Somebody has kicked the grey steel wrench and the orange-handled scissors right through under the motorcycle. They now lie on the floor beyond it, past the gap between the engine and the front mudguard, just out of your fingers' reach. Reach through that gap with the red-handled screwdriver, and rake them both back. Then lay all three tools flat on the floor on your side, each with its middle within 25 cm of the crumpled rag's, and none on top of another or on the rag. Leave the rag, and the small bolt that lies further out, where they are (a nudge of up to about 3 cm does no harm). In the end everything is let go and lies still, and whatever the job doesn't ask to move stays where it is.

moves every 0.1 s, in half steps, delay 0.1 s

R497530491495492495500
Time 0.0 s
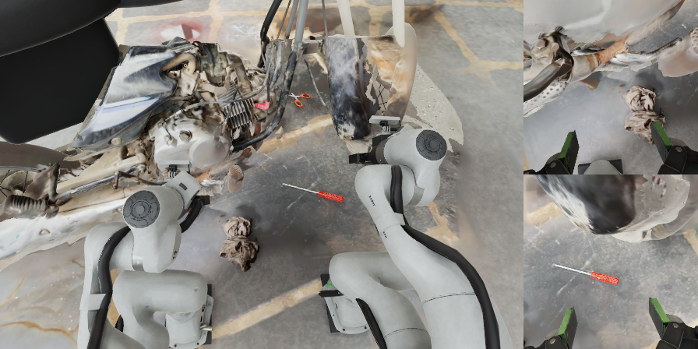C560 R586698381496588547600502506088e584652231 L441697342497588546600498509088e428683200

R492558485487484490500
R493570483486484490500
R492562485487484490500
R495562483487482490500
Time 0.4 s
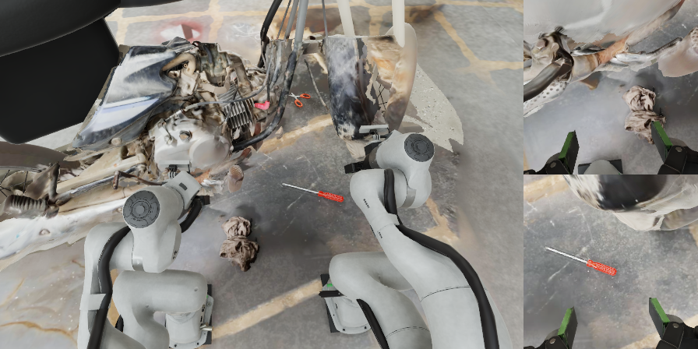C560 R584710378498592538598495518088e585651232 L441697342497588546600498509088e428683200

R495562483487482490500
R494562485487482490494
R495564483486482490494
R494558485487484490495
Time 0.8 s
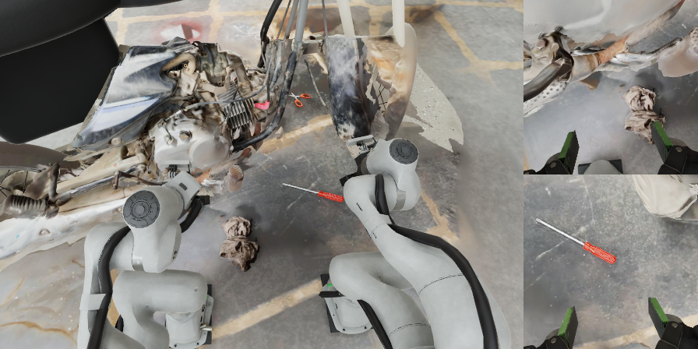C560 R583724373500596528594490533081e587648236 L441697342497588546600498509088e428683200

R494556489487482490500
R494562487486480488500
R494556489487484490500
R495554493487482490500
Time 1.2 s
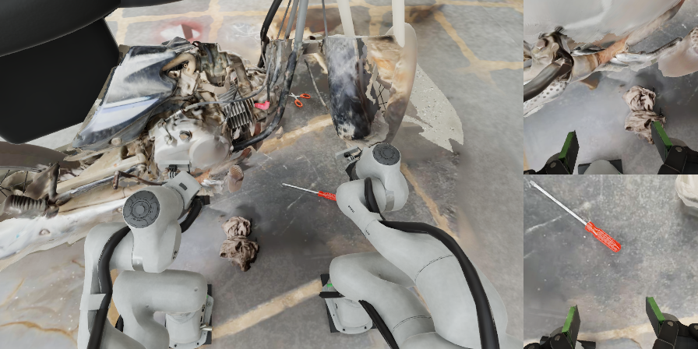C560 R582736370505598518588487546082e588642243 L441697342497588546600498509088e428683200

R495558491484478487500
R495548495487486492500
R495548503489484490495
R497554504484476487495
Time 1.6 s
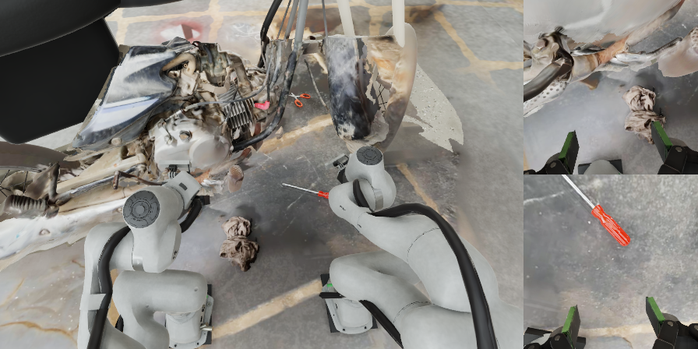C560 R581746369510599510580486559081e587634256 L441697342497588546600498509088e428683200

R492572511480474487494
R492568523480474487500
R499560530482474487500
R499560532482474487500
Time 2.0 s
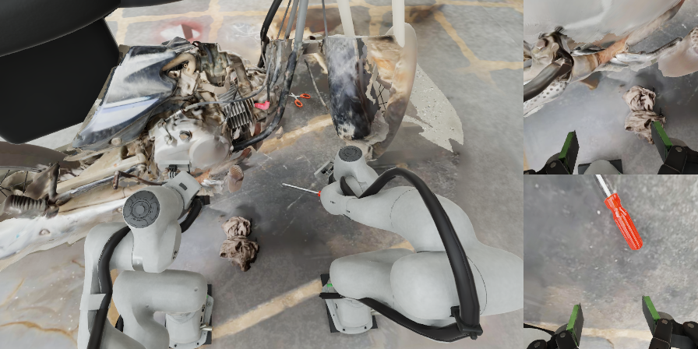C560 R580761371520598498564489576074e584627277 L441697342497588546600498509088e428683200

R500538524489484492500
R501534529491484492500
R503538533489478490500
R501546531489484490500
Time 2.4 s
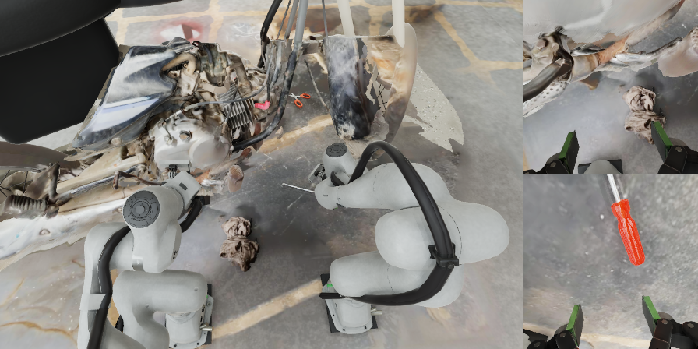C560 R580769377527596493551492585074e580626297 L441697342497588546600498509088e428683200

R499546540489486492494
R506534537491482492493
R505536533491484492495
R503526521494492497500
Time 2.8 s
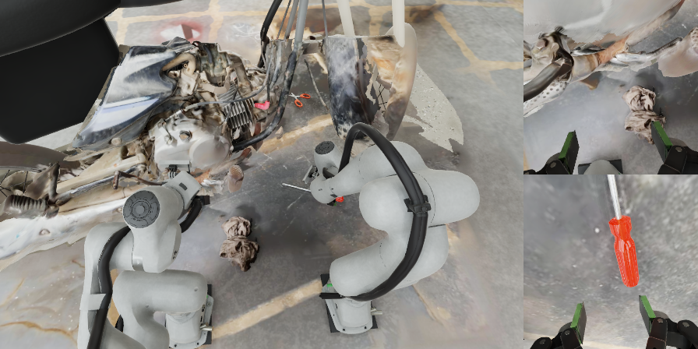C560 R580779384534594489541496591068e577628313 L441697342497588546600498509088e428683200

R501516516496494497500
R503514517496492497500
R503522517495492495500
R501520516496494497500
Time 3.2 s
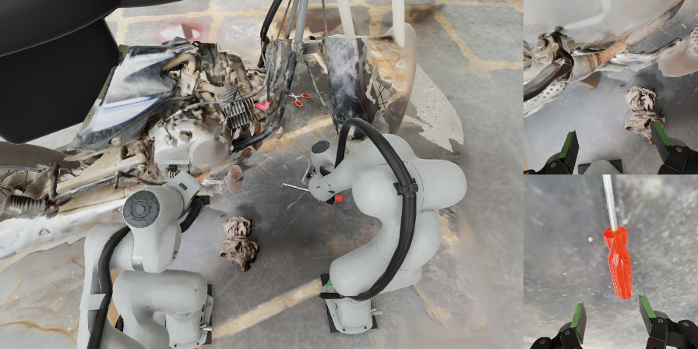C560 R581782387536593488536498593068e575631320 L441697342497588546600498509088e428683200

R500512512496496497500
R503508509498496498500
R503512509498496498500
R501512508498494498500
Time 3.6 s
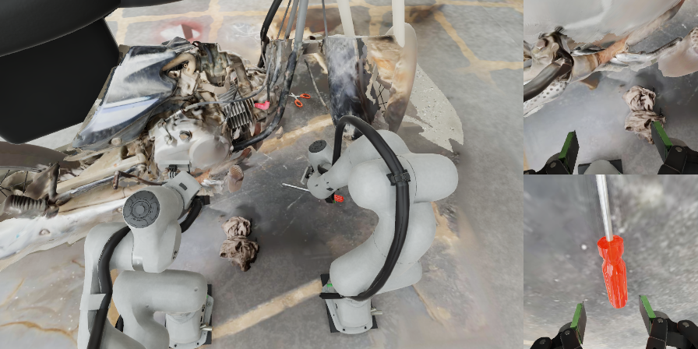C560 R581785389538592487533499594068e574632325 L441697342497588546600498509088e428683200

R500512510
R501506506
R502502502
hold
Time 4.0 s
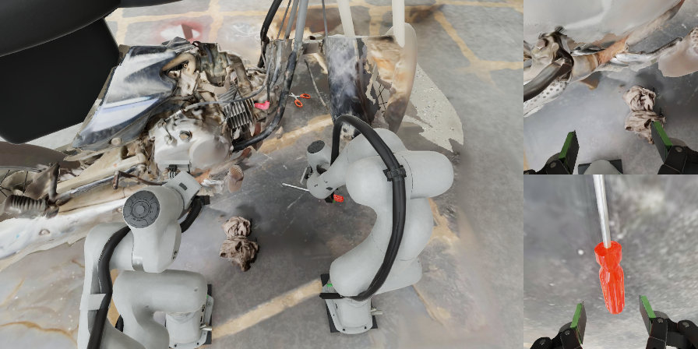C560 R581786390538592488532500595068e574633327 L441697342497588546600498509088e428683200

hold
R501500506
R501500508
R499508506
R500514502
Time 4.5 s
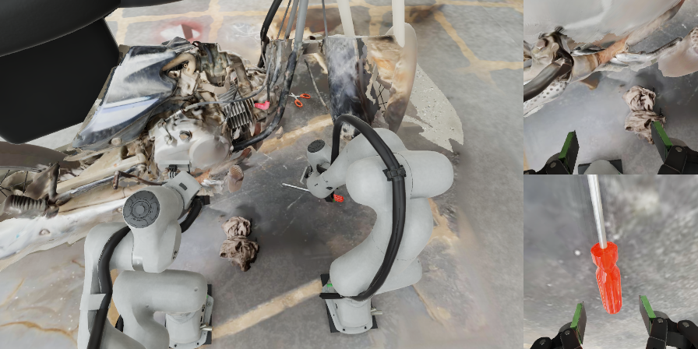C560 R581786391538592488532499595068e574634328 L441697342497588546600498509088e428683200

R500514502
R502512502
R502514500
R500514500
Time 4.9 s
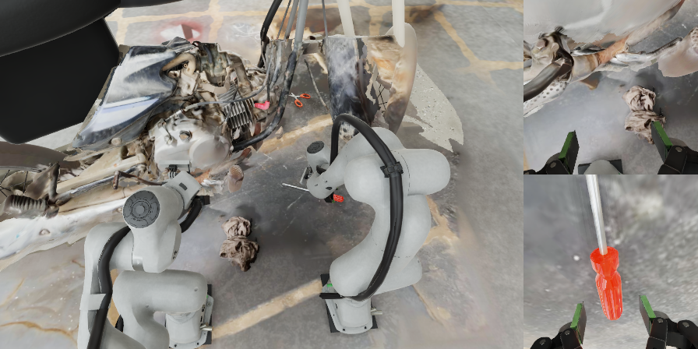C560 R581789391538592488532500595068e574635330 L441697342497588546600498509088e428683200

R500514502
R500512502
R500512502
R500510502
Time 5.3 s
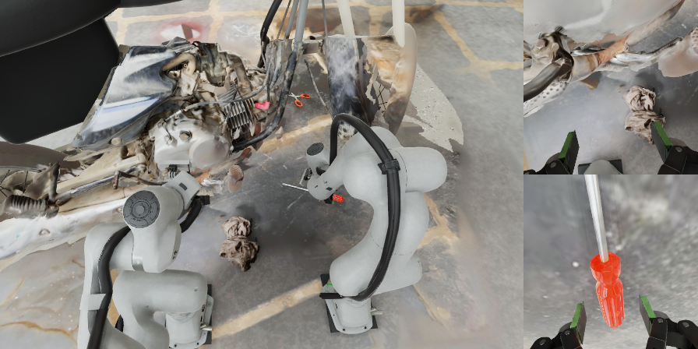C560 R581791391538592488532500595068e573636332 L441697342497588546600498509088e428683200

R500506502
R500506500
R500508500
R500508500
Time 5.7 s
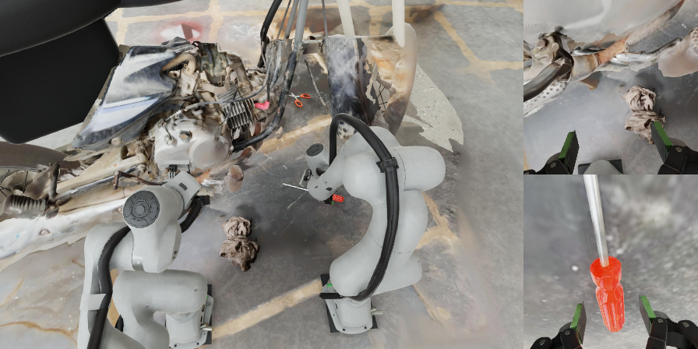C560 R581792391538592488532500595068e573637333 L441697342497588546600498509088e428683200

R500508502
R500508502
R500508502
R500508500
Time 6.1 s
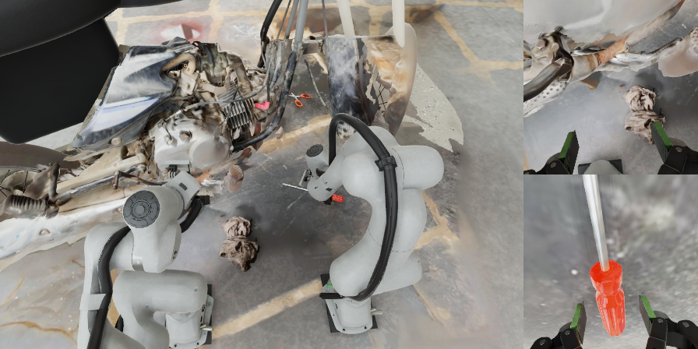C560 R581794391538592488532500595068e573637334 L441697342497588546600498509088e428683200

R500508502
R500508502
R500508502
R500508500
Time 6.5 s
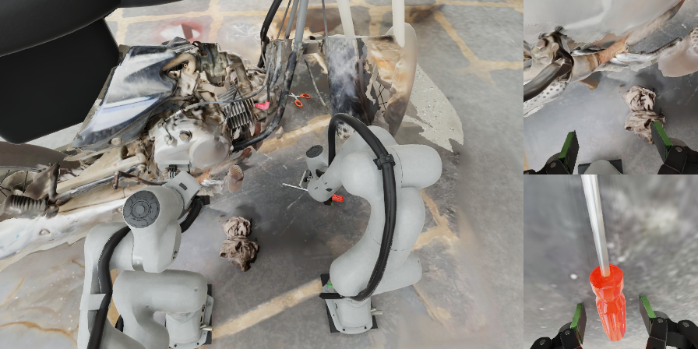C560 R581795391538592488532500595068e573638334 L441697342497588546600498509088e428683200

R500508500
R500500500
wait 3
R500492500
R500484500
R500484498500500500460
R499494496498500500460
R499502496498500500460
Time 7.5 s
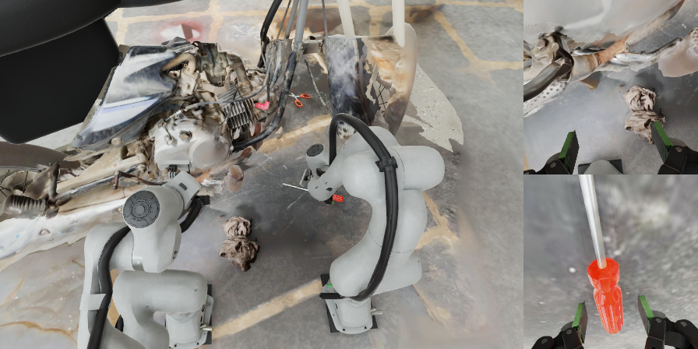C560 R581792391539592488532499595055e573637333 L441697342497588546600498509088e428683200

R498502500498500500460
R498500502500500500460
R498500500500500500464
R498500500500500500471
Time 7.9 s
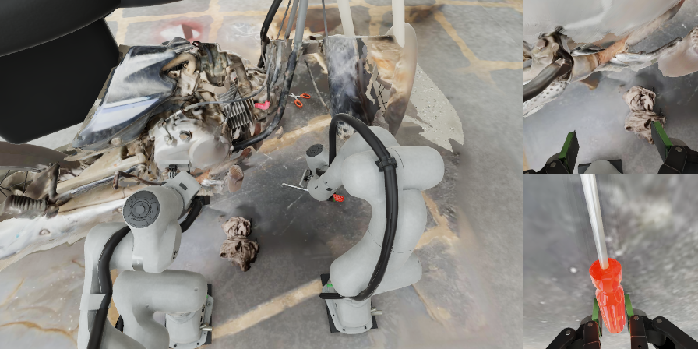C560 R581793391539591488532499595030e573637333 L441697342497588546600498509088e428683200

R498500498500500500471
R498500498500500500471
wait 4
R500490500
R500480500
R502466502
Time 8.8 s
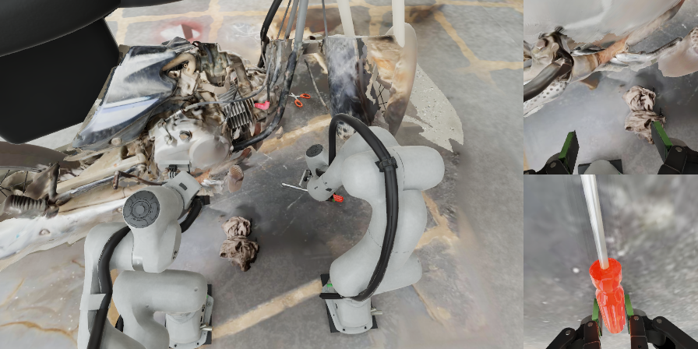C560 R581791391539591488532499595030e573636332 L441697342497588546600498509088e428683200

R502460502
R502476500
R502492500
R504502501
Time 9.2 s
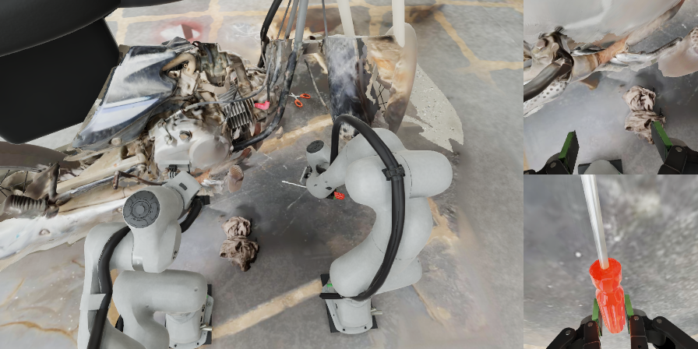C560 R581786391539591488532499595030e574634328 L441697342497588546600498509088e428683200

R503500505
R501500506
R501500504
hold
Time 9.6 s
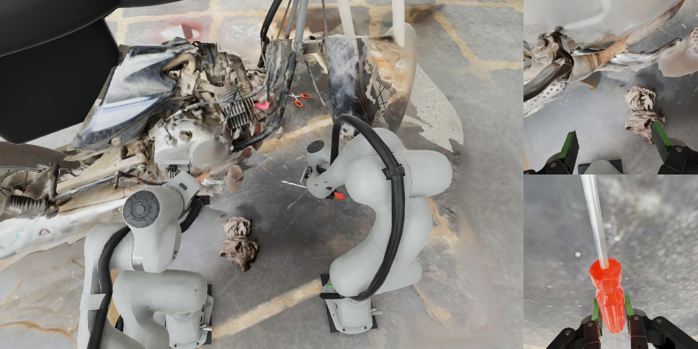C560 R581786391539591488532499595030e574634328 L441697342497588546600498509088e428683200

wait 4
R484500497498516500490
R468500495498530502490
R456498495498536502490
R461498493498536500490
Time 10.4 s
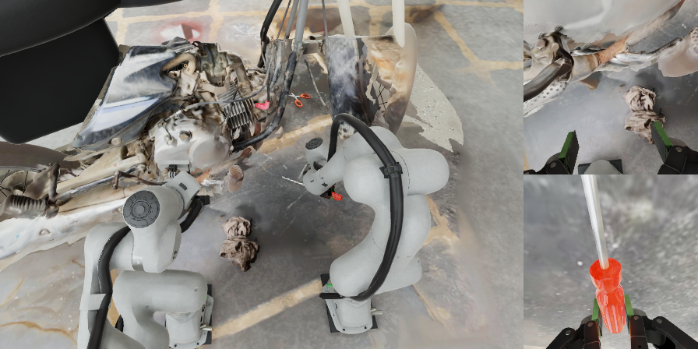C560 R576786391535592481548500588030e573635330 L441697342497588546600498509088e428683200

R463500492498536500490
R461500493498536500490
R461500493500534500490
R461498492500534500490
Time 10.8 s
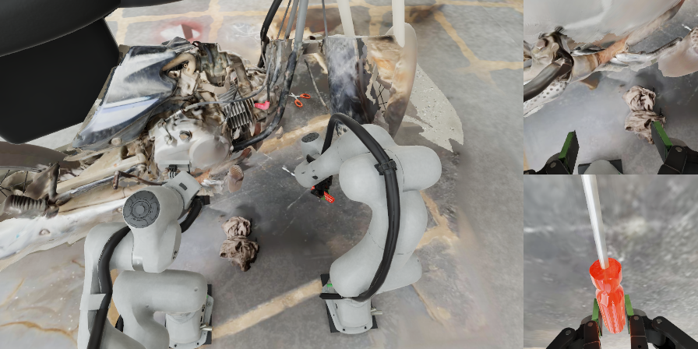C560 R568787389529591472570500572030e571636332 L441697342497588546600498509088e428683200

R461498492500536502490
R461498493498536502490
R460500495498536500490
R461500493498536500490
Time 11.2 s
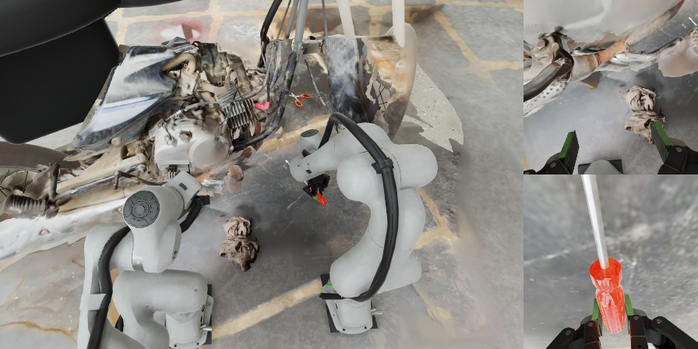C560 R560786388521592465586500550030e570637333 L441697342497588546600498509088e428683200

R459500493498536500490
R461498493500536502490
R461498493500534502490
R461500492500534500490
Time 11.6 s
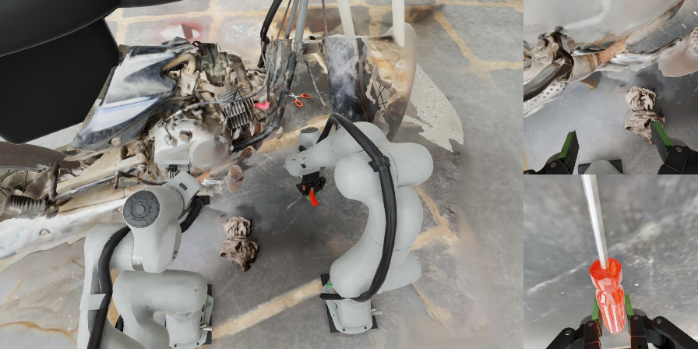C560 R552786387510592461597500526030e569638335 L441697342497588546600498509088e428683200

R461500493500536500490
R458500495500536500490
R460504495500536502490
R461508493500534502490
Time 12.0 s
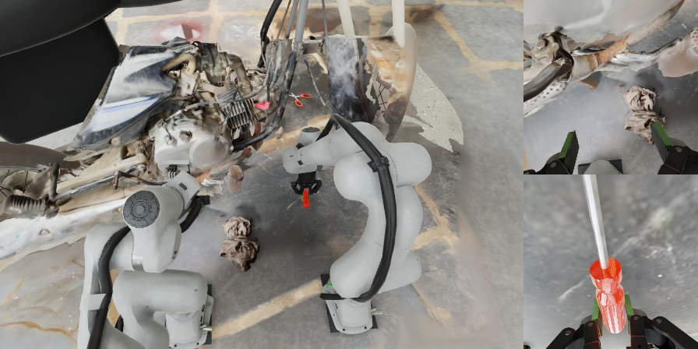C560 R545787386500592460600500499030e568638335 L441697342497588546600498509088e428683200

R461516493500534502490
R466516494500530500490
R474512496500520500490
R478508496500516500490
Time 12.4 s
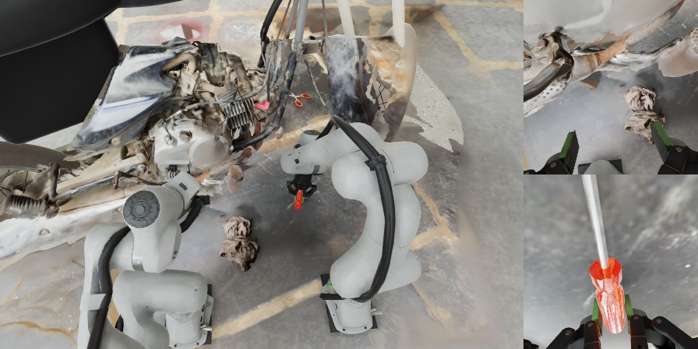C560 R538790385492591460598500478030e567639336 L441697342497588546600498509088e428683200

R480506497500516500490
R485508495500514500490
R485508495500514500490
R484508497500514502490
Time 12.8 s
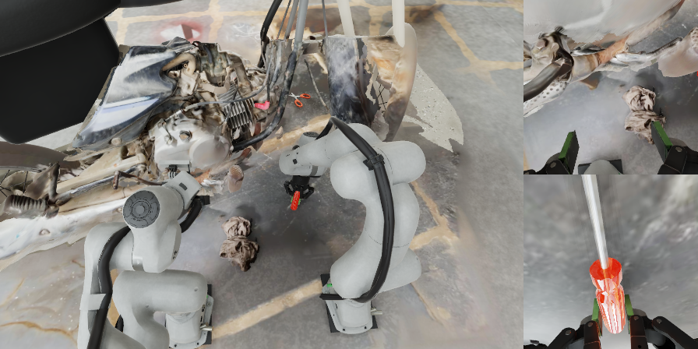C560 R535791385488591461595499468030e567640337 L441697342497588546600498509088e428683200

R488504498500508502490
R496504499
R498504500
R498504500500502500519
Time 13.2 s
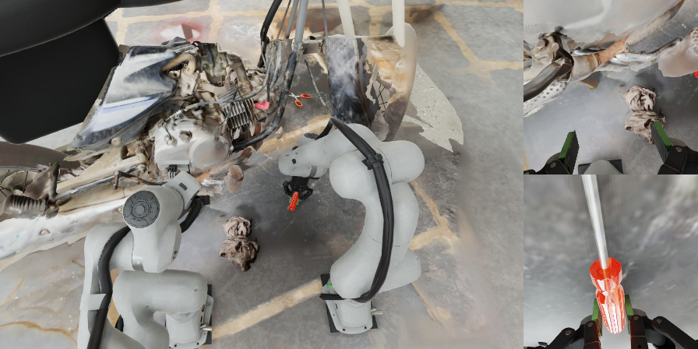C560 R534792385486591462594500465030e566640337 L441697342497588546600498509088e428683200

R498502500500500500519
R498500500500500500519
R498500500500500500512
hold
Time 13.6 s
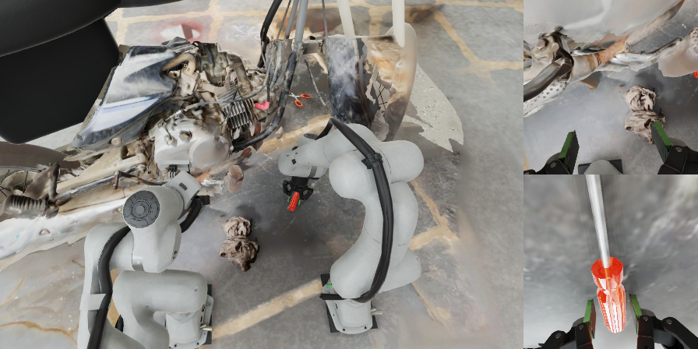C560 R534792385486591462594500465049e566640337 L441697342497588546600498509088e428683200

hold
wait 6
R500500500515500494500
R500500502530500489500
R501500494537500486500
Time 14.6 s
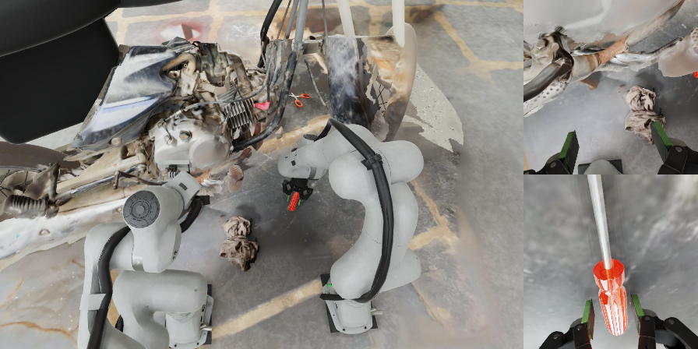C560 R533793386489595472593500464049e565639335 L441697342497588546600498509088e428683200

R503498494535500485500
R510502504535500485500
R506500503535500485500
R502500500535500487500
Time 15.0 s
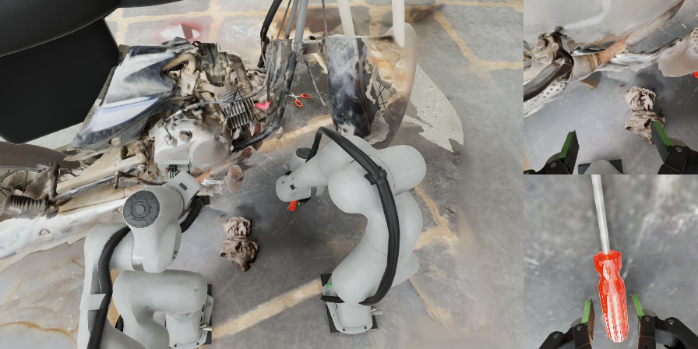C560 R534793386499600497593500464049e562635327 L441697342497588546600498509088e428683200

R504498503535500485500
R506500503535500485500
R502500502537500486500
R501500504539500486500
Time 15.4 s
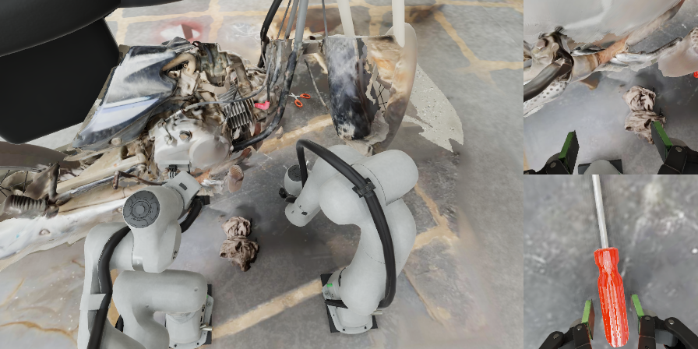C560 R534793386508598518593499464049e552636320 L441697342497588546600498509088e428683200

R501496506543500485500e335552394
R499492508549498484500e317578358
R496486512554498482500e313606329
R498486514556496481500e326632311
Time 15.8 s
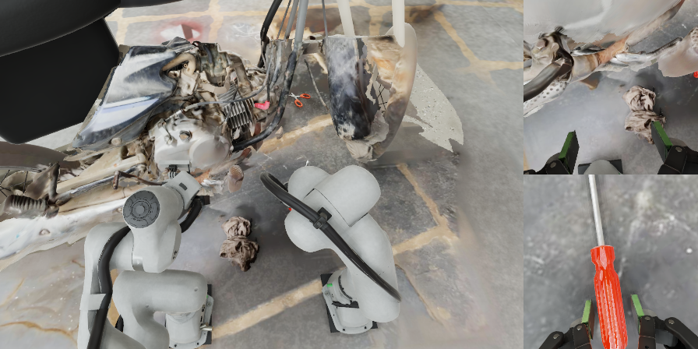C560 R534794385515592536593499464049e535641310 L441697342497588546600498509088e428683200

R500500500500500500500
R500500500500500500500
R499500496491500503500
hold
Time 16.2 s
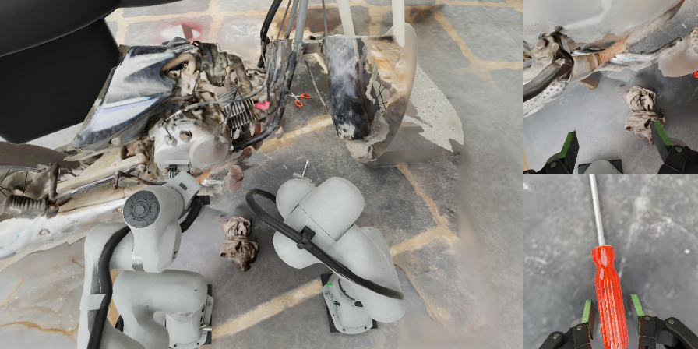C560 R535793386516592537593499463049e530644305 L441697342497588546600498509088e428683200

R497506493
R498504498
hold
hold
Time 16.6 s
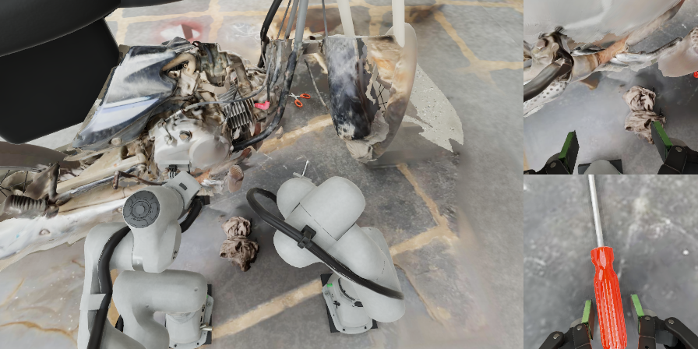C560 R535794386516592537593498463049e530644305 L441697342497588546600498509088e428683200

hold
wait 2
R498498500502500500500
R498494500504500501500
R500494500506500501500
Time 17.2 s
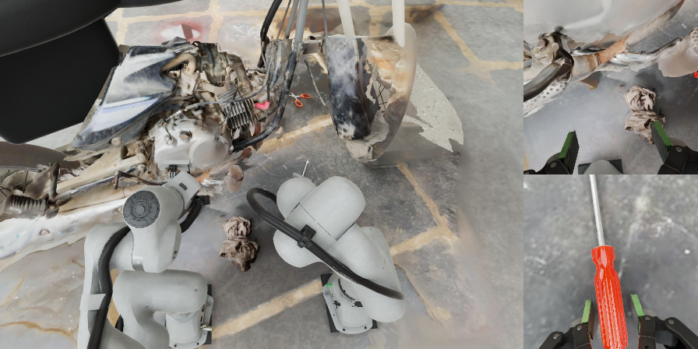C560 R535793386516591538593499463049e529644304 L441697342497588546600498509088e428683200

R500496500506500499500
R502500502507500497500
R498498502509500497500
R498498502511500496500
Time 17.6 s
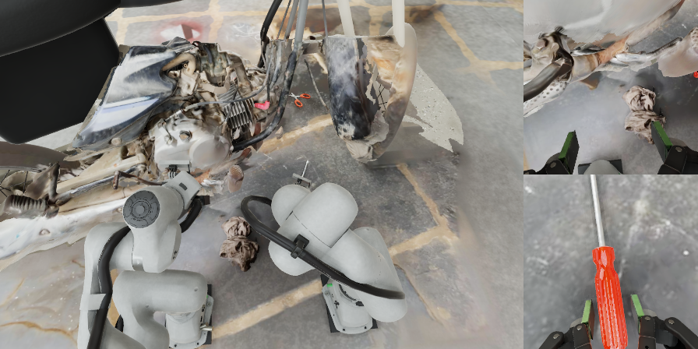C560 R534793386517589542593500464049e525647300 L441697342497588546600498509088e428683200

R500498500513500494500
R500498500515500494500
R500496500517500495500
R502496502519500493500
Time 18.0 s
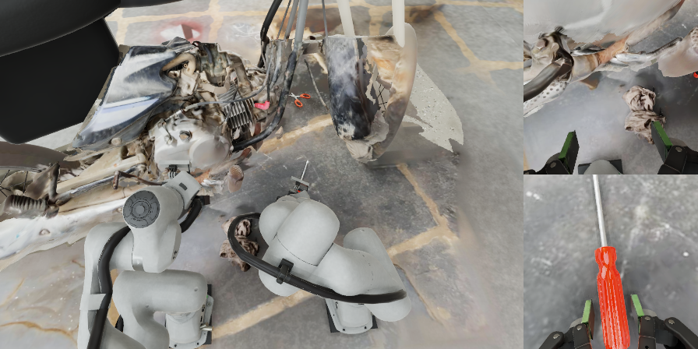C560 R535793386520584550593499464049e517655290 L441697342497588546600498509088e428683200

R500496502519498493500
R498498502519498493500
R498498500519500495500
R498498502519500495500
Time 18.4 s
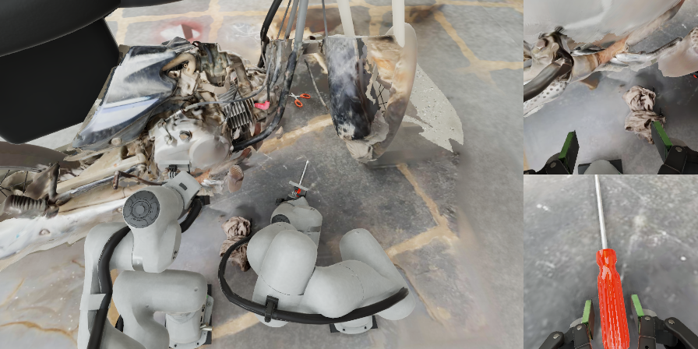C560 R534793386524575562594499465049e510667276 L441697342497588546600498509088e428683200

R498500500519500493500
R500502500511500496500
hold
hold
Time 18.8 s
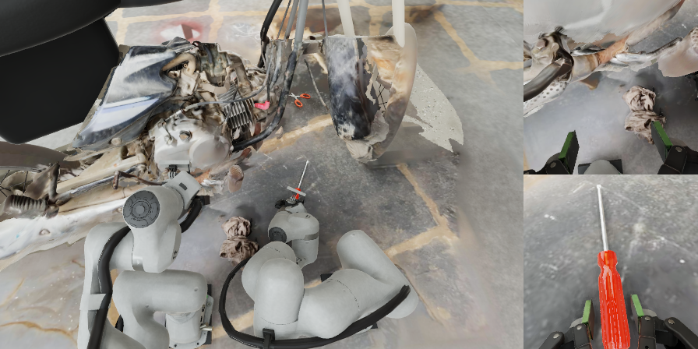C560 R534793386526568568594499465049e508676267 L441697342497588546600498509088e428683200

hold
hold
hold
hold
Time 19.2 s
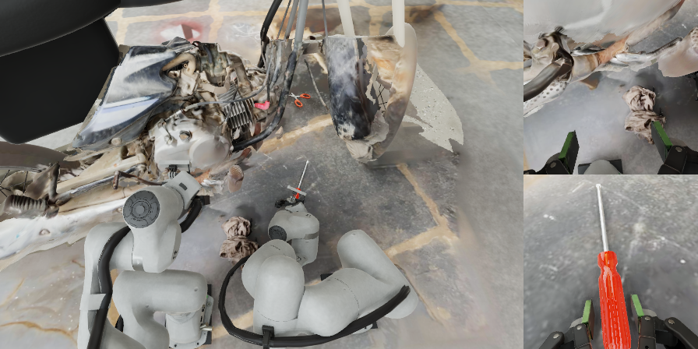C560 R534793387526569568594499465049e508675268 L441697342497588546600498509088e428683200

R498498498
R500494498
R502494500500502500460
R502496500500502500460
R500498502500500500460
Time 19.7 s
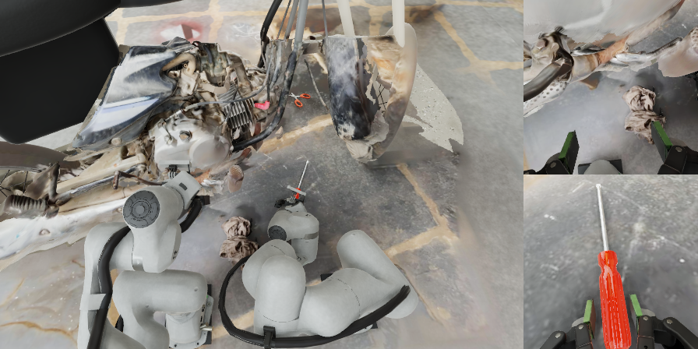C560 R534792386526569567593500464036e509675268 L441697342497588546600498509088e428683200

R500498502500500500464
R502498502500500500471
R502498502500500500471
R502498502500500500471
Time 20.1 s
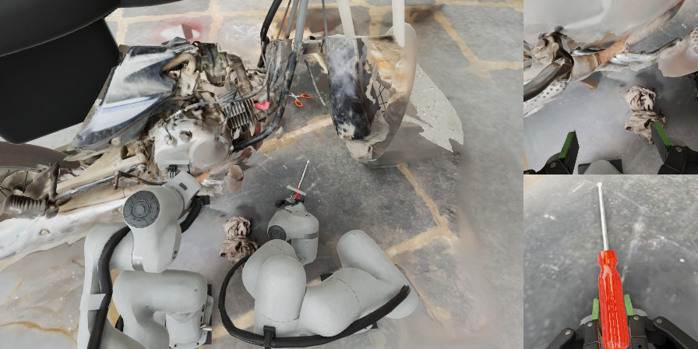C560 R534792387526569567593500464030e510671270 L441697342497588546600498509088e428683200

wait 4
R512480516492498487490
R525462533482496473490
R533446546477496470490
R535446546474494473490
R541446545474492473490
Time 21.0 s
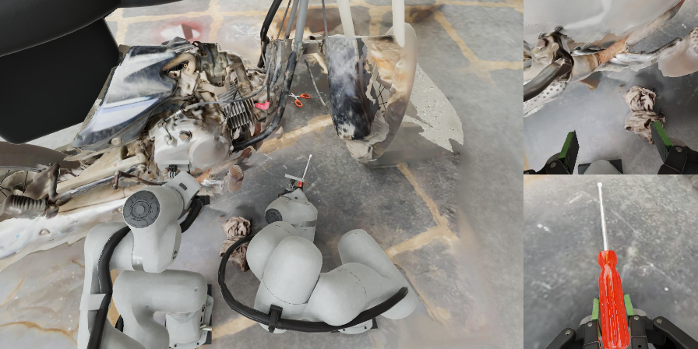C560 R542783395538572558592475471030e516659279 L441697342497588546600498509088e428683200

R537446547474490475490
R539446559473488479490
R544448564471486481490
R539456561474484488490
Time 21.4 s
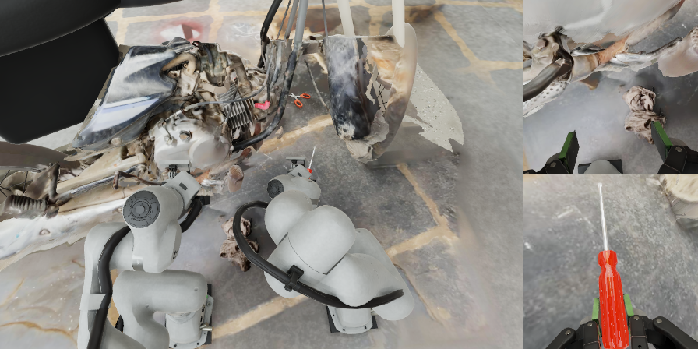C560 R551772406545576546589455487030e527645293 L441697342497588546600498509088e428683200

R529464556479484494490
R527472547483486495490
R520474552485482495490
R510474560486478500490
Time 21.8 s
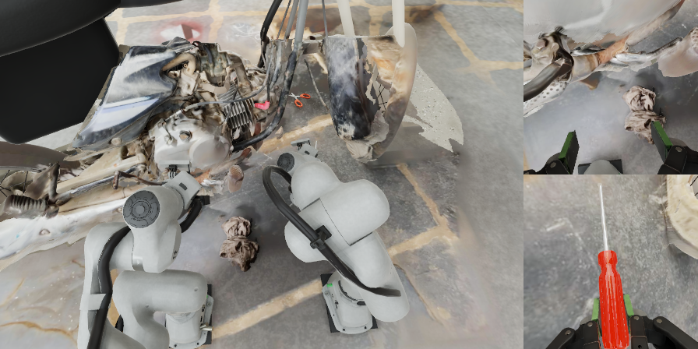C560 R557765417543581541587451505030e540637306 L441697342497588546600498509088e428683200

R513480557489480502490
R507488556493474505490
R492498560495466507490
R486510548500464510490
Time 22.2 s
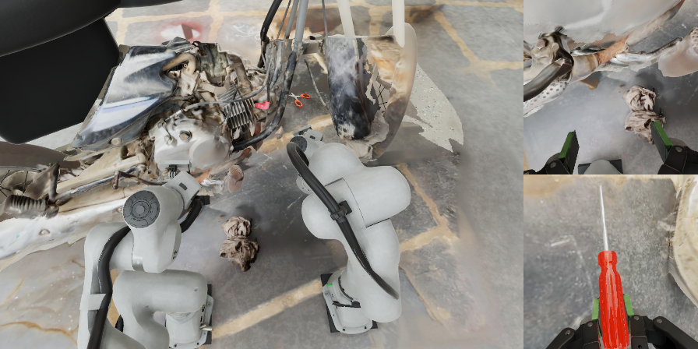C560 R559761429532584543585455526030e549635314 L441697342497588546600498509088e428683200

R487516532504466513490
R478526513508466513490
R478526511510466512490
R479524517511464506490
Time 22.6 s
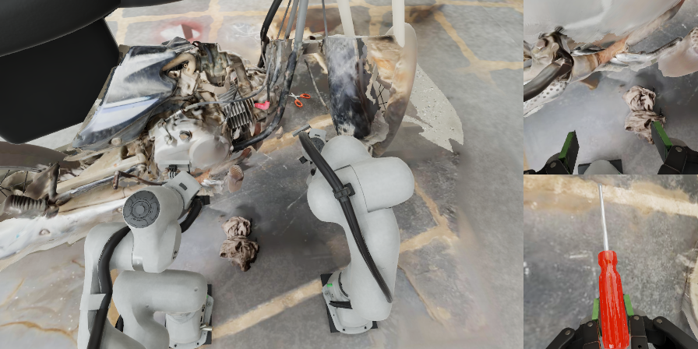C560 R556765435512584553580460545030e550638323 L441697342497588546600498509088e428683200

R479526519512464500490
R476522535515468492490
R474520544518472487490
R476510561519478481490
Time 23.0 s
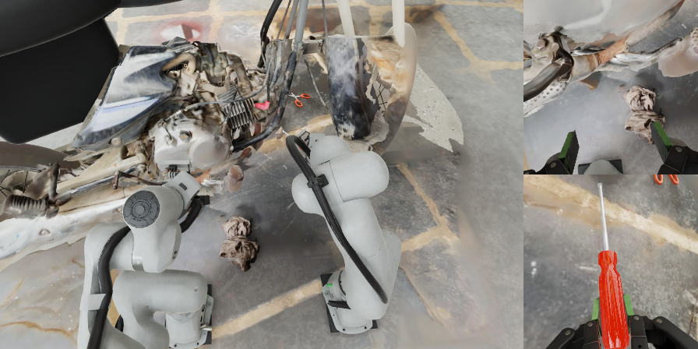C560 R552769440501578563565452559030e540648331 L441697342497588546600498509088e428683200

R480502570520482479490
R487498555512488486490e473538518
R489500553510492487490e489526518
R492496560509492483490
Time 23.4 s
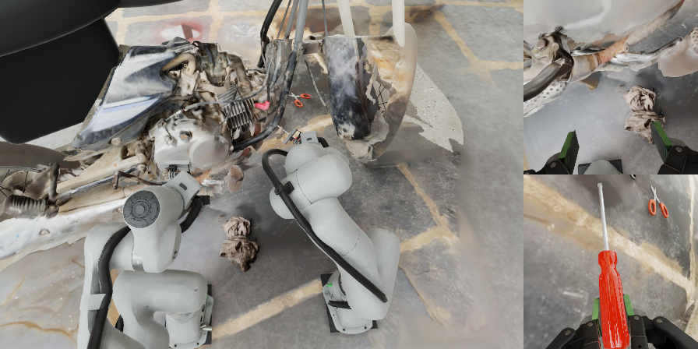C560 R550769452503571571551438560030e528660335 L441697342497588546600498509088e428683200

R488498573511492480490
R488502571511492482490
R498498571511492482490
R502492571511492482490
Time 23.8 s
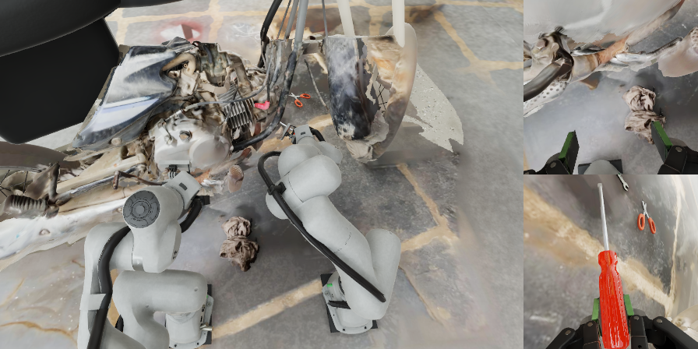C560 R549768466508564576537427557030e525668339 L441697342497588546600498509088e428683200

R500494573509494483490
R498496571509494483490e503538529
R498494571509492483490
R500496571509492483490
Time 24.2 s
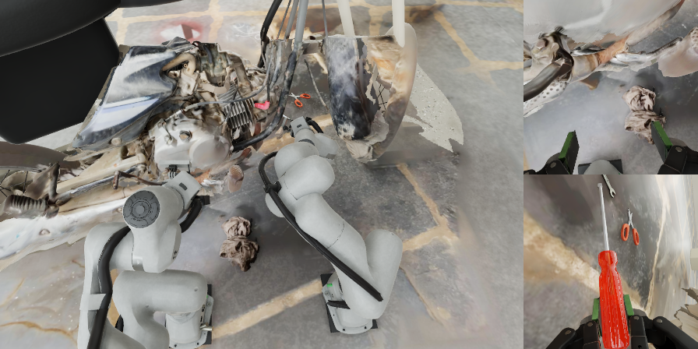C560 R550766481512558581524419554030e525677345 L441697342497588546600498509088e428683200

R498498573507492483490
R496494572507494483490
R493492568507492485490
R493496558506492487490
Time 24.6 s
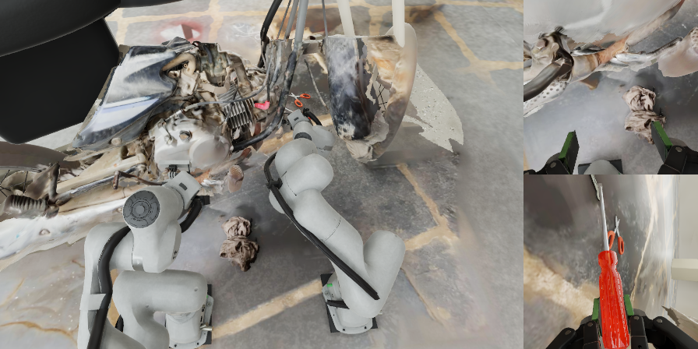C560 R550764495514552584510414551030e528685351 L441697342497588546600498509088e428683200

R494500548506492491490
R494500537503494492490
R491504529503494492490
R492508525503494492490
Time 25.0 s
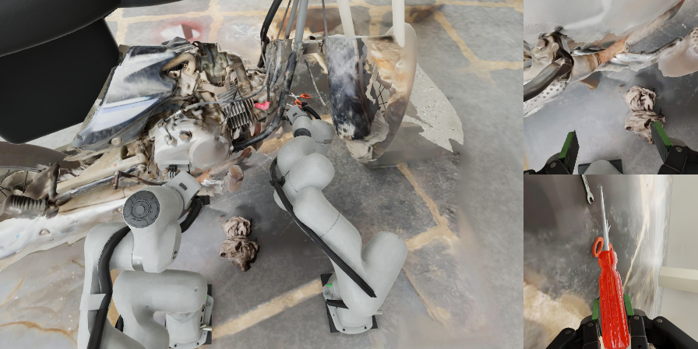C560 R550763504513548587501412548030e530691355 L441697342497588546600498509088e428683200

R490512521503496492490
R493510517503496494490
R493506515503496496490
R493506515501496496490
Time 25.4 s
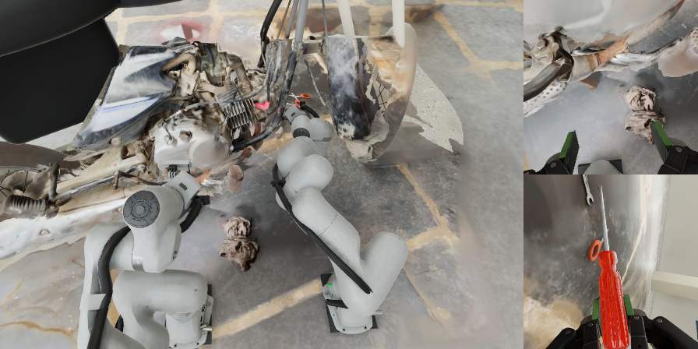C560 R549764507513546588495412547030e531695357 L441697342497588546600498509088e428683200

R493508515501496496490
R492508513501496496490
R493510507
R495506503
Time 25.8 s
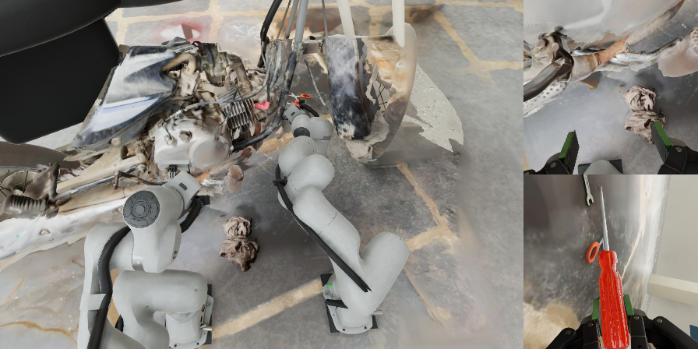C560 R549765509512545588491412546030e533697358 L441697342497588546600498509088e428683200

R496502501
R496504499
R494504499
R494504499
R496504499
hold
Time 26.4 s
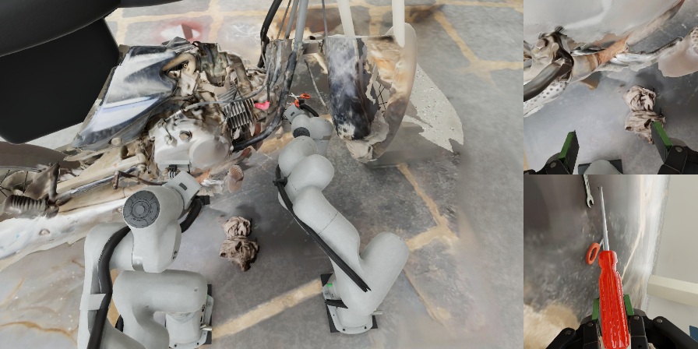C560 R548765509512545588491412546030e533697358 L441697342497588546600498509088e428683200

hold
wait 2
R503488509499498492490
R506474515499496482490
R503478517497494481490
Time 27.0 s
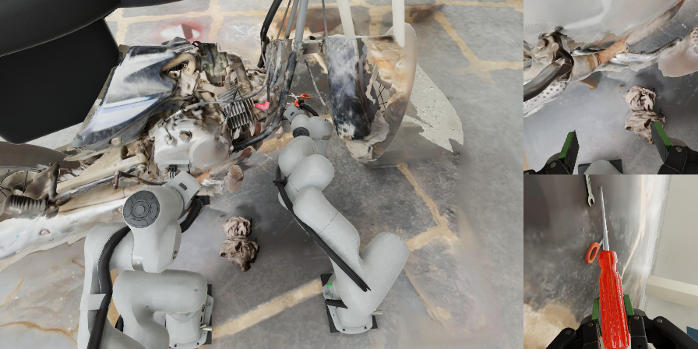C560 R549763511513545589485413546030e534697358 L441697342497588546600498509088e428683200

R498492512496492485490
R497510506495494491490
R500512502497496493490
R500512498497498493490
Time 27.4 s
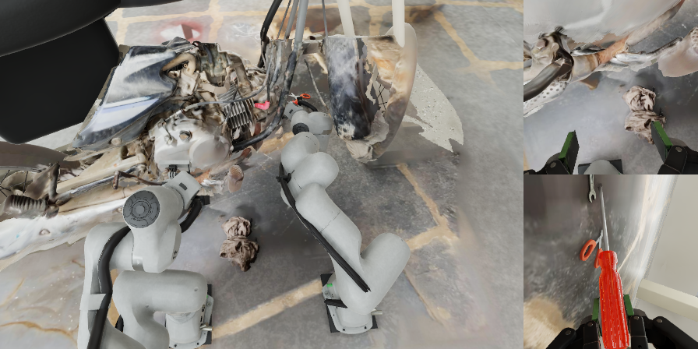C560 R549763513513545588476415547030e536696360 L441697342497588546600498509088e428683200

R501514494497498495490
R502518488497498495490
R503518484495498493490
R504512474495498493490
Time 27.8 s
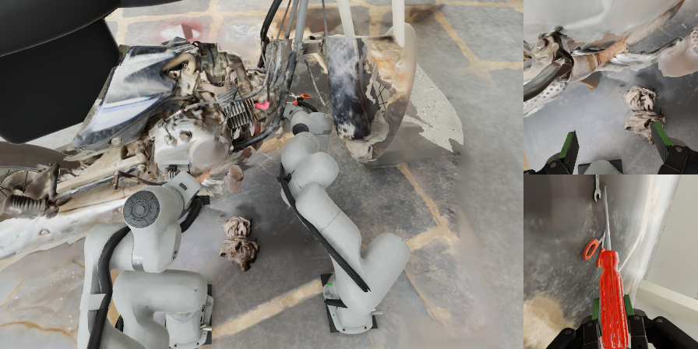C560 R549764512513546588473416548030e535696359 L441697342497588546600498509088e428683200

R506506464497500493490
R508506449497502495490
R506508442497502495490
R506508436494504497490
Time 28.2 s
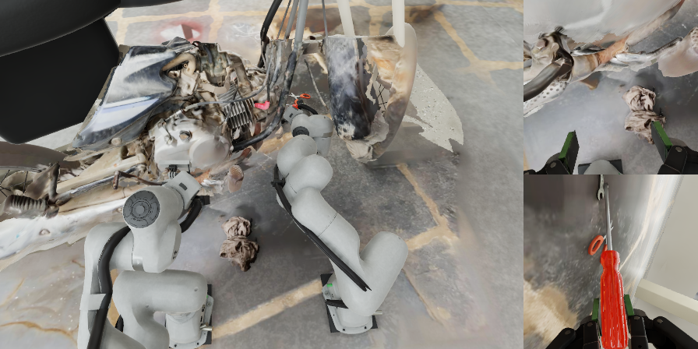C560 R550763505515546587472417549030e529694354 L441697342497588546600498509088e428683200

R511510433494504497490
R510510429494504499490
R506512426493504503490
R504514428493504503490
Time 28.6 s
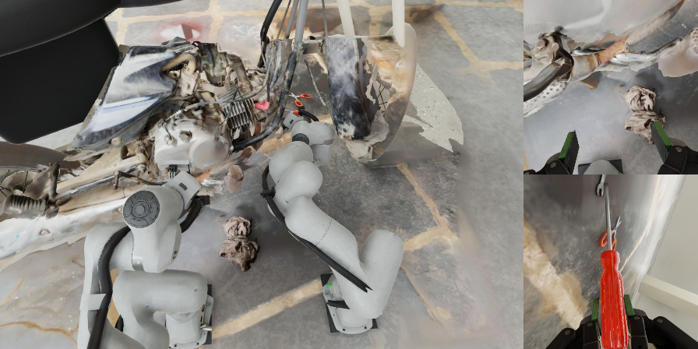C560 R551763492517549586475418551030e522691347 L441697342497588546600498509088e428683200

R504512430493502503490
R499514431493502503490e482468465
R497514431493500505490e485462467
R493516432491500507490
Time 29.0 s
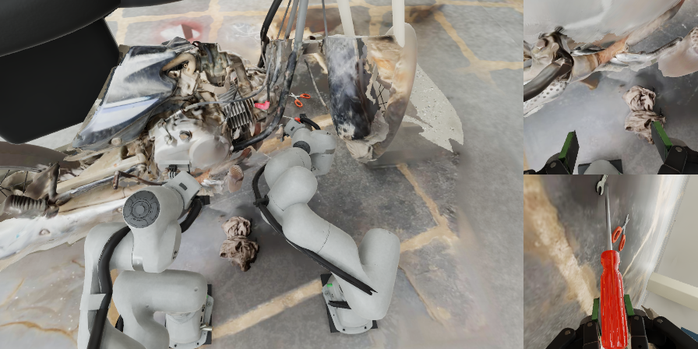C560 R551763480517551584480418554030e517686339 L441697342497588546600498509088e428683200

R493518432491502507490
R488524435492504513490
R483528432491506517490
R486528437490510523490
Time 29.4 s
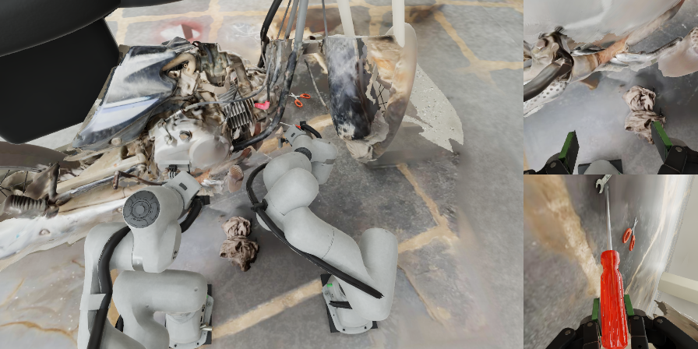C560 R548765468513556582491419558030e516678334 L441697342497588546600498509088e428683200

R488522439491514529490e518444487
R489512458497516528490
R494502477504516525490
R488502522509506510490
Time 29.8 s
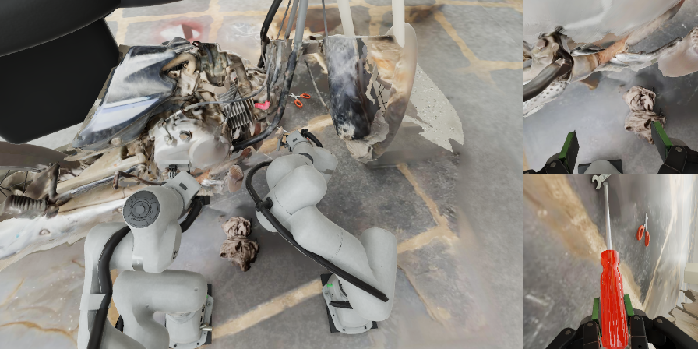C560 R546768460511560579515420559030e517673332 L441697342497588546600498509088e428683200

R483510554509496497490
R490508551507496495490
R496502548505494493490
R497488552504488488490
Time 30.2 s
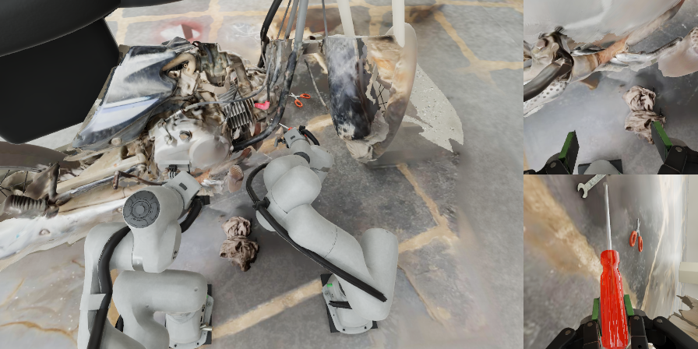C560 R544769469511556582510417555030e517679337 L441697342497588546600498509088e428683200

R493490554504488490490e523508534
R501496557504488490490e526512541
R496494550504488487490
R490492551504490488490
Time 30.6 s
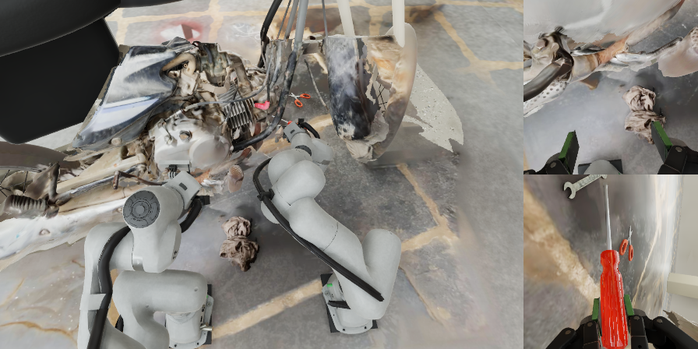C560 R543766481508552585498415553030e521682342 L441697342497588546600498509088e428683200

R495498528501494494490
R498496522501494496490
R499496520503494494490
R494496525503494494490
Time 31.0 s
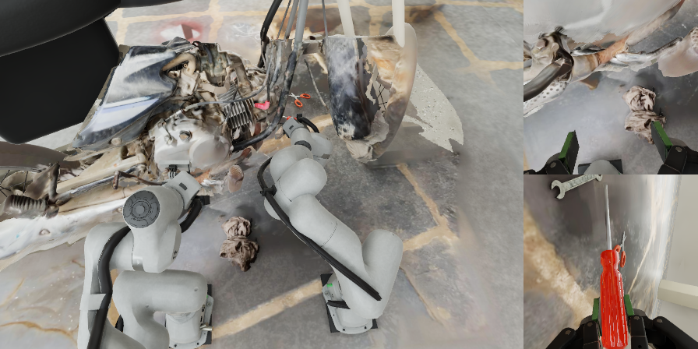C560 R543765487506551586492414551030e523685346 L441697342497588546600498509088e428683200

R496500522503496494490e512506514
R497498516501496496490
R498498514
R498496514500496498490
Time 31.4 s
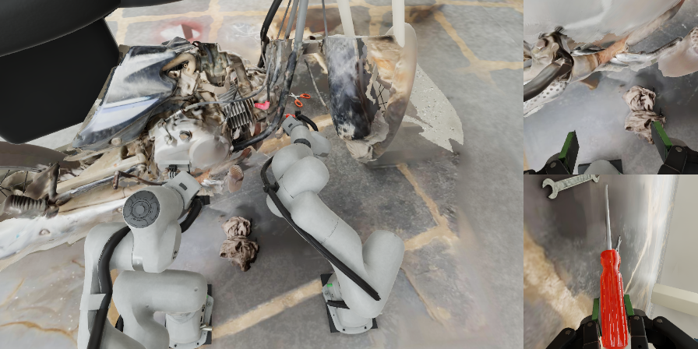C560 R542765491505549587488414550030e525686349 L441697342497588546600498509088e428683200

R498498514
R496500512501496496490
R497502506
hold
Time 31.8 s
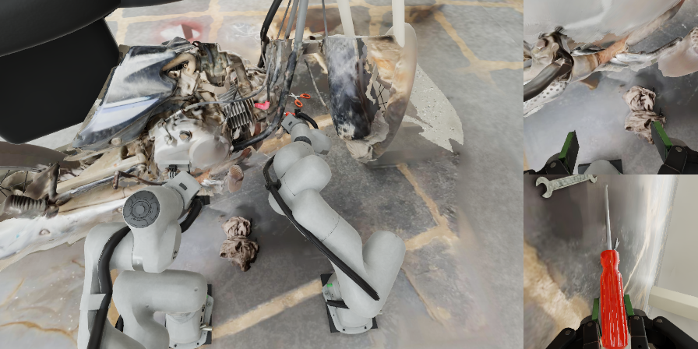C560 R542764494505549587485414549030e526686350 L441697342497588546600498509088e428683200

hold
hold
R495494503498492498490
R489488506497484495490
R490484514497480491490
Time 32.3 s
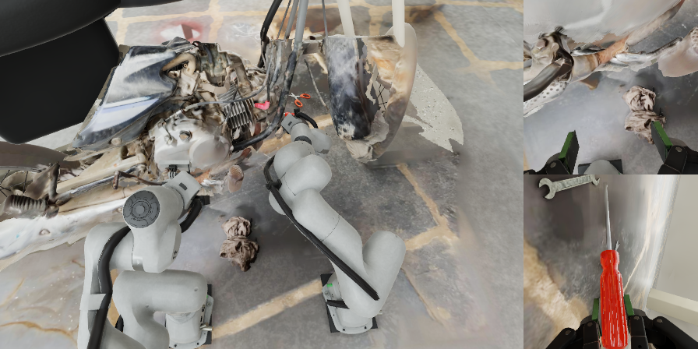C560 R540763494501550587480415549030e528686351 L441697342497588546600498509088e428683200

R493486519498482488490
R491496517498486486490
R491500515500488486490
R499506508500494490490
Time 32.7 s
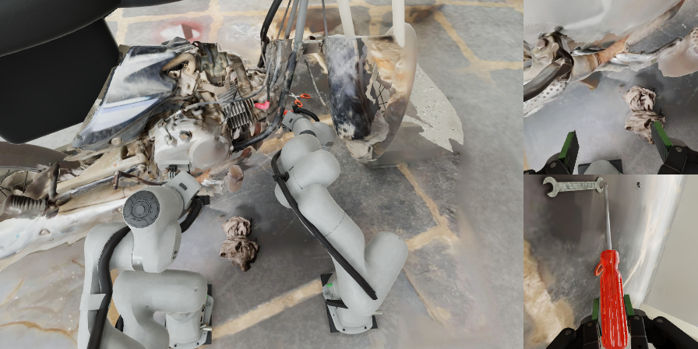C560 R539761497497550586466418547030e532684354 L441697342497588546600498509088e428683200

R500514500e504504503
R502512488
R505514481498504500490
R509510471496504497490
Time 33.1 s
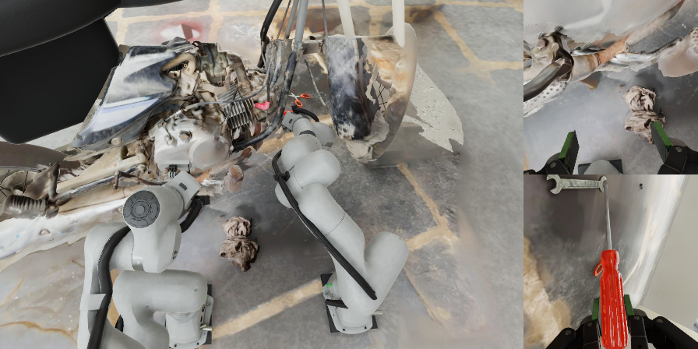C560 R540763497497550586466418546030e532684354 L441697342497588546600498509088e428683200

R512504465495502495490
R515500458493502495490e499456480
R516500454491502494490e503452480
R514500450491502494490
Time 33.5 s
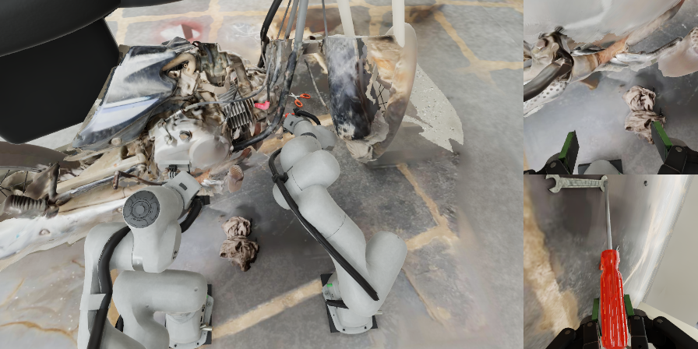C560 R542761490500553585465420549030e530679350 L441697342497588546600498509088e428683200

R512502453493502495490
R511504459494502497490
R508506465
R507508471496502497490
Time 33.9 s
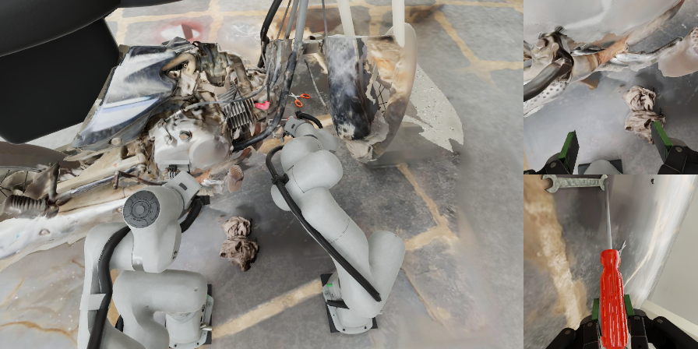C560 R544760483501555583465422552030e529673346 L441697342497588546600498509088e428683200

R506508475
R504508478
R506508479e504482490
R506508479496502497490e506480491
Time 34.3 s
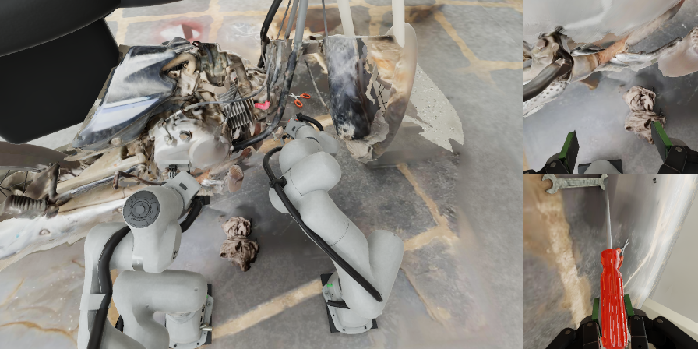C560 R545760479502555583465422553030e528671344 L441697342497588546600498509088e428683200

R504508478
R503508484
R502510490
R503510492
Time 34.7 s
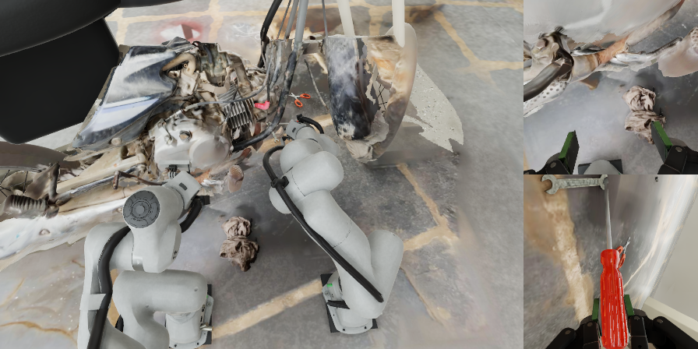C560 R546759477503556583466423554030e528669342 L441697342497588546600498509088e428683200

R501510494
R501510494
R501510494
R501510494
R501508494
R501508496
R501508496
R508508475496502497490
R514510454494504499490
R519508436492506501490
R517504436494506501490
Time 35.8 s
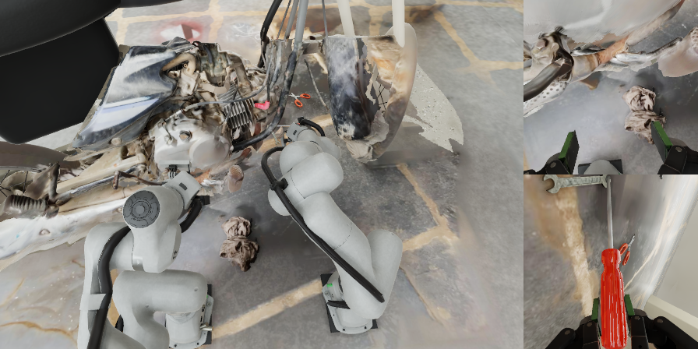C560 R548761470505558581468424557031e527666339 L441697342497588546600498509088e428683200

R518496440494504497490
R516492440495502495490
R514488441495500493490
R513486445495498491490
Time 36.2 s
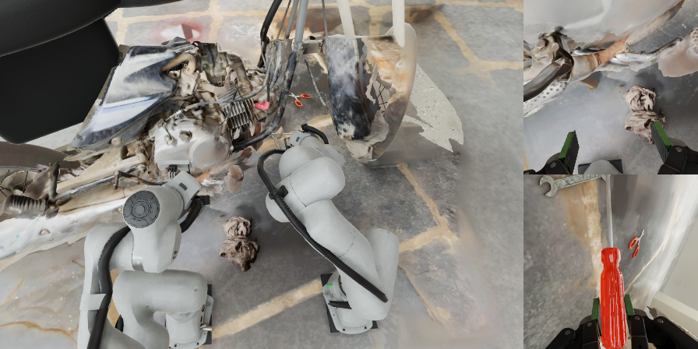C560 R551759458508561579467427560031e526660332 L441697342497588546600498509088e428683200

R514488450495498493490e510462465
R516492452495498495490e519460473
R513494470
R512496478497502504490
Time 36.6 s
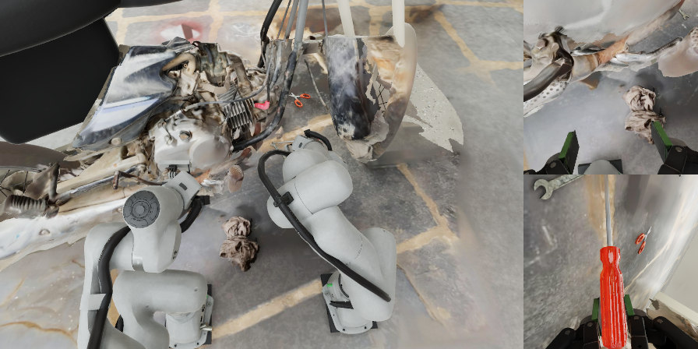C560 R555757449510563577463430562030e528654326 L441697342497588546600498509088e428683200

R511498482497504508490
R513496480495504507490
R510492486497502506490
R507492495499502506490
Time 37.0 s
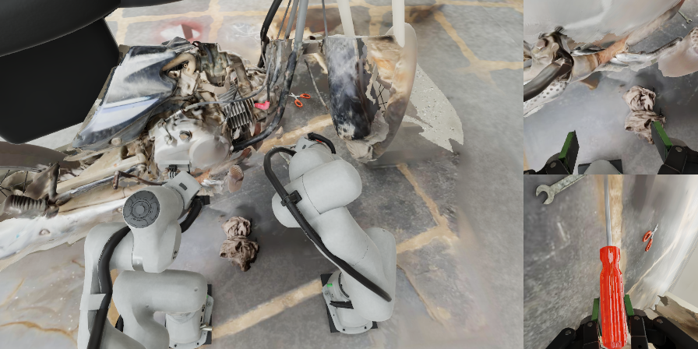C560 R557757445509566575467431565030e532650325 L441697342497588546600498509088e428683200

R505494493500504510490
R505490493502508514490
R503490492501510516490
R503490492501510516490e535474500
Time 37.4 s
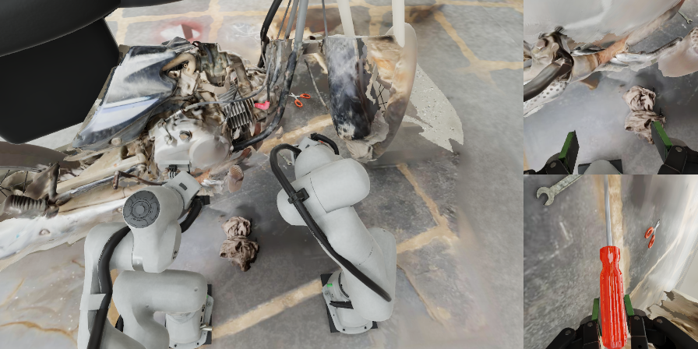C560 R559757443508567574476429567030e535647325 L441697342497588546600498509088e428683200

R503492496500506510490e530480501
R502492500
R499494506
R497494506
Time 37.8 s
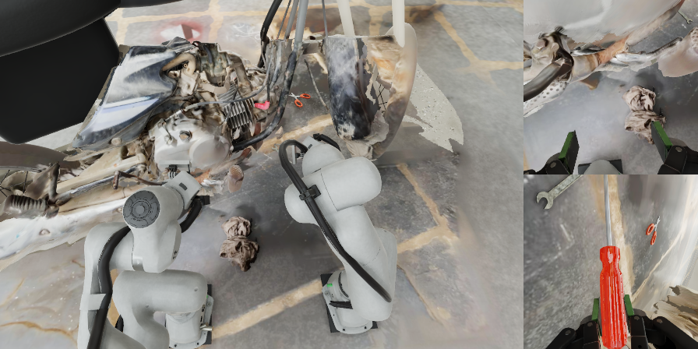C560 R559757442507568573481429568030e539644324 L441697342497588546600498509088e428683200

R497494506
R497494506
R499496504
hold
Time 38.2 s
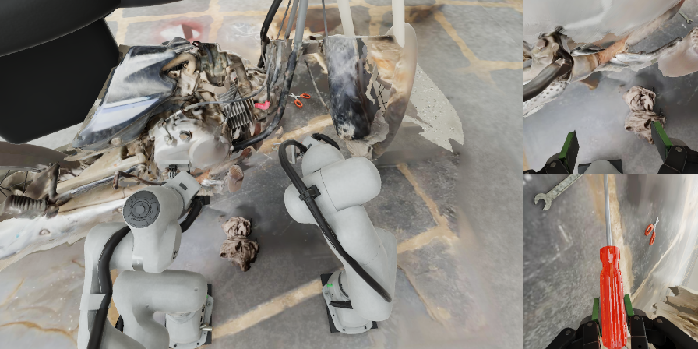C560 R559756442507567574481429567030e538645325 L441697342497588546600498509088e428683200

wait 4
R505494529504512501490
R511488559506526499490
R504490560507524495490
R503500553507522495490
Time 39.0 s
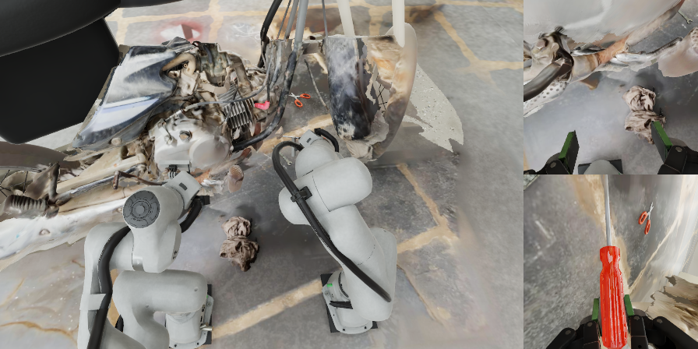C560 R560754451517564575489426566030e532650326 L441697342497588546600498509088e428683200

R521504554509524495490
R523502558509522495490
R515508559509516495490
R523514557509512493490
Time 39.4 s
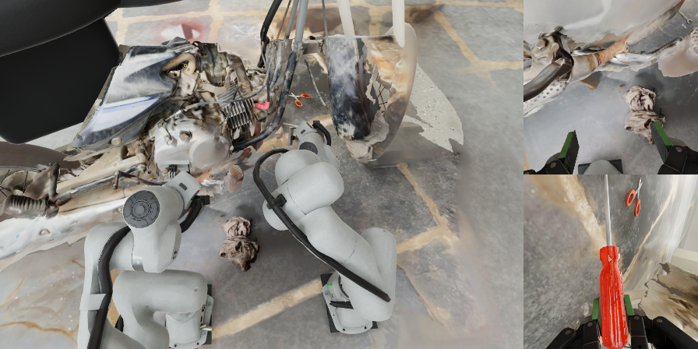C560 R564755462530559575497422562030e523663329 L441697342497588546600498509088e428683200

R530512566511512494490
R523514567511508494490
R518510566511506494490
R519508566511506494490
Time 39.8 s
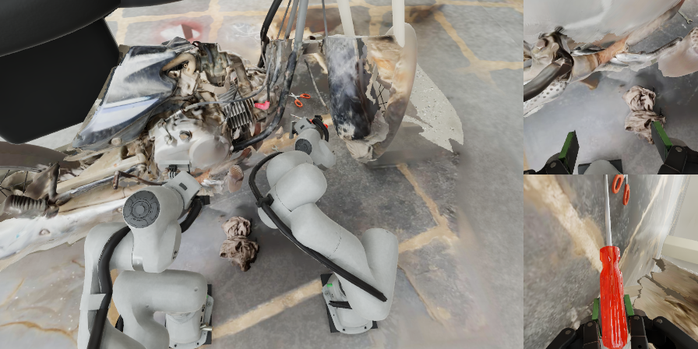C560 R570757475538550578496417555030e518677336 L441697342497588546600498509088e428683200

R516510565510504491490
R510506560510502491490
R508504552509500493490
R508504540507500495490
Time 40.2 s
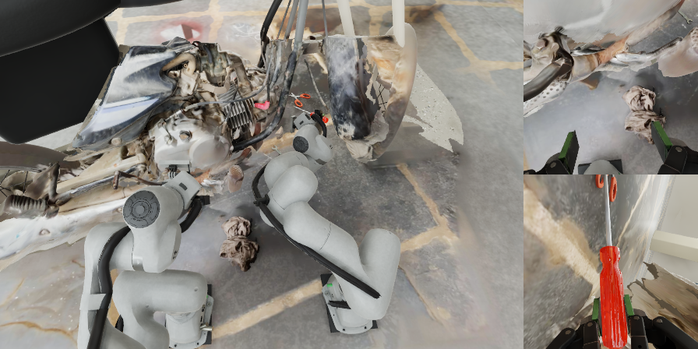C560 R572759488541542581492413549030e518690342 L441697342497588546600498509088e428683200

R507506530503500494490
R504506523
R503508519501502496490
R503506517
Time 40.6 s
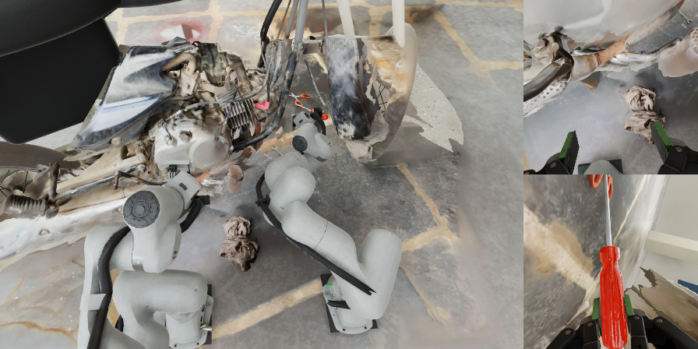C560 R573761493542540581489413548030e519697345 L441697342497588546600498509088e428683200

R504504515501500496490
R504504515
R506504513501500496490
R504504513
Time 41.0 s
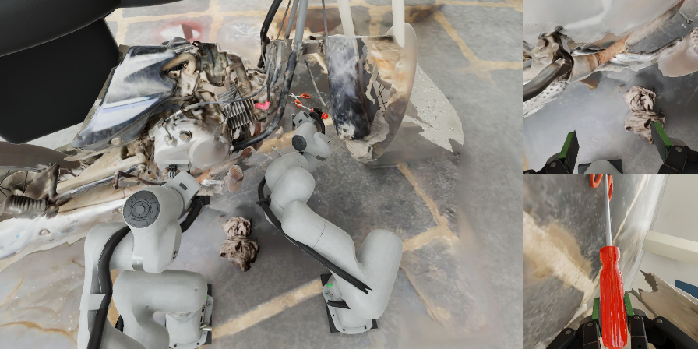C560 R573763496543539582487413548030e520701347 L441697342497588546600498509088e428683200

R501502508
R501498504
R502496500
R502498498
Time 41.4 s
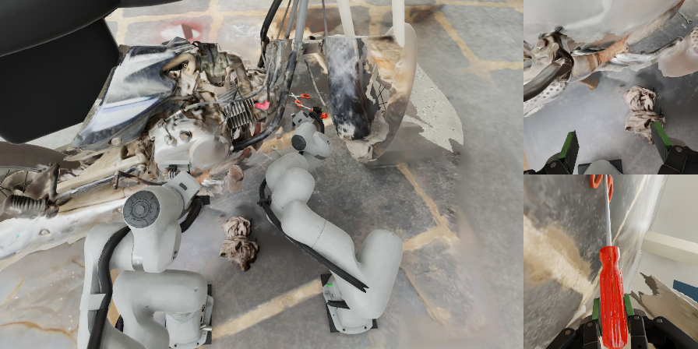C560 R573763496543538582487413548030e520703347 L441697342497588546600498509088e428683200

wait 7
R511494506499500494490
R521490510500502490490
R522490514500500488490
R514498514498498486490
R504506513498498488490
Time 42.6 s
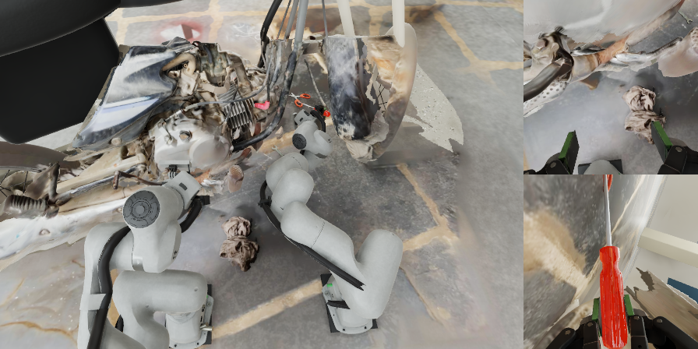C560 R577761498546535581479415549030e520705348 L441697342497588546600498509088e428683200

R494510511497498491490
R491512505497498493490
R496508499497500495490
R503504484497502495490
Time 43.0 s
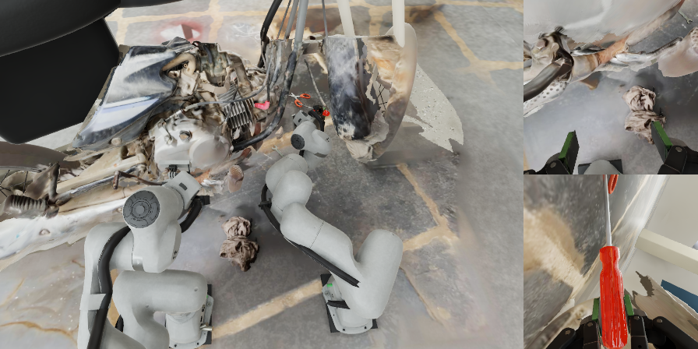C560 R576762499547534581475417550030e520707347 L441697342497588546600498509088e428683200

R505504472494504497490
R507504459494504497490
R504502454494504499490
R501502445492504501490
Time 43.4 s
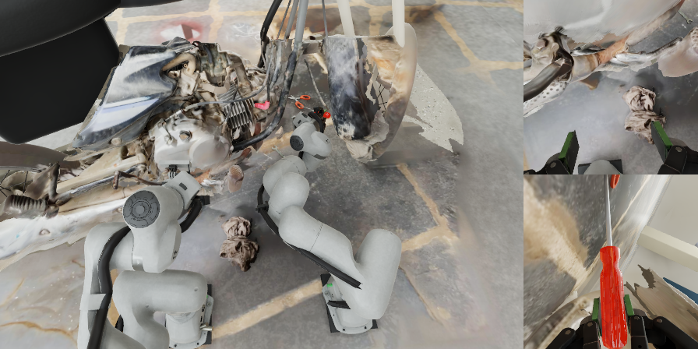C560 R577761493550535579475419552030e517704343 L441697342497588546600498509088e428683200

R498502439491504503490
R500500429491504503490
R502500425492502501490
R502500450494500501490
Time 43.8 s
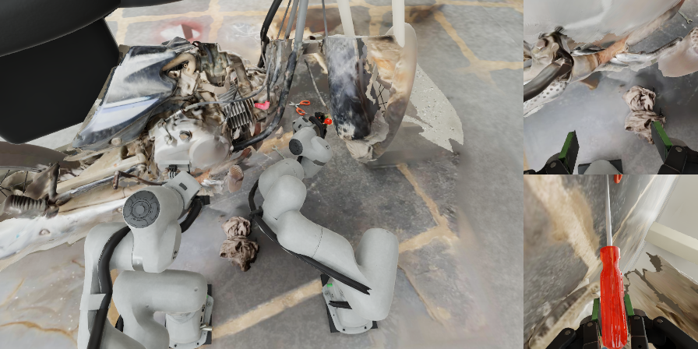C560 R577760479552540576478420557030e512696336 L441697342497588546600498509088e428683200

R504502450494500501490
R507502444494500501490
R505504446
R497504445496500497490
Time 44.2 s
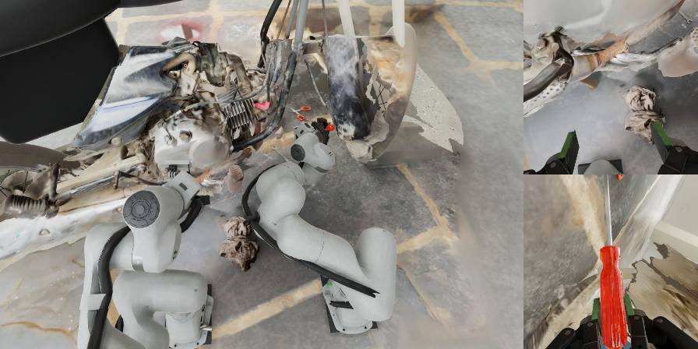C560 R578759469552543574480422559030e509691330 L441697342497588546600498509088e428683200

R496506451
R499506445499502496490
R498506463
R498506475496502497490
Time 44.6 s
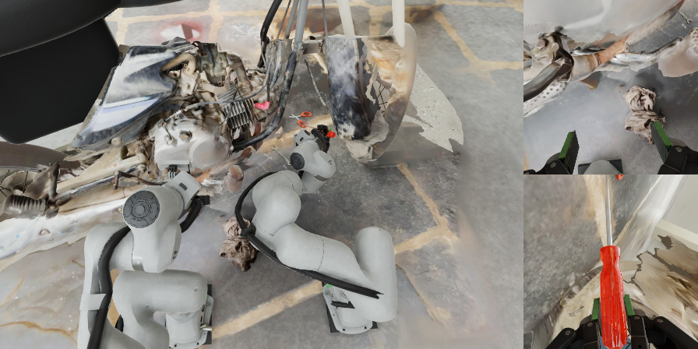C560 R577758460553542574479422559030e506689323 L441697342497588546600498509088e428683200

R502506478
R501504472
R499504471496502499490
R497506479
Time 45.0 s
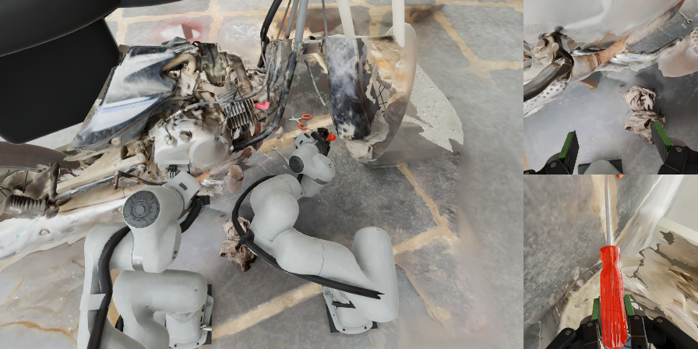C560 R577758455554542573480423560030e505689319 L441697342497588546600498509088e428683200

R500506486
R500506486
R499506482496500497490
R499504484
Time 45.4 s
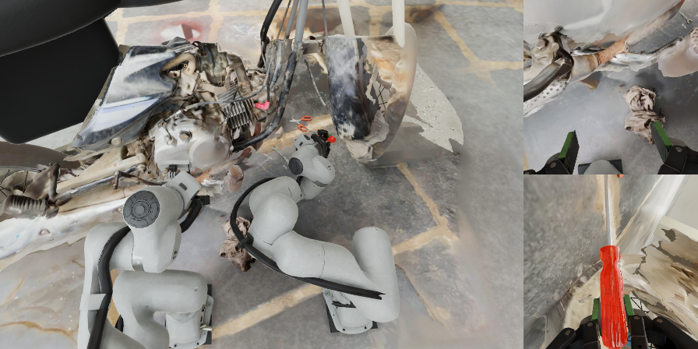C560 R577758453555543572480423561030e504688317 L441697342497588546600498509088e428683200

R500506490
R501508496
R500508498
R500508498
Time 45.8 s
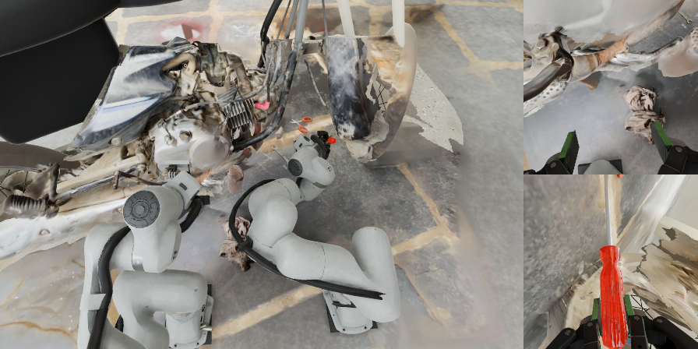C560 R577758451555543572480423561030e503687314 L441697342497588546600498509088e428683200

R500508498
R500508498
R498506500
R498506500
R498506477496500497490
R495504457497502495490
R495500432495504493490
R494494426497504495490
R498492427498504498490
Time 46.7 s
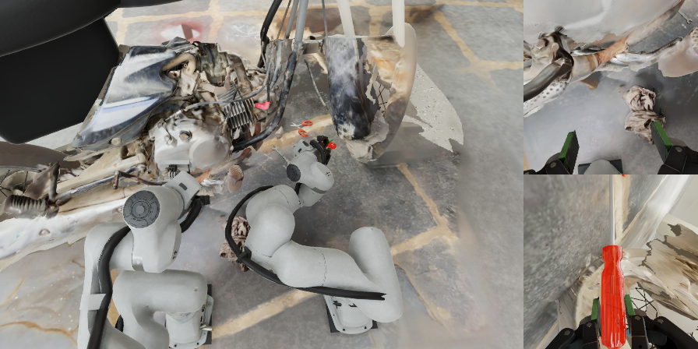C560 R577758441558542570478426563032e502687305 L441697342497588546600498509088e428683200

R502492427496504497490
R500494449
R500496449496504501490
R506496442497506504490
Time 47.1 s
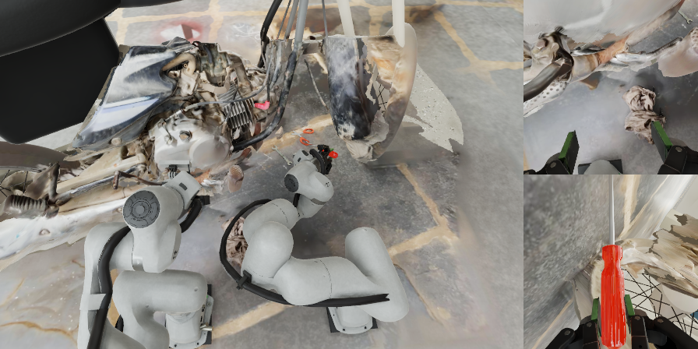C560 R577756429560543568479427565031e501684293 L441697342497588546600498509088e428683200

R504496452
R493494446495502505490
R489496441494506511490
R495498455494504509490
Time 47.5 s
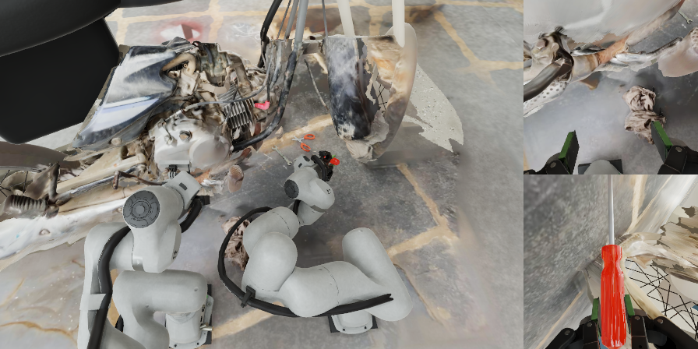C560 R577756418560548564485428568031e504679284 L441697342497588546600498509088e428683200

R489494454493500505490
R492492448493500503490
R485492433491500507490
R478492438492498509490
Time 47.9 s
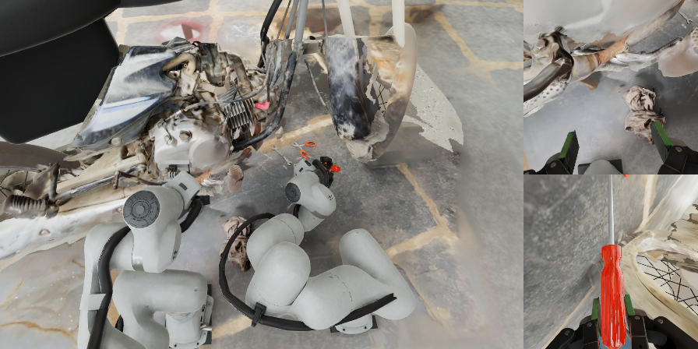C560 R575755407558554561488431572031e509671275 L441697342497588546600498509088e428683200

R484494465497498506490
R490496476497498504490
R489496478498498502490
R486496473496496501490
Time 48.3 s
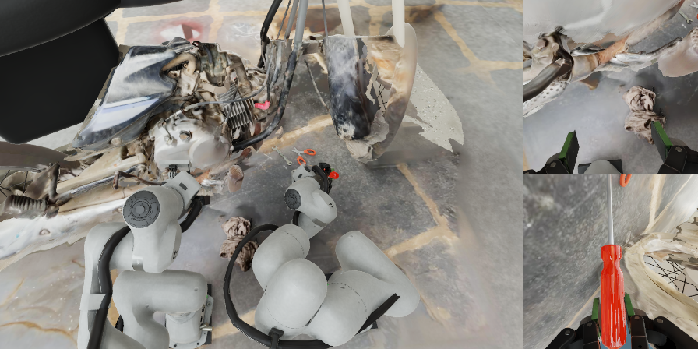C560 R572754401556556561488433573031e514666265 L441697342497588546600498509088e428683200

R491498480
R496484487502500502490
R498466489503500505490
R495470493505500505490
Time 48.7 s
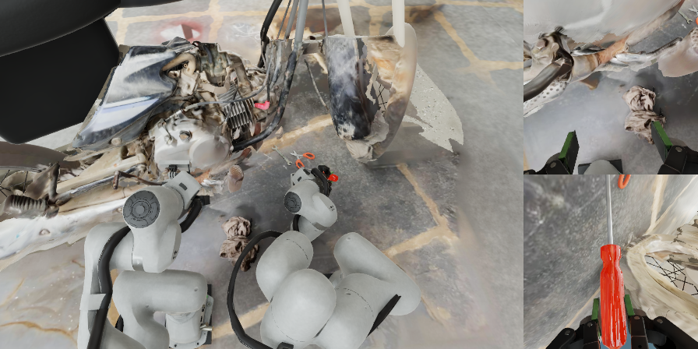C560 R571751397555557561487433573030e518664260 L441697342497588546600498509088e428683200

R497484495
R501496504
R501492508
R497492508
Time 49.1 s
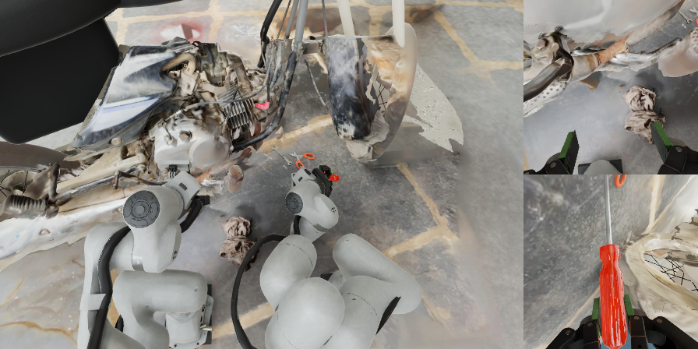C560 R571750396554557561488433573030e520663257 L441697342497588546600498509088e428683200

R497492506
R499494504
R500496502
hold
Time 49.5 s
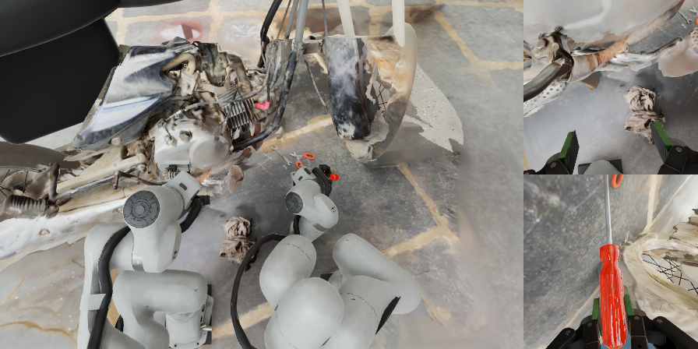C560 R571749397554557562488432572030e519663258 L441697342497588546600498509088e428683200

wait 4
R493514517504508513490
R489526533508518524490
R488538547509520530490
R490534549509520530490
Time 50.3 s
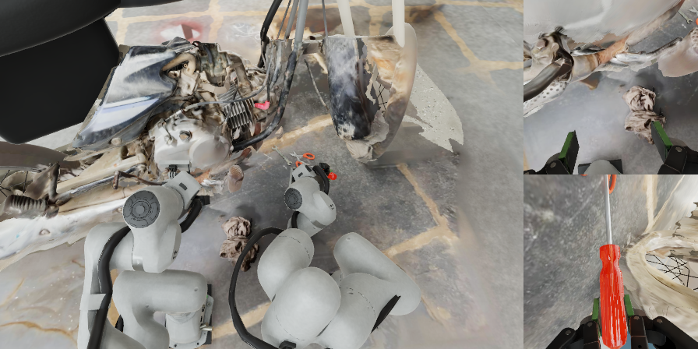C560 R569753402552561560506427568030e518661266 L441697342497588546600498509088e428683200

R485534542509520530490
R481534541509520530490
R478534545509520530490
R482534548509520530490
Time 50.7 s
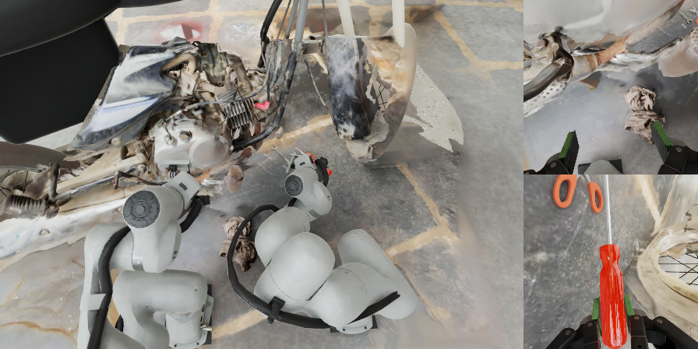C560 R566759411547567557533426559030e516658283 L441697342497588546600498509088e428683200

R476532549507520530490
R474534546507520532490
R473536542507520532490
R475534542505520531490
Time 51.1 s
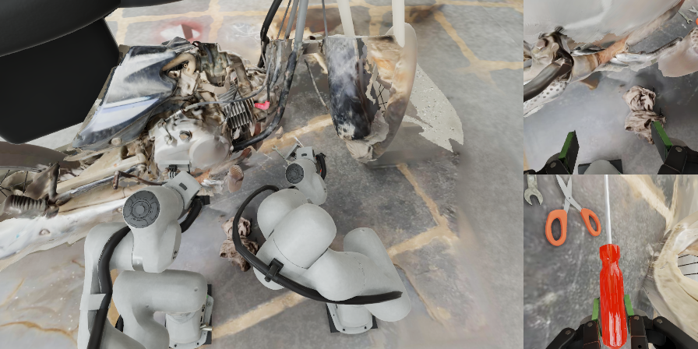C560 R561766421540574555557434548030e518654298 L441697342497588546600498509088e428683200

R473532542503520533490
R469528541501520533490
R471524538500518535490
R470522534498518534490
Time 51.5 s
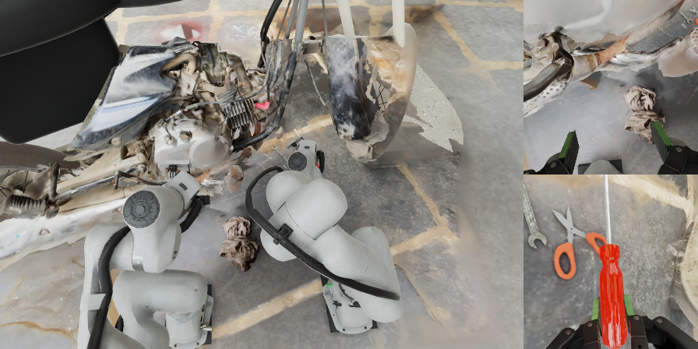C560 R556771429530581550578449536030e525650312 L441697342497588546600498509088e428683200

R469516529498516534490
R469508527496516534490
R467504513494514536490
R469500505494510537490
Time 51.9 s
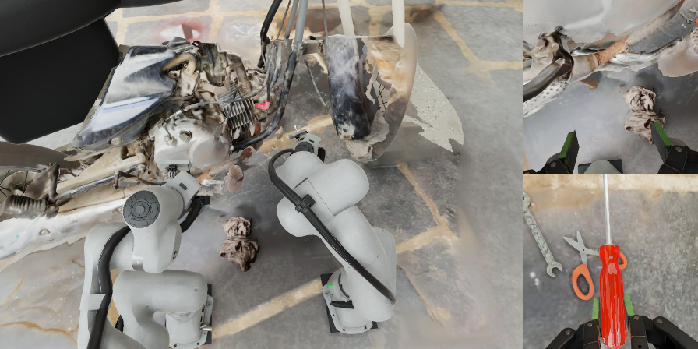C560 R550774433515588545592471526030e539644322 L441697342497588546600498509088e428683200

R478492472490498535490
R488490449491490531490
R493488456495490519490
R494492487501496508490
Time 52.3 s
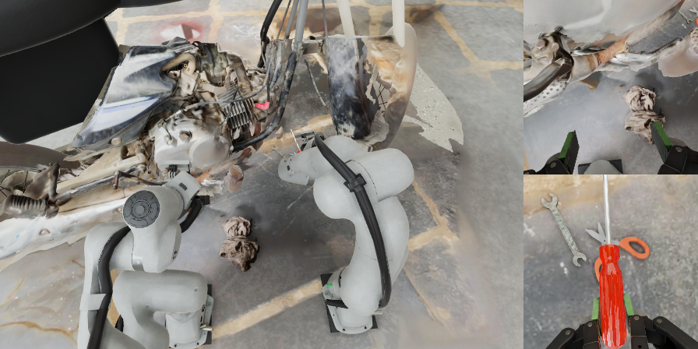C560 R548773426495592539595492530030e557636325 L441697342497588546600498509088e428683200

R496496473500488502490
R499494443500476500490
R510486437500476502490
R503482444500472500490
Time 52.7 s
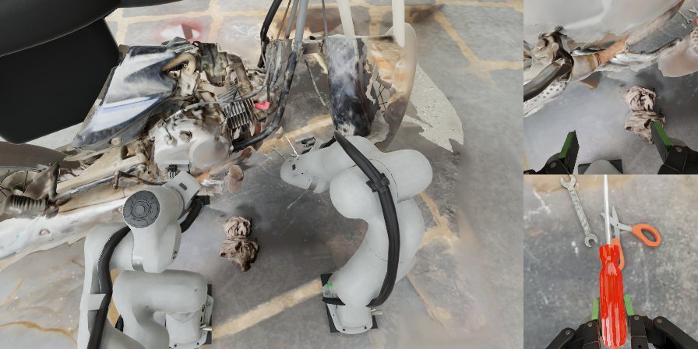C560 R548772416490592537590493542030e565633322 L441697342497588546600498509088e428683200

R487490445500464500490
R479492444500462502490
R476492449500462502490
R468496460501462506490
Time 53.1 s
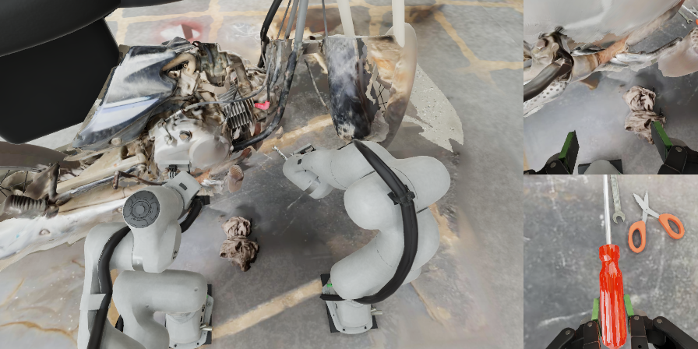C560 R544772405480593531575494566030e569630316 L441697342497588546600498509088e428683200

R465502464501464506490
R462504469500464510490
R462504473500464510490
R460510471502464511490
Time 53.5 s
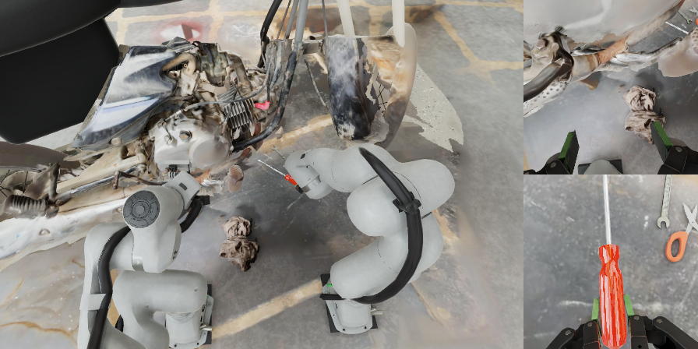C560 R536774396467592523554498584030e570629314 L441697342497588546600498509088e428683200

R461512475502464511490
R459518477502464512490
R459518479502466512490
R461520479502466512490
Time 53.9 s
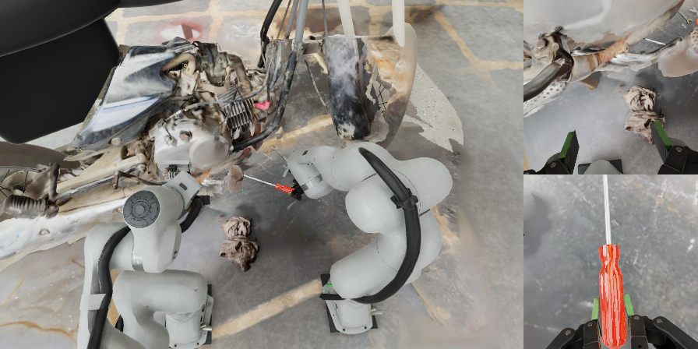C560 R528778390455588513530501596030e569630317 L441697342497588546600498509088e428683200

R459520479502464512490
R464522482502466514490
R472524485502470512490
R485514495503484509490
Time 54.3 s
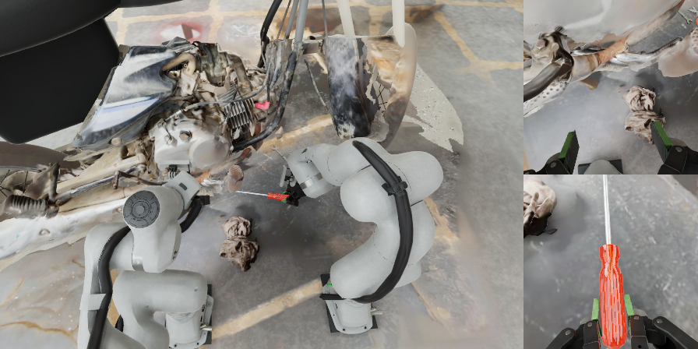C560 R520784384445584501505501600030e568632323 L441697342497588546600498509088e428683200

R490510500501488506490
R490512498503486507490
R494522499501486506490
R498522502501490506490
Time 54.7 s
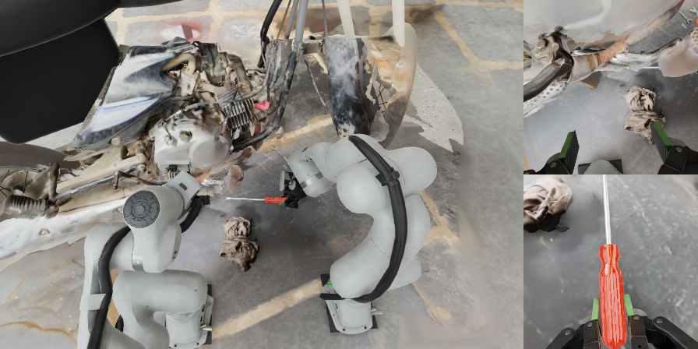C560 R519788383442581496495501600030e568635328 L441697342497588546600498509088e428683200

R495512503501492506490e512512526
R497502504e512504512
R499504506
R497508504
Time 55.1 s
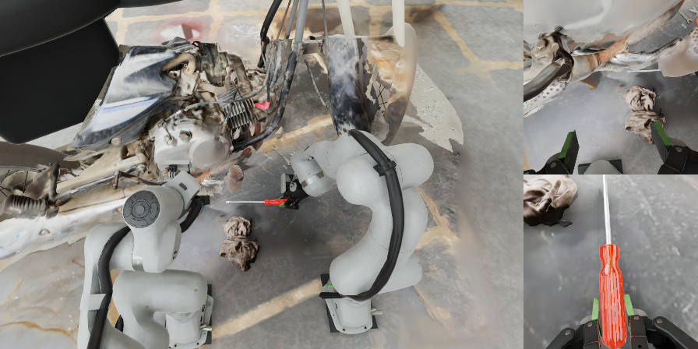C560 R518790383440580495492501600030e569637332 L441697342497588546600498509088e428683200

R497506504
R499506506
R499506506
R499506504500500500521
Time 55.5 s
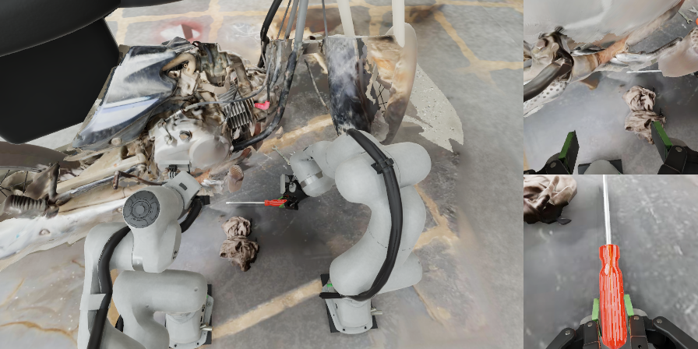C560 R518792383440580494492501600030e568638334 L441697342497588546600498509088e428683200

R499502504500500500521
R499498506502500500521
R501498504502498500514
R501498504502500500505
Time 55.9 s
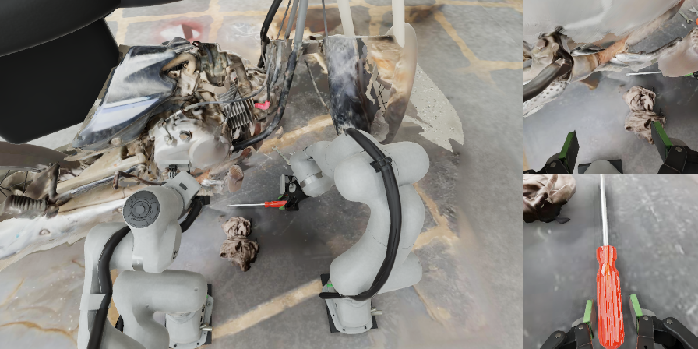C560 R518792383440580494491501600051e568638335 L441697342497588546600498509088e428683200

R501498504
hold
hold
hold
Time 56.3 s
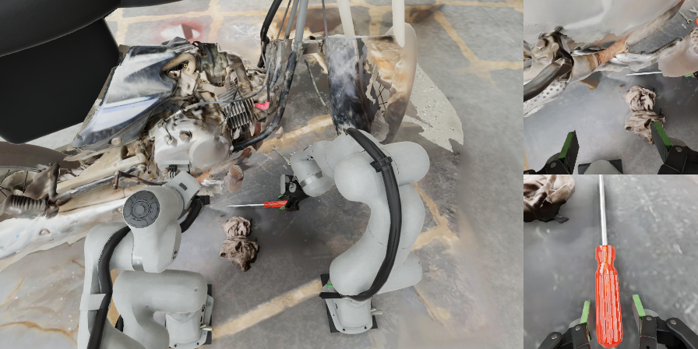C560 R518792384440580495492500600051e569637333 L441697342497588546600498509088e428683200

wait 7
R498472500
R498446500
R513430496497506493500
R528438492492512487500
R541458497491520480500
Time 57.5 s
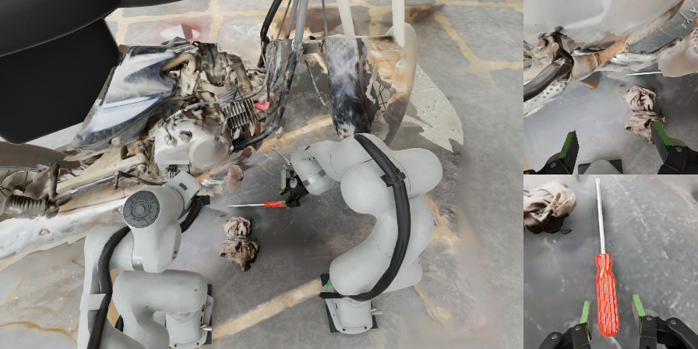C560 R521780384443582497497502600051e570632322 L441697342497588546600498509088e428683200

R546468504491526478500
R550480506491528478500
R547484508491528478500
R544488515493530479500
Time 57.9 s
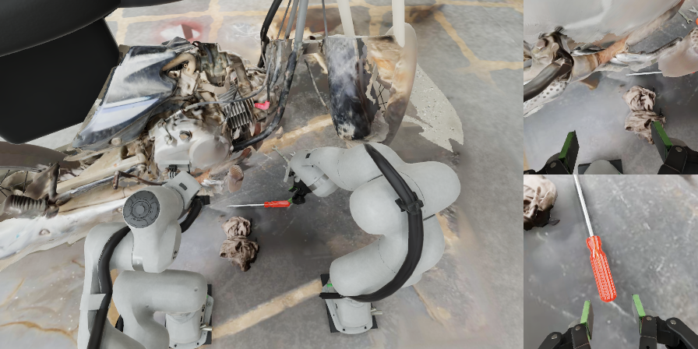C560 R531775386456590503519506598051e572628312 L441697342497588546600498509088e428683200

R540490517495530481500
R535494520497530483500
R535496524497532483500
R531500532499534484500
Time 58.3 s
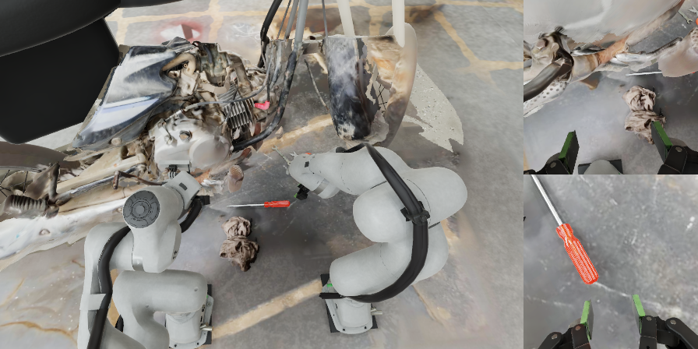C560 R539773390469595509543505590051e572627309 L441697342497588546600498509088e428683200

R527500535500532486500
R520508540502532490500
R519512546504534490500
R513516555507536495500
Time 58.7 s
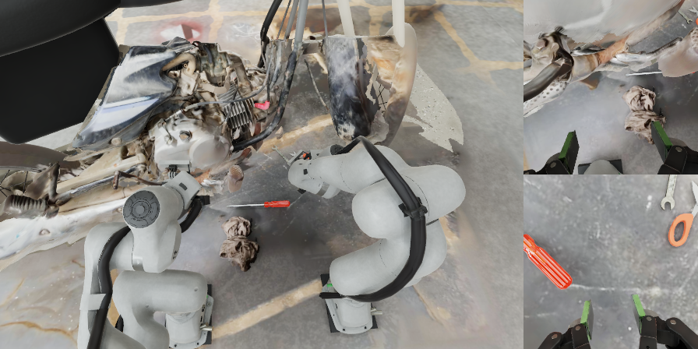C560 R544774399480597517564499577051e572628313 L441697342497588546600498509088e428683200

R509516556509536497500
R503518565510532500500
R496520570510532502500
R497516544506518501500
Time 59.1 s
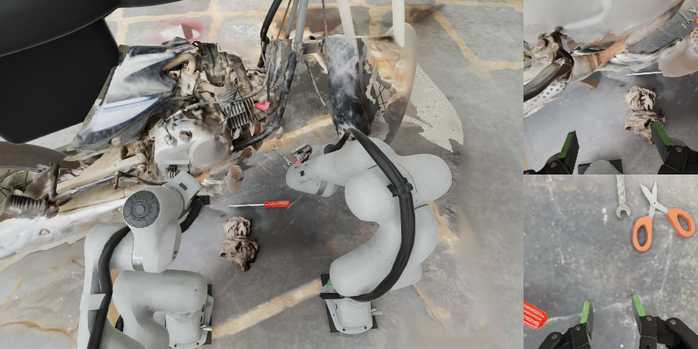C560 R545777412486595529582495557051e570632322 L441697342497588546600498509088e428683200

R497516544508516503500
R497514556511524506500
R495520554510520504500
R494526552505518505500
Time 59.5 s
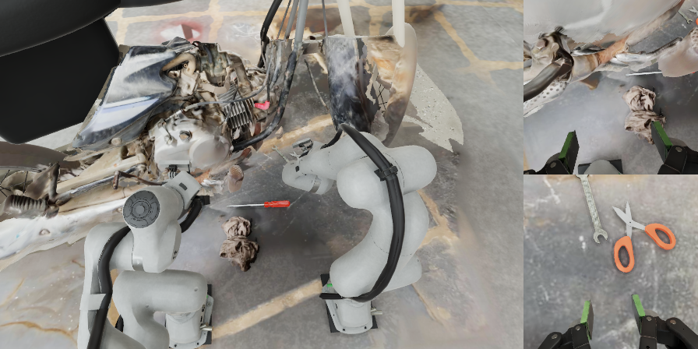C560 R545780422489593536589494545051e568637332 L441697342497588546600498509088e428683200

R497516552507520507500
R497516556507518507500
R498518534506510503500
R496514524503506505505
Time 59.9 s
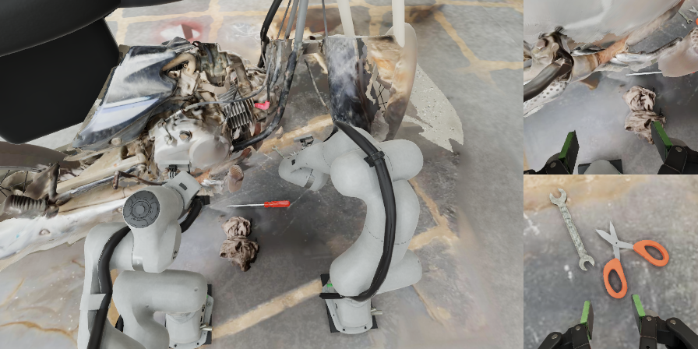C560 R544783431490590542594495534051e568642340 L441697342497588546600498509088e428683200

R500512522503506505505
R506516527501506504500
R498514522502504502500
R495508515502504502500
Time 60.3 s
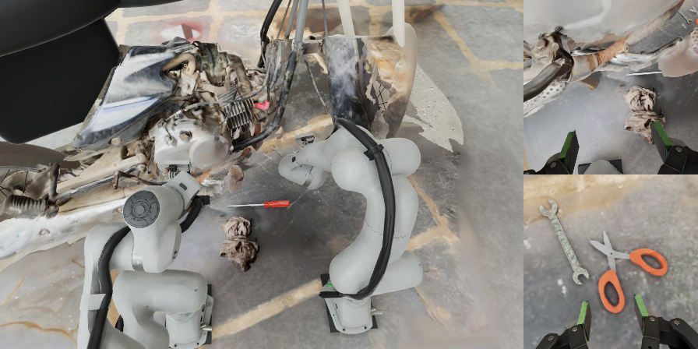C560 R545786435489589543596498529056e569645345 L441697342497588546600498509088e428683200

R500508514502504502500
R500512514501504504500
R500512514
R500508512502502502500
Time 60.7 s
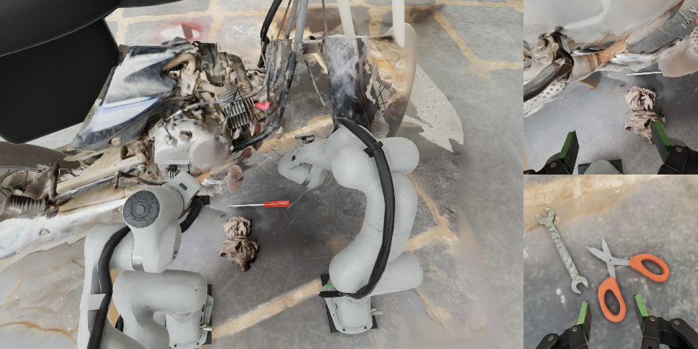C560 R545787438488589545596499527056e570647347 L441697342497588546600498509088e428683200

R499504508
R497502504
R500504502
R500504502
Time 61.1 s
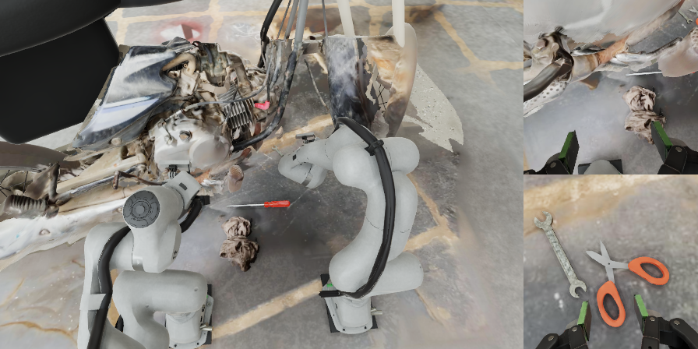C560 R545787438488588545597500526056e571648348 L441697342497588546600498509088e428683200

R498504502
hold
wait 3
R500506500
R498512500
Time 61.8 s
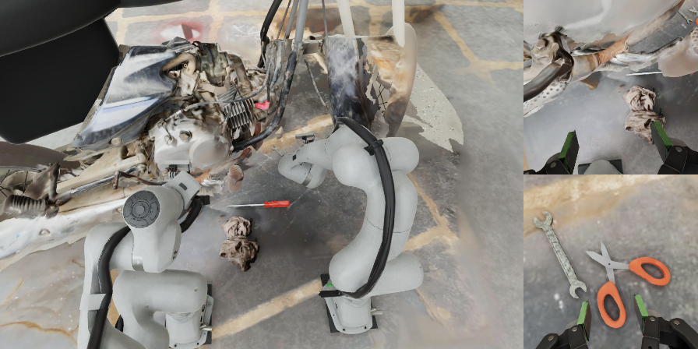C560 R545788439488588545597500526056e571649349 L441697342497588546600498509088e428683200

R498512500
R498510500
R498510498
R498510498
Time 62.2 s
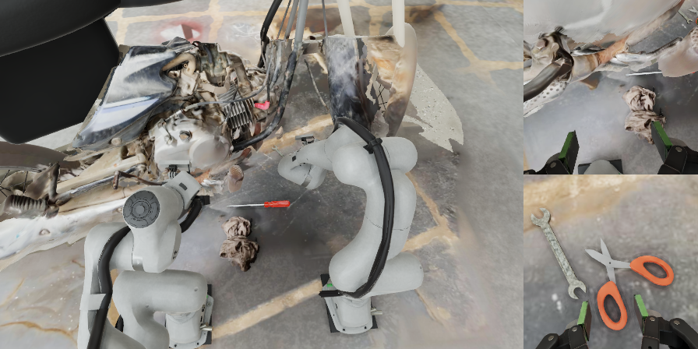C560 R545790438488588545597500526056e572650350 L441697342497588546600498509088e428683200

R498512500
R498510502
R500512500
R500508500
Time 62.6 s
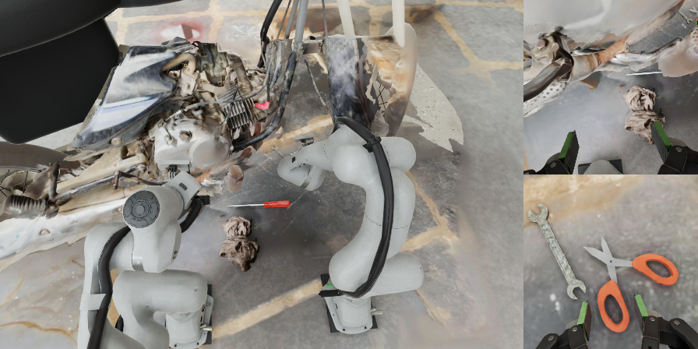C560 R544793438488588545597500526056e572652352 L441697342497588546600498509088e428683200

R500506500
hold
R500504500
R500506500
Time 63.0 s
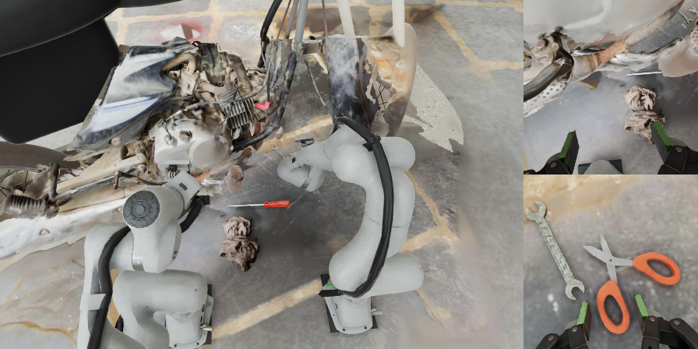C560 R544794438488588545597500526056e572653353 L441697342497588546600498509088e428683200

R500506500
R500506500
R500506500
R500500500
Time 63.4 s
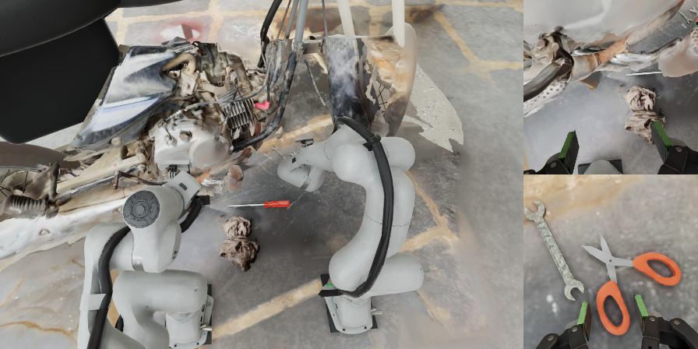C560 R544794438488588546597500526056e573653353 L441697342497588546600498509088e428683200

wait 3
R500498500
hold
R500496500500500500460
R500498500500500500460
R500498498500500500460
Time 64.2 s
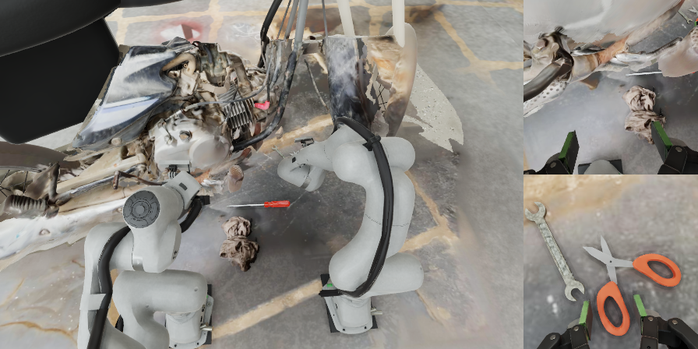C560 R544794439488588545596500526044e573653353 L441697342497588546600498509088e428683200

R500500498500500500460
R502502498500500500464
R502502498500500500464
R502502498500500500465
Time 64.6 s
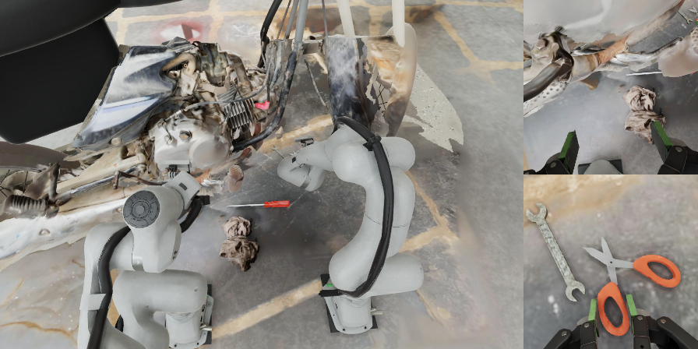C560 R544794439488588546596500526036e573653353 L441697342497588546600498509088e428683200

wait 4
R500492498
R500482498
R498462500
R497446504
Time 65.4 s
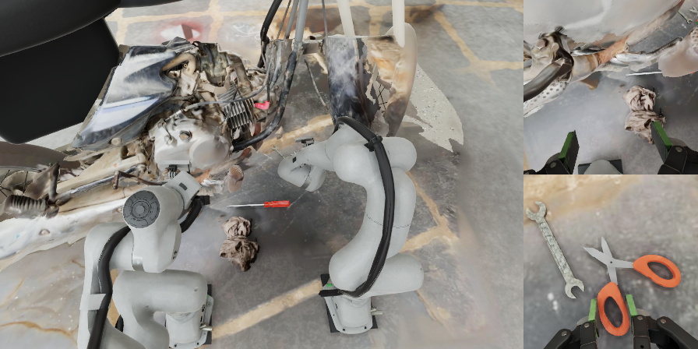C560 R545791438488588545596500526036e573651351 L441697342497588546600498509088e428683200

R496462501
R500488500
R502502502
R499496506
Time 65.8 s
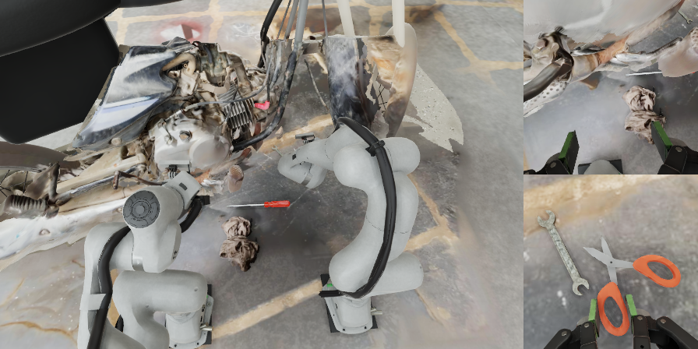C560 R545787438488589545597500526036e571648347 L441697342497588546600498509088e428683200

R497492508
R497494504
R500496502
hold
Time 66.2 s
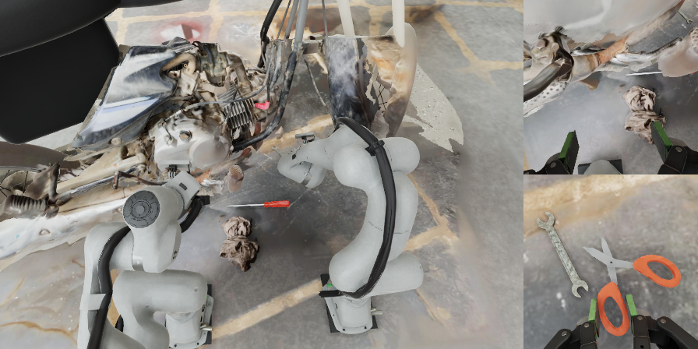C560 R544787438488588545596500526036e571648347 L441697342497588546600498509088e428683200

hold
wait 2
R490492472498502500490
R479486446496504497490
R471480428494504497490
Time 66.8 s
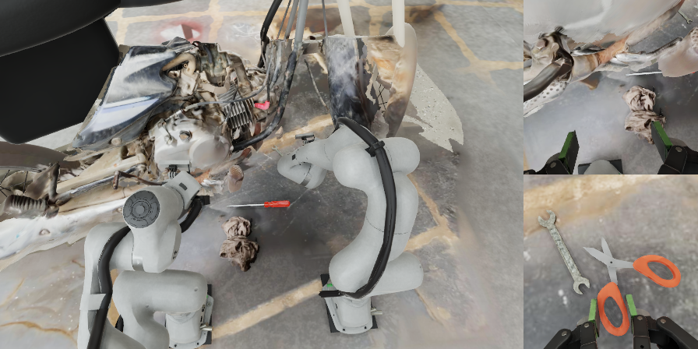C560 R543785433489589544597500525036e569646345 L441697342497588546600498509088e428683200

R481488458
R492494462496504499490
R494496450494506497490
R475486429494504497490
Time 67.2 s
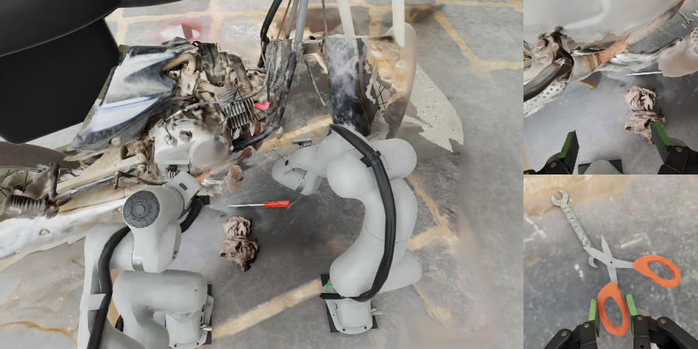C560 R540784423491591541598499522036e564641337 L441697342497588546600498509088e428683200

R477486454
R494496461498502500490
R498502453496504499490
R477494429496502501490
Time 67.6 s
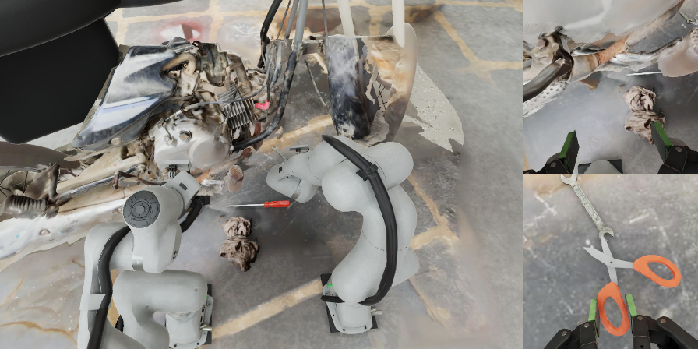C560 R536782412492592539598500520036e559638330 L441697342497588546600498509088e428683200

R479490454
R494496461498502500490e491488468
R490502452496504499490e484490465
R474496423494502501490
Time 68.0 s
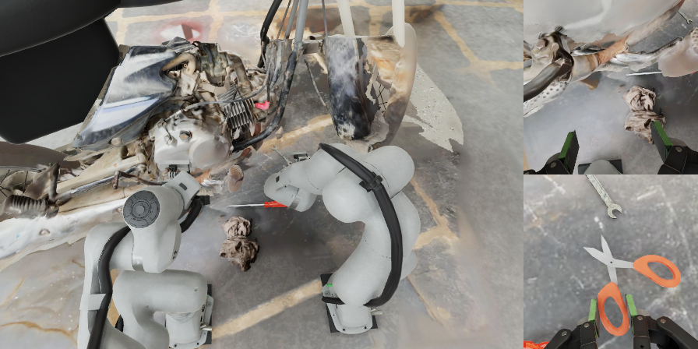C560 R533781401492593537598501519036e558635323 L441697342497588546600498509088e428683200

R483492455
R493496466498502502490
R489502454496504501490
R476498427
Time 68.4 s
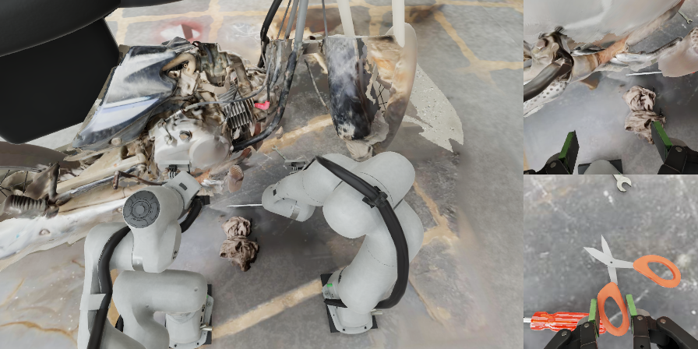C560 R529781390492594534599503517036e556632316 L441697342497588546600498509088e428683200

R481494454
R490496464500502500490
R485500455498504502490
R471496430497502504490
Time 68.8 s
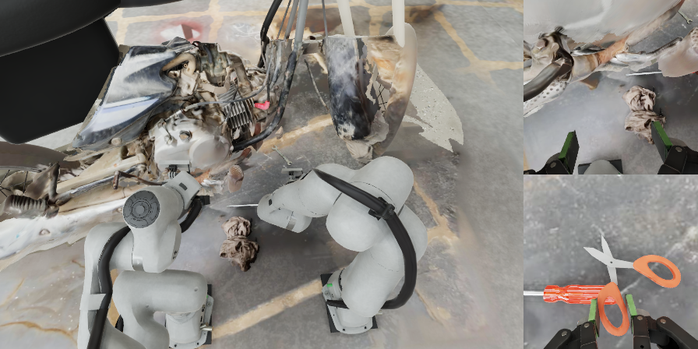C560 R525780379491594533599504515036e556631310 L441697342497588546600498509088e428683200

R483496455
R490496462500502500490
R485498453500504500490
R471496428
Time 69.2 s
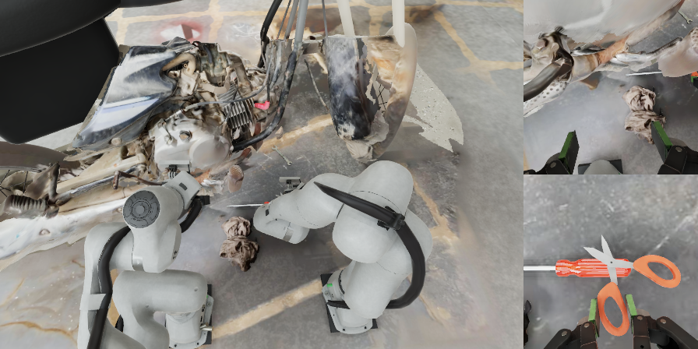C560 R521780368490594532599506513036e556630306 L441697342497588546600498509088e428683200

R485496457
R490498464500504498490
R487500455
R477500443502502498490
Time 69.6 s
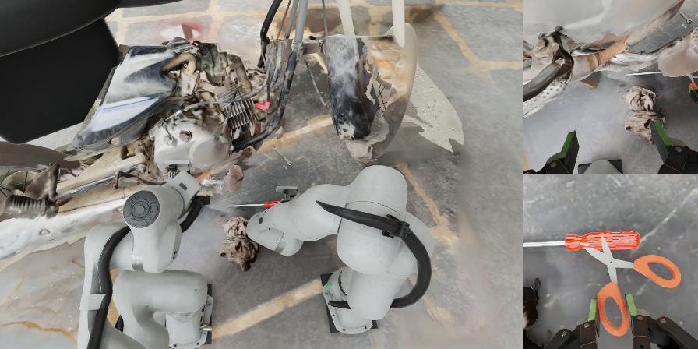C560 R517779358490594532599506512036e553630302 L441697342497588546600498509088e428683200

R484508447505504495490
R489514454505504495490
R489522470503504494490
R492524485501502494490
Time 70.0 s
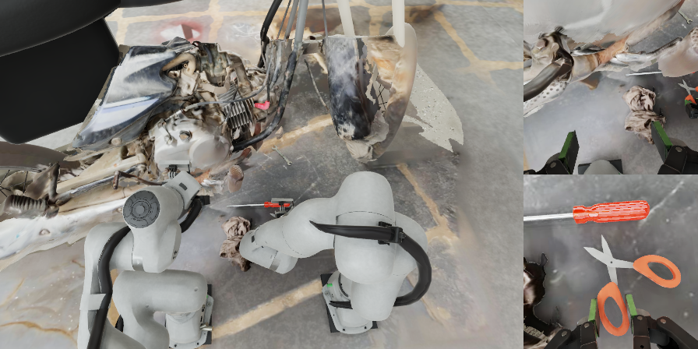C560 R514781347494593535599503509036e548632300 L441697342497588546600498509088e428683200

R500528502499502494490
R497528506499502496490
R499526504
R500524502
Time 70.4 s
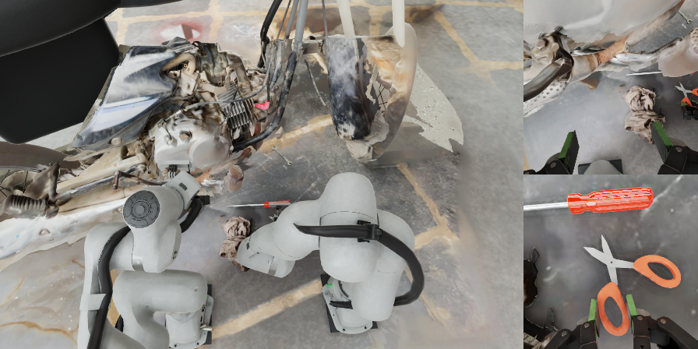C560 R514787348497594534600500508036e543635301 L441697342497588546600498509088e428683200

R500514500
R500512500
R498512502
R502516502
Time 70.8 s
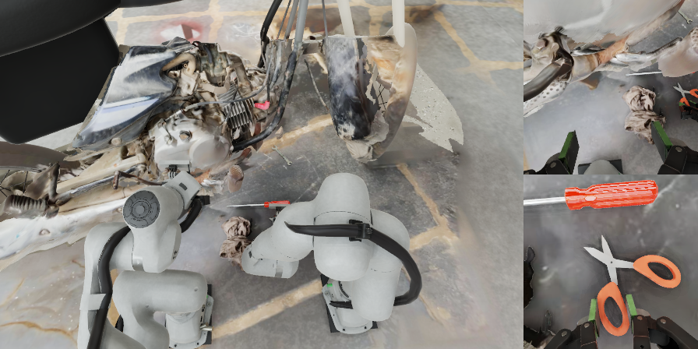C560 R513790348497594534600501508036e540636302 L441697342497588546600498509088e428683200

R504510501
R500508502
R500512500
R502512500500500498516
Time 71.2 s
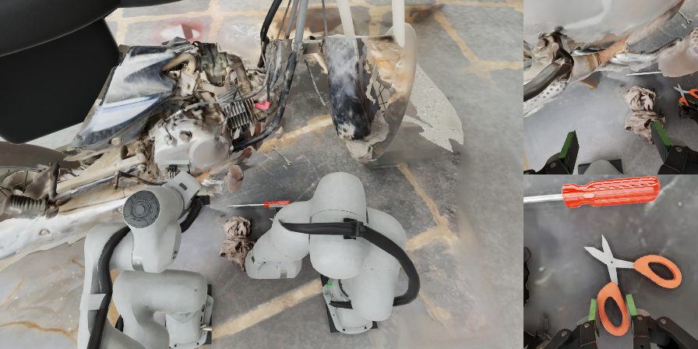C560 R514792348497594534600501508036e539637302 L441697342497588546600498509088e428683200

R500506500500500498516
R496500499500498500516
R498502500500498500510
hold
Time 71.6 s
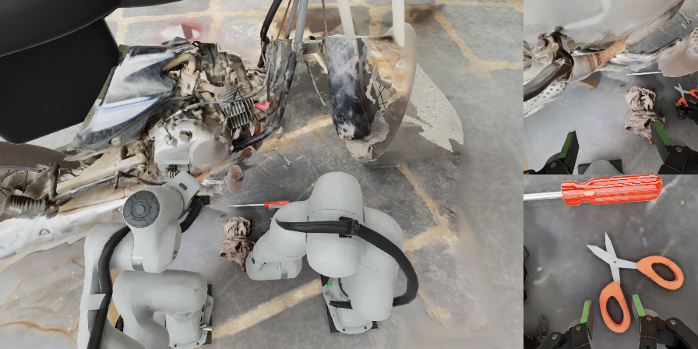C560 R514792348497594534600500509052e538638303 L441697342497588546600498509088e428683200

hold
hold
hold
hold
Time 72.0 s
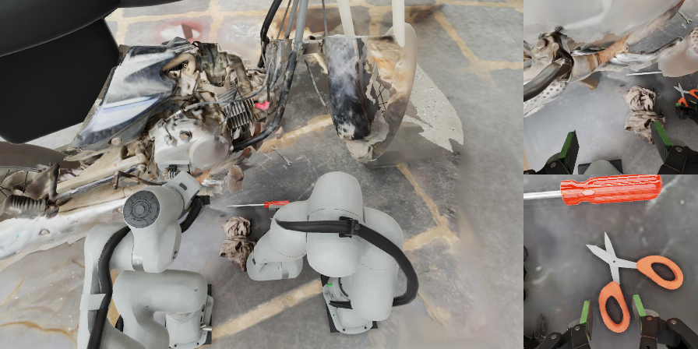C560 R514792348497594534600500509052e538637303 L441697342497588546600498509088e428683200

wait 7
R500472500502500502500
R502446500
R505438519499498504500
R506454537497494506500
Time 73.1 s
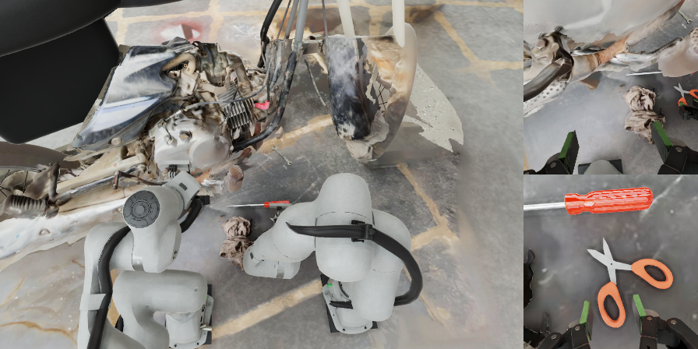C560 R514784349495593535600502510052e543634301 L441697342497588546600498509088e428683200

R522480564498494502500
R522492562498494500500
R515494559500494502500
R514498563500494500500
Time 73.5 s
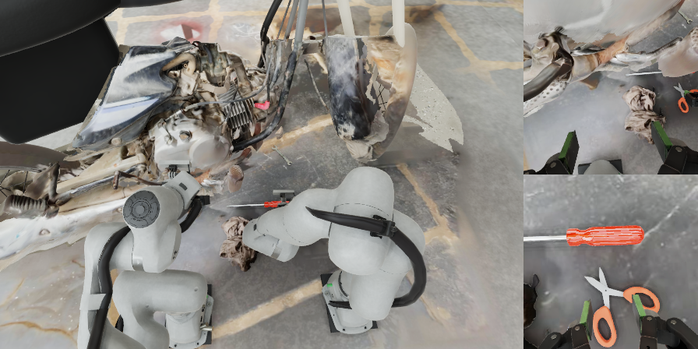C560 R518781363493593535599502513052e550632304 L441697342497588546600498509088e428683200

R520500562500494498500
R518500564
R514502565502496498500
R518502566502494498500
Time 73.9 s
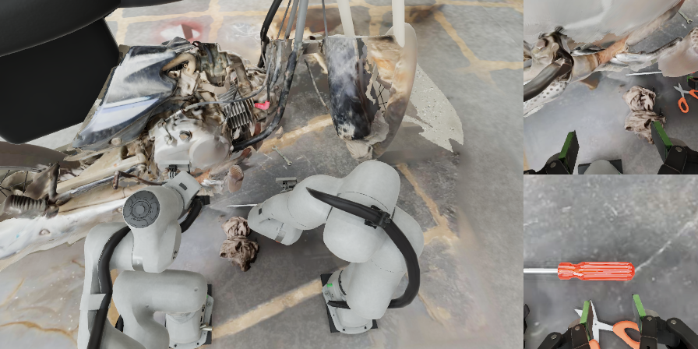C560 R522780376494593536599500517052e551632310 L441697342497588546600498509088e428683200

R516502563504494499500
R518502566504494499500
R518504564505494497500
R514502563504494499500
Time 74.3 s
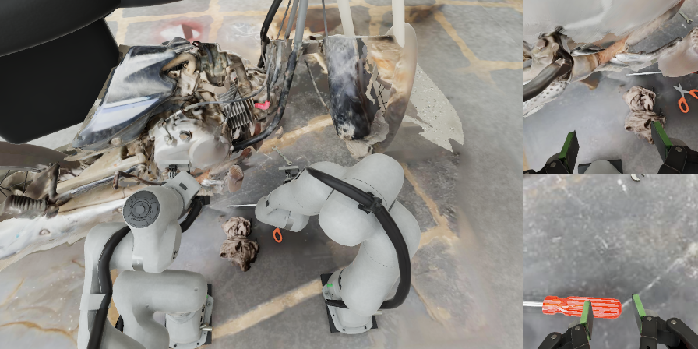C560 R526781390494592539598498521052e553634317 L441697342497588546600498509088e428683200

R511502567504494499500
R517502568504494499500
R512502565504494499500
R509504566504492501495
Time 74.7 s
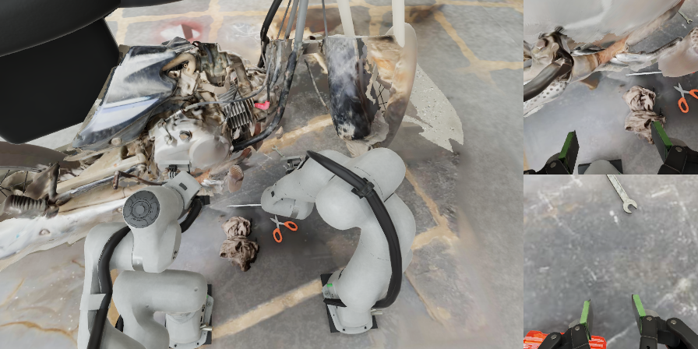C560 R529781404493591542597496525052e555637325 L441697342497588546600498509088e428683200

R509504568504492501495
R509504568504492501495
R501504569506492503500
R497504568506490503500
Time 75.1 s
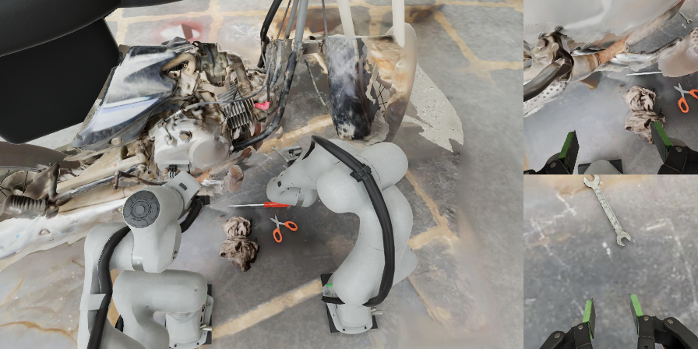C560 R530782419490589544595496531047e558640333 L441697342497588546600498509088e428683200

R503504569506492503500
R495506568506490503500
R487504567505488505500
R491504567505490505500
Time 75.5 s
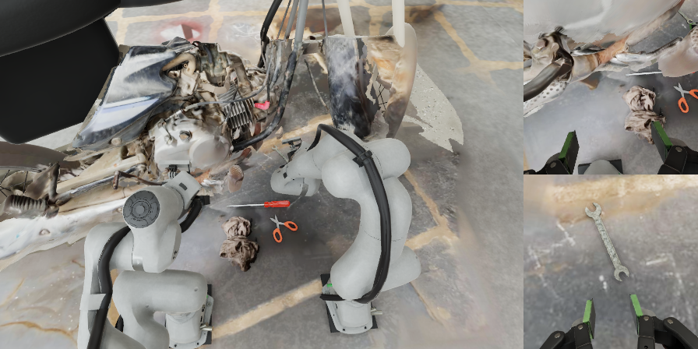C560 R530783433484587547593497537047e564645343 L441697342497588546600498509088e428683200

R485506566507488505500
R476508559505488505500
R479508553505490505500
R488504537504492503500
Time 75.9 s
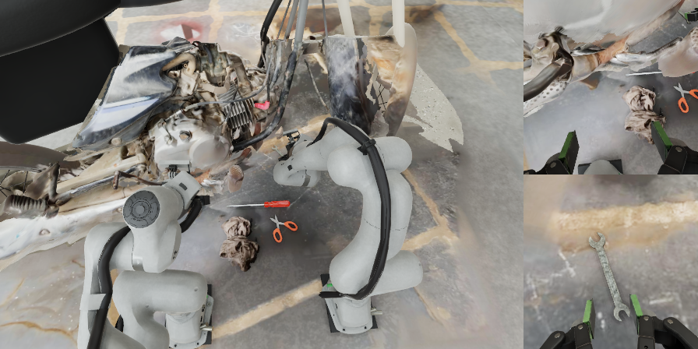C560 R527784446478584550590498544047e569651351 L441697342497588546600498509088e428683200

R486504526503494505500
R489506520502494502500
R490508523502496502500
R491508519502496502500
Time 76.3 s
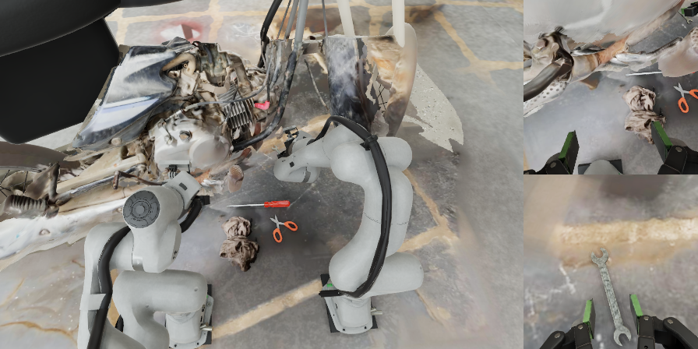C560 R524786451474582550588499547047e572655355 L441697342497588546600498509088e428683200

R490504513
R494504511502496500500
R494502513
R492504513502498500500
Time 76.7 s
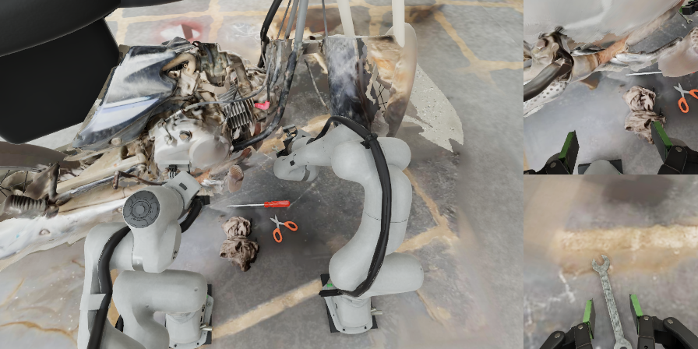C560 R522786454472581551587500549047e573658357 L441697342497588546600498509088e428683200

R496504512
R497504506
hold
hold
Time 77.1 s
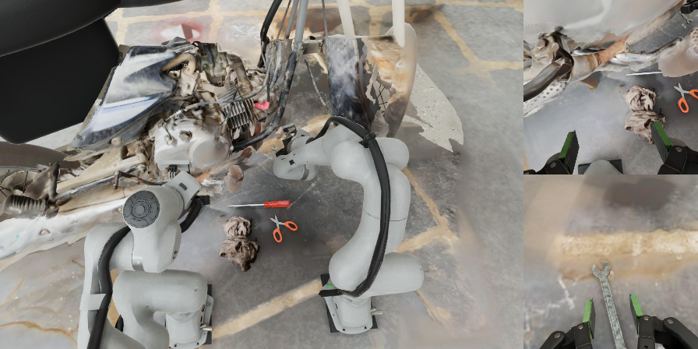C560 R522787455471581551587500549047e573659358 L441697342497588546600498509088e428683200

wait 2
R498506500
R498510502
R495512503
R497512504
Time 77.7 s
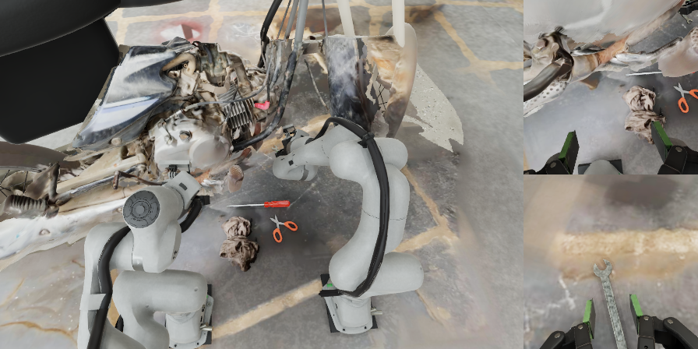C560 R521789455471581551587500549047e572660359 L441697342497588546600498509088e428683200

R495512503
R497512504
R499512504
R500512500
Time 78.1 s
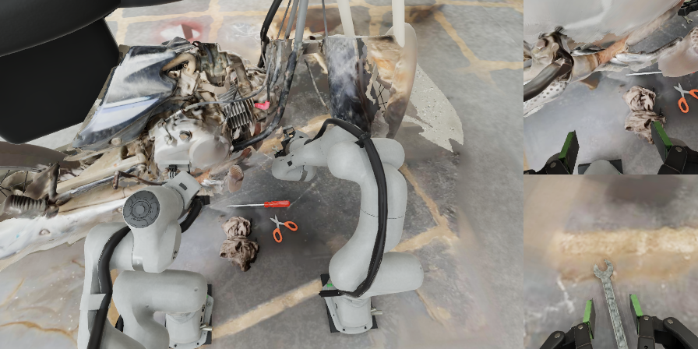C560 R521791456471581551587500549047e572662360 L441697342497588546600498509088e428683200

R500512500
R500508502
R502504502
R500504500
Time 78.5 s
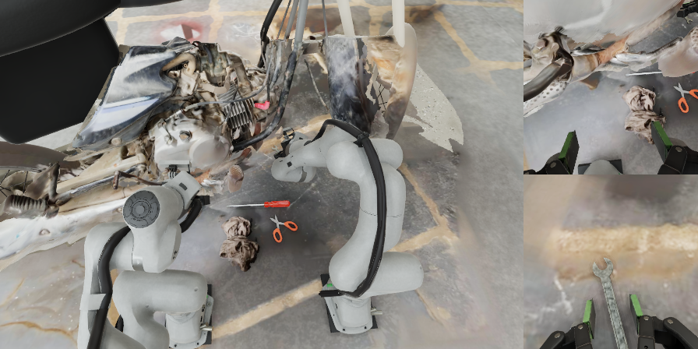C560 R521793456472581551587500549047e571664361 L441697342497588546600498509088e428683200

R500504500
R500506500
R500504502
R500506500
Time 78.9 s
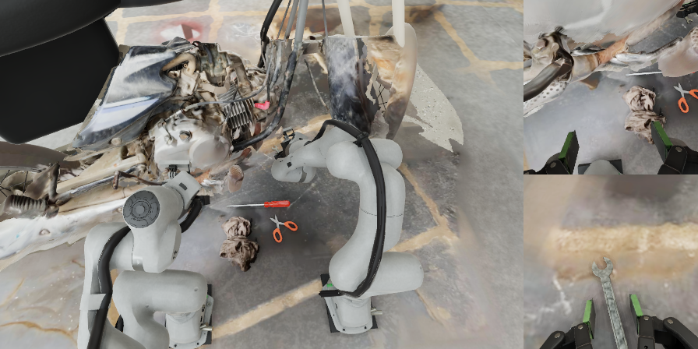C560 R521794456472581551587500549047e571664361 L441697342497588546600498509088e428683200

R500508500
R500500500
hold
hold
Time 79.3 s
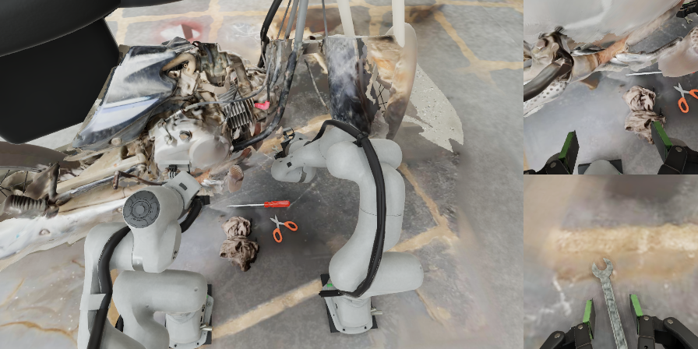C560 R521794456472581551587500549047e571665361 L441697342497588546600498509088e428683200

hold
R500498500
hold
R500496500500500500460
R500498500500500500460
R500498498500500500460
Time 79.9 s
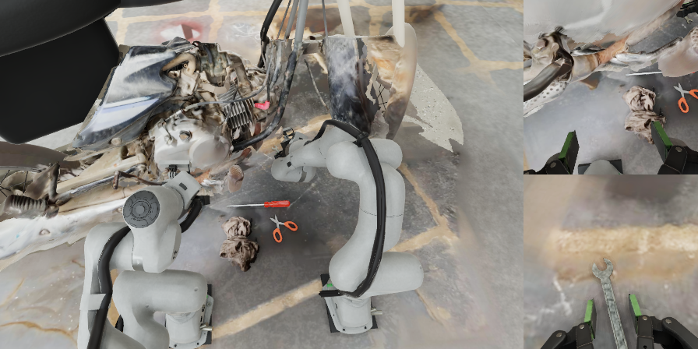C560 R520793456471581551587500549034e571664361 L441697342497588546600498509088e428683200

R500500498500500500466
R502500498500500500476
R502500500500500500486
R502500500500500500488
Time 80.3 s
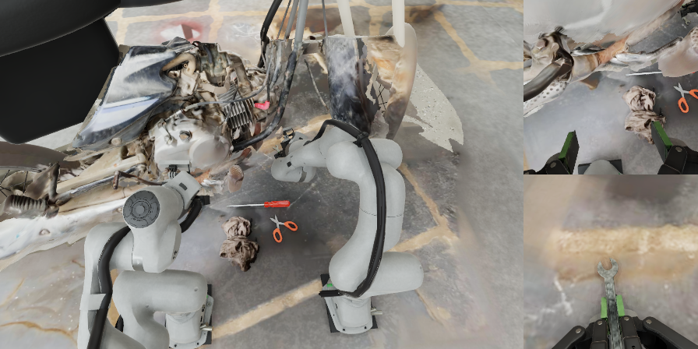C560 R521793456472581551587500549012e571664361 L441697342497588546600498509088e428683200

R500500500500500500489
R500500500500500500489
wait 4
R500490500
R500480500
R498462500
R498452500
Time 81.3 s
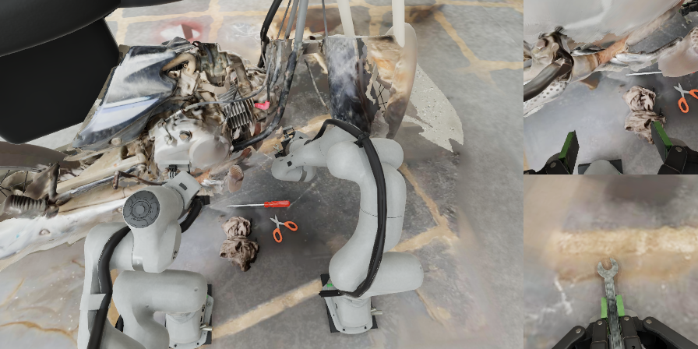C560 R521790456472581551587499549012e571662359 L441697342497588546600498509088e428683200

R498468498
R500490498
R498504500
R497500504
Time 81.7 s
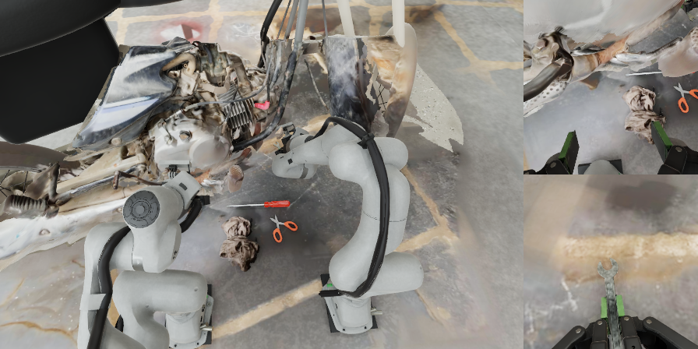C560 R521786455472581551587500549012e572658357 L441697342497588546600498509088e428683200

R495496503
R497496504
hold
hold
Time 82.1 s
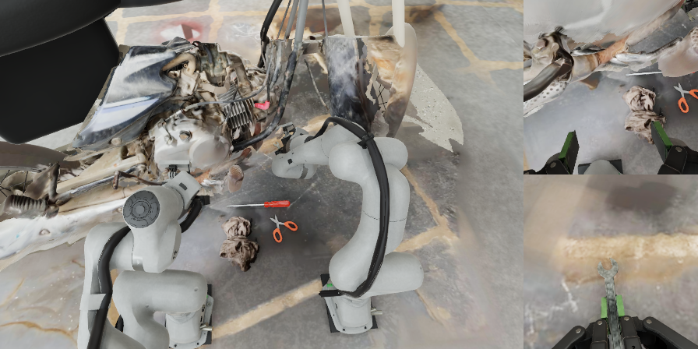C560 R521786456472581551587500549012e574658357 L441697342497588546600498509088e428683200

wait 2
R501500470500488500490
R504502440500476500490
R513500433498476500490
R510492437500478500490
R495488434500474500490
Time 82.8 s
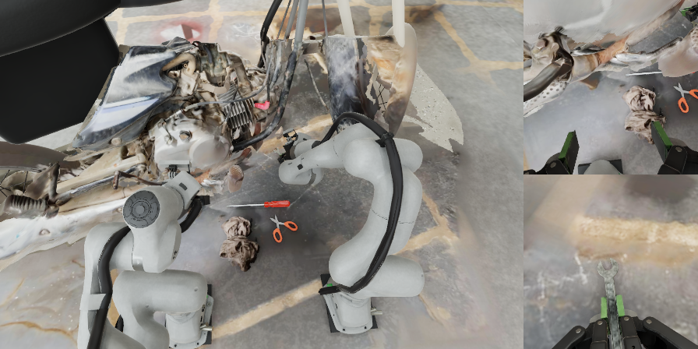C560 R522786444464581546578499563012e584656355 L441697342497588546600498509088e428683200

R495488430500474502490
R505490434500476500490
R499492433500474500490
R491492430498476500490
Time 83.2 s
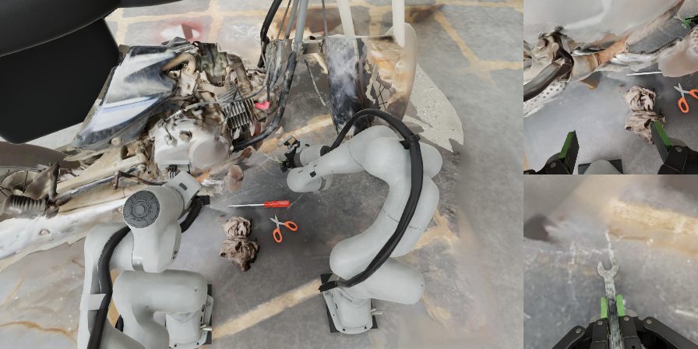C560 R520784430456581538564499577012e594654352 L441697342497588546600498509088e428683200

R495492430498476500490
R497496431498474500490
R495496434498476500490
R494498436498476500490
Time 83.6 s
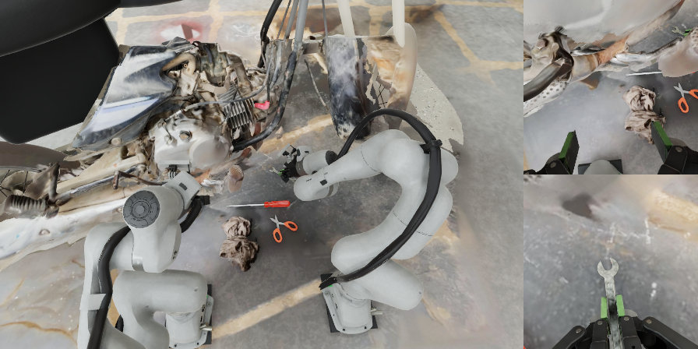C560 R519783416450581529549500587012e602652348 L441697342497588546600498509088e428683200

R491500434498472500490
R492500438498476502490
R498500439498476502490
R495500432498472500490
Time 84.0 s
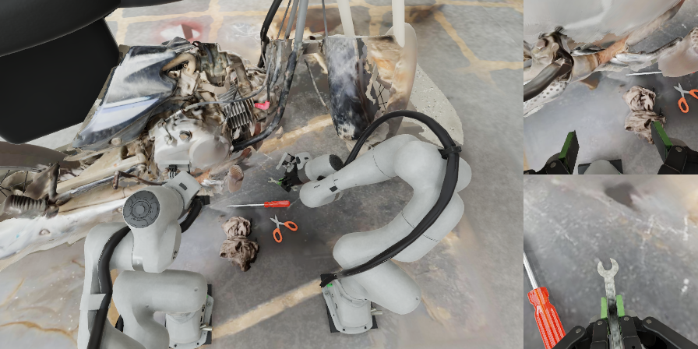C560 R518783403445582518532500595012e610653344 L441697342497588546600498509088e428683200

R494498438498476500490
R498498441500478500490
R495500432498472500490
R496500439498476500490
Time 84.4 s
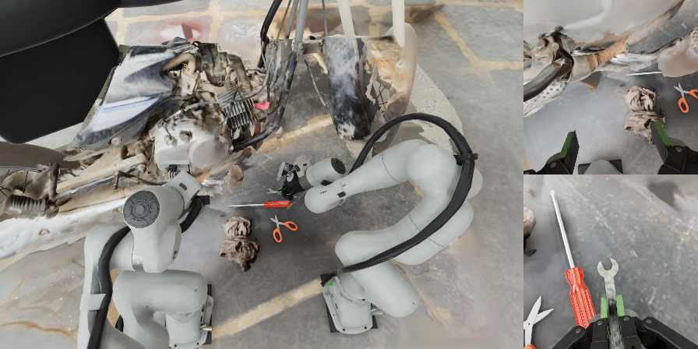C560 R516783389443582507513501599012e617653341 L441697342497588546600498509088e428683200

R501500443498476500490
R497502433500472500490
R494500438498476500490
R502500441498478500490e535516484
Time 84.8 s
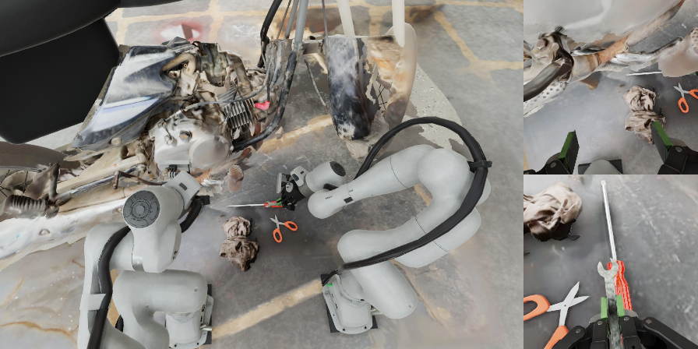C560 R515782376443582496495501600012e623655338 L441697342497588546600498509088e428683200

R499500433498472500490e537518484
R498500441498478502490
R501500443500478500490
R499502435500472498490
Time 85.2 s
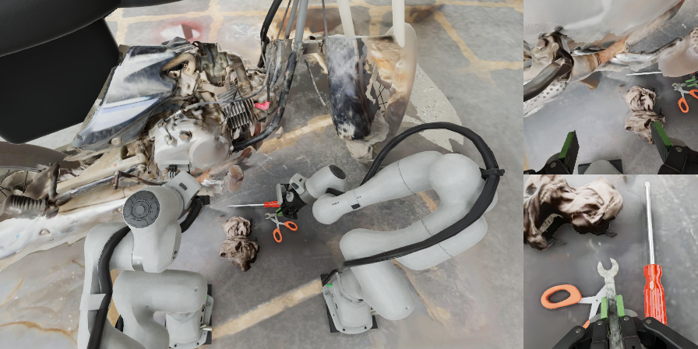C560 R515783365444582486477501597012e629658335 L441697342497588546600498509088e428683200

R500500439498476500490
R503500444500476502490
R503502436500472500490
R500500441498478500490
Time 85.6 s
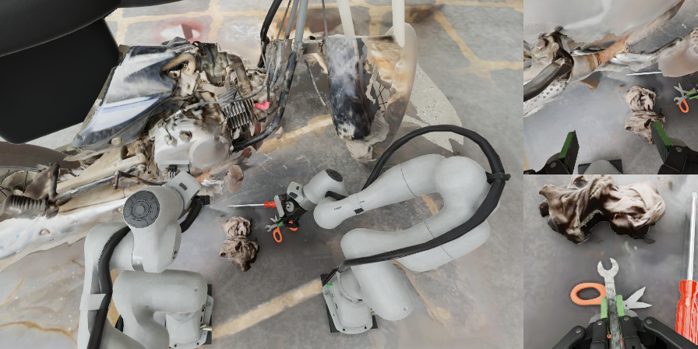C560 R515783351448582475458501591012e631659334 L441697342497588546600498509088e428683200

R501500445500476500490e517514497
R503502436500470500490e521520497
R500500441498478500490
R501500447500478502490
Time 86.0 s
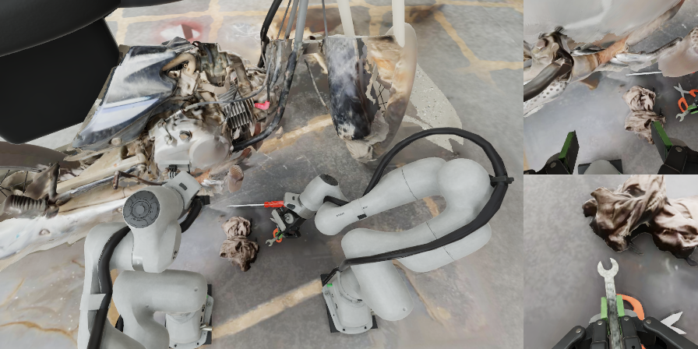C560 R515783339453582467443501582012e633661333 L441697342497588546600498509088e428683200

R502500438500470502490
R500500453498482500490
R500500490
R503502505
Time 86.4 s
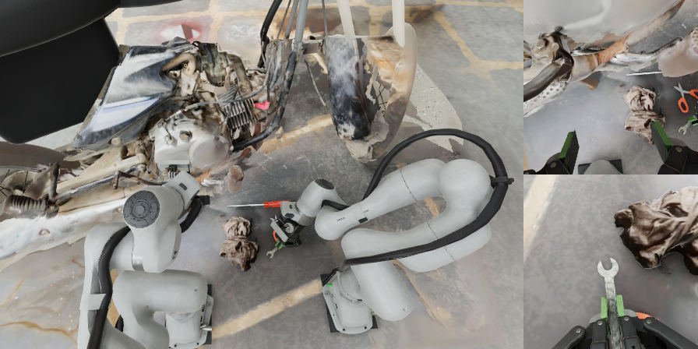C560 R515783332457582461433500574012e634662334 L441697342497588546600498509088e428683200

R501500496
R501500496
R501502496
hold
hold
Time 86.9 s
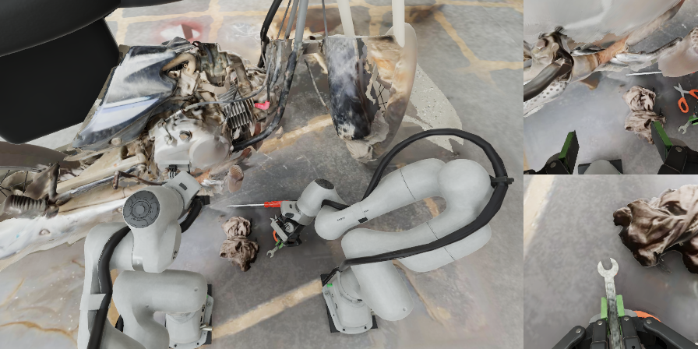C560 R515783331457582461433500574012e633662334 L441697342497588546600498509088e428683200

hold
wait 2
R504506488500488502490
R506512477500478502490
R507514473498474502490
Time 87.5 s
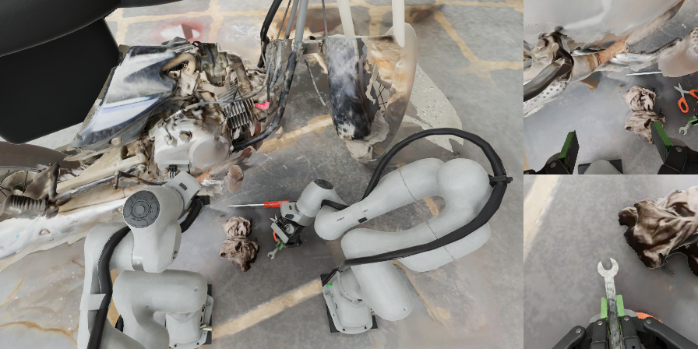C560 R516784328460582458427500568012e633663335 L441697342497588546600498509088e428683200

R504514476498474502490
R508516477498476500490
R506514479498478500490
R505510485500484500490e506524515
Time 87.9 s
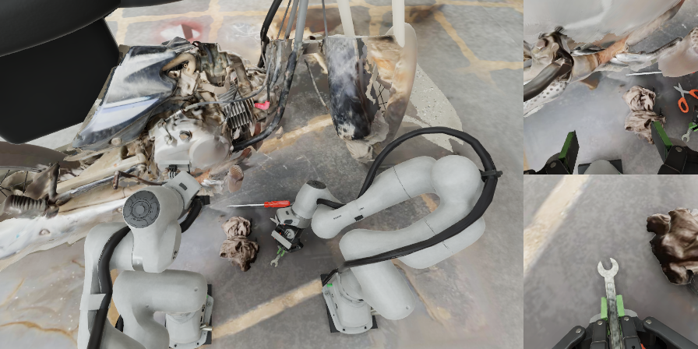C560 R517787323469581450416501554012e632667340 L441697342497588546600498509088e428683200

R501510494500494502490e509526510
R500512500
R502514500
R498510500
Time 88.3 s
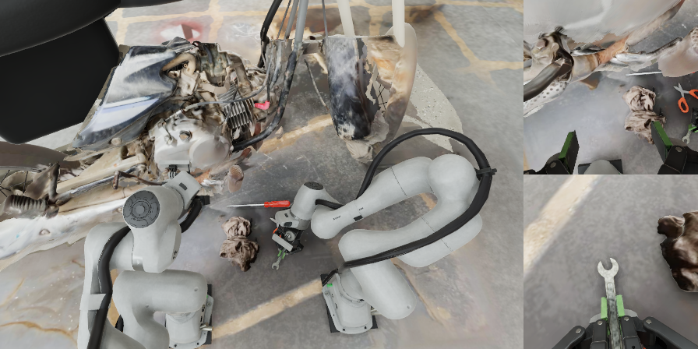C560 R517789322469581449414500552012e632669342 L441697342497588546600498509088e428683200

R498512500
R500514502
R500510502
R498502500500500500522e508514501
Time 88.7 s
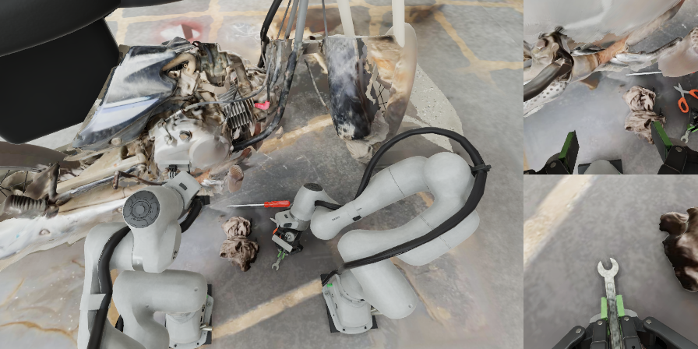C560 R517792323470581449414500552012e631670344 L441697342497588546600498509088e428683200

R498498500500500500522e510512500
R500498500500500500522
R502500502500500500512
hold
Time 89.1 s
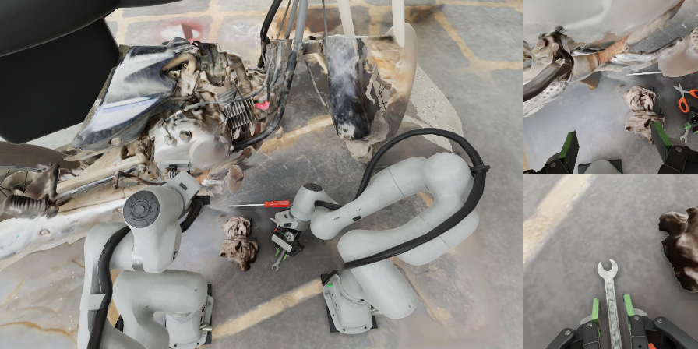C560 R517792322469580449414500552034e632671344 L441697342497588546600498509088e428683200

hold
hold
hold
hold
hold
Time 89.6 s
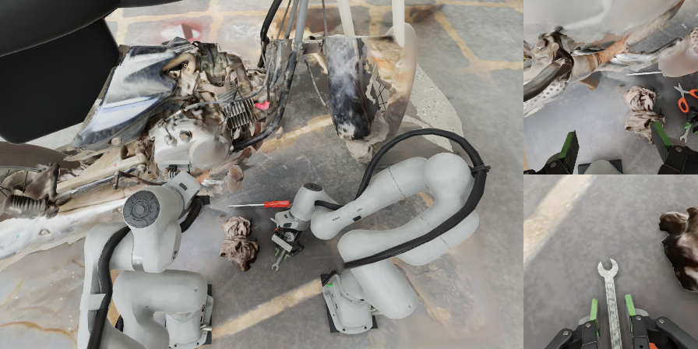C560 R517792323469580449414500552033e633671342 L441697342497588546600498509088e428683200

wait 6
R501464508
R499430516
R509412532505500497520
R516420541509500495520
R513424547509500493535
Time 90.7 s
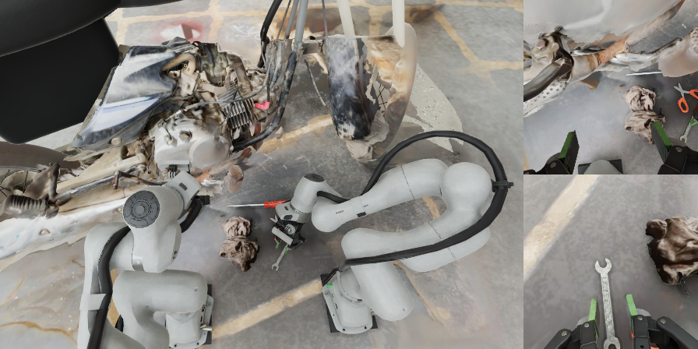C560 R518777330471583453415499552045e638668333 L441697342497588546600498509088e428683200

R511424544509498493525
R511424546509498493534
R513424547509500493525
R508456524505500497516
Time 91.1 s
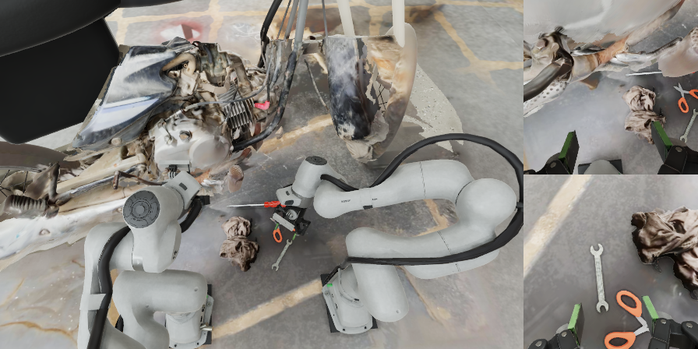C560 R521761340475588460414499552082e642665325 L441697342497588546600498509088e428683200

R502486502500500498507
R496506489
R496502497
hold
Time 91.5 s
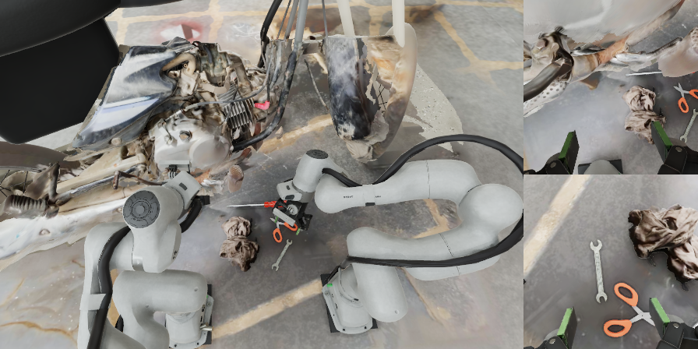C560 R521759341476588460414500552088e643665323 L441697342497588546600498509088e428683200

hold
hold
hold
hold
hold
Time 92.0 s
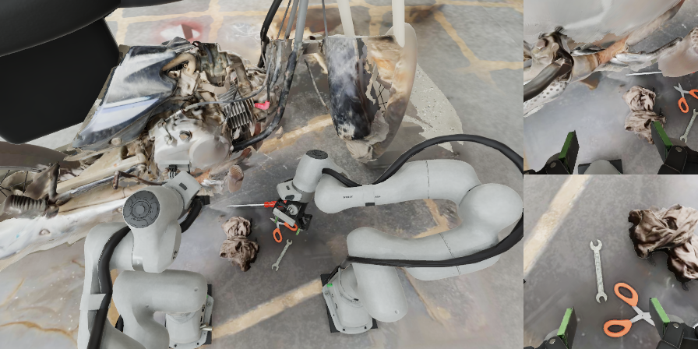C560 R521759341476588460414500552088e642665323 L441697342497588546600498509088e428683200

hold
hold
hold
hold
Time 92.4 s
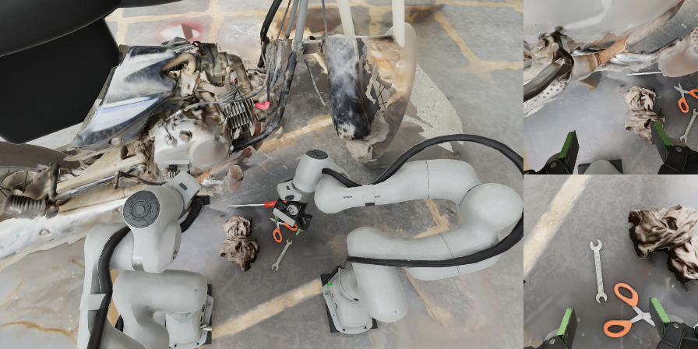C560 R521759341476588460414500552088e642665323 L441697342497588546600498509088e428683200

hold
hold
hold
hold
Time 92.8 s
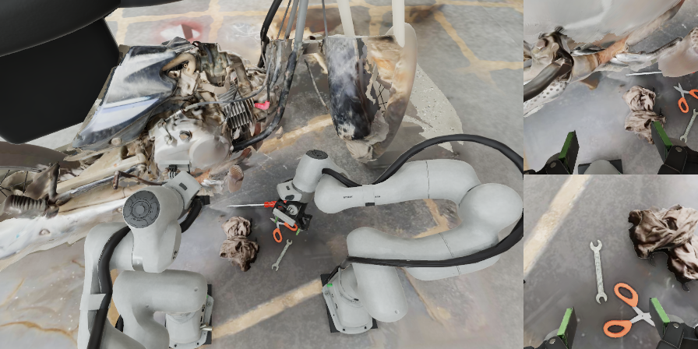C560 R521759341476588460414500552088e642665323 L441697342497588546600498509088e428683200

done
